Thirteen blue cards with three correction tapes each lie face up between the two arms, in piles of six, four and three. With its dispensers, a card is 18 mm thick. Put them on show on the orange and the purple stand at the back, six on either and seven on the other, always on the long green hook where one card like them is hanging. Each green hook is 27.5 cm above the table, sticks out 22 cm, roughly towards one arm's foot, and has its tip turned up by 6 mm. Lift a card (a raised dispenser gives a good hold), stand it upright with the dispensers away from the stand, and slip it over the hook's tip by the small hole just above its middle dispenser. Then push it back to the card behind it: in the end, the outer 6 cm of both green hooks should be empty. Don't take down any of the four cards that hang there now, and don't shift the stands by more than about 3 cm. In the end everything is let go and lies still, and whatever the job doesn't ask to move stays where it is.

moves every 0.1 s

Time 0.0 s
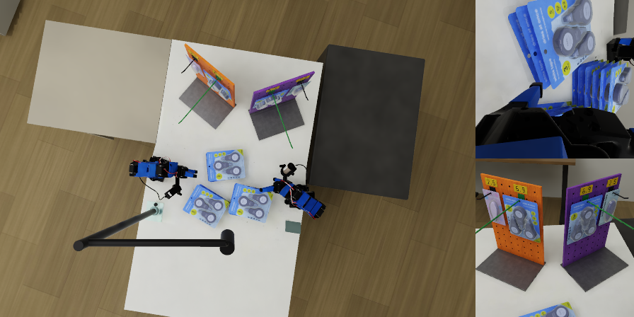C587 R540802243456584532590541518114 L463797250578563497439577519114

R500483499498502500490 L502494500497498502486
R503467497495504499490 L503490499493496504486
R500462497494506501482 L505487499490493504478
R497463498493508502487 L507487499489491505486
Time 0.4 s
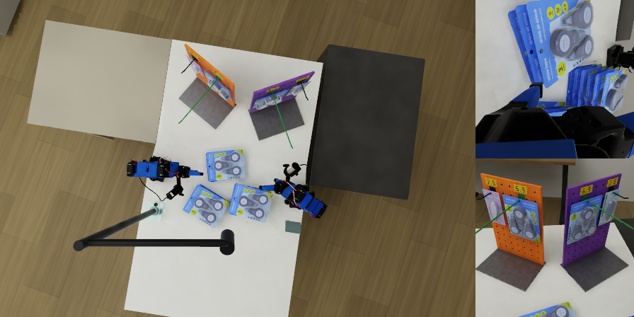C587 R540788242454583531589546509098 L465793250574567497433574507094

R491466500489512503483 L509490500487488507485
R484468502487516505489 L511491501486485508491
R478476500482522508487 L512492503483481509490
R473483498479527511492 L513493504480476509494
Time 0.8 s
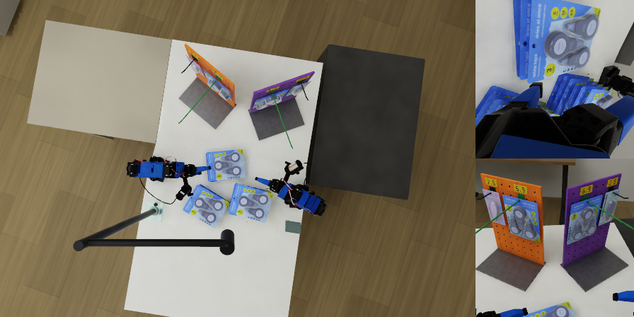C587 R532775242451584524579555471080 L470788251567574497428564473079

R473489494477528510491 L515495504478473508492
R474492491477528510495 L516496504478472507494
R476496488476527508494 L516498505479471507493
R478499486475527507500 L517500505479470507500
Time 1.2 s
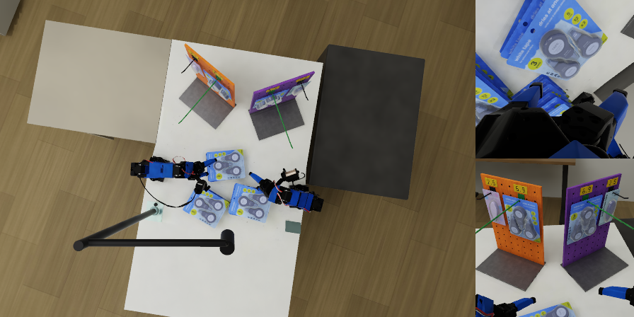C587 R520771238445582514546544423072 L477787252560580498444541428071

R479502482474527505495 L516504505480470507495
R480504480474527503500 L516506505480470506500
R482507477474527500495 L515510505481469508500
R483509475474527498500 L514512504482469509500
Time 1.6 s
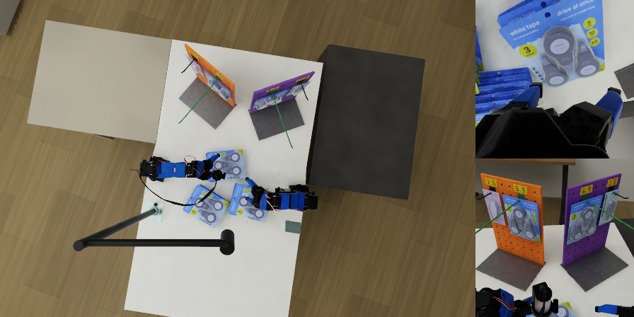C587 R512773229443582503505507400067 L484790254552585500481511402068

R486516474477525493500 L509516504487476510500
R489522474480522489500 L506518503491482510500
R498524482489516485500 L501517502494487511500
R505523490495509484500 L497516501496491511500
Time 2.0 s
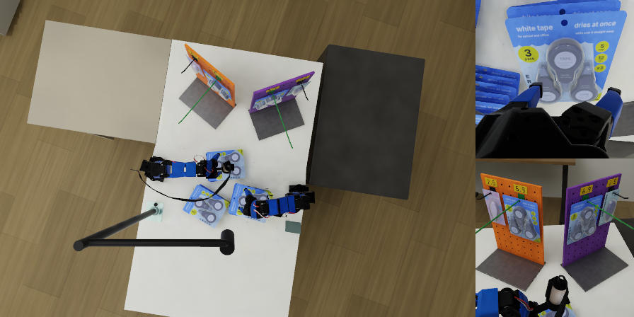C587 R508780219455589495476482405065 L486796255539592500504499400067

R505514496499504489500 L497509501498494506500
R503506500500501495500 L498503501499498502500
R502502501
R503503501
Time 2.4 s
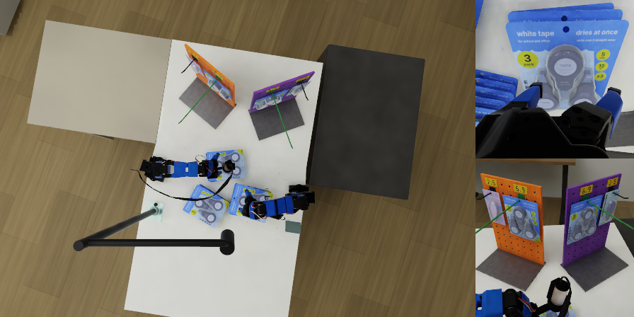C587 R508782219459591495473482405065 L486798255536593500506498400067

R503503501
R503503501501499497500
R502502501
R501502501
R501502501
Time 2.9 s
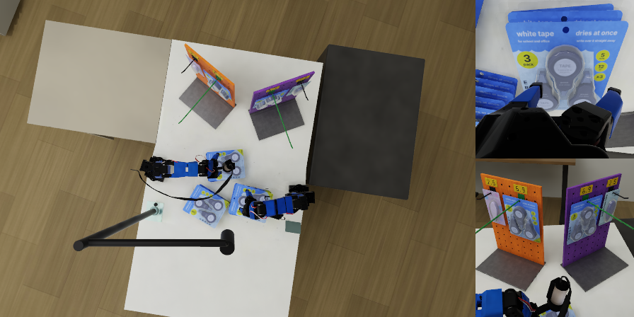C587 R509783219460592495472483405065 L486798255535594500507498400067

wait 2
R500503498500499496500 L498502498500500505500
R501505496501499492500 L496502496499501509500
R500502496500499495500 L499502496500501506500
R499502497500499498500 L500502497500500506500
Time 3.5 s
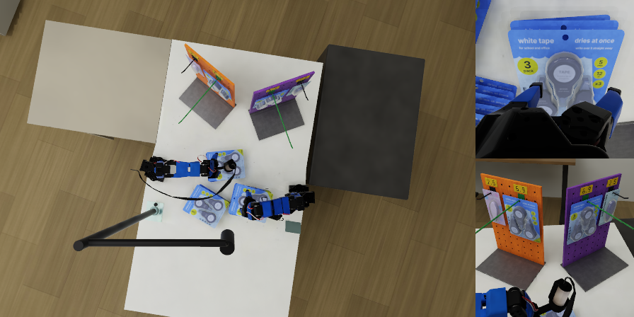C587 R509785218469595496472487405065 L484799255525597500509498400067

R499505498501499497500 L499503498500500509500
R499504499501499497500 L500502498500501507500
R499504499501498497500 L501503498500501507500
R499505499501498497500 L501505498500501509500
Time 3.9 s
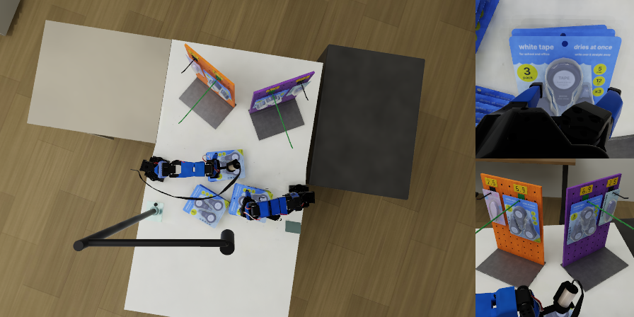C587 R509787218475597497472489405065 L484800255512599500509499400067

R500504499 L501505498500501507500
R499504499 L501505498500501505500
R498505499 L501506498500501507500
R498505499 L501505498500501506500
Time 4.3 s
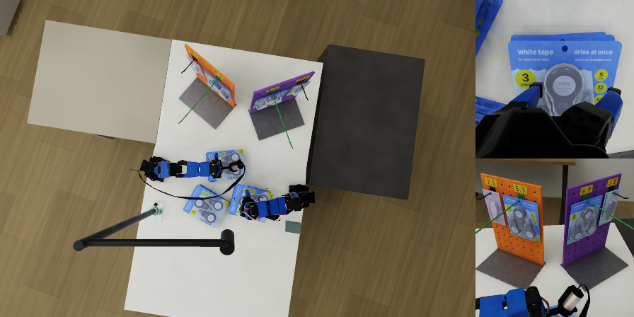C587 R509789218476597497471490405065 L483803255502600500510500400067

R498504499 L500505498500501503500
R498504499 L499506498500501503500
R499505499 L498508498500501503500
R499505499 L499508498500501502500
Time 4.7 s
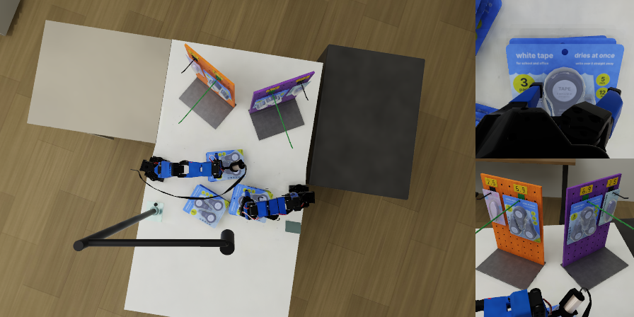C587 R509791218476597497471490405065 L483805255498600500510500400067

R499503499 L500505498
R499504499 L500506498500501502500
R499506499 L499508498
R499504499 L500506498
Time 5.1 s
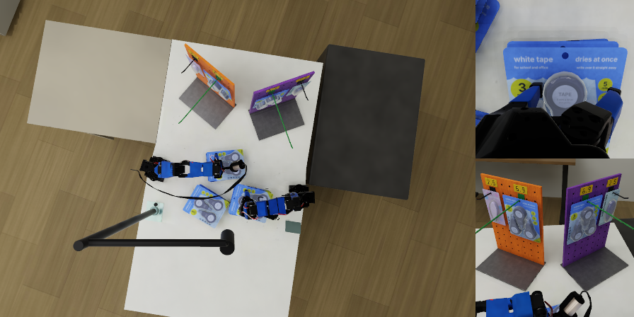C587 R509793218476597497471490405065 L482807255495600500510500400067

R499503499 L501505498
R500505499 L501507498
R501507499 L501507498
R500507499 L501509498
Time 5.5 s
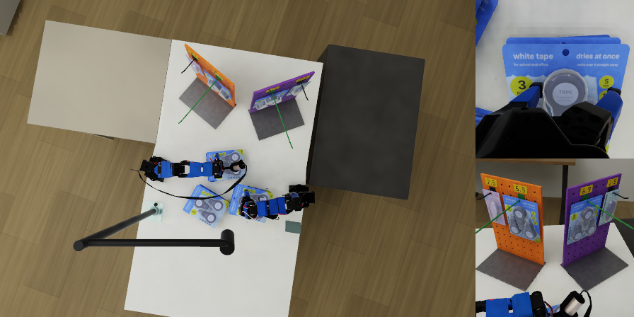C587 R508794218474597497472489405065 L484807255498600500510500400067

R500500500500500500500 L500500500500500500500
R500500500500500500500 L500500500
L500502499
L499503499
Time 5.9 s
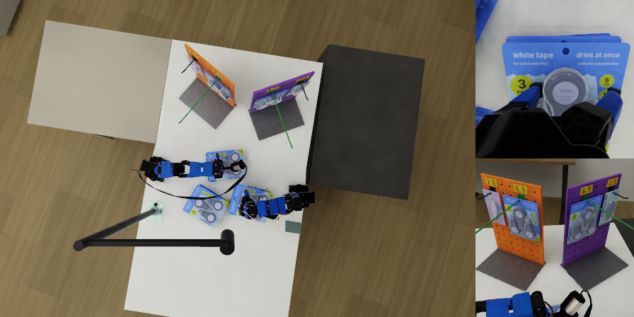C587 R508794218474596496472489405065 L484807255499600500510500400067

L499503499
R501504499 L500503498
R502506499500498499500 L500503498
R503505499 L499503500
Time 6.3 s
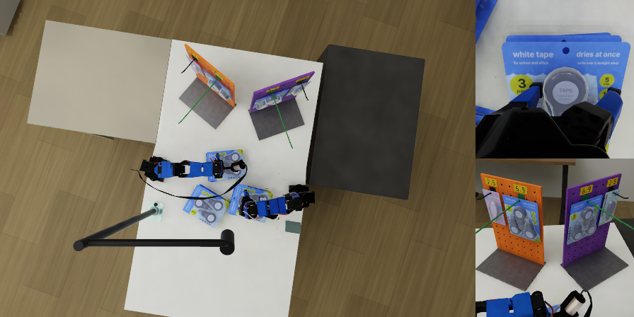C587 R508794218472596496472488405065 L484807255499600500510500400067

R500500500500500500500 L499503500
hold
hold
hold
R503498502500500498486 L499498500500501500484
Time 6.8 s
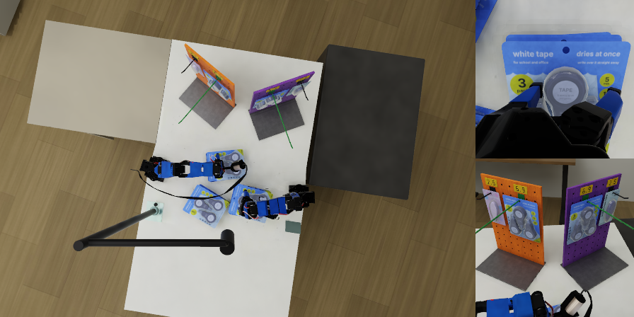C587 R508794218472596496472488405063 L484807255499600500510500400065

R505494504501500497486 L499496500500503500484
R504495503501499499460 L500496500500503500460
R500497501500499501460 L500497500500501500460
R500500501500500500460 L500498500500502500460
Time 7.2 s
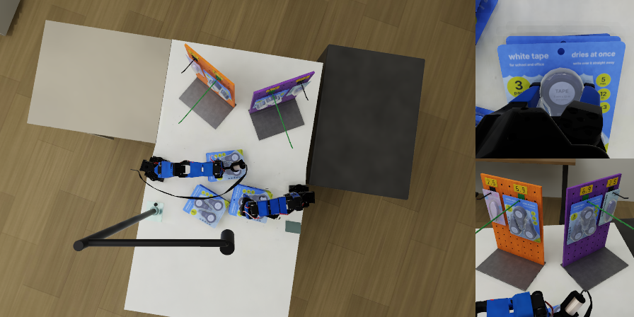C587 R509793218474597497473490404046 L484807255498600500510500400046

R500499501500500500460 L499498500500502500460
R500499501500500500460 L499498500500502500460
L500498500
L501498500
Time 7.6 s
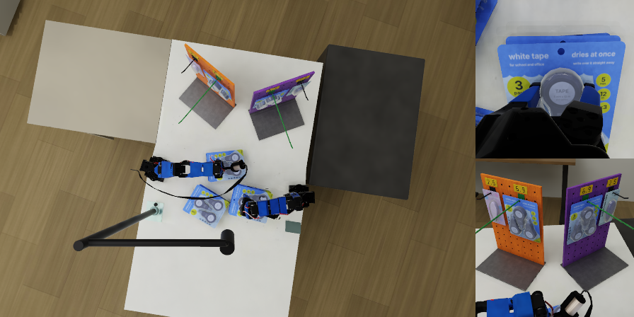C587 R509793218474597497473490404046 L484807255498600500509500400046

L501498500
hold
R502492501500501502490 L498490501500499497490
R504485501499502504490 L496482502500498495490
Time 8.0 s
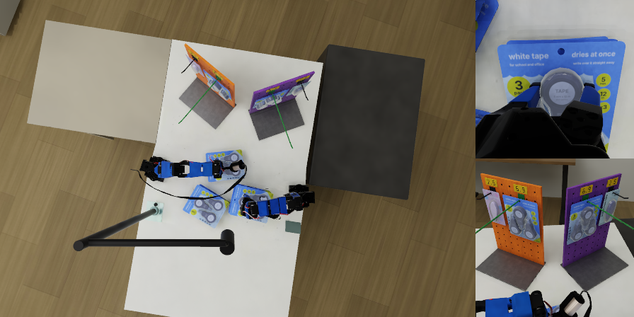C587 R510792218476597497473490404046 L482806255497600500508500400046

R503472503499501510490 L497473501500501491490
R502461507499500517490 L499469500500504488490
R505450516501501525490 L496462499501511484490
R509442524503502530490 L492456499502517482490
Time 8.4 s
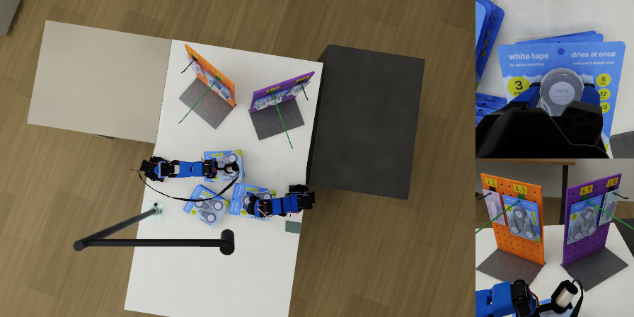C587 R513776223452588497476484404046 L480793255512599500496501400046

R517442527506504532490 L493452500505523478490
R524444527508506532490 L493454500508527477490
R532451526511508530490 L493458500511532478490
R537455524514511528490 L494462501516535479490
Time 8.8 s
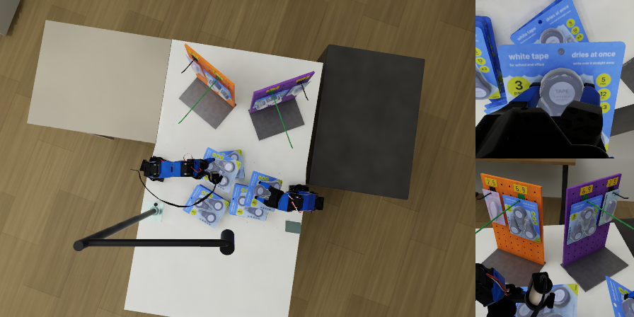C587 R524754234421559514474488404046 L477775255541591501454521414046

R539465524514516523490 L493466501519535481490
R539472525514521519490 L493468500522535483490
R531484526509525510490 L491471502525535484490
R523493526503526504490 L490473502528533485490
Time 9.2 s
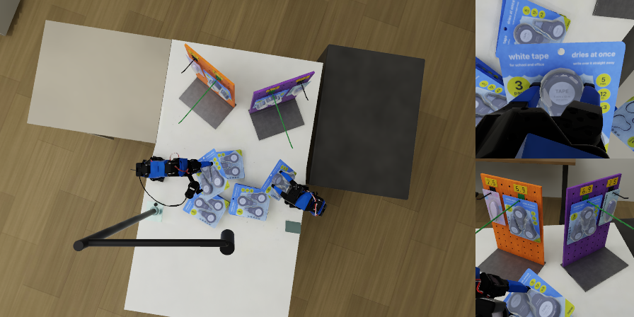C587 R538746245421540547447494416046 L473764255560580502426556464046

R523496526501526502490 L489475502529532485490
R525497524501526501490 L488478502532531487490
R524497521502524502490 L487479502534530488490
R523497519503523502490 L487481502535528489490
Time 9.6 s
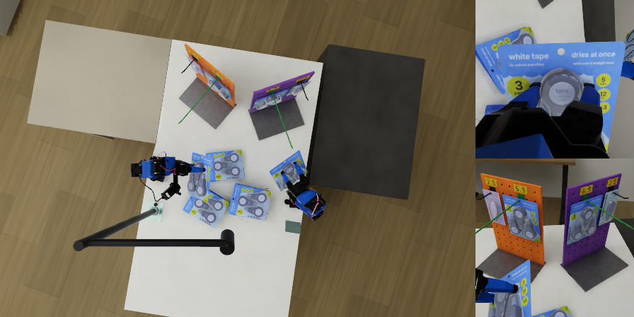C587 R548746255444540573419495441046 L468755255574567505436569534046

R519502523502521501490 L486483504537526490490
R515506526502519501490 L485484504539524491490
R508503515502510501490 L485485505540522492490
R503498503503503501490 L484487506541520493490
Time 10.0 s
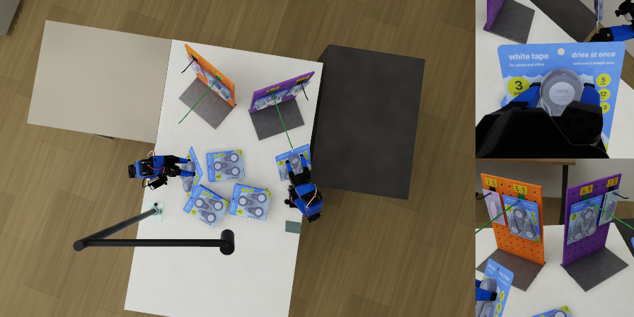C587 R553748263460541582409495458046 L462750257584554512465535587046

R502496500503501502490 L484490513538511496490
R502496500503501502490 L484492520534502499490
R501496500 L486494527519488499490
R501496500 L487495531504477497490
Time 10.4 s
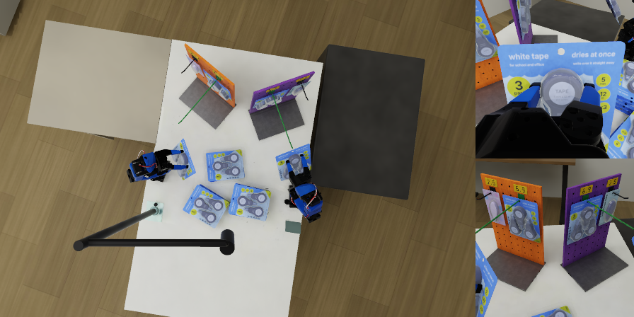C587 R553748263460539583409495458046 L456748266582547534461499592046

R501498500 L484497532501474497490
L482497531501473497490
L482496528502476497490
L483496525502478497490
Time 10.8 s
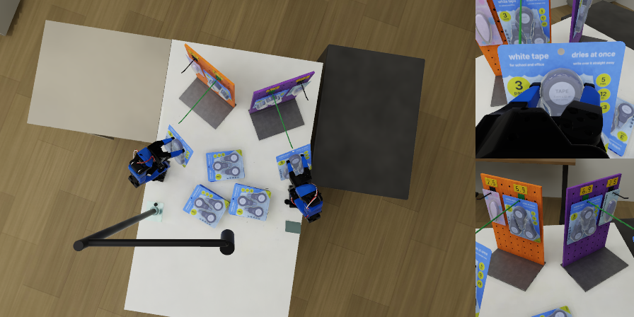C587 R553747263460538583409495459046 L449748278564546561431499572046

L488501528503480497490
L492506531502482497490
L494503518501489498490
L497497504502497498490
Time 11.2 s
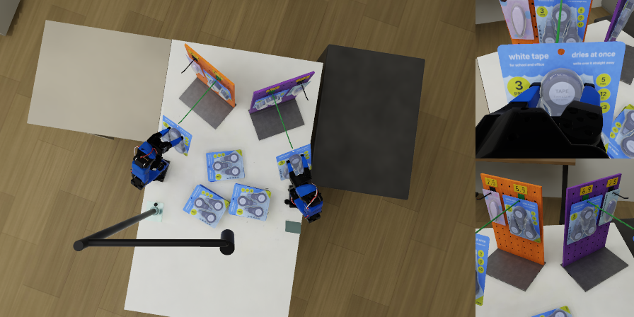C587 R553747263460538583409495459046 L447751288551547572419499558046

L499496501503499498490
L499496501502499498490
L499495500503499497490
L499495500503499498490
L499497500
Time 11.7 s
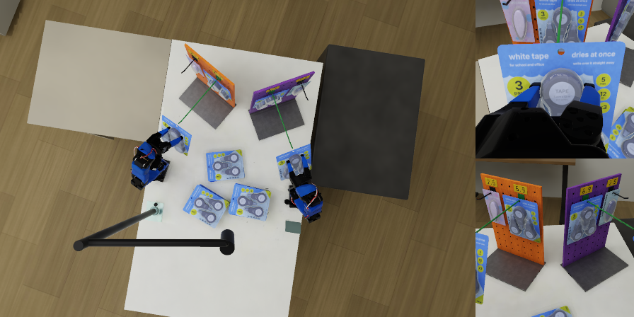C587 R553747263460538583409495459046 L447751288551545573418499558046

hold
hold
hold
hold
R500507505498502502490 L502505505501500501490
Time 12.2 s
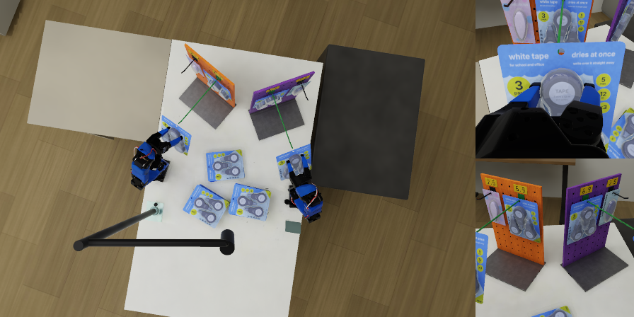C587 R553747263460538583409495459046 L447750288551544573418499558046

R500515510497505505490 L504509510502500503490
R500514507497504504490 L502511507500500504490
R500509503 L500508503
R501507502 L500507502
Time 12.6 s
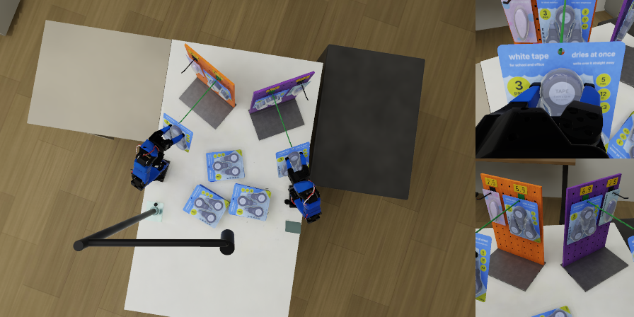C587 R553752266462538585408491463046 L447754291550544575418497557046

R501509502500502500490 L500508503500499500490
R501508502 L499508503
R501507501 L499507502501499500490
R499506502500500500490 L502505501501501500490
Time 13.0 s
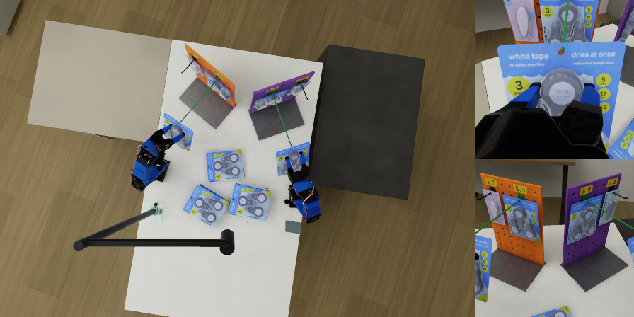C587 R554754266463535586407491464046 L447756292550542576417497556046

R497506503 L504503501501502500490
R496507505499499499490 L505504503
R496507507 L506505505
R497506505 L504504504
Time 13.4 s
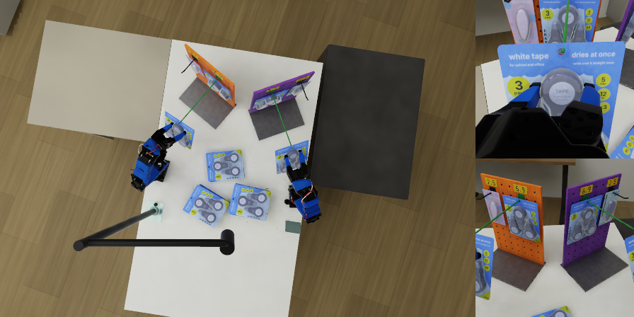C587 R553755268463533587407491464046 L448757293550541577417497556046

R498504502 L502503501
R498503500 L502502500
R499503500 L501502500
R499503500 L501502500
R499503501 L501502500
R499502500 L501502500
R499502500
hold
R496502508507500502490 L506499505505501496490
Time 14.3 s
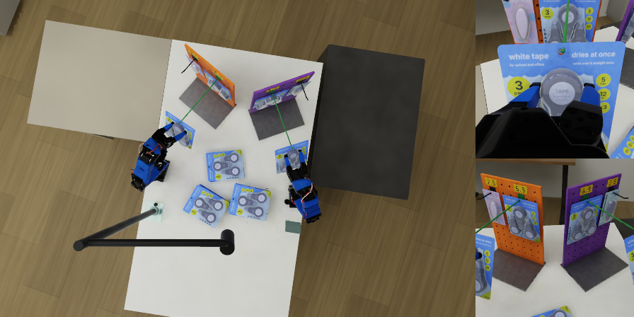C587 R552755269462531587407491464046 L449757294550539577417497556046

R494501516516500505490 L512498511511502492490
R494505519515501505490 L513501514511502492490
R495506519514501504490 L513503515510501493490
R495504518514501504490 L513503515510501493490
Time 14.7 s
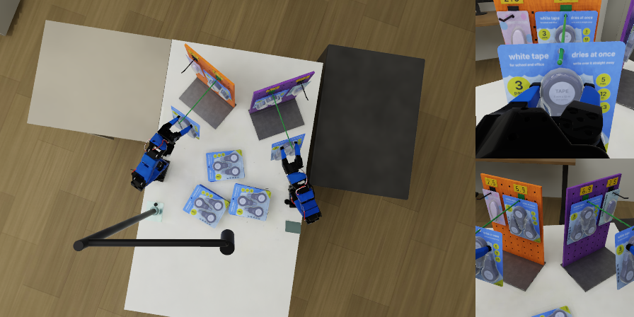C587 R549756277461508592408491462046 L455758300555521581418497557046

R496501517515501504490 L512503515510501493490
R496501516514501503490 L512501514511501492490
R496501515513501503490 L512499514511501492490
R496495515515501504490 L514505516505501496490
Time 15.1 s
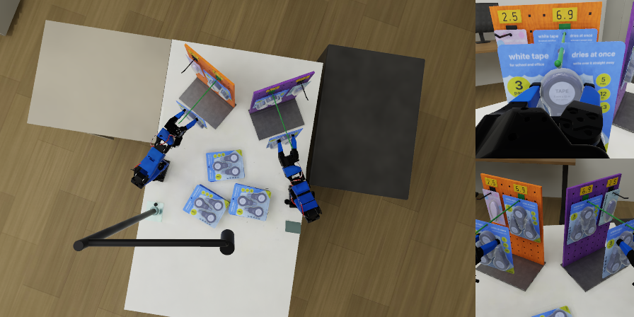C587 R546757284462487591408493461046 L460758307557502582418497557046

R497489516516502505490 L516511518
R494504522505501501490 L519516522495501504490
R491518528494501496490 L521520525491501507490
R489515535493501496490 L523512527494501504490
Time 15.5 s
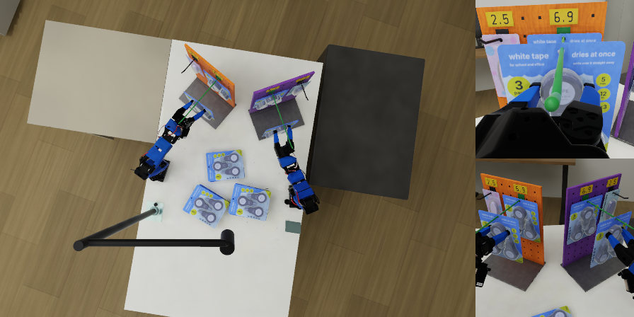C587 R543757294463479591408494461046 L467758316558501581419497558046

R487510541494501497490 L525508528496501503490
R487504539497501499490 L523504527498501501490
R488499536501501500490 L521499525501501499490
R489496532504501501490 L518497520503501498490
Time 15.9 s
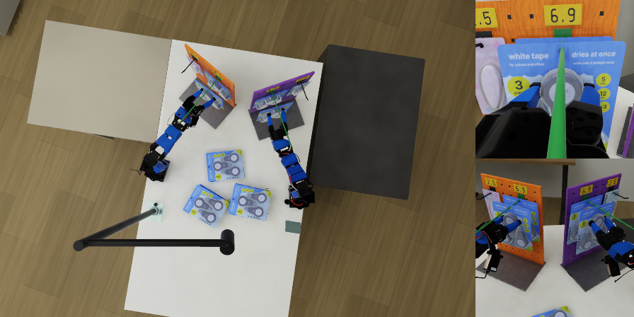C587 R537757309464480591408494462046 L476758327559500581419497559046

R491492528505501502490 L516498516503501498490
R494495520503501501490 L512499512
R496496513 L508500509
R498497507501500500514 L505500505499500500514
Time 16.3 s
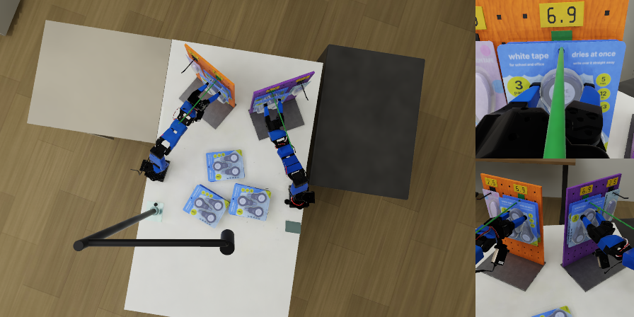C587 R535757317464478591408494462046 L481758332560498580420497559046

R500496503502500500513 L503501503499500500514
R500496502501500500511 L502500501499500500512
R501497501 L501500500
R501498501
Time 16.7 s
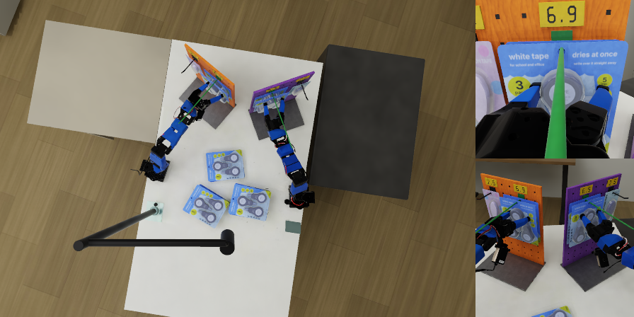C587 R534757317464478591408494462058 L481758332560498580420497560058

R501498501
hold
hold
hold
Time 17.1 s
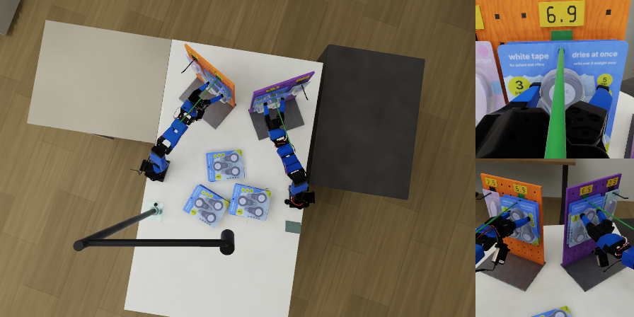C587 R534756318464477591408494462058 L481758332560499580420497560058

R503497491502500501500 L490498496502498499500
R505495482504499502500 L480495492504497498500
R502499478501498502500 L484500481498500499500
R499503478496497501500 L492507472492503501500
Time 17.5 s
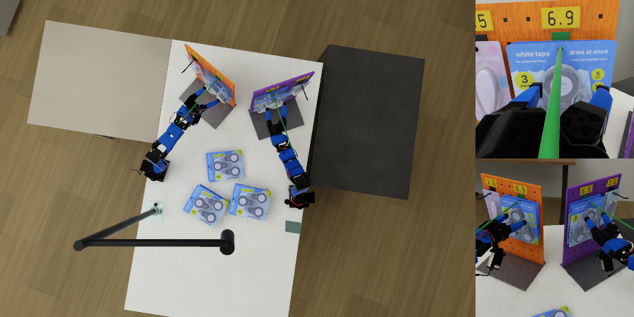C587 R537757312464477591408494462058 L477758326560499580420497560058

R485510470488490504500 L507511458484510499500
R470514460482484508500 L520513447478515496500
R462516459481481506500 L525521450472514495500
R462515463483482503500 L524526457467511494500
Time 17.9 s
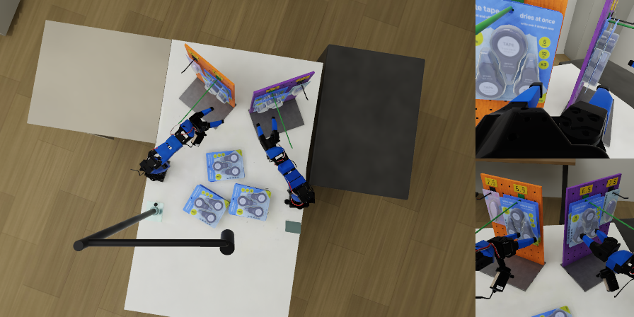C587 R525762297446494584418478447058 L485765307574520564433526569058

R460513464485482499500 L520527461463506493500
R460513463486482496500 L516525464460501492500
R464515460485482493500 L511524466459496493500
R468516459485483491500 L508524467458493495500
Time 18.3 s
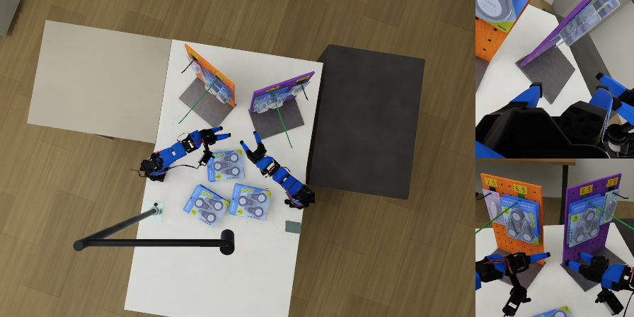C587 R509770282428519566431471433058 L492774291579543544440569540058

R473515456486483489500 L504524469458490497500
R477515454486483487500 L502522471459486497500
R483514452487484486500 L499522472459483499500
R488514451489484486500 L497521473460481501500
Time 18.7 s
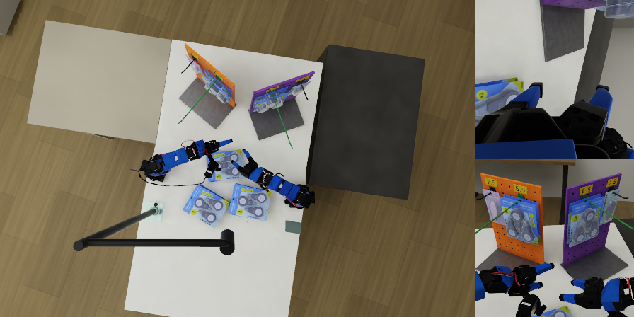C587 R501779263423548541442471424058 L493782279574562527443579478058

R494514450490484485500 L495521474462478503500
R498512450491484483500 L493521475463476504500
R504509450492483482500 L491519475465474505500
R509509450493483482500 L488519475466472507500
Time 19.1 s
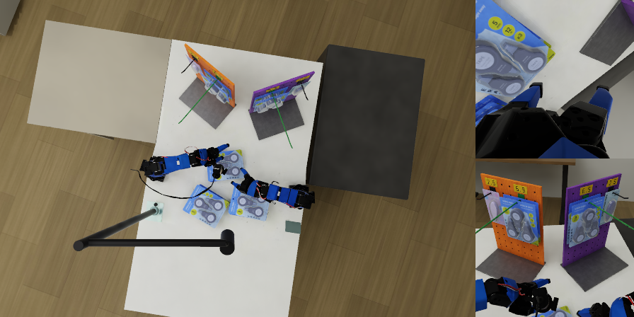C587 R502785242434573515453476415058 L490790268564576513460547421058

R514506449495482482500 L485520475468470510500
R517502449497481483500 L484520476471469512500
R512502458499483487500 L486518479478474512500
R508503465500485490500 L489514482484479511500
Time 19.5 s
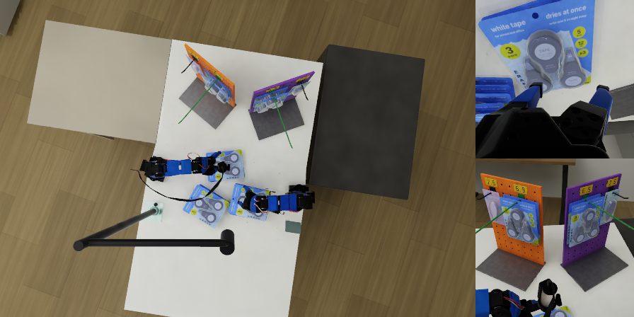C587 R507787223451587498472481406058 L485798258547588503494506400058

R504509476501489490500 L494515487489483511500
R502516485502492490500 L499518490492487511500
R501510492501496495500 L501511495496493506500
R500502495 L501502499
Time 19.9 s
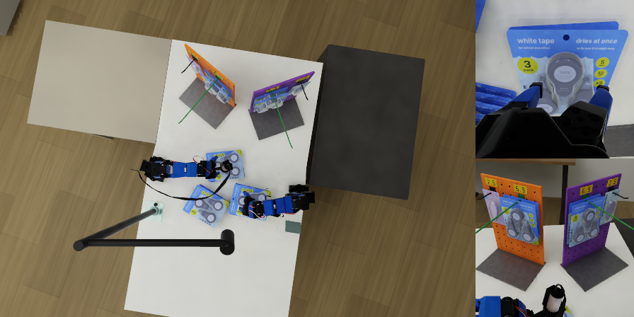C587 R508791218461592495478485404058 L483803255535594500508497400058

R499499497 L501499500
R499499497
R500500497
R500500497
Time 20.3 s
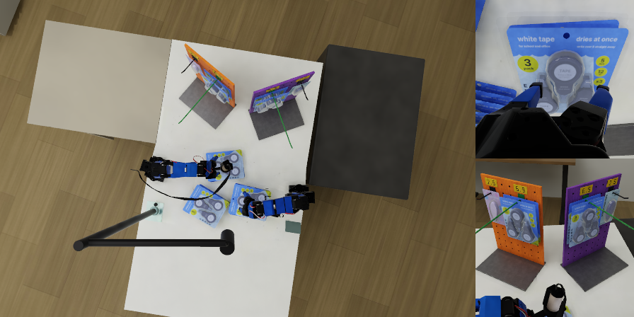C587 R508791218460592495479485403058 L484803255535594500509497400058

hold
hold
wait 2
R500504500501499495500 L499503500500501510500
R501509501502498491500 L498507500500501521500
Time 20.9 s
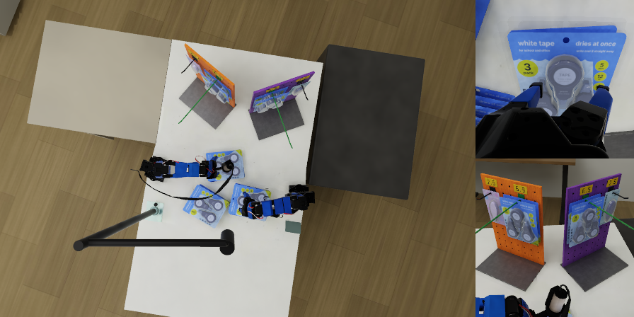C587 R508793217465594495479487403058 L483805255524597500509498400058

R500509500502499492500 L500508500500501521500
R499508500501499494500 L501508500500501518500
R500508500501499496500 L501510500500501516500
R501508500501499496500 L501511500500501514500
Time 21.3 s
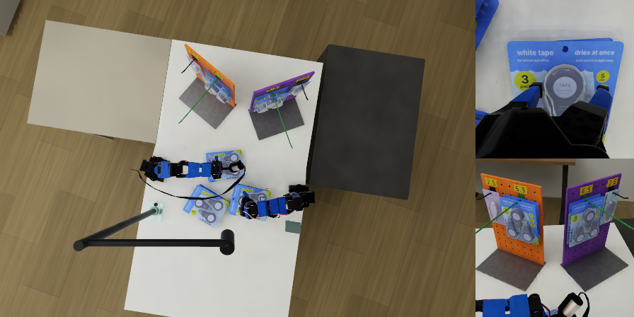C587 R508796217474596496478490403058 L482809255496600500510500400058

R500507502501500498494 L501508502500500509493
R499505504500500501494 L501505504500500503493
R499503503500500501460 L501501503500501500460
R500502502500500500460 L500500502500501500460
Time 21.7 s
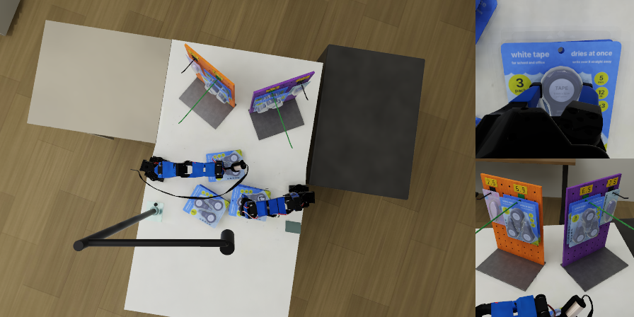C587 R508798217474596496479491403046 L483810255492600500510501401044

R500502502500500499460 L499501502500500501460
R501502502500500499460 L500501502500501501460
R500502502500500500460 L500501501500501501460
R500501502
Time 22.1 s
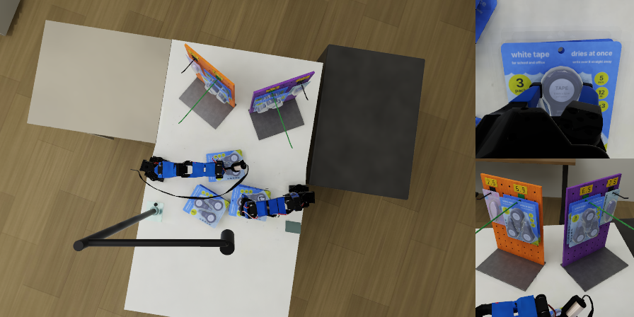C587 R508798217474596496479491403046 L483810255492600500510501400044

R501501502
R500502502
R500501501
R503492502500501501490 L498492500500500497490
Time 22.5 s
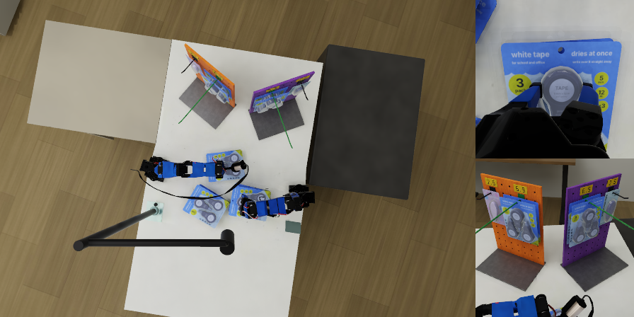C587 R508798217474596496479491403046 L482810255491600500509501400044

R505484502499502503490 L498484500500500494490
R505470505499502509490 L497475500500502492490
R502456508499501517490 L497468499500504490490
R505446516500502522490 L494460499500511486490
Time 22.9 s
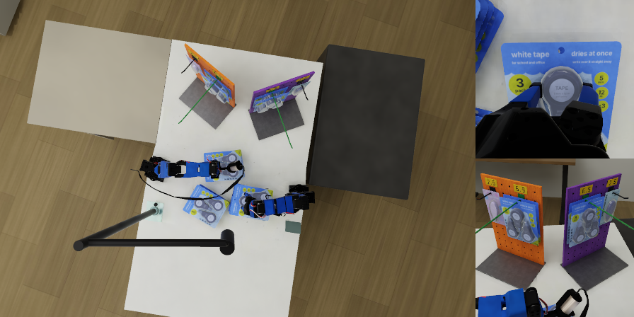C587 R511786220462592496479488403046 L480801255498600500503500400044

R509439522501505527490 L491455499501518484490
R516438525503507530490 L493452499502524479490
R524442526506508529490 L495452500505528477490
R533447526508510528490 L495456501508532478490
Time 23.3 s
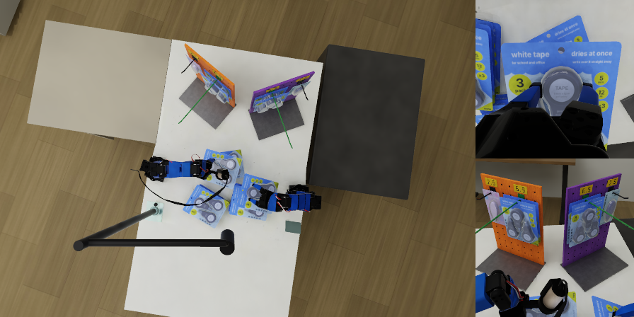C587 R519763231429571508475485404046 L477783255525597500464510407044

R539451525511512527490 L496460502512535478490
R542460524512517523490 L494464501516537480490
R543469524512522519490 L493466501519537481490
R535482526507526511490 L492469502522536482490
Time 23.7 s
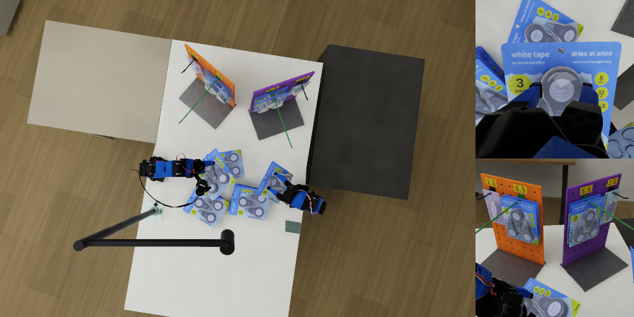C587 R535749243420546539452491413046 L475769254550587501426543449044

R526492526503526504490 L491471502524535483490
R525496524501526502490 L489473502527534484490
R526496522501526502490 L488475502529532485490
R525497521501524501490 L487477503531531486490
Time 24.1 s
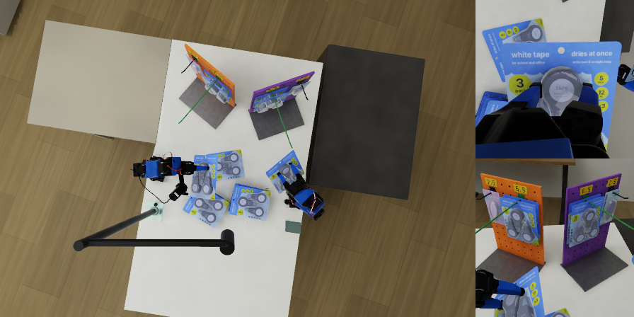C587 R545748254441545567423491437046 L470760255566575504426565515044

R523499521501523501490 L486479503534530487490
R518502524502520501490 L485480504536528489490
R514507528502518501490 L485481504537526489490
R508504515501510501490 L484484505539523490490
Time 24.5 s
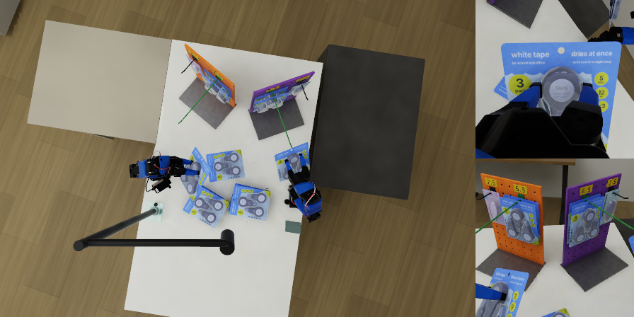C587 R552750264461544581409491461046 L465753256578562510455545577044

R502499502 L483485506541521492490
R501496499 L483487513540514495490
R501496498 L483488518538506496490
R501496498 L484492526521490497490
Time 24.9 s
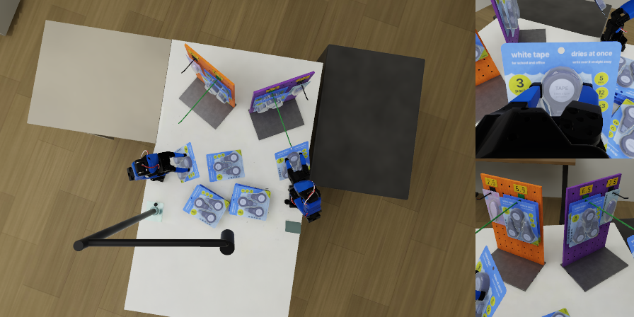C587 R553751265462545581408491462046 L458750263583550526471498596044

R501495498 L485495532505476497490
R501496499 L483496533501473497490
R501498499 L481496531501473497490
L481498530501474498490
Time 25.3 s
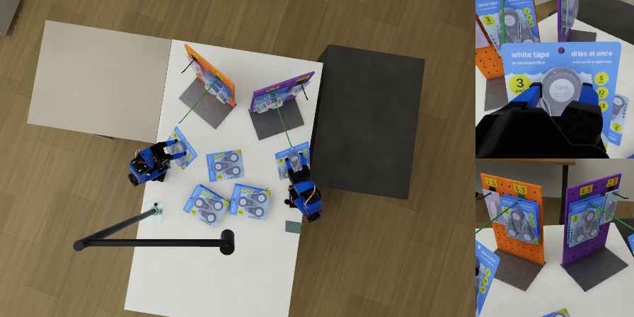C587 R553750265461543582408491462046 L451749276567549555438496578044

L482499529501476498490
L488504531501479498490
L493508533501483498490
L497505519500490499490
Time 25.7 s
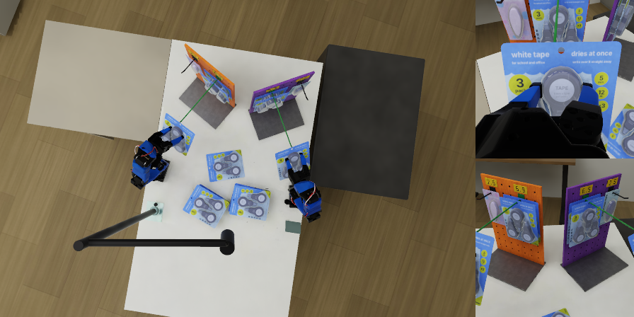C587 R553750265461543582408491462046 L448751288551548571420496560044

L498500505501497498490
L499498501
L499498501
L499498501
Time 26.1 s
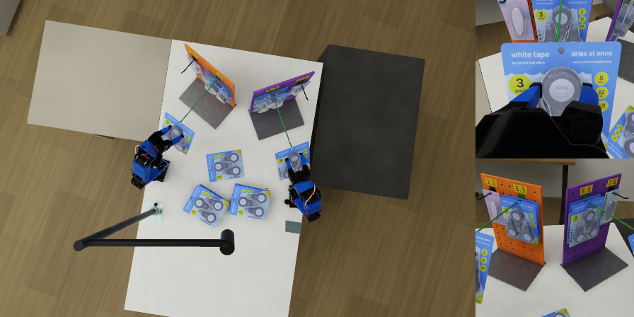C587 R553750265462543582408491462046 L447752289550548572419496559044

L499498501
hold
hold
hold
R501500499501501501490 L497501498499499499490
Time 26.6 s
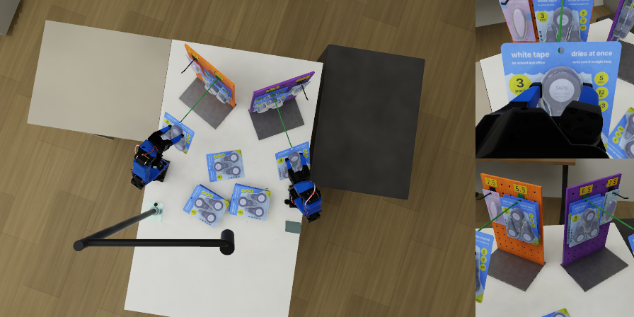C587 R553750265462543582408491462046 L447752289550547573419496558044

R502501499501502502490 L494503495498497498490
R502505500 L496504497499498498490
R502506501 L499502500502499498490
R501506501 L500503501
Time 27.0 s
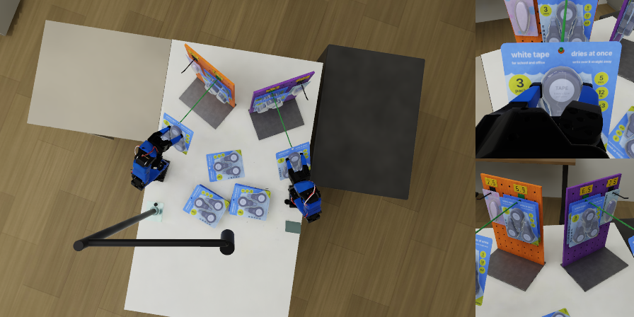C587 R553752265463544582407491463046 L446754289548548573417498556044

R501506501501501501490 L499503501
R501506502 L499504501501499499490
R500506502 L499504500
R499504502 L501503500501500499490
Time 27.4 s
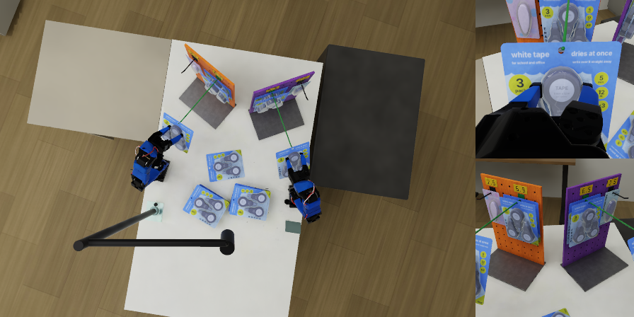C587 R554753265463542583407491464046 L446755290549545575417498555044

R498503503501500501490 L503503501500501499490
R496504506 L505504503
R496505507501499500490 L506504504500502500490
R497503504 L504503502
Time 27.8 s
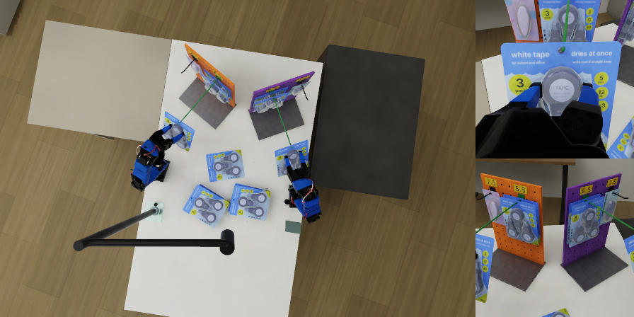C587 R553754267463540584407491464046 L447756291549543576417498555044

R498502501 L502502500
hold
hold
hold
hold
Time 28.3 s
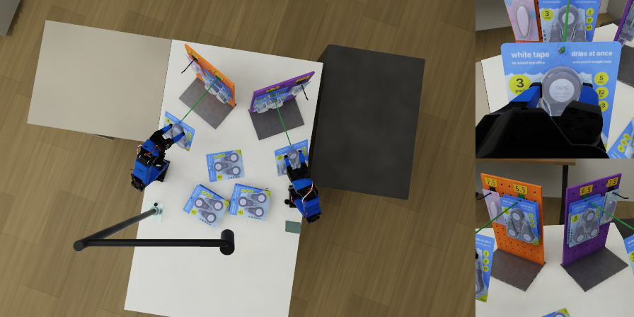C587 R553755268463540584407491464046 L447756292549543576417498555044

R497501507507500503490 L505501505505501496490
R496501513515501506490 L510501510511501492490
R495502514517501506490 L511502511512501491490
R495504515515501505490 L511502511511501492490
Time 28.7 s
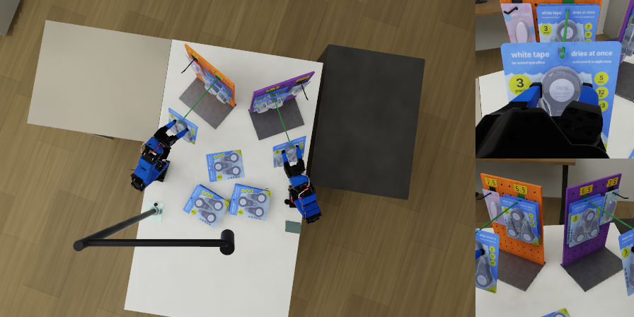C587 R550756273461521590408490462046 L451757296553528580417498556044

R495506516513501504490 L511503512510501493490
R495507517512501504490 L511505513509501494490
R497504515513501504490 L511505512508501494490
R498500512514501504490 L510504511509501494490
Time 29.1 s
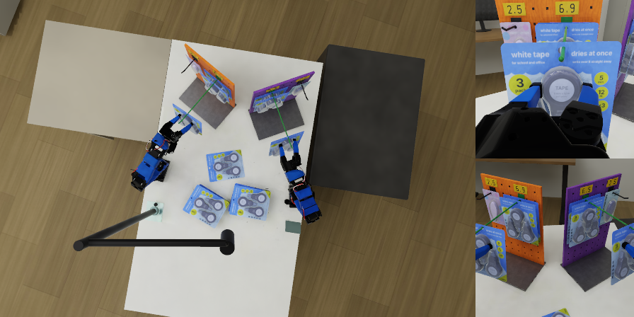C587 R548756279461498592408490461046 L455758302556509582417498556044

R497501512512501503490 L510501511509501494490
R496503513511501502490 L510498510509501494490
R497496513513501504490 L511500512507501495490
R498488511516501505490 L512501513506501496490
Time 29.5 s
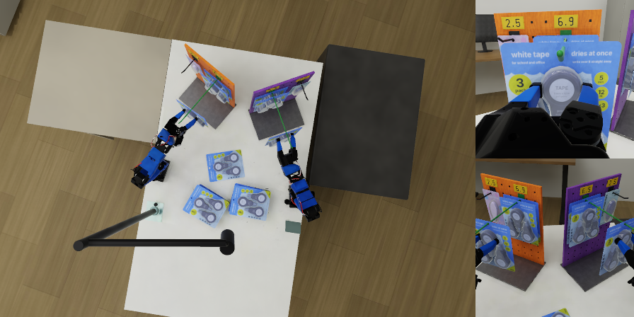C587 R546757285462479590409492460046 L459758307557494582418498557044

R496502516506501501490 L516509517500501501490
R493517522496501497490 L519518521493501506490
R491512530495501497490 L521512524494501504490
R488511536494501497490 L523506526497501502490
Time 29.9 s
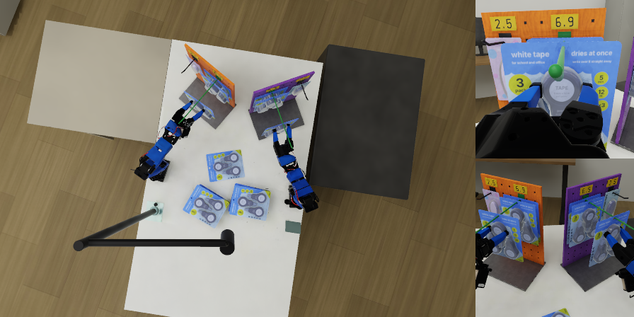C587 R542758295463477590408493461046 L467758316558494581418497558044

R488503536498501499490 L523502526500501500490
R488498535502501500490 L522498525502501499490
R490495530504501501490 L518497520502501499490
R492493525505501501490 L514498515502501499490
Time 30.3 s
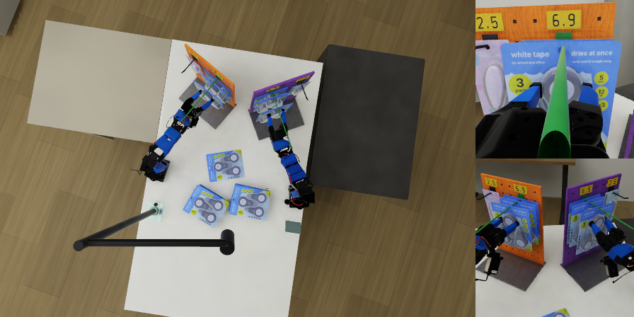C587 R537758309464476590408493461046 L475758325559492581419497559044

R494494518503501501490 L511500511500501500490
R496495512 L509502508
R498497507501500500514 L505502505499500501516
R500496503501500500513 L503502502499500501516
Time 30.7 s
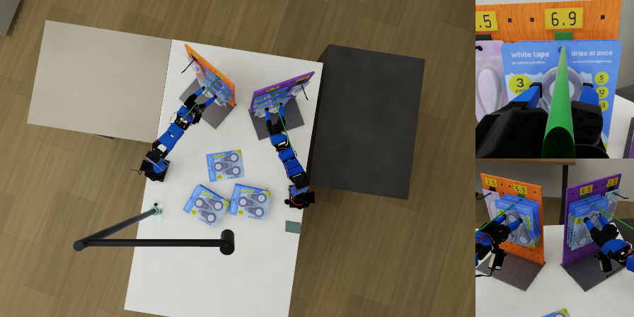C587 R536757313464474590408493461051 L477759328559493581419497559050

R500496501501500500511 L503502501499500501513
L502498500
L502498499
L501498499
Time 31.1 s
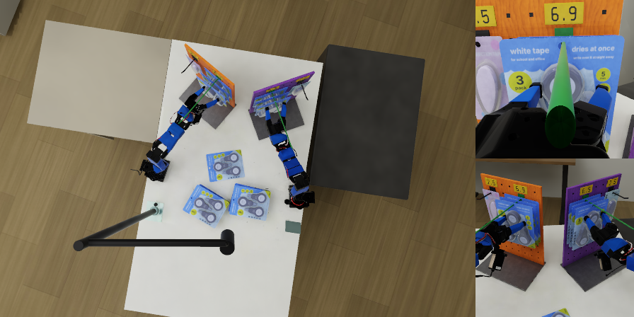C587 R536756313464473590408493461058 L477760328559494581419497559058

L501498499
L501498499
hold
hold
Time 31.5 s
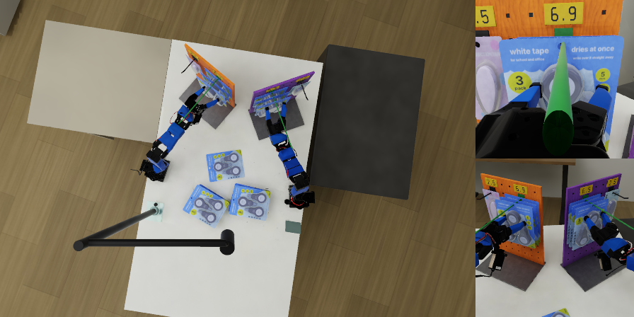C587 R536756313464474590408493461058 L477759328559494581419497559058

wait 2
R503498492502500501500 L491498496501498499500
R505496483504500501500 L481496492503497498500
R503499478500498501500 L485502480498500499500
R499502477497496502500 L493508470491504500500
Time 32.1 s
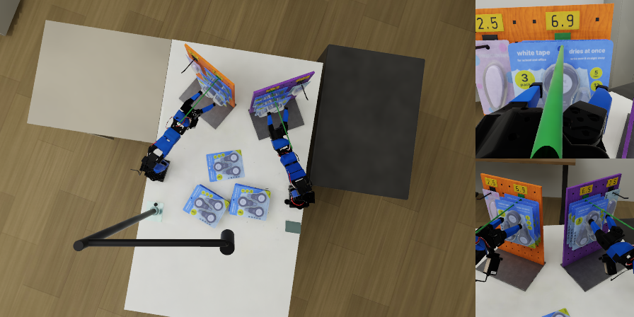C587 R538757307464474590408494462058 L473758322559493580420499559058

R485509468489489506500 L508513457483511498500
R471512458482482509500 L521519446476517497500
R464519461479480505500 L524524451469516495500
R462524466480481500500 L524527461464511493500
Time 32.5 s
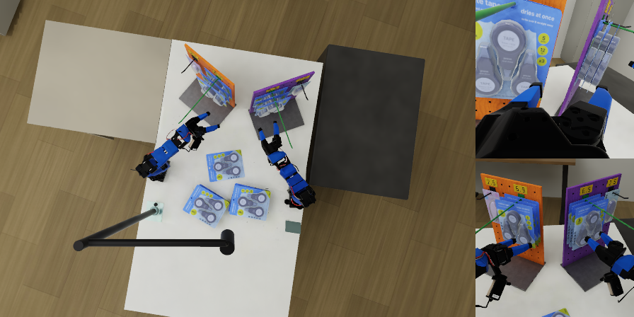C587 R527762293446491584420477445058 L481765302575516564435530569058

R461524467482482496500 L521527467461506492500
R463522468483483493500 L517525468459502492500
R467523465483483490500 L513524470457498493500
R469522462484483489500 L511523471457495494500
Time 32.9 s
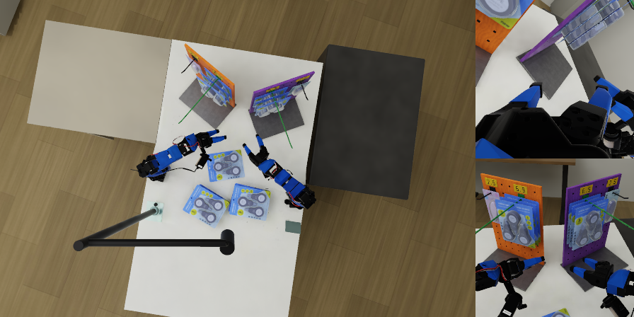C587 R514773281430518569429472435058 L488774290580538546442570542058

R473519459486483489500 L508522473458491495500
R477520457486484487500 L506520473458488496500
R483519454487484485500 L503520475458485498500
R487517453489484485500 L501520476459482500500
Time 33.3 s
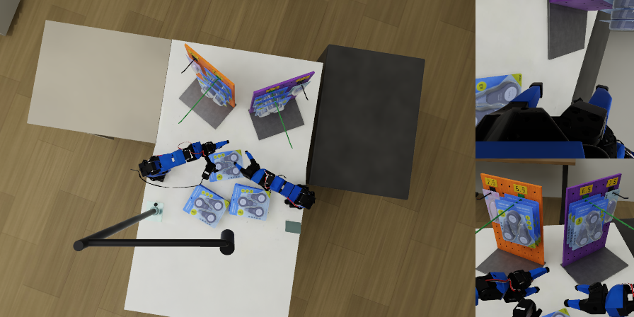C587 R504783261423550541441472424058 L490785278575560527447580472058

R493516452490484484500 L499521476460480502500
R496514451491483483500 L498521476462478503500
R502511450492483483500 L496521477463475506500
R506509449493482482500 L494521477465473507500
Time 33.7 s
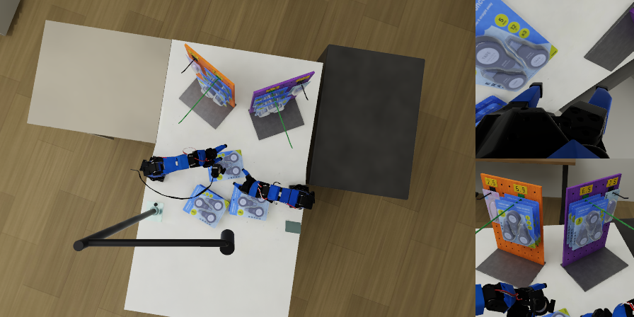C587 R503789243432571518453476415058 L489792269566574514461550422058

R511506449496480482500 L492522477468471510500
R514501448497479483500 L489523477470470513500
R511502456499482487500 L490521479477474513500
R505503465500485491500 L491519482484480513500
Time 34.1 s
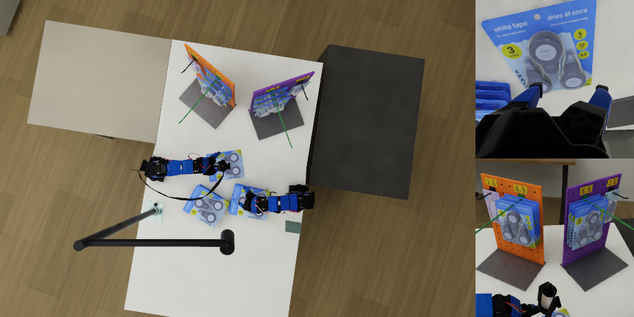C587 R508791221450587496476482405058 L485802258547588503500503400058

R503510477501489491500 L495519486489484512500
R502516485502492490500 L499519489492487511500
R501511492501496494500 L500511494496493507500
R500502496 L500503498
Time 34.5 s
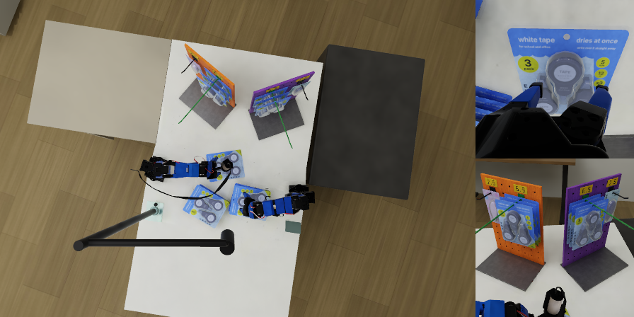C587 R509796217461592494482486403058 L484808254535594500514495401058

R500499497
R500500497
R500500497
R500500497
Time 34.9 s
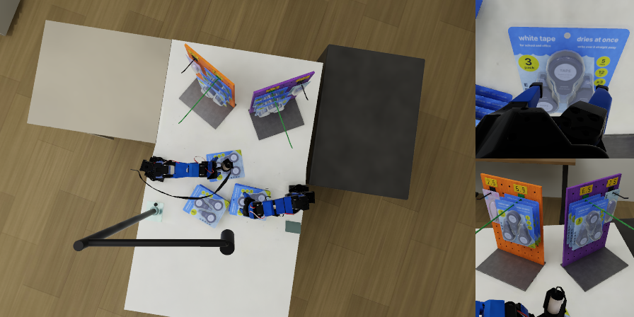C587 R509796216461592494482486403058 L484808254535594500514494401058

R500500498
hold
hold
R500503499501499497500 L499504500500501509500
R501506500501499493500 L499507500501502519500
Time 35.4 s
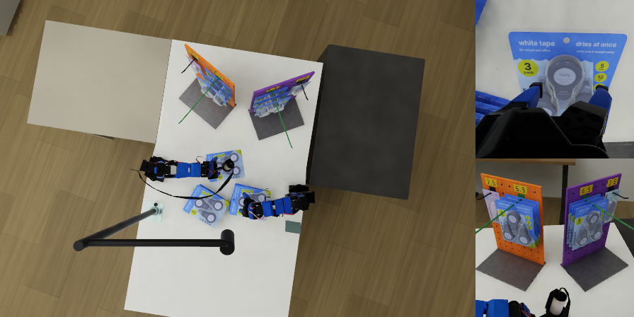C587 R509796216463593494483487402058 L483809254525597500515496401058

R501508500502499492500 L501507500500502519500
R500507500501499494500 L502506500500501516500
R500507500501500496500 L501506500500501514500
R500507500501499496500 L501507500500501512500
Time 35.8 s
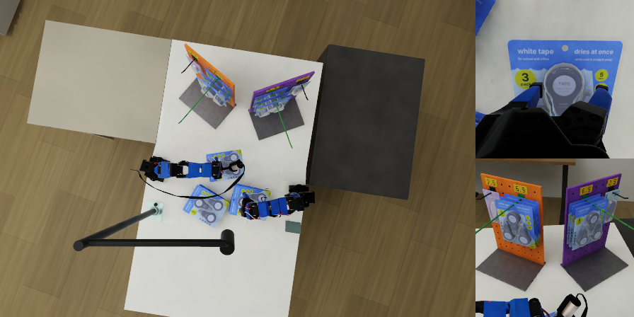C587 R509800216471596495482490402058 L483812254500600500516500401058

R501508500501499496500 L501507500500501511500
R501507500501499496500 L501507500500501509500
R501507502501500497494 L502506502500501504494
R500506504500500500494 L503505504500500499494
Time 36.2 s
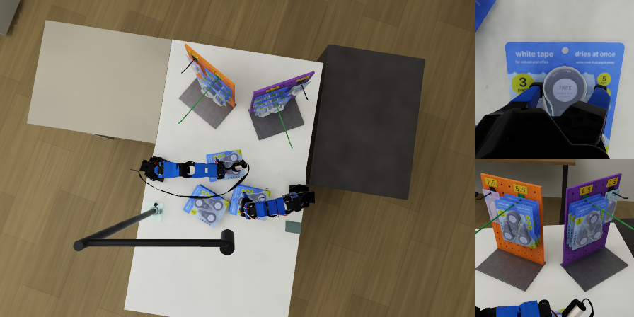C587 R508802216474597496482491402055 L483815254489599500516502401055

R501504504500500500460 L502502503500500498460
R502503503500500499460 L501500502500501499460
R502503502500500499460 L500500502500501500460
R502503502500500499460 L500500501500501500460
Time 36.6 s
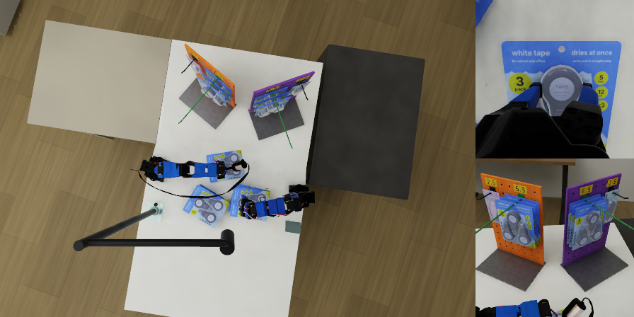C587 R508802216474596496482491402046 L484815255490600500516502401044

R501502502500500499460 L500500501500501500460
R501502502
R501502502
R501502501
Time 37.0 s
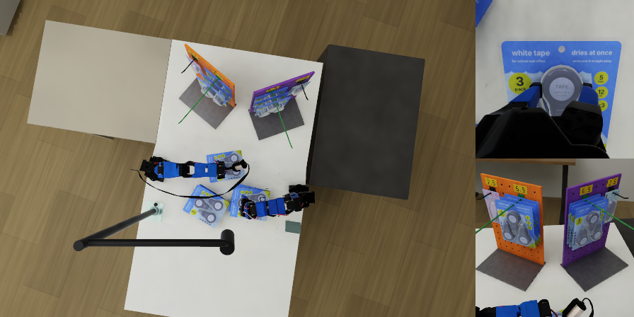C587 R508802216474596496482491402046 L484815255490600500515502401044

R501502501
R501502501
R501502501
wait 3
R503493501500501501490 L499492499500500497490
R505484501499501503490 L498484499500501495490
R502471502499501509490 L495477499500503494490
R498459503498501514490 L495472499500505492490
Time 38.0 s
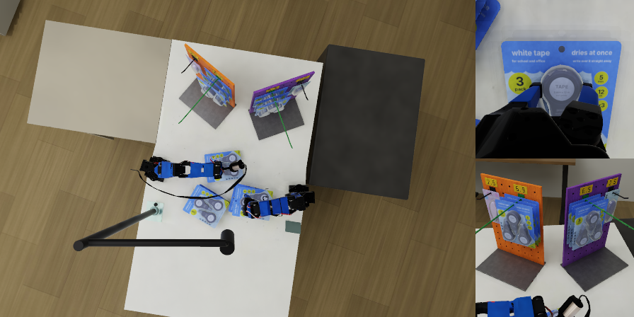C587 R511798217472596496482490402046 L481809255493600500512501401044

R497446510499502521490 L491465499500516490490
R498437517500503526490 L488460499500526487490
R505436521501505528490 L496455500502529480490
R512438522503506528490 L505454501504531476490
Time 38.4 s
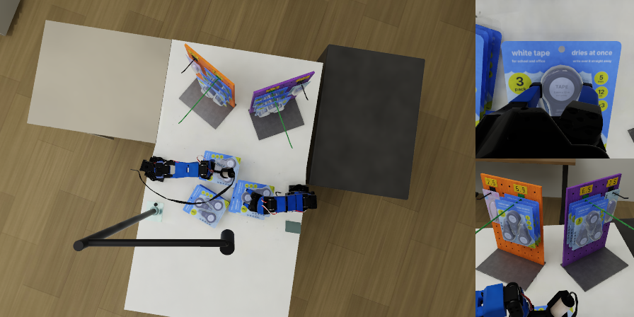C587 R513776225443582500480486403046 L478793254513599500473504404044

R521441523505507528490 L505455501507533476490
R528443523506509528490 L502457501510534478490
R536449521508511526490 L498460501514535480490
R542453520511514525490 L496462502517536481490
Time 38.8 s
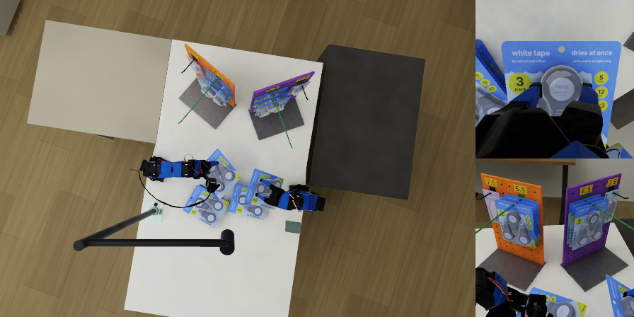C587 R525756236421559518470488405046 L479776254543590500431534436044

R541465522510519520490 L492464502521535482490
R538475524509524514490 L490466502523534483490
R531485524505525508490 L488469502526533484490
R525490522503524506490 L487472503529532486490
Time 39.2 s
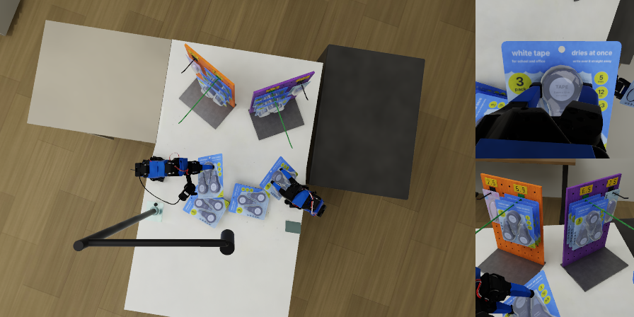C587 R538749248427547550440491421046 L475764254563577503423563498044

R525493520502524504490 L484474503531531487490
R526493518502524503490 L483475503533529487490
R524494517503522503490 L482478504535527488490
R521496518503520503490 L481481504537525490490
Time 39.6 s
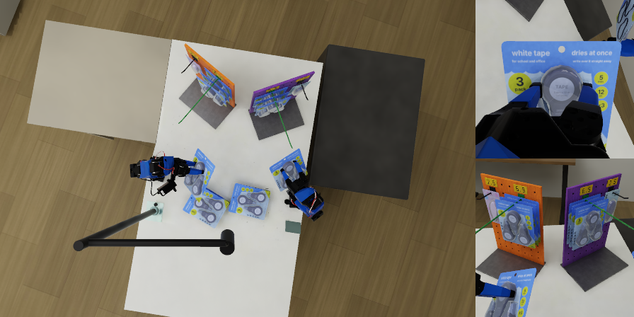C587 R549749257448546572416490446046 L468755256578563507448557564044

R516501522503518502490 L480483505539523492490
R513504525503516502490 L479485506541521493490
R507500513503508502490 L479488512539513496490
R502496500503502502490 L479490518537506498490
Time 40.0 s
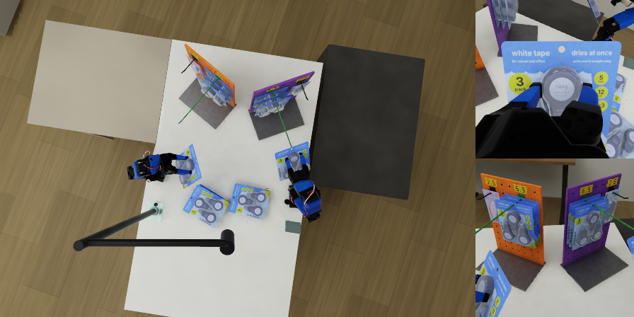C587 R553752265462546581408491462046 L460750260585550520473508596044

R500493497503500502490 L482494525521490499490
R500493497503500502490 L485497531504476498490
R501493497504500502490 L484498532500473499490
R501493497504500502490 L482498531500473498490
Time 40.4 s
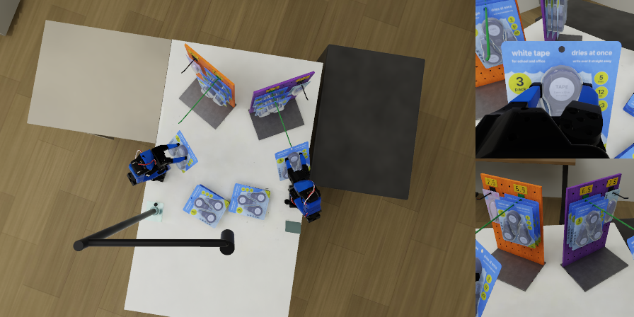C587 R553752265462546581408491462046 L453749273574546549446497584044

R500495498 L482499530500474498490
R500496499 L482499528500475498490
R500498499 L488503531500479498490
L494508534500482499490
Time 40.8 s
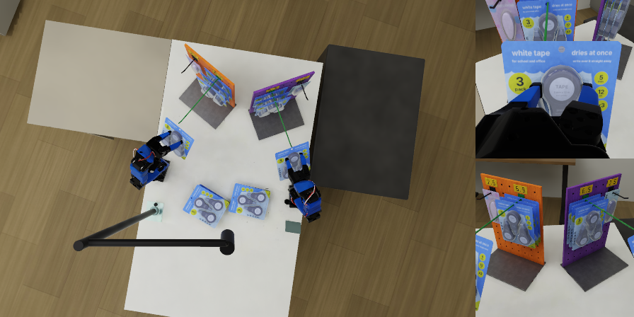C587 R553751265462544581408491462046 L447750285554546571422497562044

L497506520499490499490
L499500505500497499490
L499498501
L499498500
L499498501
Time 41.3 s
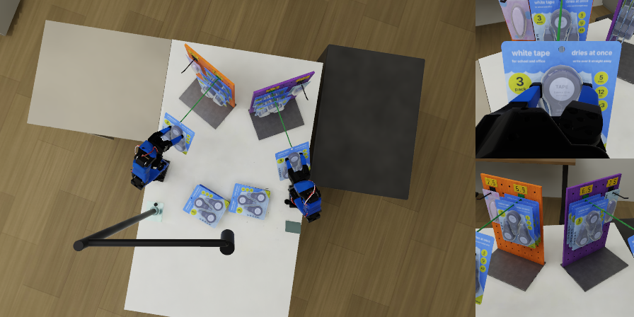C587 R553751265462544581408491462046 L447752289550547572419497558044

L499497501
L500498500
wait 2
R501500500500501501490 L497500498499498498490
R502501500501502502490 L495501496498496497490
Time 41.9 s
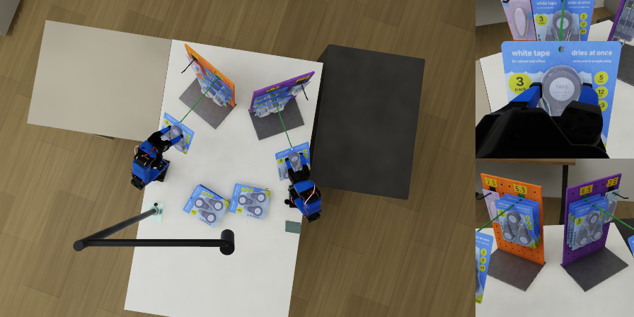C587 R553750265462543582408491462046 L447752289550546573418499557044

R502503500 L496502497499497497490
R501506501 L498503500501498498490
R502506502 L499505501
R502506502499502500490 L499505501
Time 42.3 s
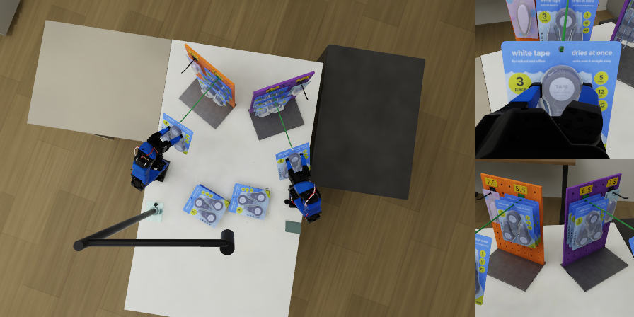C587 R553751265462542582408490463046 L446754289549546574417500555044

R502507502 L499505501
R502507503500502501490 L499504501501499499490
R500506504501501501490 L501503501501500498490
R498504504 L503502501501501499490
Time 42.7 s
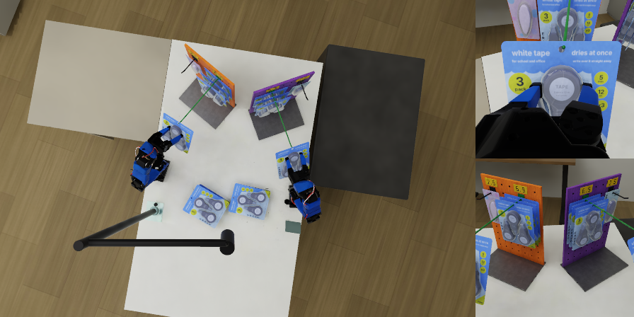C587 R553753266463540584407490463046 L446755290549543576416500554044

R497504505500500500490 L505503503
R497504507501500500490 L506503505500501499490
R498504505 L504502503
R499503502
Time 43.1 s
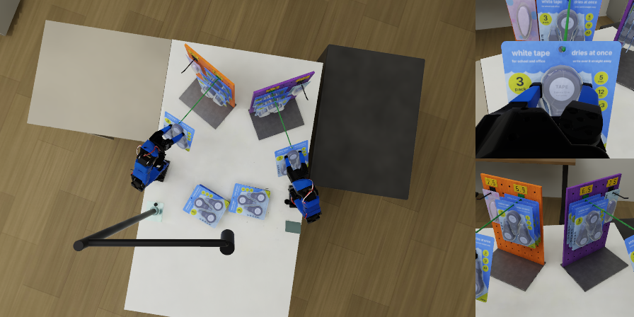C587 R553754267463539584407490463046 L447756291550542576416500555044

R499503501
R499503501
R499503501
hold
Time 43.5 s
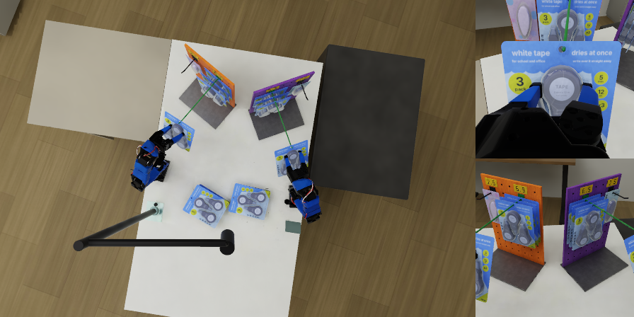C587 R552754267463539584407490463046 L447756291550542576416501555044

hold
hold
R499501507507501502490 L505501505506501497490
R498502513515502505490 L510503510512502494490
R496504514516501506490 L510503511513502493490
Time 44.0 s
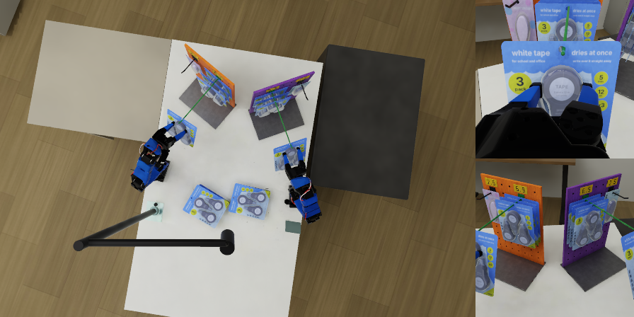C587 R551755271461526588408490462046 L450757295553532579417501555044

R496505516515501505490 L510503512512501493490
R496506516513501504490 L511505513511501494490
R496508516512501503490 L511506513510501495490
R496504514513501504490 L510507512508501496490
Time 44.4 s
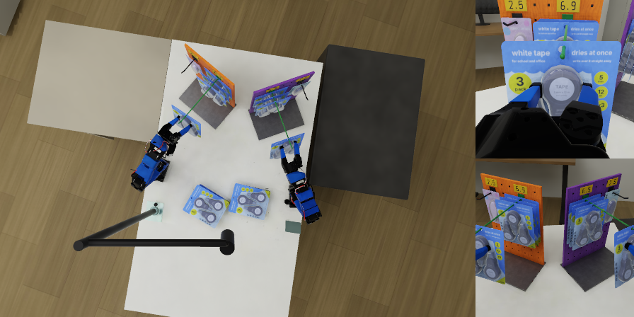C587 R548756277460502592408491461046 L454758300556512582417501556044

R498500512513501504490 L510506511509501496490
R498502513511501503490 L510502511510501495490
R497504513510501503490 L509498511510501495490
R497497512513501504490 L511502513507501497490
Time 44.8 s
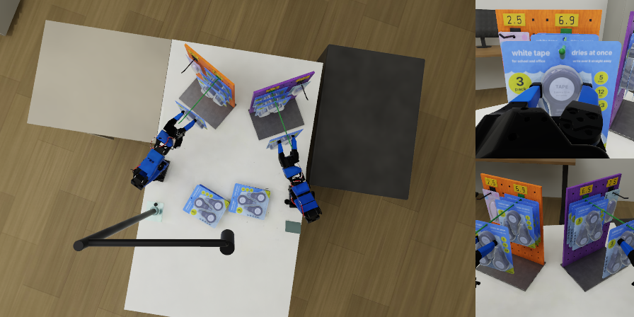C587 R547756283462483591409491460046 L458759305557496582418501557044

R498489512515502504490 L513507515504501499490
R495503519505502500490 L517509520500501502490
R492517526496501497490 L520512523496501504490
R490509532497501498490 L523506525498501503490
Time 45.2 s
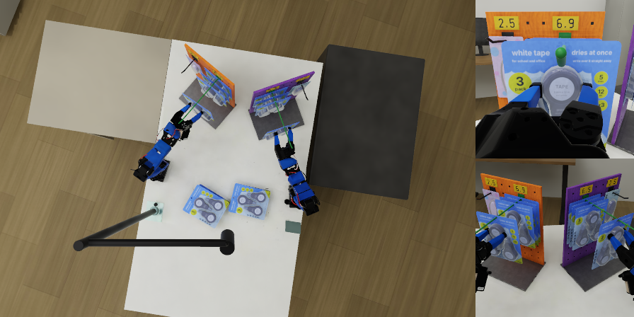C587 R543757292463476590408493460046 L465759314558492581419501558044

R489502536 L523500527501501501490
R489496536502501500490 L520499523501501500490
R489492534506501502490 L516500518501501500490
R493494524504501501490 L512501512500501501490
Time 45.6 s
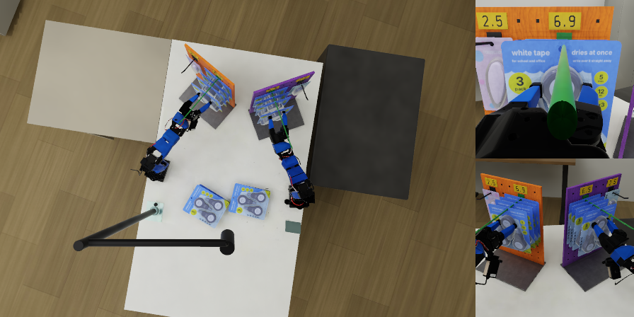C587 R538757306464475590408493461046 L473759323558490581419501559044

R495497515 L509503509499500503490
R498499508500500499514 L505502505499500502516
R500497504500500500513 L503502502500500501516
R501498502500500500511 L502502501500500502514
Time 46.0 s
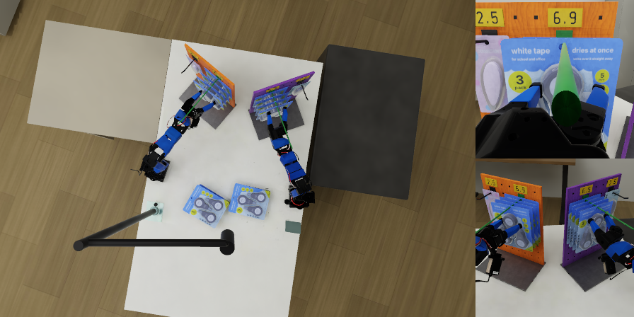C587 R537756309464472589408493461056 L474759325559492581419501559056

hold
hold
hold
hold
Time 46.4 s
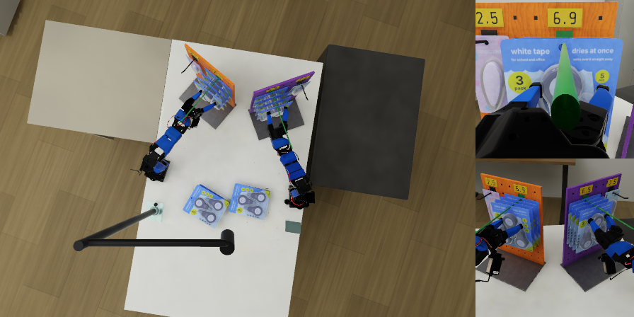C587 R537756309464473589408493461058 L474759325559492581419501559058

hold
R503499492501500500500 L490499495501498500500
R506497483503500501500 L480498491502496499500
R503500479500498501500 L484502479497500498500
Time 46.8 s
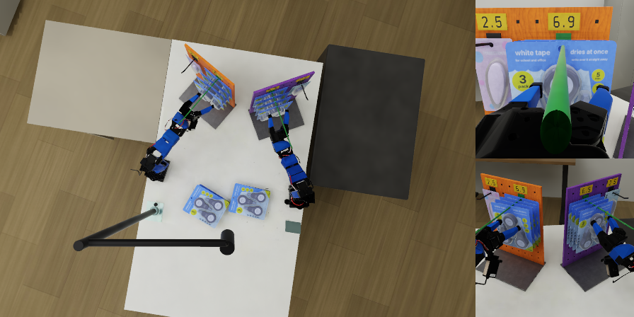C587 R539756305464472589408493461058 L471759321559491581419500559058

R499503480497497500500 L493505468492505498500
R487508470490490504500 L508513456482513497500
R474511459484482509500 L521521447473518497500
R466519462480480506500 L526524450468518497500
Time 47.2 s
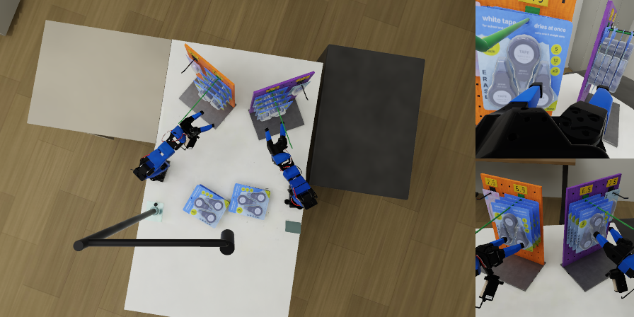C587 R533758292452483586416480449058 L476764303573510568432522570058

R466526469479482500500 L527525457466515497500
R465527471480482495500 L524525457464512498500
R464527471481483492500 L521524454462509498500
R467526468483483490500 L516521453460506500500
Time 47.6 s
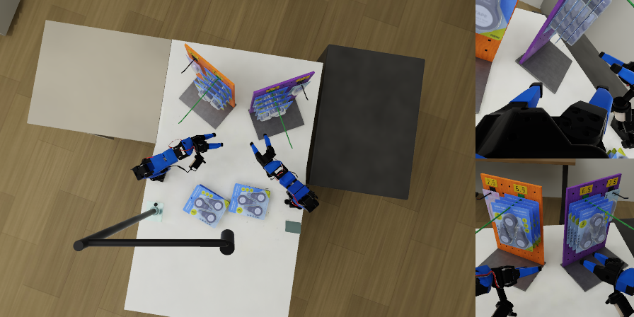C587 R519770281432512573428471437058 L485775283583539541444561556058

R470525466484483489500 L512517452460503502500
R474523463485484488500 L507513451460499503500
R476521461486484487500 L503514450460497506500
R481521458487484486500 L499512450460494508500
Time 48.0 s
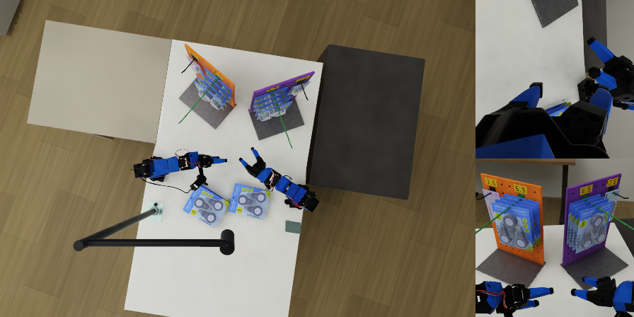C587 R509780265423539550438469428058 L488781262579561511438578510058

R485521456487484485500 L494512450461490512500
R489519455489483484500 L489510450463488515500
R492517454491483483500 L485510451465485517500
R497516453492483482500 L480508454468482519500
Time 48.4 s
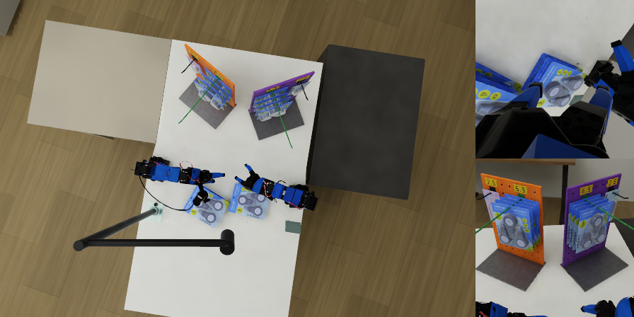C587 R505788247427565523449472419058 L482786241563577487427553457058

R501515452493482481500 L476508456472481521500
R505513451495481481500 L473506458475479522500
R508511451497481481500 L470506460479478523500
R507510458499482484500 L473506465485481521500
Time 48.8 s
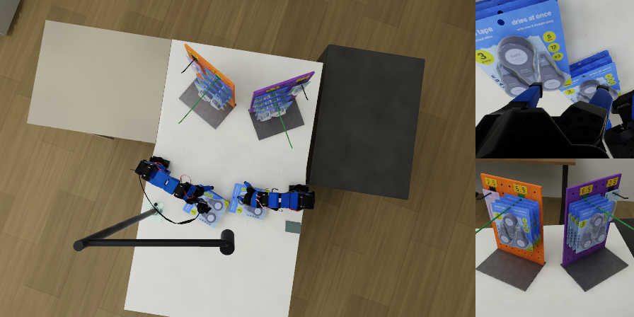C587 R507794227446584501465479409058 L470788223541587474436507423058

R504510464500484487500 L476508470490484518500
R503513475501488489500 L482513479496488515500
R502516484502491490500 L486518486502492514500
R501510491501495494500 L493512494502495508500
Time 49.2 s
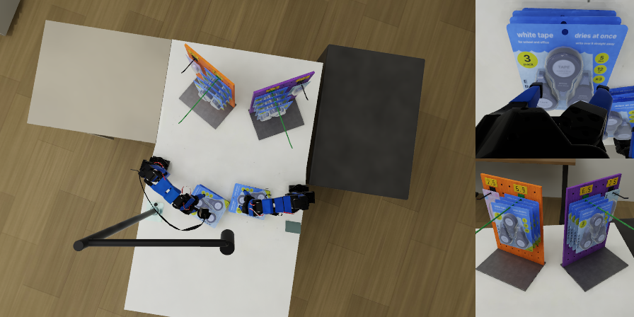C587 R508799219459591495475484404058 L464793215527593475449492415058

R500502495 L498504498
R500500497
R500500497
R500500497
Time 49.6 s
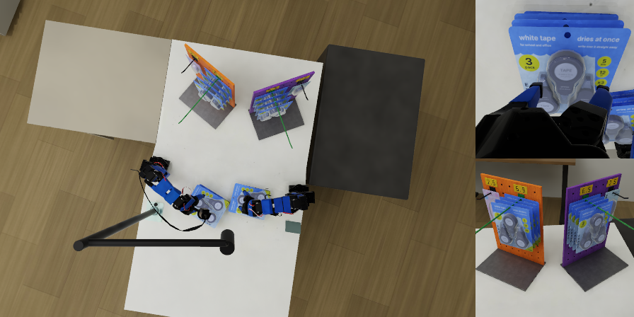C587 R508800218460592495476484404058 L463794215525594476449492414058

R501501497
R501501498
hold
hold
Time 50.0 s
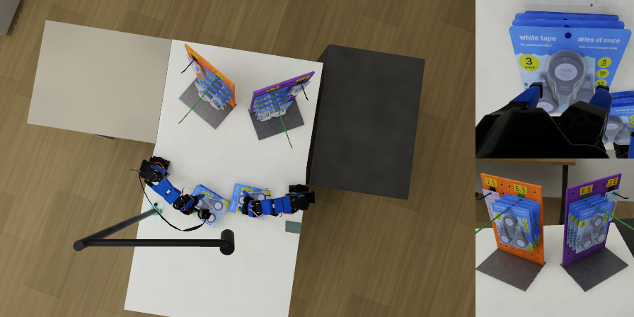C587 R508800218460592495477484404058 L463794215525594476450491414058

R501504499501499495500 L499503501507501507500
R501509500501499491500 L498506501513503513500
R499509500501499493500 L499509500515503515500
R499509500501499494500 L499510500514502515500
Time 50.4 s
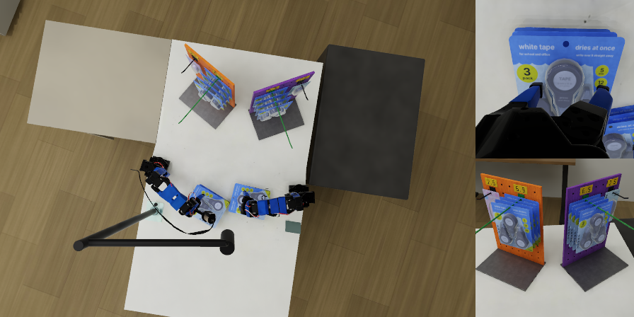C587 R508804218471595496476488404058 L462797215507599493451497413058

R500509500501499495500 L500511500512502513500
R500508500501499496500 L500511499510502511500
R500507501501499498494 L502508500505501506493
R499505503500500500494 L504504501500501500493
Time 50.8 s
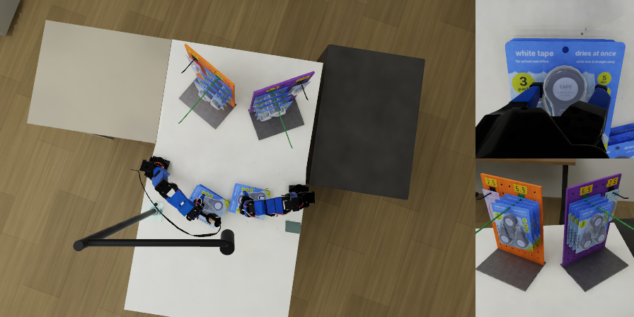C587 R509807218476597497476491403055 L462801215495600505451501413055

R500504503500500500460 L503501501499501499460
R500502503500500500460 L502501501499501500460
R502502502500500499460 L501501501500501500460
R501502502500500499460 L501501501500501500460
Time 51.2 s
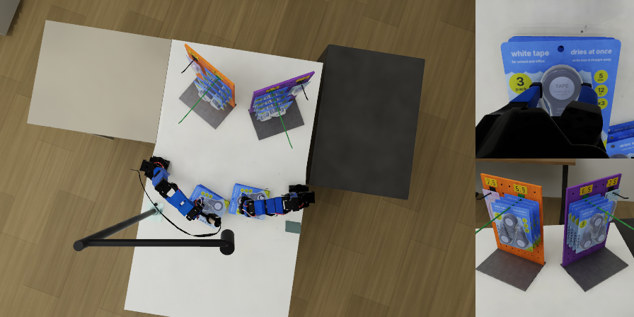C587 R508806218474597497476490403046 L463801215496600504451501413043

R501503502500500499460 L501501501500501500460
R501502502
R501502501
R501502501
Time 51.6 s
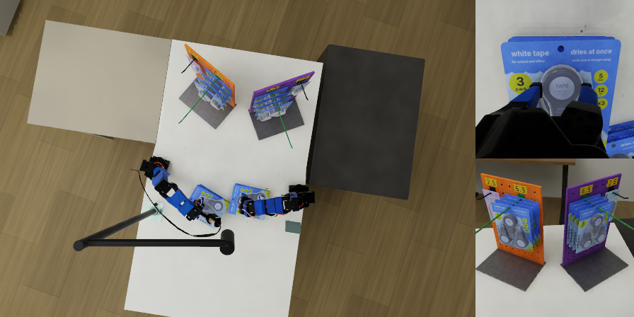C587 R508807218475597497476490403046 L463801215496600504450501414043

hold
R502495501500500501490 L497493501499501499490
R504489501 L495485502498501497490
R504485501499501503490 L494480503495505495490
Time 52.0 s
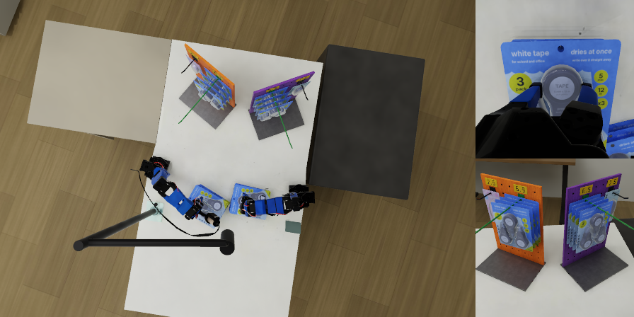C587 R510806218476597497477491403046 L462798216498600502448500414043

R503484500499501504490 L495477504492508492490
R503477500499499509490 L493475506491521489490
R506473500499498511490 L491473508491534486490
R501463502499498516490 L498468505491536481490
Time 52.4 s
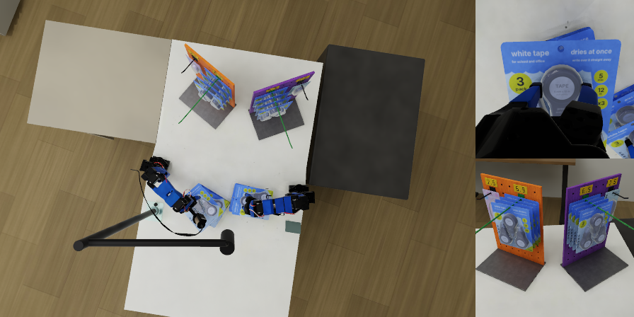C587 R512798218465594495480488403046 L458788219511599490420503440043

R495455504499498520490 L506465502492534478490
R497452508500500521490 L508465505495534477490
R499450512500502521490 L508465509499534475490
R503451515501503520490 L507465513503533473490
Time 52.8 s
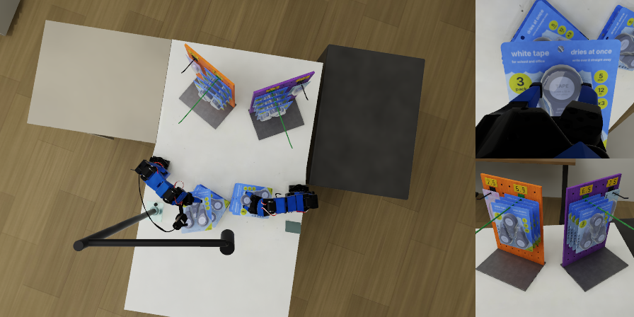C587 R512780222443582496484484402046 L461776221532591475405531492043

R507452517502504520490 L507466515506531471490
R512454518503506520490 L505468519510529471490
R517455518503507519490 L504469521514526470490
R522458518504508518490 L501471524518524470490
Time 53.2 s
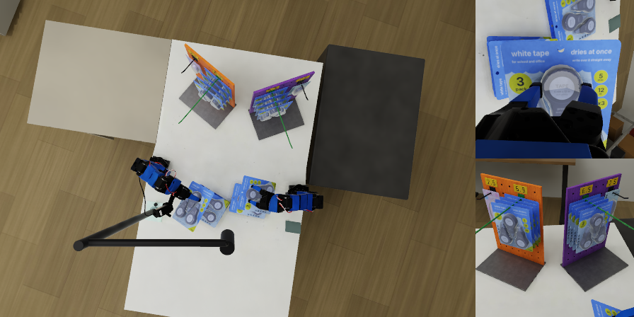C587 R517764229426567505480485403046 L463765229555579471433562541043

R525460518505509518490 L499472526522522470490
R529463518506511517490 L497475527526518473490
R532465518507512516490 L496477529529515474490
R533472518507515514490 L494479531532511477490
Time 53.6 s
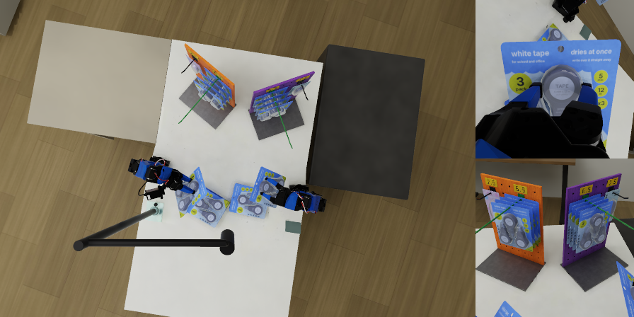C587 R529752237417552523467488406046 L463756240574564482475552582043

R533477519507519512490 L491480532534507479490
R526485519505519508490 L489482533535502484490
R519492518503518505490 L487484535535497487490
R518495517502518503490 L486488538526487493490
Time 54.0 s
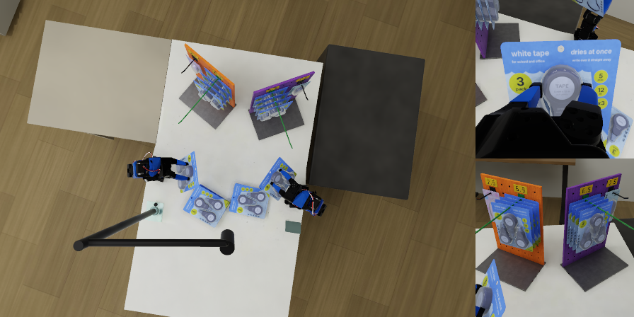C587 R538748246424545547443490418046 L459750255585551510484509598043

R519495516501518503490 L486491539516478496490
R520495515501518502490 L486494536508475498490
R520495514502518502490 L485496532502474498490
R520496513502518502490 L483497530501474498490
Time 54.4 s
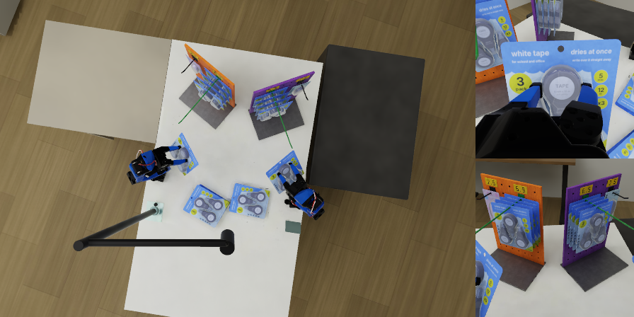C587 R545748254440545566424490436046 L454750270576549544450499587043

R519497512501518502490 L481498529501474498490
R516499514501516502490 L482498526501476498490
R513500516502514502490 L484499524501479498490
R510502518502513502490 L490504528501481499490
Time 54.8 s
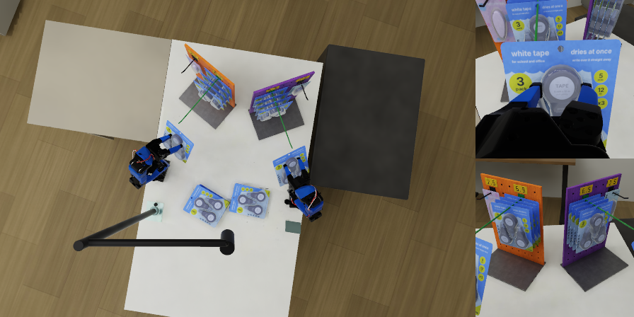C587 R551749261455544577412490455046 L448749282558546567425499566043

R509503519502512501490 L495509532500483499490
R506501510502507501490 L497506519499491500490
R503498501502502501490 L498501504499497500490
R502496498503501502490 L499498500
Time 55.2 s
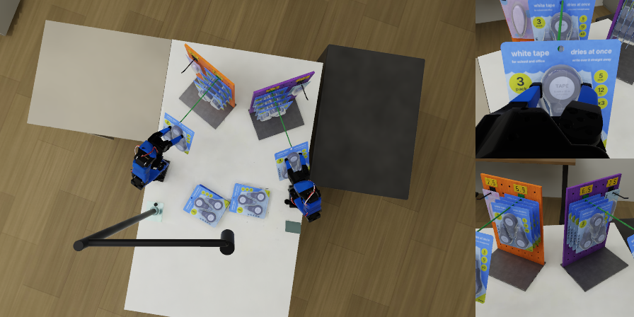C587 R552751265461545580408490461046 L447752289550548572418499558043

R502495498503501502490 L499498500
R502495499 L498498499
R502495499 L498498499
R502496499
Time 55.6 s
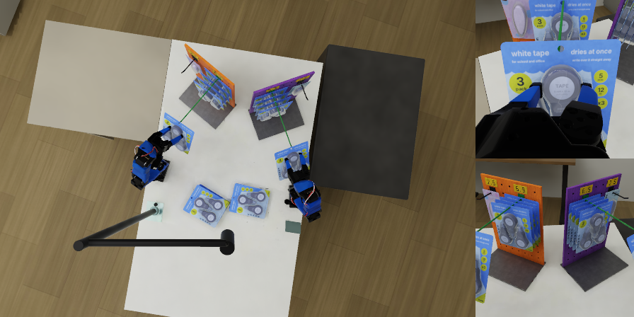C587 R552751265462545580408490462046 L447752289550547572418499557043

R501497499
R501497499
R500498499
hold
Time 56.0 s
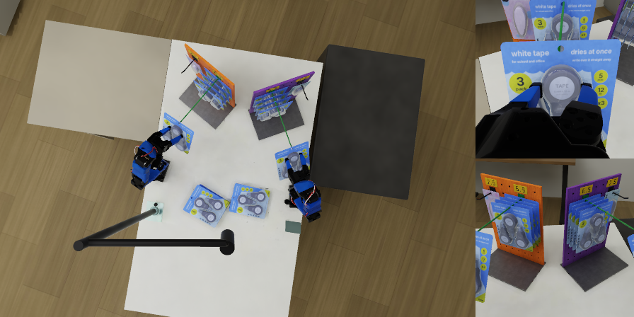C587 R553750265462544581408490462046 L447752289550547573418499557043

hold
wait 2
R502501499500501500490 L498500498501500501490
R503501499501502501490 L496500496
R502505501 L497501498
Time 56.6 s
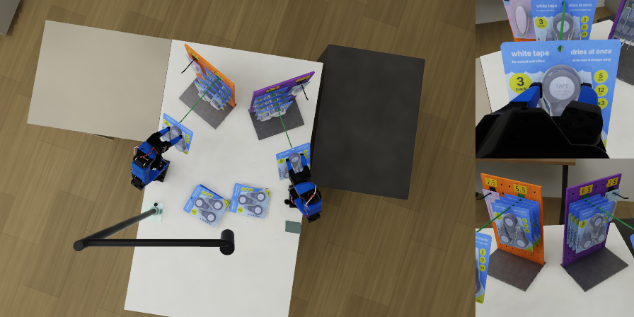C587 R553750264462541583408490462046 L446752288550547573418499557043

R501509502 L499502501502500500490
R502510502499502500490 L499506502
R502510502 L500508503501499500490
R501510502 L500507502
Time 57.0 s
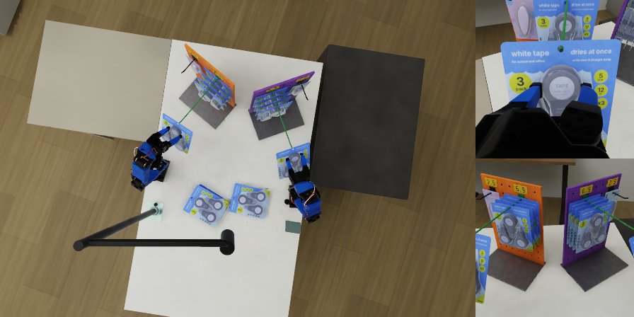C587 R554753265463541583407490464046 L446753288549545574417498556043

R501509502 L500507502
R499506503 L502505502
R498505504500499500490 L504503502502502500490
R497505505 L505502503502502499490
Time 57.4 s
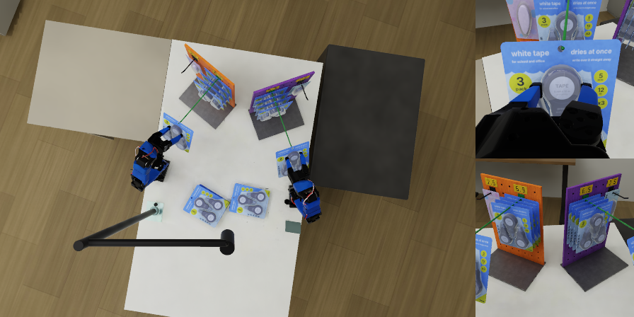C587 R553754266463539584407490464046 L446755290549544575417498555043

R496505507 L506503504
R497504505 L504502503
R498504501 L502503501
R499504500 L501502500
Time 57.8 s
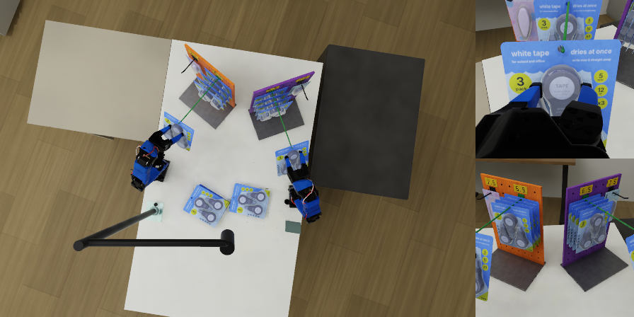C587 R553754267463538585407490464046 L447755291549543576417498555043

R499504501 L501502500
R499504501 L501502500
R499504501 L502503500
R499502500 L501502500
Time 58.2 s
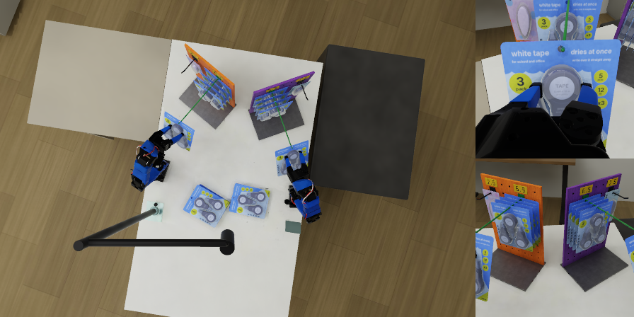C587 R553754267463539585407490464046 L447755291549543575417498555043

hold
hold
hold
R497502507508500502490 L505501505506501497490
R495503513516500505490 L510503510511502494490
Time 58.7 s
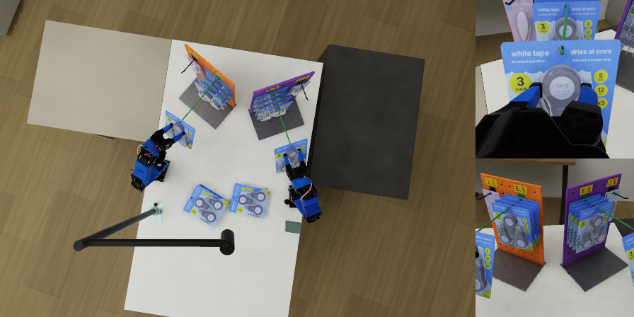C587 R552755270462532587408490463046 L449756293551537577417498556043

R495505515516501505490 L511505512511502493490
R495504517516501505490 L511505513511501493490
R495505516514501504490 L511505513510501493490
R495507516512501503490 L511505514510501494490
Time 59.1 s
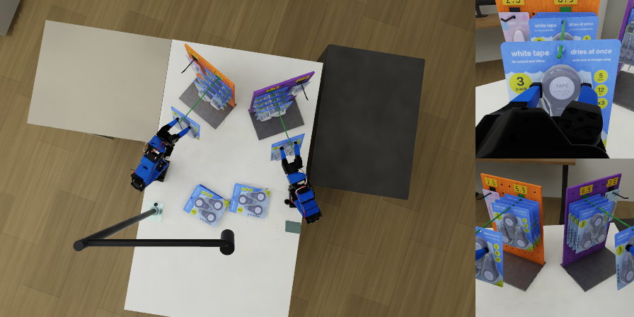C587 R549756277460507592408491461046 L453758298556518581418498557043

R496504515512501503490 L510507514509501495490
R497501514513501503490 L510509513507501495490
R497500513513502503490 L510502512508501494490
R497501513511502503490 L510496512510501493490
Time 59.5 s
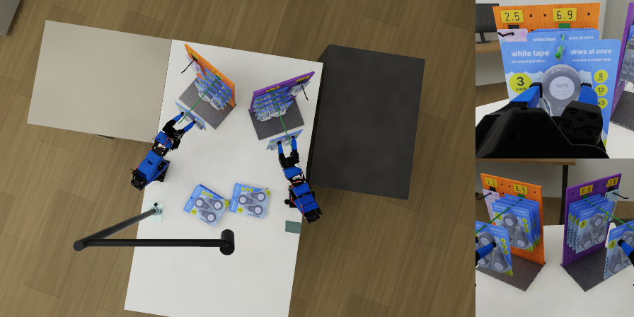C587 R547757282461487591409492460046 L458758304557501582418497557043

R497498515512502504490 L513503515505501497490
R497496517512502504490 L516513519
R494503524504502500490 L519506523
R491507531498501498490 L521502526499501501490
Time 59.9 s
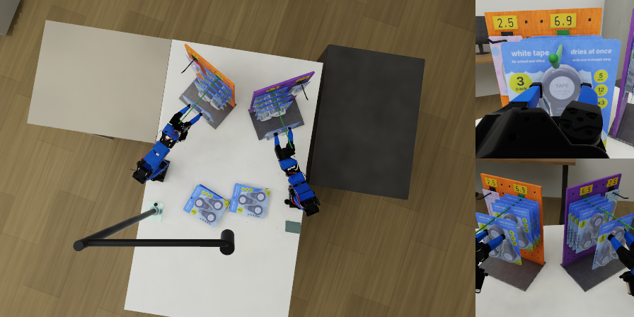C587 R544758289463478590408493460046 L463759311558495581419497558043

R489499535501501500490 L520501523
R489493536504501501490 L517500519500501500490
R492495526 L511501514
R495496516501501500490 L507502509499500501490
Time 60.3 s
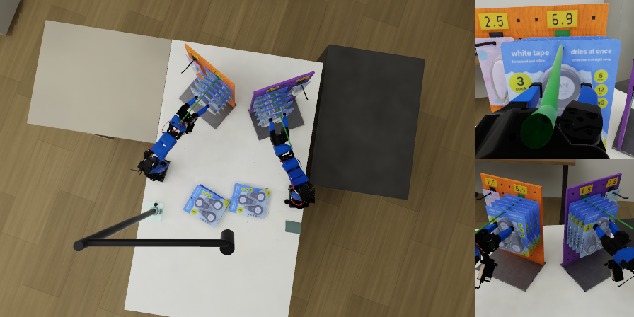C587 R539758304464477590408493461046 L470759319559495581419497559043

R498498509500501499514 L505501505499500501516
R500497504501501500513 L503501503499500500516
R500496503501500500511 L501500501499500500514
L501502501499500501505
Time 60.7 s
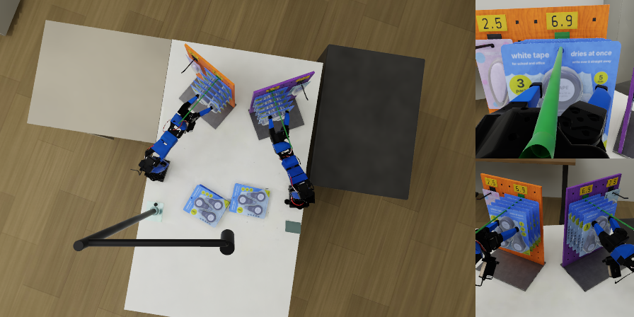C587 R539756305464474590408493461058 L471758320559494581419497559057

L501502501
L501502501
L501502500
L500502500
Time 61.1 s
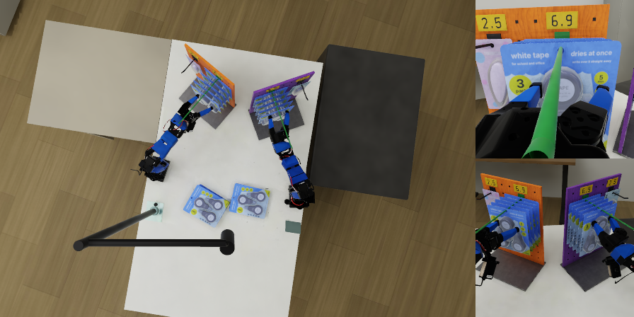C587 R539756305464475590408493461058 L471758320559494581419497559058

hold
hold
R504500492501500500500 L490502496499498500500
R506499484502500500500 L481503492499496500500
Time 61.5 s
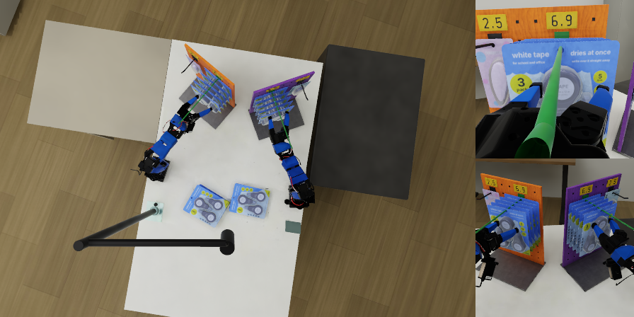C587 R539757304464477590408493461058 L470758319559495581419497559058

R504500480501498501500 L484501481498499499500
R501500479499497502500 L490499473496503497500
R489504470492490505500 L504509459484511496500
R479507462486484509500 L517520447473518496500
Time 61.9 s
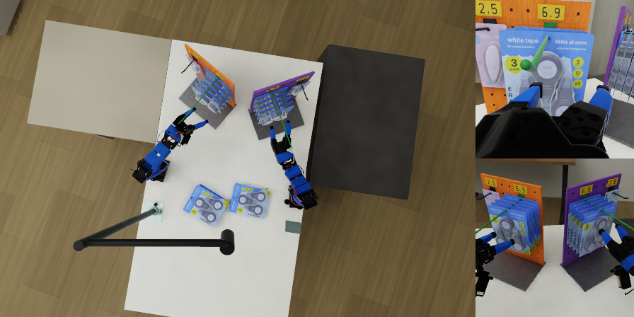C587 R538757293458479588412487455058 L469761305566506575425509566058

R471517463481481506500 L524524451469518496500
R468524468479482501500 L525525459466514496500
R467527472480483496500 L523525459463511497500
R467528473482483493500 L520522457462509497500
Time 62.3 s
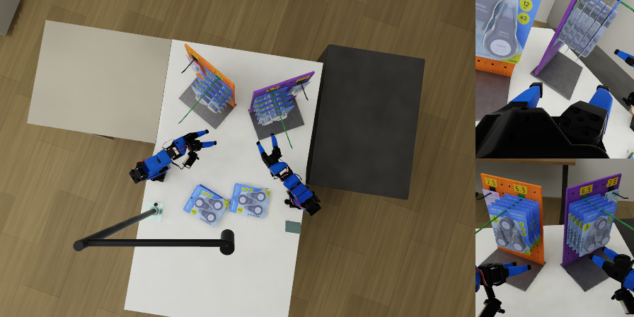C587 R525767281437505578424473440058 L479772286580535548441549564058

R469527470483483491500 L516519455461505498500
R470526467483483489500 L513516454460502499500
R474524464485483489500 L509514453459499502500
R476523462486483488500 L505514453459496504500
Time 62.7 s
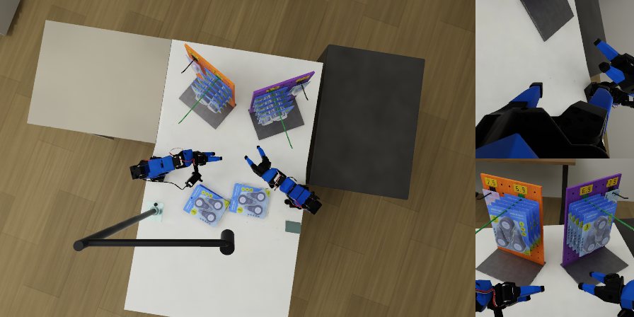C587 R514778268424533556435471430058 L483780266580557518441577524058

R480522460487483486500 L501512453460493507500
R483521458488483486500 L497513453461491510500
R487520456489483485500 L492512453462487513500
R490519455491483484500 L488513453464485517500
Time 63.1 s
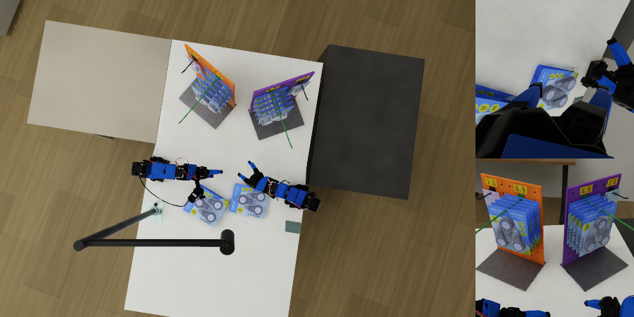C587 R508788250424558529447472420058 L481786245568573491429563469058

R494518454492482484500 L485511455467483519500
R498518454494482483500 L481511456471481521500
R502517454495481481500 L478511458475479523500
R505516453496481481500 L475512460478478524500
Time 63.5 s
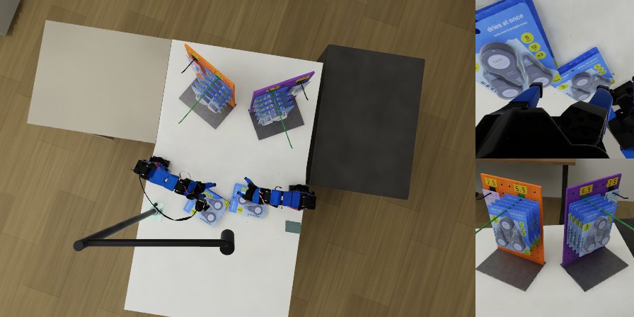C587 R507796231440580505464478409058 L472791227547585475432517429058

R504514459498483484500 L475512465485481522500
R504515466500485485500 L477513470491484519500
R502515476501489488500 L482515478497488516500
R501515483502491490500 L486517485502492514500
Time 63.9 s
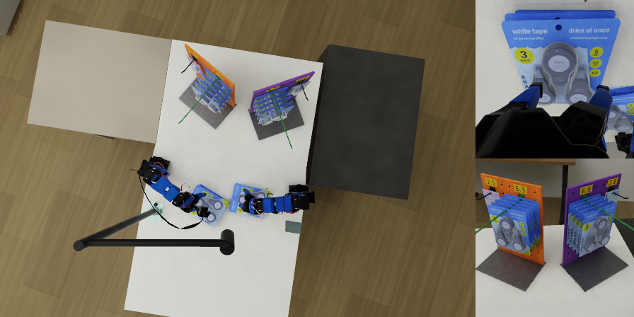C587 R508803219458591495477484404058 L463797215528592474448492415058

R501509491501495495500 L493510493502495507500
R501502496 L498503498
R500499497 L501499500
R500499497
R500500497
R500500497
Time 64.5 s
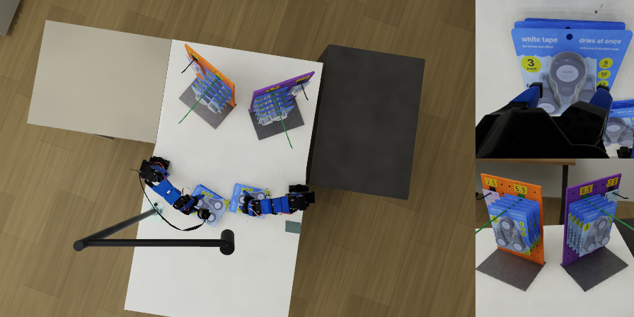C587 R509805218461592495479486403058 L462799214524594476450491414058

R500499498
hold
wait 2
R500505499501499496500 L499504501507501507500
R501508499502499492500 L498507501515502515500
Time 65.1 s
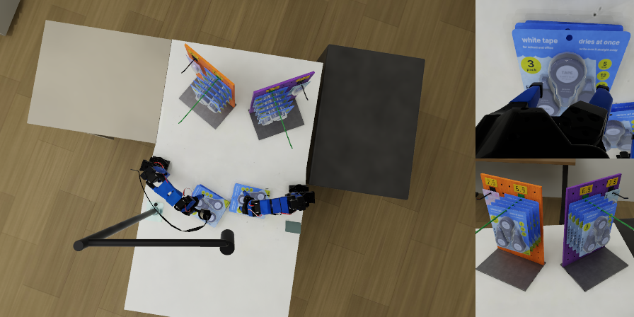C587 R509806217464593495479487403058 L462799214518597483451493413058

R500509500501499492500 L499509501517502517500
R499509500501499494500 L500510500516502516500
R500510500501500494500 L500512500515501515500
R500509500501499495500 L500513501513500514500
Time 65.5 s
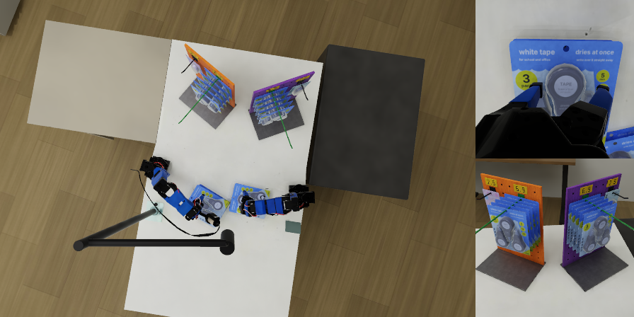C587 R509810217473596496478490403058 L461804215494600506451502413058

R500508502501500497494 L501510502507500508493
R500506504500500499494 L502507503503500503493
R500503503500500500460 L501503502501501501460
R500502503500500500460 L500502501500501501460
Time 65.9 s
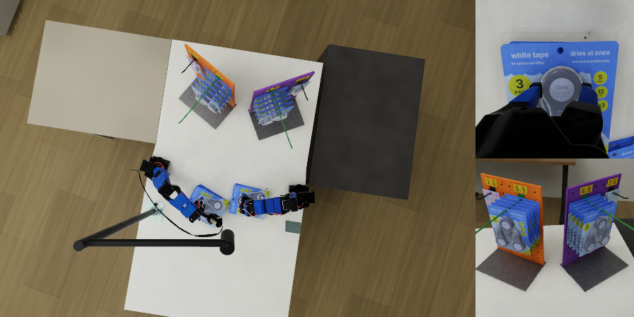C587 R508811218474597497479491403046 L461806215489599510452503413043

R501503502500500499460 L500502501501501501460
R501502502500500499460 L499501501501502501460
R501502502500500499460 L499502501501502501460
R501503502 L499502501
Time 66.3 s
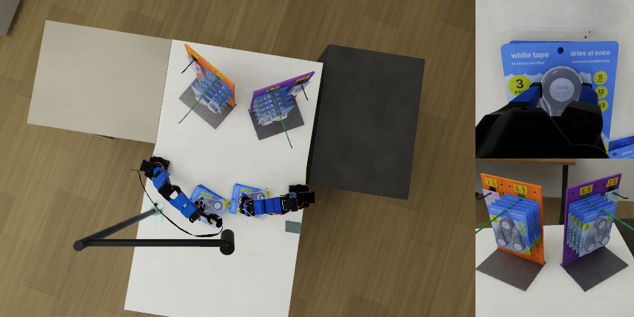C587 R508811218474597497479491403046 L462806215490599509451503413044

R501502501
R501502501
R501502501
R501502501
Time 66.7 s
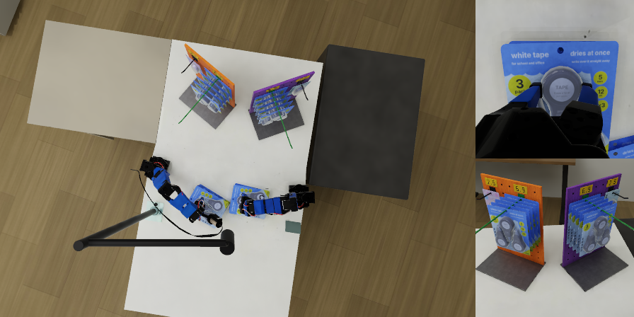C587 R508811218474597496479491403046 L462806215490599510450503413044

R502495501500501501490 L499492501498500498490
R504488501500501502490 L498484502496500496490
R504485501499501503490 L495478503493504494490
R503483500499501505490 L494475504491509492490
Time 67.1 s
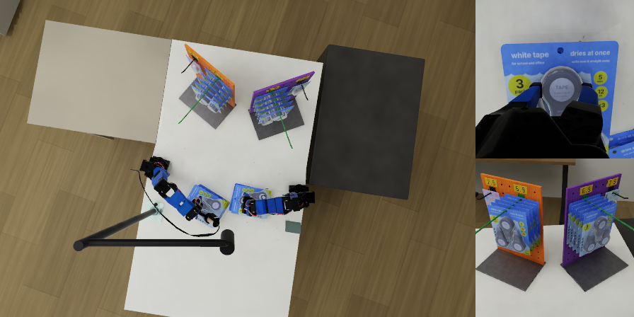C587 R511810218474597497479491403046 L459801217492599507446502416044

R502476500499499509490 L493475505489522490490
R506472500499497511490 L493473505487533487490
R499461502499497517490 L501466502486534482490
R492453504499499521490 L509461499486533478490
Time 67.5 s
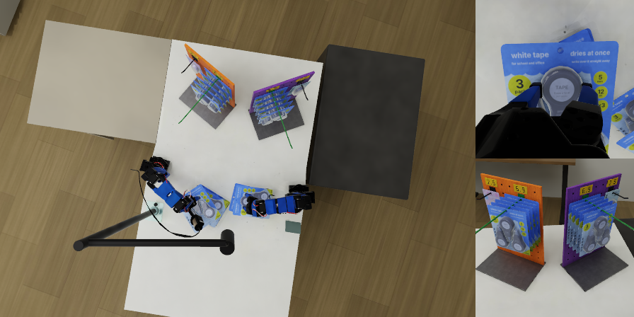C587 R512798218459591495485487402046 L458790219508599492413503451044

R493449508499501522490 L511460502489534476490
R495448511500502521490 L511461507494534474490
R500449514501504520490 L510461511497533472490
R505449516501505519490 L509461514501531469490
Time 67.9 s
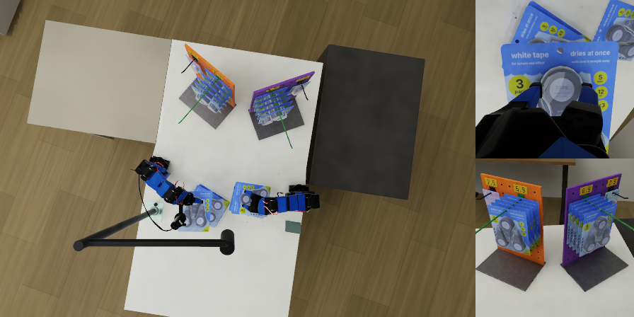C587 R511779223438578497485485402046 L462776222533591475406534503044

R511450517502505519490 L507462518505530468490
R515452517503506519490 L505463520510528467490
R521455518504507518490 L502465524514525468490
R525457518505508517490 L500467526519522468490
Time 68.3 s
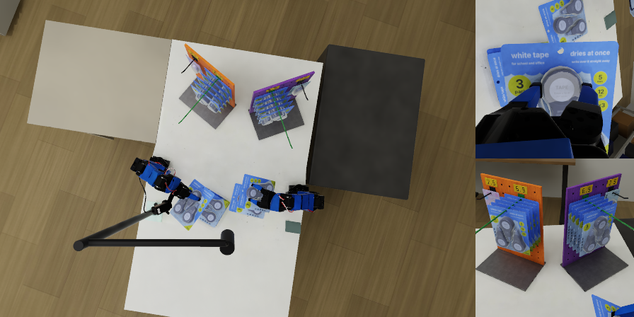C587 R518763231423563507480486403046 L464764230557578472440562551044

R530460518505510517490 L498469528523519469490
R533463517506512516490 L495471529527516469490
R536468517506515515490 L492474531530512472490
R538472517507518514490 L490475532532508475490
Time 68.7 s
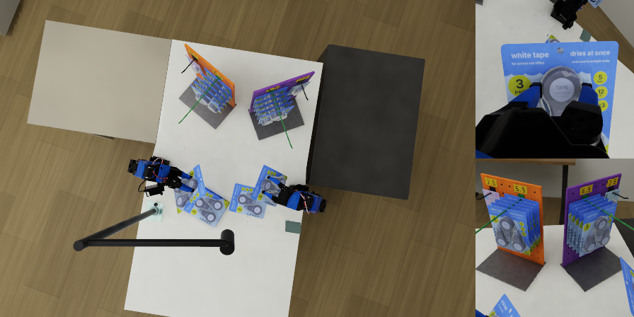C587 R530751239417548527463489408046 L462755243578561485481545587044

R530482518505519509490 L487478534534502480490
R523490519503519505490 L485480535535497482490
R520495518502519503490 L485484537528488488490
R519495516502519503490 L484488538520479493490
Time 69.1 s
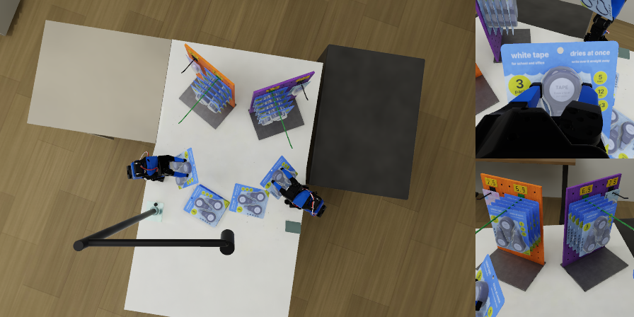C587 R539748248427545551439490421046 L458750258586549517478504597044

R520495515502519503490 L485492536511475495490
R522495514502519503490 L485494533503473495490
R522496513502519502490 L483496530501473497490
R521496512502518502490 L481497529501473497490
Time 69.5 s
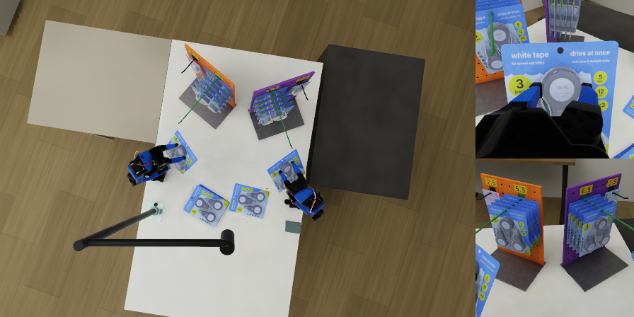C587 R547748255443545569420490441046 L452749273573546551443499582044

R517497513503516502490 L482497526501475497490
R513499514503514502490 L484497524502478497490
R511503517502513501490 L489501528503480497490
R511504519502513501490 L494507532502482497490
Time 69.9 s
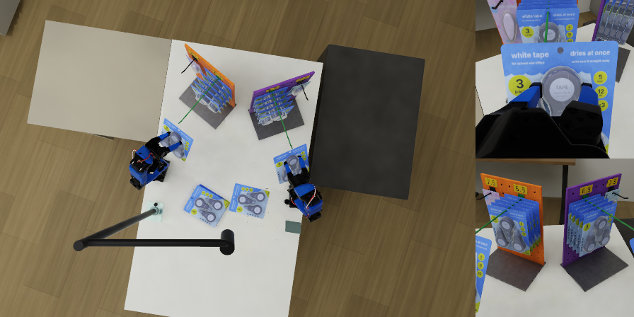C587 R552750263458544580410490458046 L447750285555544571421499562044

R507501510502507501490 L496504518501490498490
R503497500502502502490 L498499504501497498490
R502496498503500502490 L499496499502499497490
R502496498503500502490 L498496499502499497490
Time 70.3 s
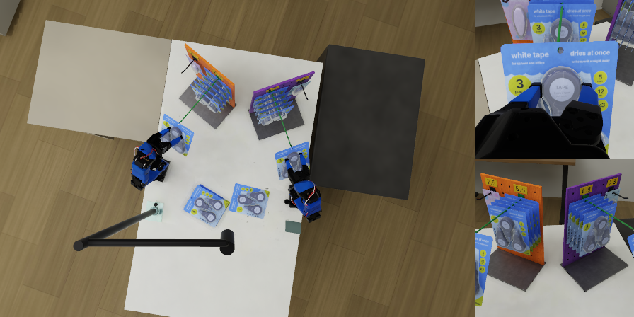C587 R552751265461544581408490461046 L446752288551545573418499558044

R502496497 L498496500502499498490
R502495497 L499495499502499498490
R501496498 L499496499502500498490
R501497498 L499497499
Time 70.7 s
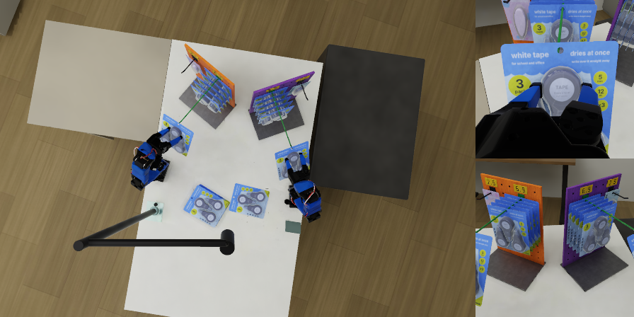C587 R552751265461544581408490462046 L446752288551545574418499557044

R501498499 L500497500
R501498499
hold
hold
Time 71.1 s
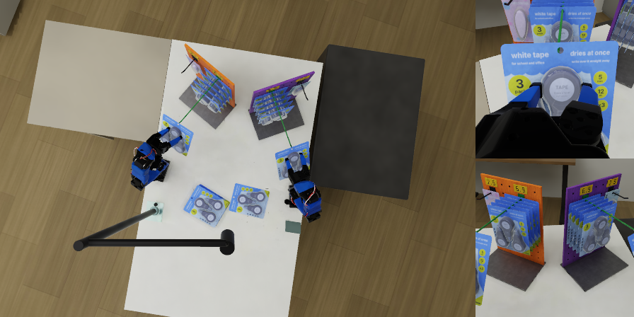C587 R553750265461543582408490462046 L446751288551544574418499557044

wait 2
R501501499500500500490 L500501501
R502501499502501500490 L499503503501499500490
R502504501 L499506503
R501508502 L499508502
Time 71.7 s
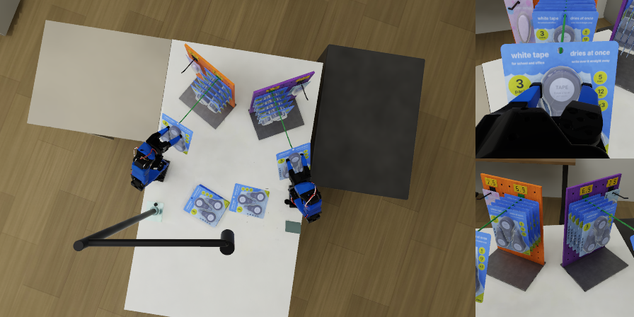C587 R553750264462541583408490463046 L446751288551541576417499556044

R500508502499501500490 L500508501
R500509503 L500508501499500501490
R501509503 L499508501
R501508502500501500490 L499508502500499500490
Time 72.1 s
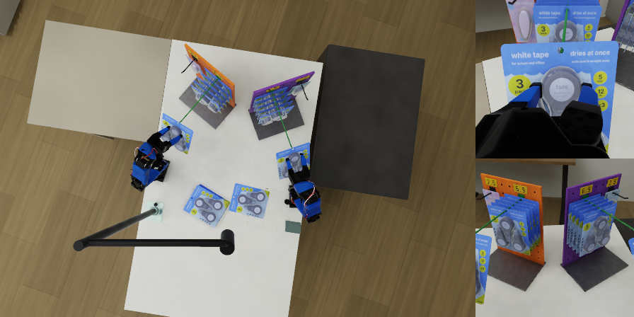C587 R554753265463541583407490464046 L446753289550541576417499555044

R498505503 L502506502500501500490
R497504504500499500490 L504504501500502500490
R496504506 L505505503
R495505508500499500490 L506506505
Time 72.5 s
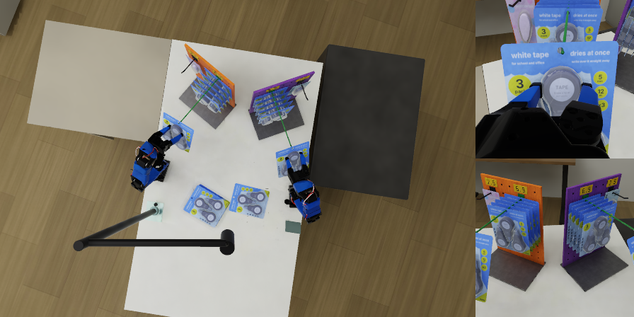C587 R553754266463538585407490464046 L447754290551538577417499555044

R496504505 L504506504
R498504502 L502504501
R498503501 L501503500
R498503501 L501504500
R498503501 L501504500
R498503501 L501504500
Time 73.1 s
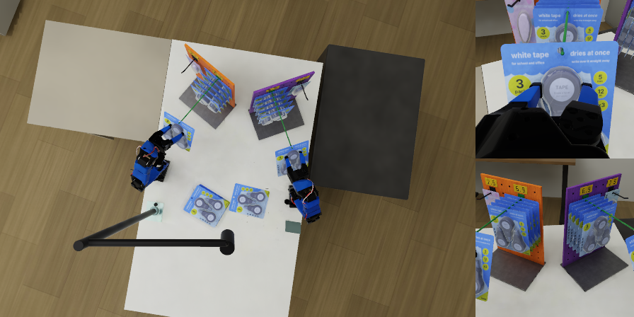C587 R553754267463538585407490464046 L447754291551539577417499555044

R499502501 L501503500
hold
hold
hold
R497501506508499502490 L505502504506501497490
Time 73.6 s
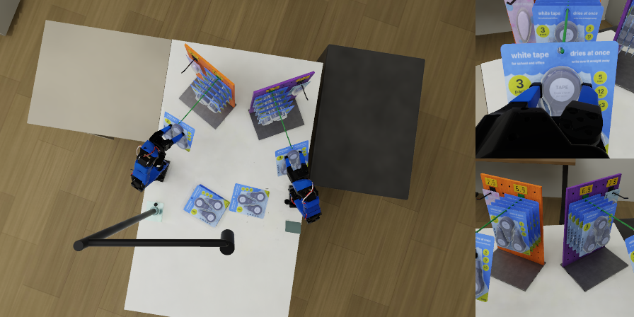C587 R553755268463536585407490464046 L448755292551538577417499555044

R494502512516499505490 L509504508511502493490
R495505514516500505490 L509504510512502493490
R495504516515501504490 L510502511512501493490
R495506517513501504490 L511504512511501494490
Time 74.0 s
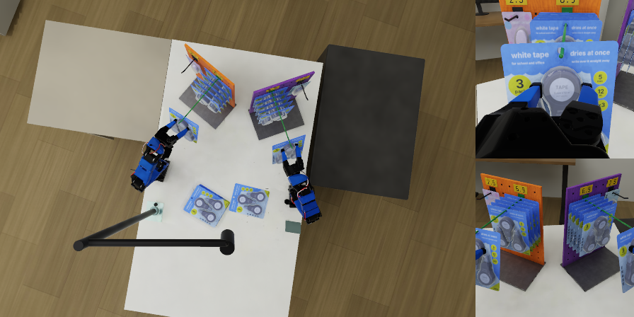C587 R550756275461513591408491461046 L452757297555520581417499556044

R495508516512501503490 L511506513510501495490
R496505515512501503490 L510505512509501495490
R497501513512501504490 L509503510509501495490
R497502513511501503490 L509502510509501495490
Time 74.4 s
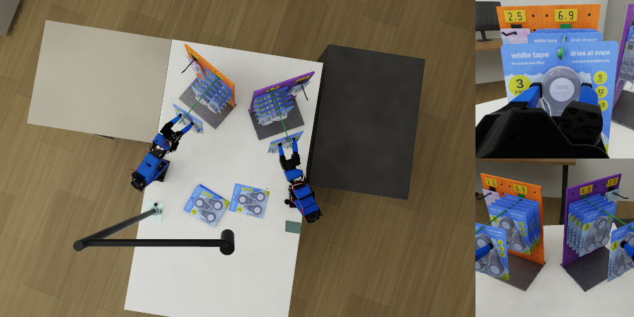C587 R547756280461491592409492460046 L456758302557502582418498557044

R497504513510502502490 L509501511509501495490
R497498514512502503490 L511500512509501495490
R497492514514502504490 L512499513509501495490
R494499521506502502490 L515502518504501498490
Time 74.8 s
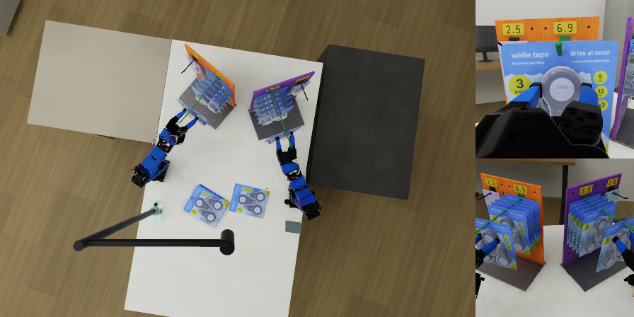C587 R545757287462476590408494460046 L460758308557488581418498557043

R492506528500501499490 L519505522
R491500529501501500490 L518502520
R491494528503501501490 L515500517500501501490
R494496521502501500490 L511500512
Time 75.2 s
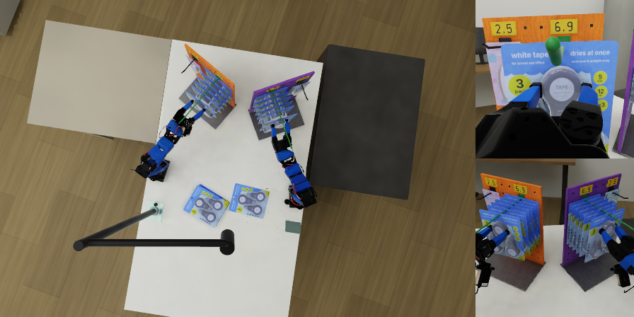C587 R541758298463476590408494461046 L467758316558487581418497558043

R497497513501501500490 L508500508
R499499507500501499514 L505500505500500500516
R500497503500500499513 L503500502500500500516
R500496502501500500511 L502500501500500501514
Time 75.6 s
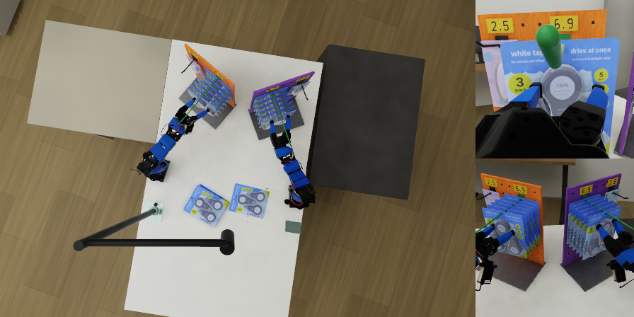C587 R540756301464474589408494461056 L468759317558488581419497558056

hold
hold
R501501501
hold
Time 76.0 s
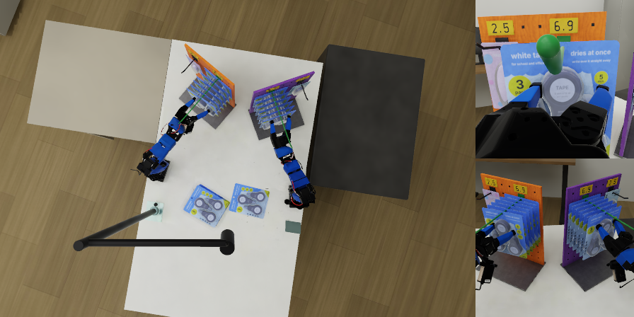C587 R540756301464474589408494461058 L468758317558487581419497558058

R503502494 L492504496499498501500
R505503487 L483508493498496502500
R504502483500499500500 L484502487499498500500
R502497482502498501500 L488495482500500498500
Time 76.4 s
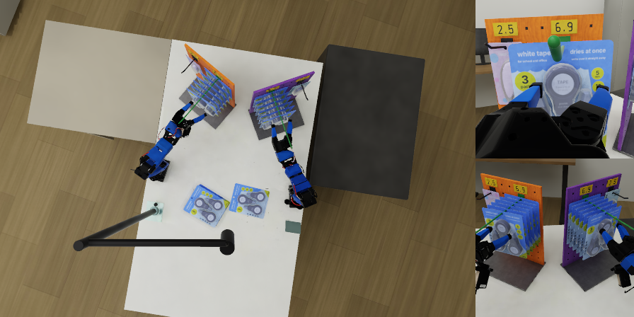C587 R542757296464476590408494461058 L465758313557486581418497558058

R496498477498494504500 L498501467490508496500
R490500472493490506500 L509511453479516496500
R481510468485485507500 L519518454473519496500
R476517467480482506500 L522524461470517497500
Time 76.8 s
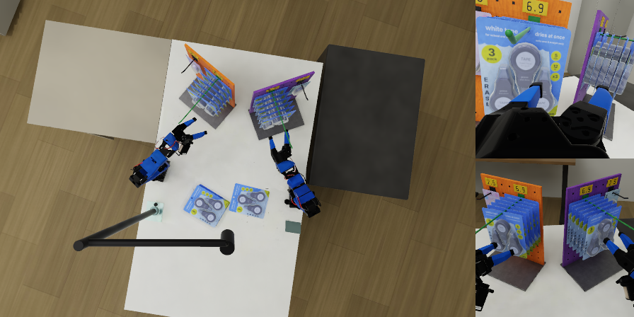C587 R537758285452484586416482449058 L469762296573506568432520571058

R473523472480483501500 L523527463466515498500
R472526478481484496500 L522525463464513497500
R471529477481484492500 L519522462463510498500
R470527476482484491500 L516521461462508499500
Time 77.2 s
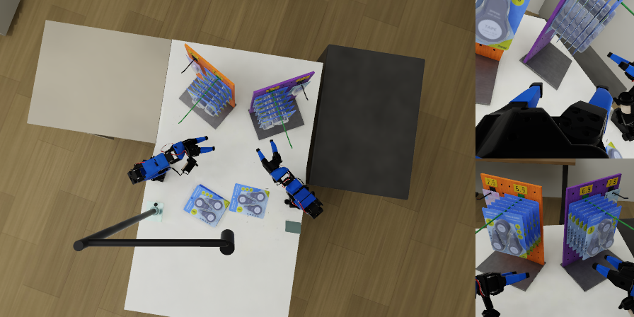C587 R525769275433510573427473437058 L478774280584534542446559559058

R472526473484484491500 L513517460461505500500
R474524470485484490500 L510518458460502502500
R477524467485484489500 L507516457460500504500
R479523466487484488500 L504516457461497507500
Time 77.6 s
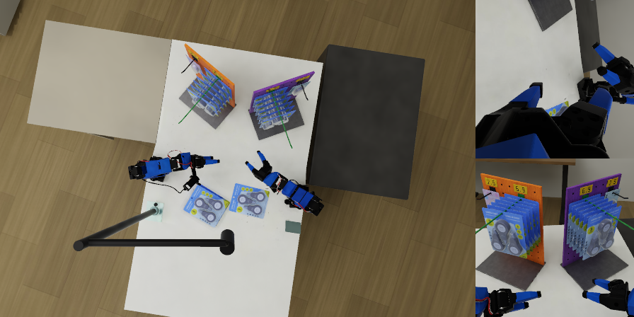C587 R515780262422536552438470428058 L482781262583554514444581516058

R482523463488484487500 L500515457461494510500
R484522461489484486500 L497516457462492513500
R487522460490484485500 L493515456464489516500
R490521459491484484500 L489515456466487519500
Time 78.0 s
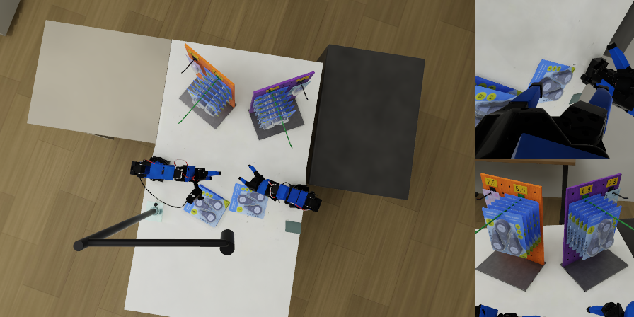C587 R508790246424560525450471419058 L480788243569571489431562464058

R494521458493483483500 L485515457469484521500
R497521458494483483500 L482515458472482523500
R500521458496483482500 L478516459477481525500
R503522459497483481500 L475517461481480526500
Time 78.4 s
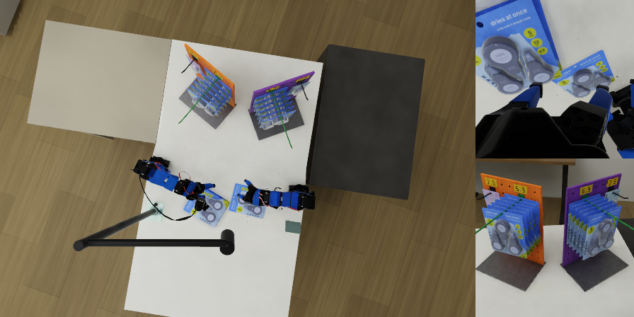C587 R507799229440580503465477409058 L472794225547584473433515427058

R504520466499486483500 L475517467488482523500
R504518473500488485500 L477516473494485520500
R502516480501491488500 L482517481499489517500
R501515484501492490500 L486518486502492514500
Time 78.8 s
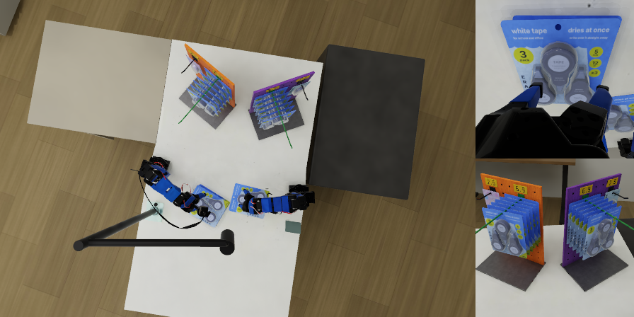C587 R508808219458591495476484404058 L463802215528592474448492415058

R501508491501496495500 L492510493502495508500
R501502496 L497502498
R500500498
hold
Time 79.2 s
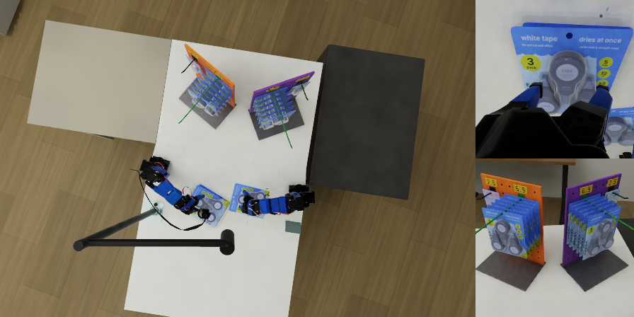C587 R508809218461592495477485404058 L462803214525594475449491414058

R501500498
R501500498
hold
hold
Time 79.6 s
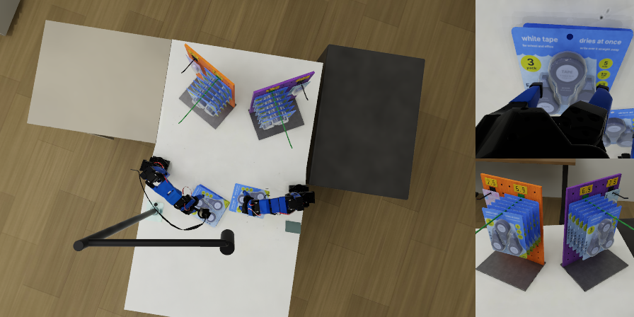C587 R508809217461592495478485404058 L462803214524594476450490414058

hold
R500503500501500496500 L500503501506501506500
R501506501501499493500 L499505501513502512500
R500507501501499494500 L499507501514503514500
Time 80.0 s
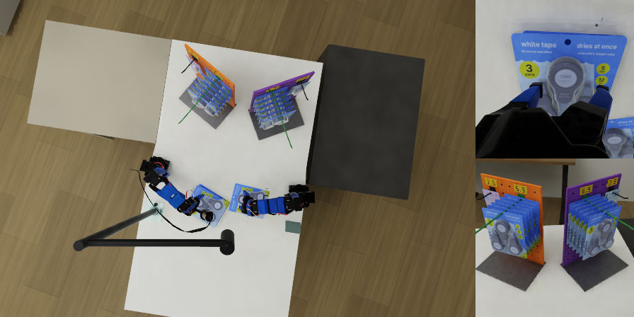C587 R509811217467594495477487404058 L461805214513598487451495413058

R499508501501500494500 L500507500514502513500
R499507501501500495500 L500508500513502513500
R500507501501500496500 L500508500512502512500
R500507501501500496500 L500509500511501511500
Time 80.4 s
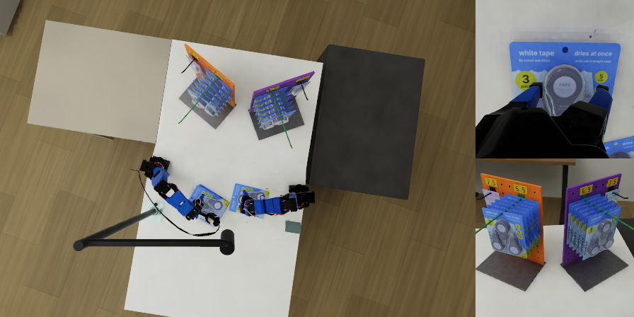C587 R508813217472596496476489403058 L461807215495600504452501413058

R500507501501500496500 L501510500510500510500
R500506502500500498494 L501509501506500507493
R501506503500500500494 L502507503502501503493
R501504503500500500460 L502503503501501502460
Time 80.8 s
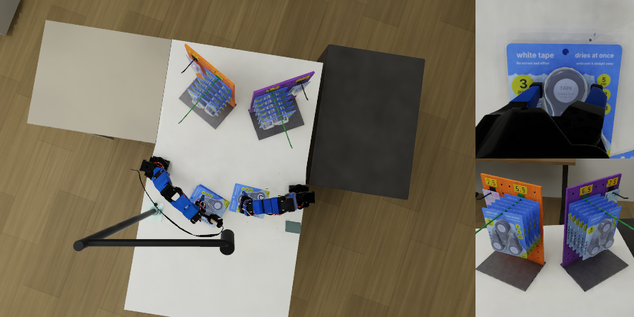C587 R508815217474597496476490403050 L461810215486598514451505413048

R501503502500500499460 L501502502500501501460
R502503502500500499460 L501502501500501500460
R502502503500500499460 L500501501500501501460
R502503503500500499460 L500501501500501501460
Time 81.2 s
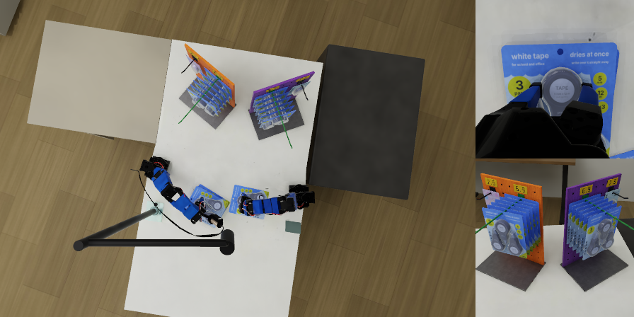C587 R508815217474597496476490403046 L461810215485598514451505413044

R502503502 L500502501
R502502501
R502502501
R501501501
R501502501
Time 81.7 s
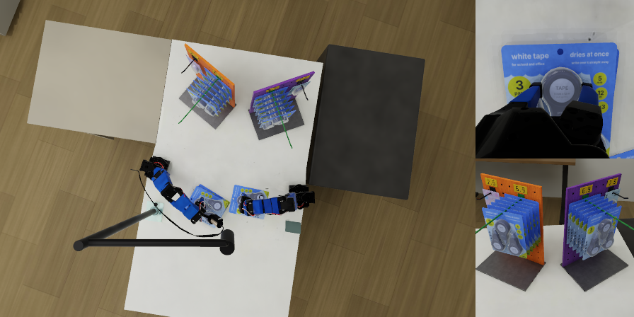C587 R508815217474596496477490403046 L461810215485598514450505413044

hold
hold
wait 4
R503494501 L499492501498500498490
R504487501500500501490 L498483502497500497490
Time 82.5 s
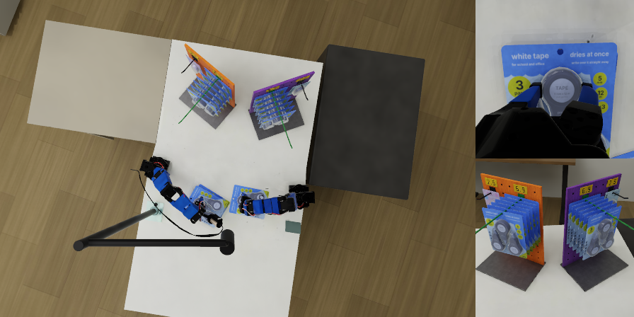C587 R509815218475597497477491403046 L460810215485598515450505414044

R503483500499500504490 L496478503494503495490
R501482500499500505490 L496477503491507493490
R500474499499498510490 L493478505489519492490
R503469499499497514490 L491478506487529490490
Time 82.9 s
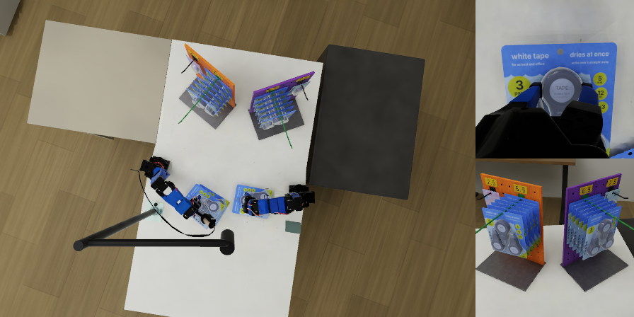C587 R512809218469595496479489403046 L457802218494600506433500426044

R495459500499498519490 L500469502485531485490
R484449502499498523490 L510462496484532480490
R484444506499500524490 L513457498486533477490
R489443509500502523490 L513457503490533475490
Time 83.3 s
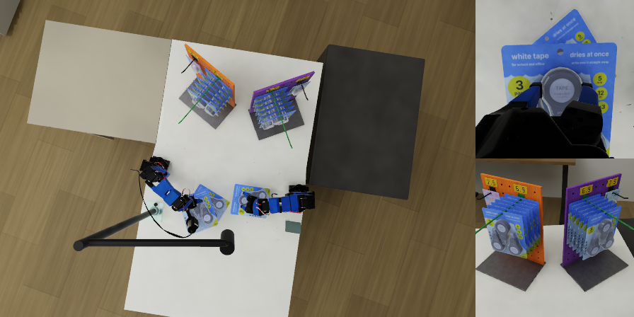C587 R509793220447585495485485402046 L460789218516598486405511470044

R496444512501502521490 L513457509494533473490
R500443513501503521490 L512457512498533470490
R507445515502505520490 L509458517503532468490
R513446516503505519490 L507459520508530467490
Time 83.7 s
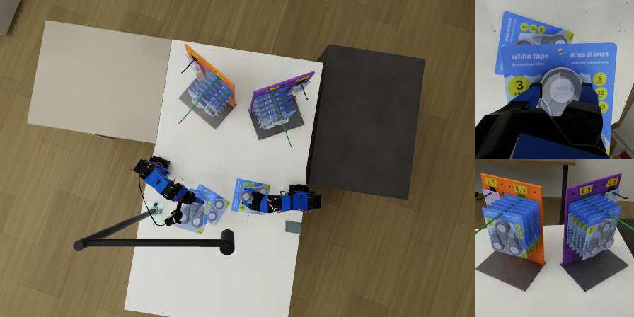C587 R511774226430572501483484403046 L464774223541587473415548523044

R519449517503506518490 L504461524512527467490
R524450517504507518490 L501463527517524467490
R529454515505508518490 L497465529521521468490
R533458515505510517490 L495467530525517469490
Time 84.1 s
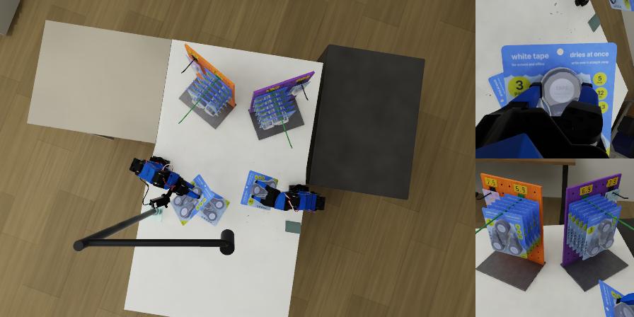C587 R521758234420558513475487404046 L465761234566571476458561567044

R538463515506512515490 L492470532528514471490
R542467515508515515490 L489473533532510473490
R535476517506518512490 L486476534534505477490
R528485518504520508490 L483478535536500480490
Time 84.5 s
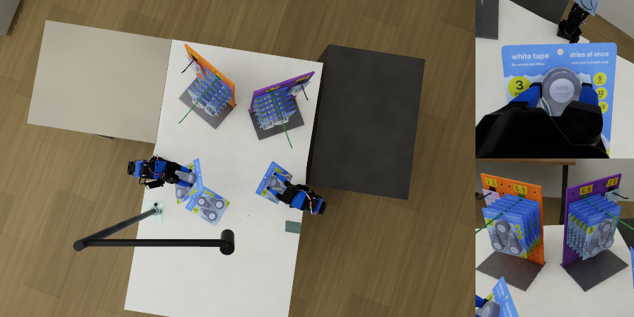C587 R534749243420547537453490412046 L462752249584554496487527596044

R523490518503520505490 L481481537531491486490
R521491516503519505490 L480483539525482491490
R521492515503519505490 L483489536513476495490
R522493514503519504490 L485494533503473497490
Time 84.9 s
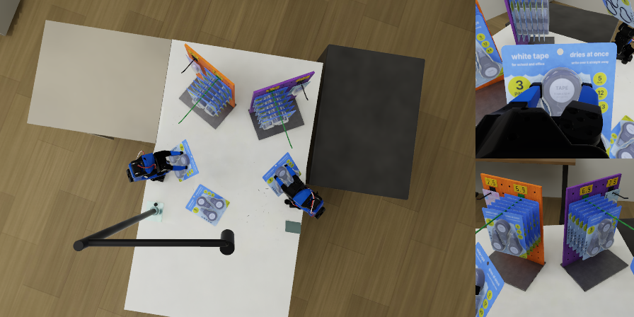C587 R542749252434547559430490429046 L456748265583545533463500593044

R523494512503519503490 L483496531500473498490
R523494511503519503490 L481496530500473498490
R518495512504516503490 L481497528501474498490
R514496513504514503490 L482497527501475497490
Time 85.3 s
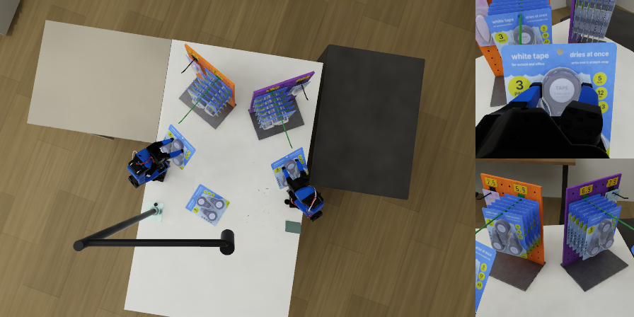C587 R550749258452547574414490450046 L449748278564546562431500572044

R511500516504513503490 L487502529502478497490
R510502519504512502490 L493505531503482497490
R507499510503507502490 L496504518501490498490
R502495499503502502490 L497499504501497498490
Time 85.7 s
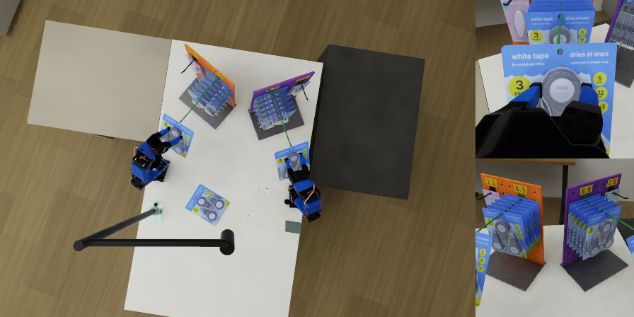C587 R553751265462546580408491462046 L447750288551545573418500558044

R501493496504500503490 L498497499502499497490
R501493496504500503490 L499496499502499497490
R501493496504500502490 L498495498502499497490
R501493496504500502490 L498495498502499497490
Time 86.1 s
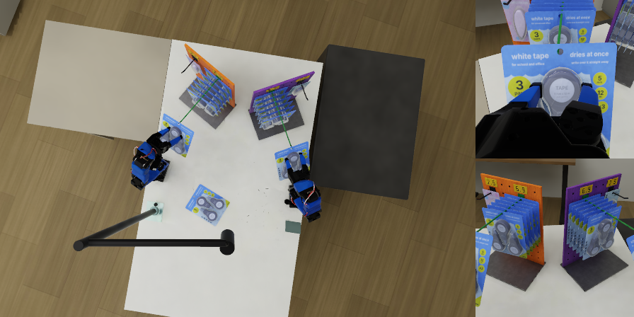C587 R552751265462546580408491462046 L446751288551545573418500557044

R501495497503500502490 L499497499
R501495498502500502490
R500497499
R500498499
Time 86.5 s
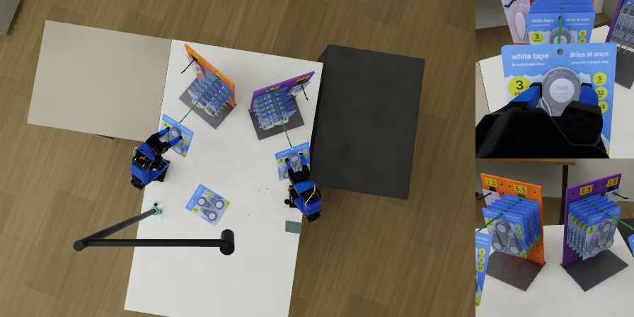C587 R553750265462544581408491462046 L446750287551544574418500557044

hold
hold
R501500500501501501490 L500502501
R501501500501501502490 L500504503500499500490
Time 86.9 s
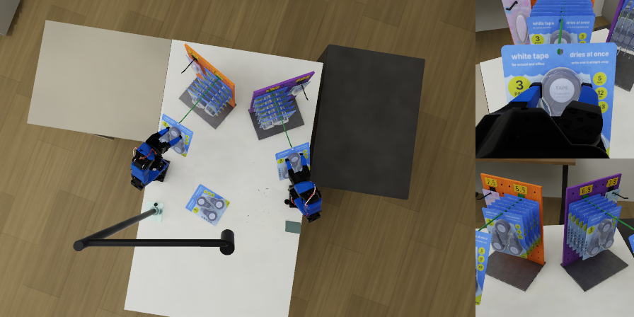C587 R553750264461543582408491462046 L446750288552542575418500557044

R501504500 L499505503
R501506501499502501490 L499505502500499500490
R501507502 L500505501
R502507502 L500505501
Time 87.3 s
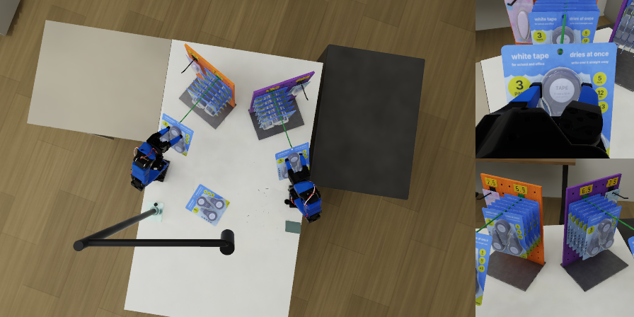C587 R553752265462543582408490462046 L446752288551542575417500556044

R502507502501502501490 L499505501500499500490
R502506502 L499506502
R500505503 L502504502501500500490
R498503504501500500490 L504502502501502499490
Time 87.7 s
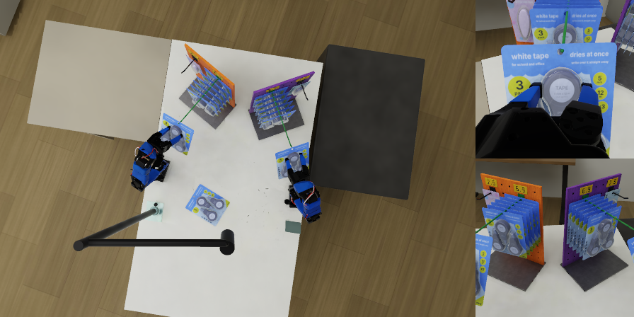C587 R553753265462541583408490463046 L446754289550541576416500555044

R498503506 L505502503501502499490
R497504507501500500490 L505502504
R498503505 L504502503
R499502502 L502502501
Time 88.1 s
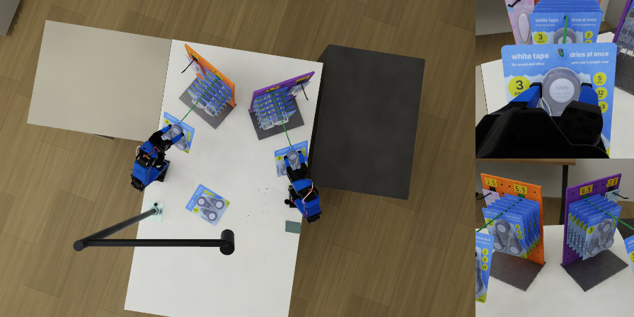C587 R552754267462540583408490463046 L447754291551539577417500555044

hold
hold
L501502500
L501502500
hold
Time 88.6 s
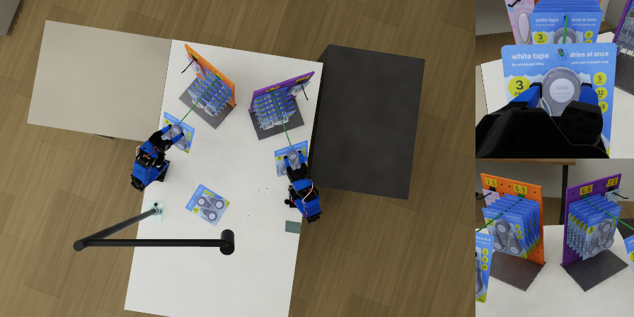C587 R552754267462540584408490463046 L447754291551539577417500555044

hold
hold
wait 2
R499501507508501502490 L505502505507501497490
R498502514516502505490 L510505510513502493490
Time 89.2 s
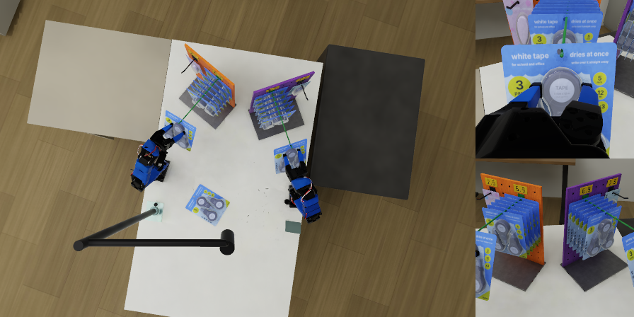C587 R551754270461532586408490462046 L449755293552534578417500556044

R497506516516502505490 L510505511514502492490
R496505517516501505490 L510503512514501493490
R495506517514501504490 L510505513512501494490
R496507517513501503490 L510507513511501495490
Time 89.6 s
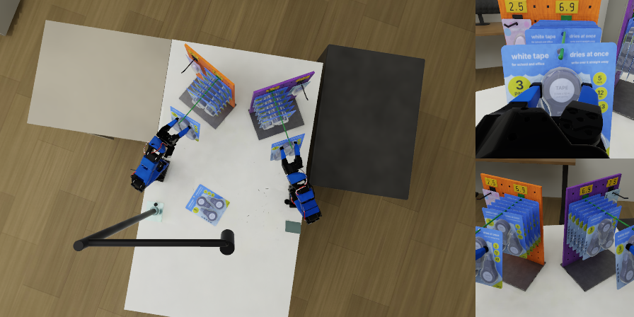C587 R549756277460506592408491461046 L453757298556512582418500557044

R497505515513502503490 L510505512511501495490
R497502513513502504490 L509503511511501494490
R497501514513501503490 L509501511511501495490
R498500514512502503490 L509501511511500495490
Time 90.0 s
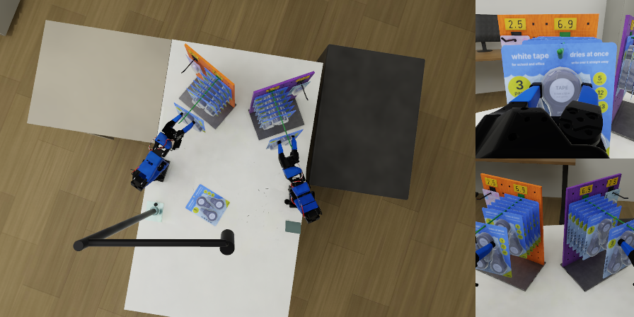C587 R547756283462485591409493460046 L457758304557493582418500557044

R496500516511502503490 L511501513510500496490
R495502519509501502490 L512500514509500497490
R494499524505502501490 L514500517505500499490
R492495528503502500490 L517500520
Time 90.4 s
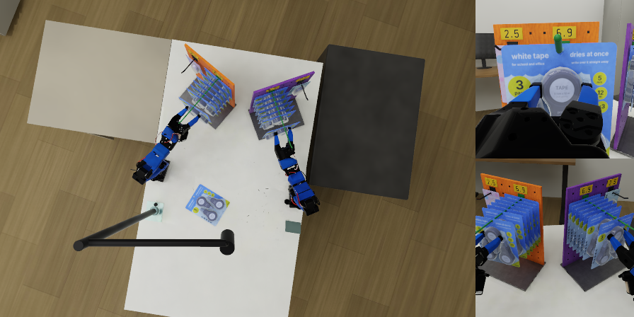C587 R543757291463476590408493460046 L463758310557482580418499558044

R494495522 L513500515
R498495514 L508499510
R500497508501501500514 L505499506501500501516
R501496504502501500513 L503500503501500501516
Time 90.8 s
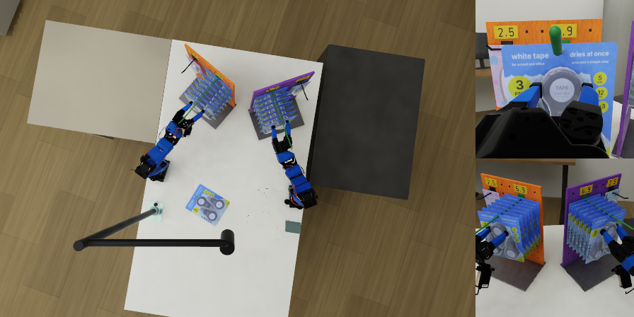C587 R542756296463475589408494461051 L466758314557483580419499558049

R501495503502501500511 L502500501501500501514
R502501502 L500498500
R502501501 L500498500
R502501501 L501498500
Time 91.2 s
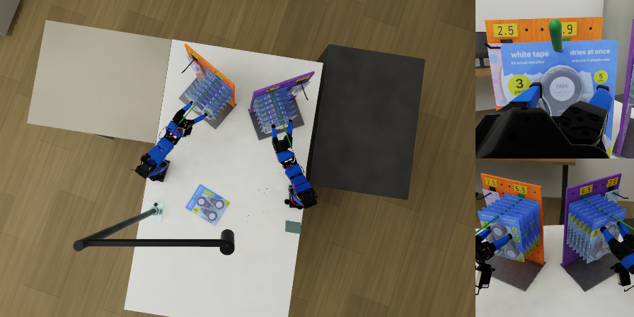C587 R542755296464473589408494461058 L466759314557483580419499558058

R502501501 L501498500
hold
hold
hold
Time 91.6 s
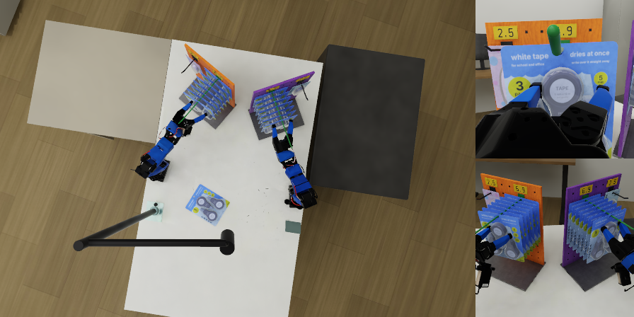C587 R542755297464473589408494461058 L466758314557482580418498558058

R500501492500499500500 L491504496499498501500
R500503484499498500500 L482508492497496502500
R501504481 L483503486498498500500
R502502481499498499500 L488494482500500497500
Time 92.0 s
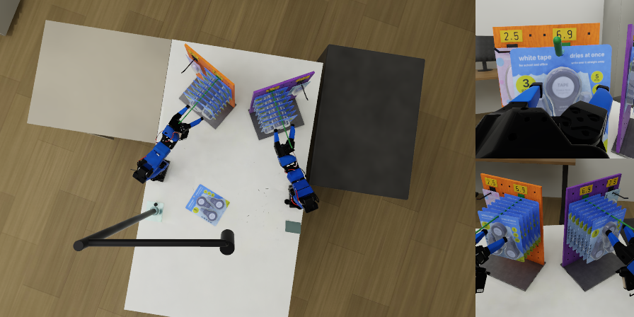C587 R544756292464473589408494461058 L462757309556480580418498557058

R503502478499498499505 L497497472492507497500
R504502476500497500505 L505504463483513497500
R504505477499497500511 L514514461476518496500
R504507478497497499509 L520523464471518497500
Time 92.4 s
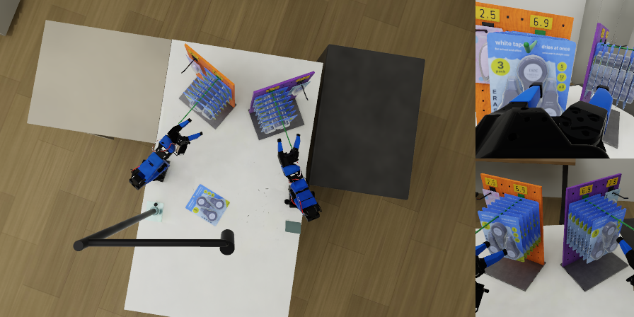C587 R547756282463473589408494461067 L465760295571498571431518570058

R500505487498498499505 L523527467467518497500
R497504496 L524526468464515496500
R496503498 L522524466462513497500
R496503498 L519524464461511498500
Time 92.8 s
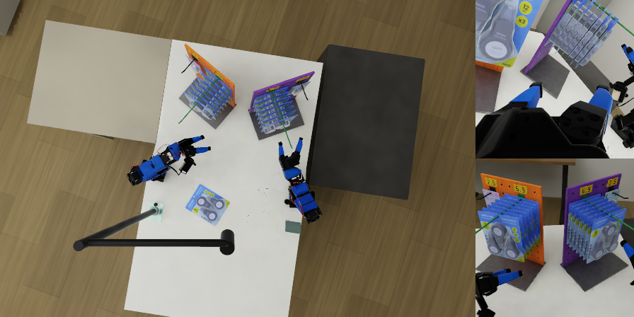C587 R548756280463473589408494460070 L474770280585526546448558563058

R496503499 L516520463460507498500
R496503499 L514520462459505501500
R498502499 L511519461459503504500
L508519460459500506500
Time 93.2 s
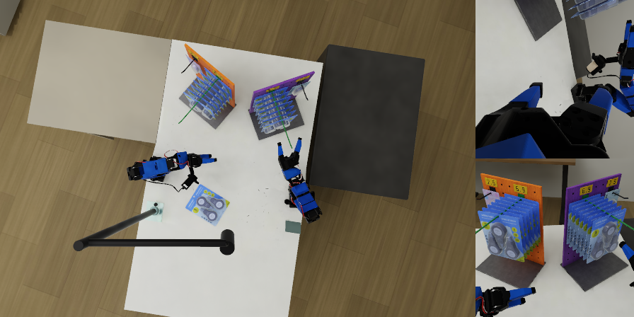C587 R547757280462474589409494459070 L480778264587547518450584520058

L505520459460497509500
L502520458461495513500
L497520457462493516500
L494521457464490519500
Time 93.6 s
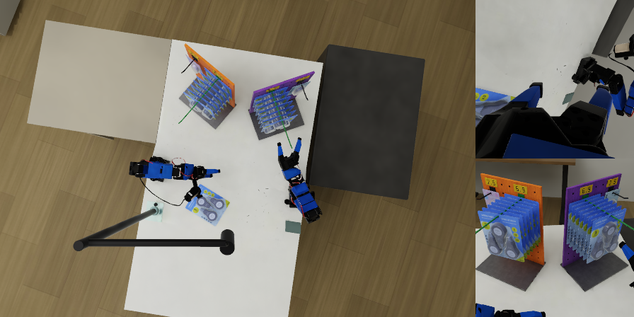C587 R547757280461474589409494459070 L480787246575565491436569467058

L489523457467487523500
L485524457470485525500
L479525457475483527500
L475526458479481530500
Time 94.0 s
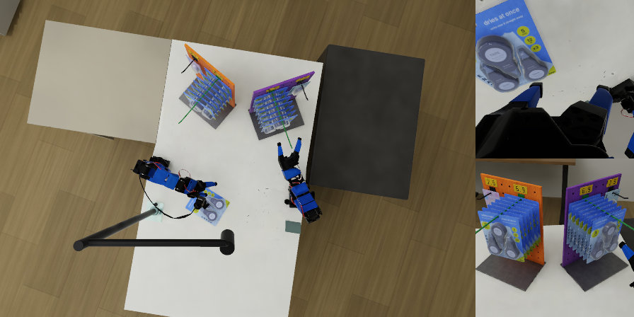C587 R547757280461474589409494459070 L473797227552582474432520429058

L475525465487482527500
L475523472494485524500
L480521480499489519500
L485519485502492514500
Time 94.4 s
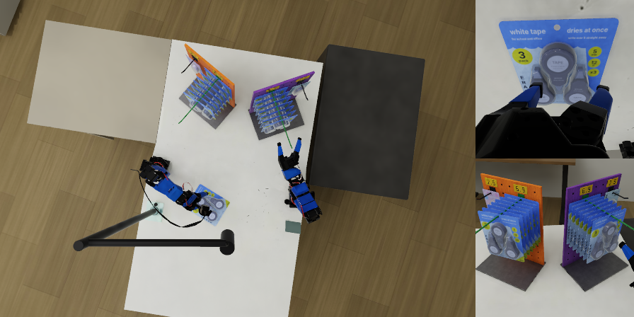C587 R547757280461474589409494459070 L464806216529592474445494416058

L491511493502495508500
L497503499501498503500
hold
hold
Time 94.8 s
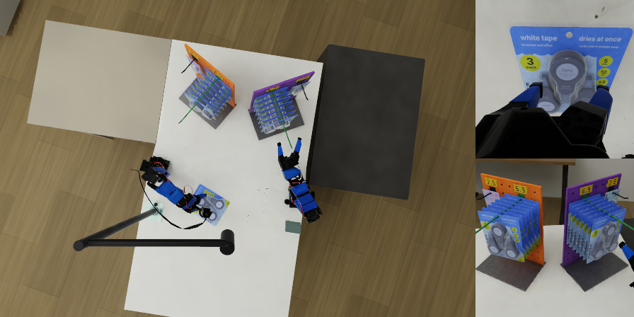C587 R547757280461474589409494459070 L463808215526593475447493416058

hold
hold
hold
hold
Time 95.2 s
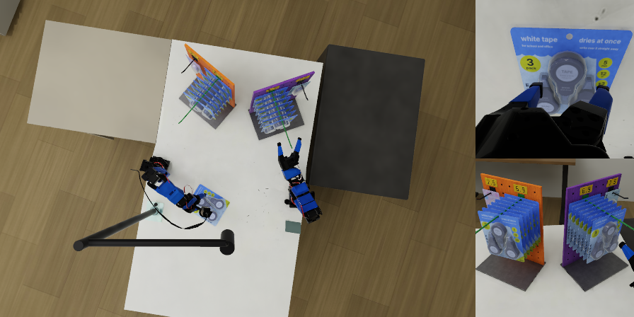C587 R547757280461474589409494459070 L463808215526594476448492415058

hold
L499503501507501507500
L499506501514502514500
L500506500515502516500
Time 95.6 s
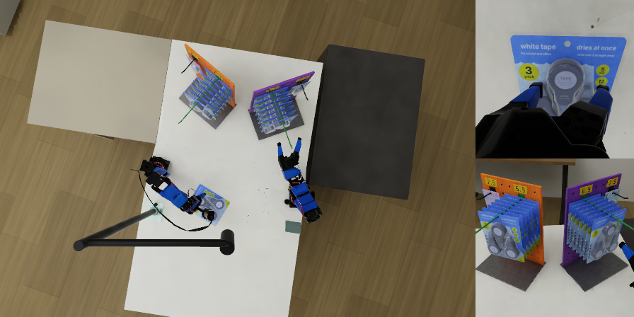C587 R547757280461474589409494459070 L462810215511599489449496414058

L500506499514502515500
L501506499513501514500
L501507500512501513500
L500508500511500511500
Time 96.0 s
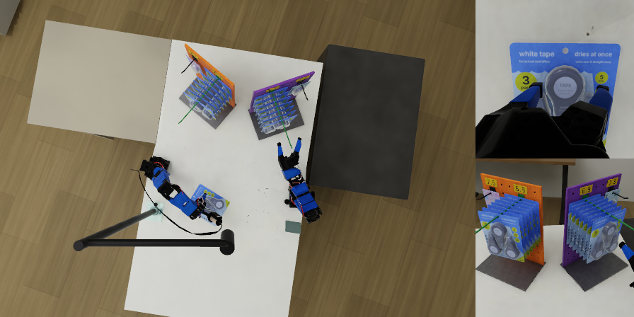C587 R547757280461474589409495459070 L462813216490599509449503414058

L500509500510500511500
L502507501505500506493
L503506502501501502493
L502503502500501501460
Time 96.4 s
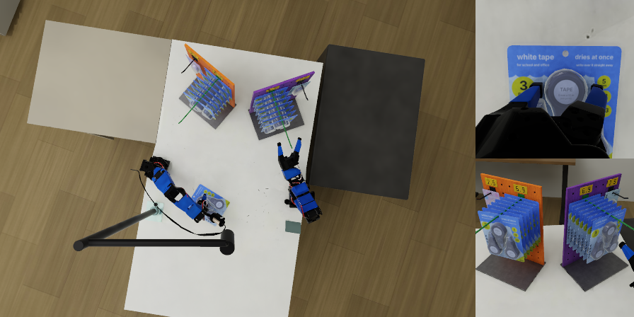C587 R547757280461474589409495459070 L462815216482597516449505414049

L501501501500501501460
L501501500500501501460
L501500500500501500460
L500500500500501500460
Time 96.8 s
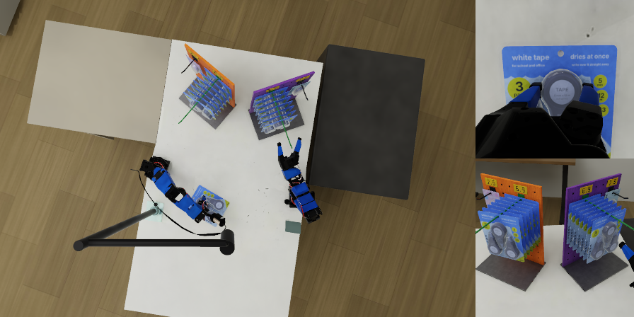C587 R547757280461474589409495459070 L462815216482597516449505414045

hold
hold
hold
hold
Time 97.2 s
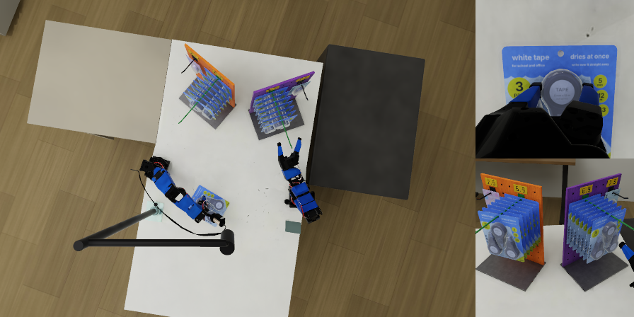C587 R547757280461474589409495459070 L462815216482597516448505414045

L501492500498501498490
L501484500495501495490
L497480502494502494490
L494481504495504495490
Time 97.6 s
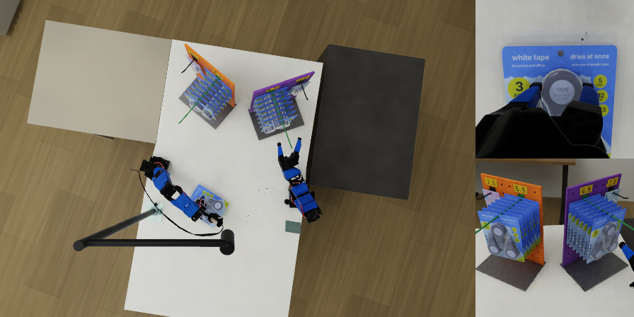C587 R547757280461475589409495459070 L461810217486598513446503416045

L490484507494513496490
L488486509491522495490
L498477503487526489490
L507468497485528485490
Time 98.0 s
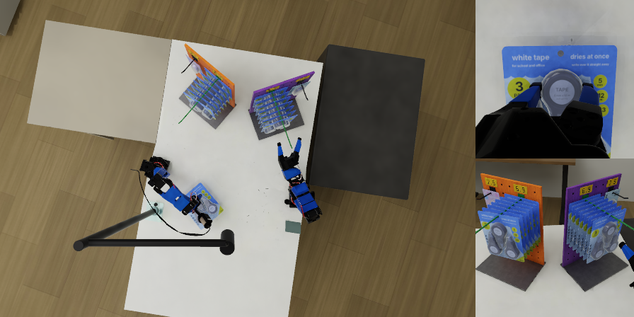C587 R547757280461475589409495459070 L458802219498600502420499440045

L513461495485531481490
L515459498488531478490
L514459505492531477490
L512458508496532475490
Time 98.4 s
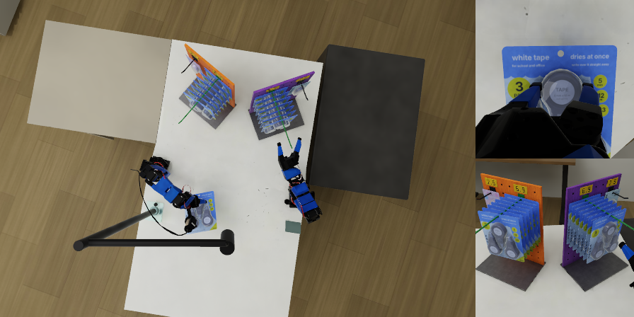C587 R547757280461475589409495459070 L464786219523595481403521486045

L510459513500530474490
L509459516504529471490
L506460520508528470490
L504461523512526470490
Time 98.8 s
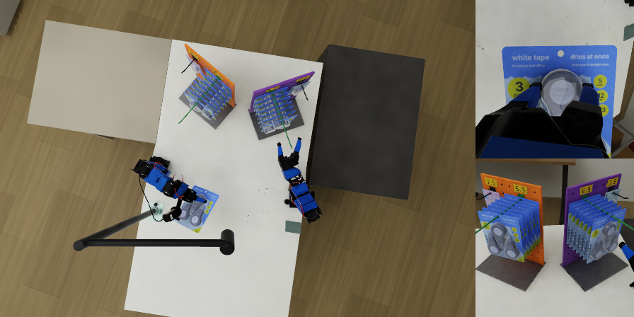C587 R547757280461475589409495459070 L467773225545585473419552528045

L500463525516523470490
L497465527520520470490
L493468528524518471490
L491470530527514473490
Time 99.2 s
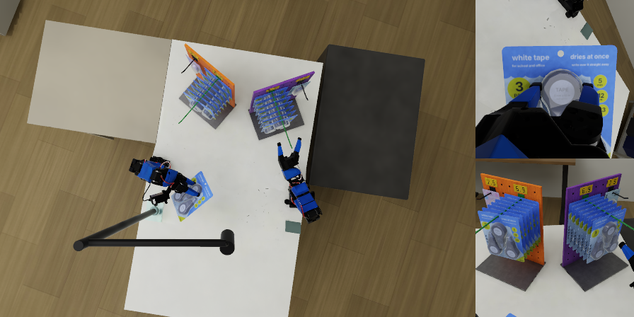C587 R547757280461475589409495459070 L466758237572567479467559574045

L488474531530510476490
L486476531533506478490
L483479532534502482490
L481482533534496485490
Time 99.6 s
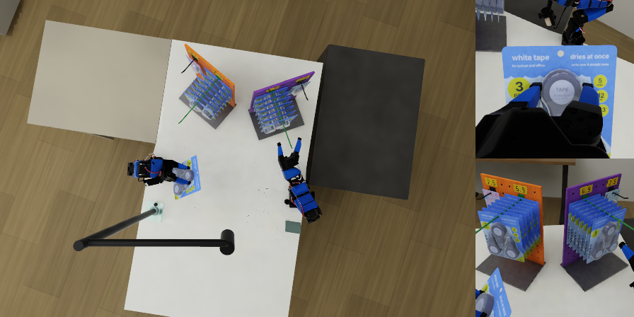C587 R547757280461475589409495459070 L460749251587550501487520597045

L483487535526486491490
L485490537517478495490
L486494534508475498490
L486497531502474498490
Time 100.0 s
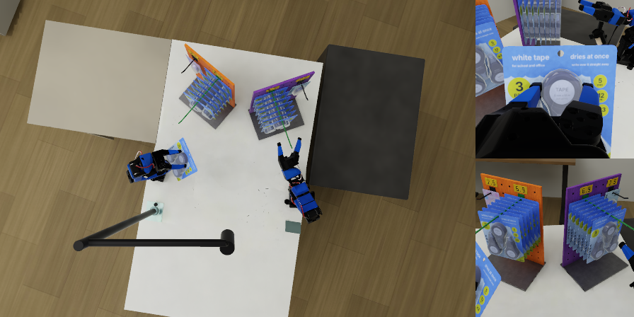C587 R547757280461475589409495459070 L455747266583542537459500591045

L484498529500474498490
L482499529500474498490
L484499526501476498490
L485499524501479498490
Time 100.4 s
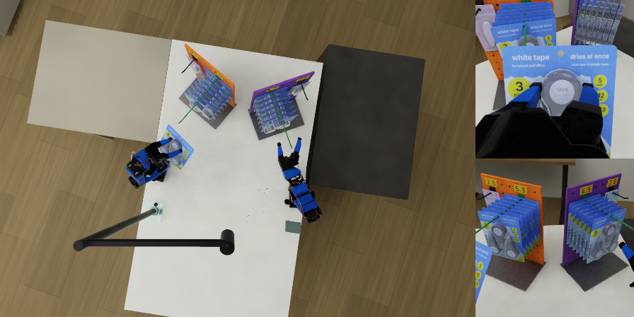C587 R547757280461475589409495459070 L448747278565541564430500571045

L491503528501481498490
L495508531501483498490
L497506518500491499490
L499501504
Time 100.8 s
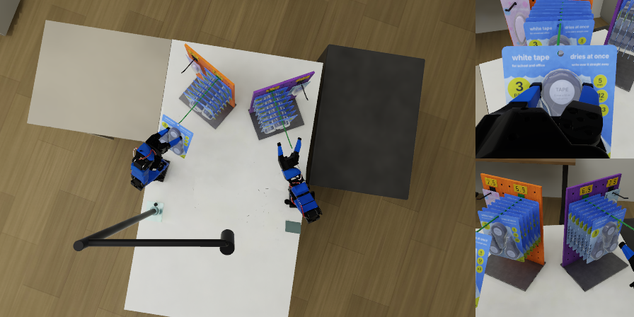C587 R547757280461475589409495459070 L446750287552541574418500558045

hold
L499498500
L499498500
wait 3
L501502504499499499490
L503505507497498499490
L501505504
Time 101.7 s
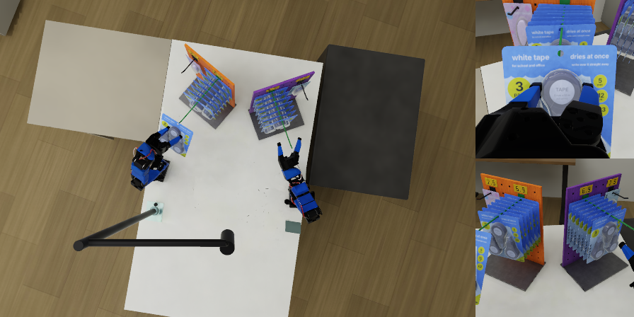C587 R547757280461475589409495459070 L446749288552539576418500557045

L499505502499499499490
L500506502
L500507501500499499490
L499507501
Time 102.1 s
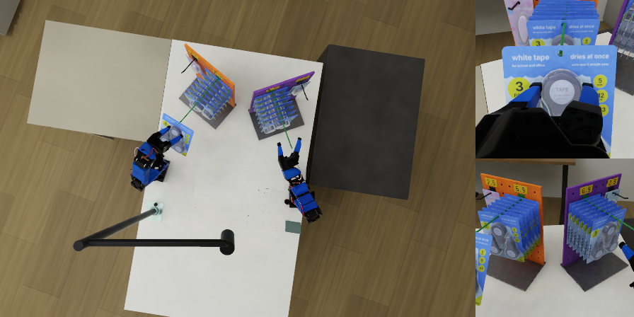C587 R547757280461475589409495459070 L446752289551539576417500556045

L499506502
L502504502
L504503502501501499490
L505503503
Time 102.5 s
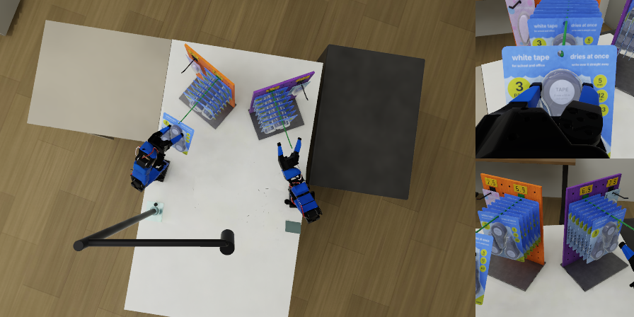C587 R547757280461475589409495459070 L447753290551538577416500555045

L506503504500501500490
L504502503
L502502501
L501502500
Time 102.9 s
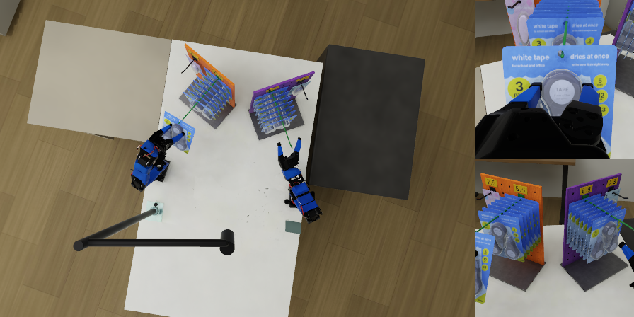C587 R547757280461475589409495459070 L447754291551538577417500555045

L501502500
L501502500
hold
L506502505507501495490
L511504511514502490490
L511505512515502491490
L511505513514501492490
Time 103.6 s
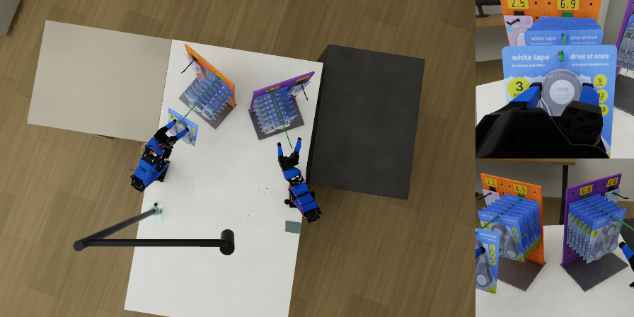C587 R547757280461475589409495459070 L452756296555517582417501556045

L511506513513501493490
L511507513511501493490
L511507513510501494490
L511507512510501495490
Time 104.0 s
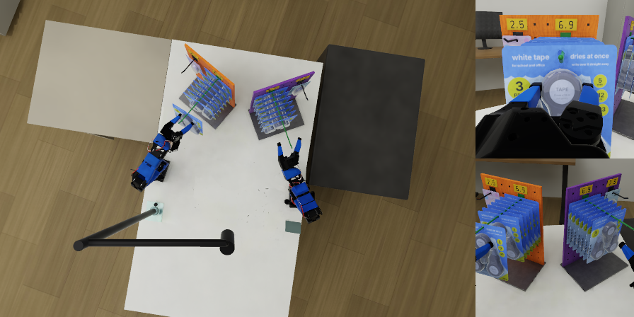C587 R547757280461475589409495459070 L456757302557494582418500557045

L510504512510501495490
L511502513511501495490
L512503514508501496490
L513506515504501499490
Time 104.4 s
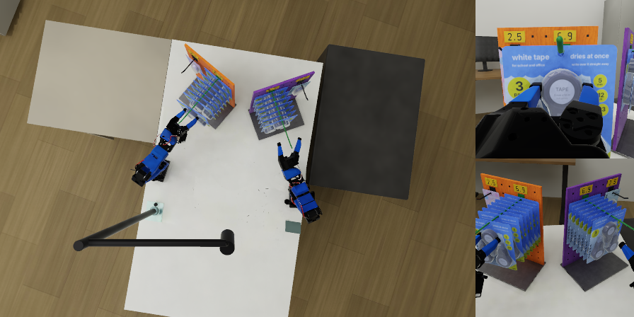C587 R547757280461475589409495459070 L460758308556479580418500557044

L510501512
L508498508
L505498504501500500515
L503498502502500500515
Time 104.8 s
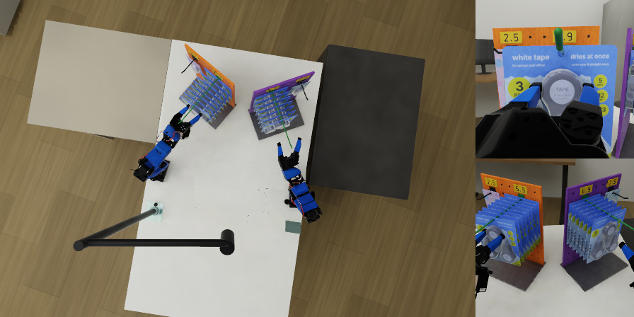C587 R547757280461475589409495459070 L463757311556477579418499558050

L502498501501500500513
hold
L501502500
L501502500
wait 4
L493503495500499501500
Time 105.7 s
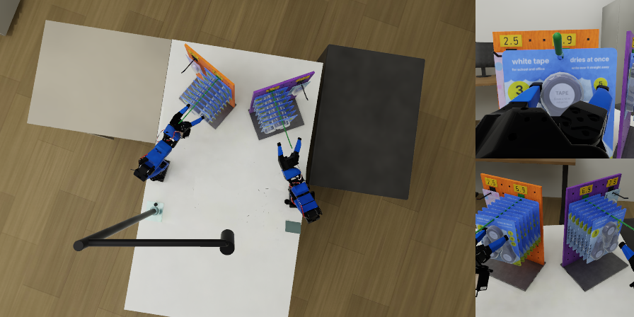C587 R547757280461475589409495459070 L463757310556475579418499558058

L485504490499497501500
L482502487500497500500
L483500486
L482501485499497500506
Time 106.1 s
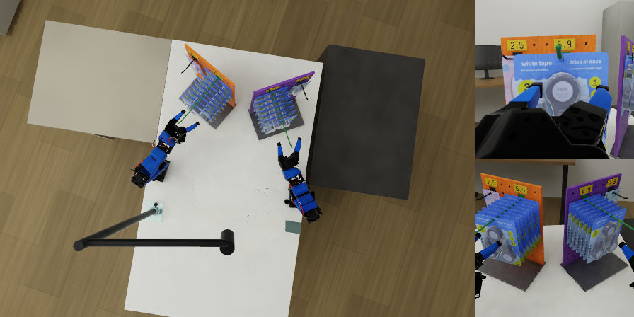C587 R547757280461475589409495459070 L457756304555474579418498557059

L482501484500497500506
L484502485500498500510
L486504485499498500508
L491502492500498500505
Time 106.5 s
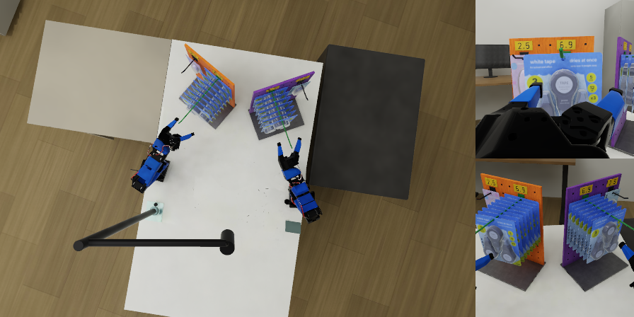C587 R547757280461475589409495459070 L452756297554474580417498556069

L496501499
L498503502
L498503501
L498502501
L498503502
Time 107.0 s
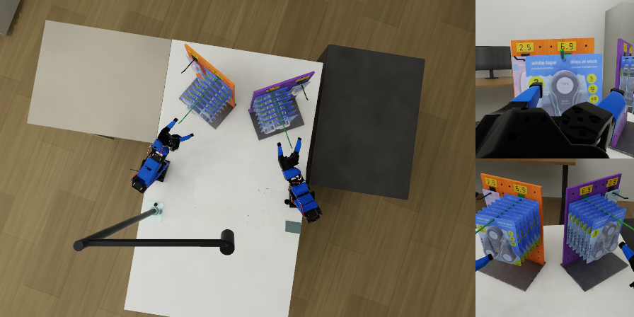C587 R547757280461475589409495459070 L451756297553474580416498555070

L498502501
hold
hold
hold
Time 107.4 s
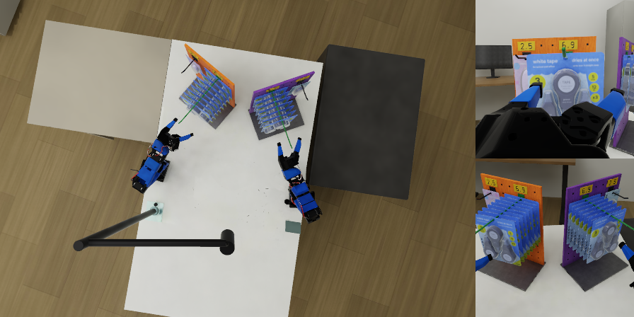C587 R547757280461475589409495459070 L451757298553474581416498554070

hold
hold
hold
hold
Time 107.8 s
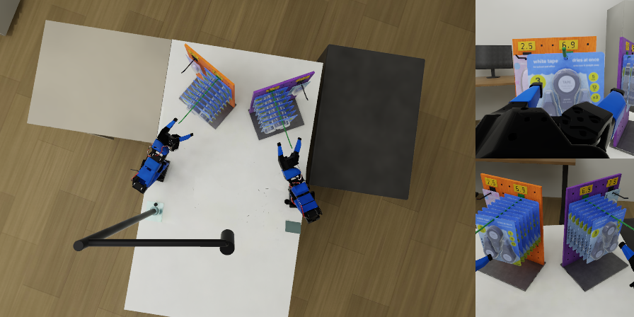C587 R547757280461475589409495459070 L451757298553474581416498554070

hold
hold
hold
hold
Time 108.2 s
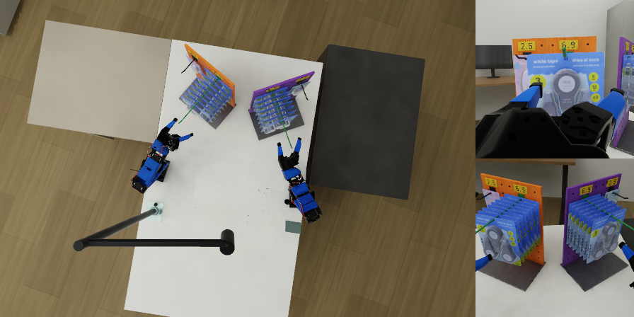C587 R547757280461475589409495459070 L451757298553474581416498554070

hold
hold
hold
hold
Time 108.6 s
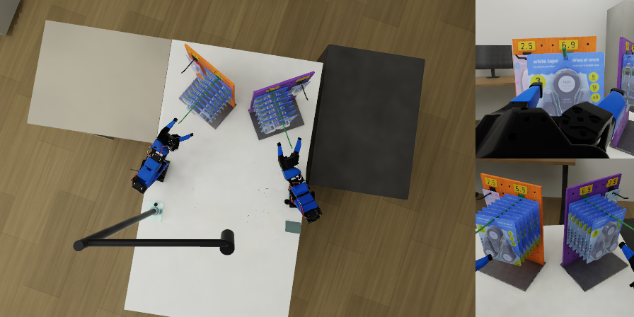C587 R547757280461475589409495459070 L451757298553474581416498554070

done
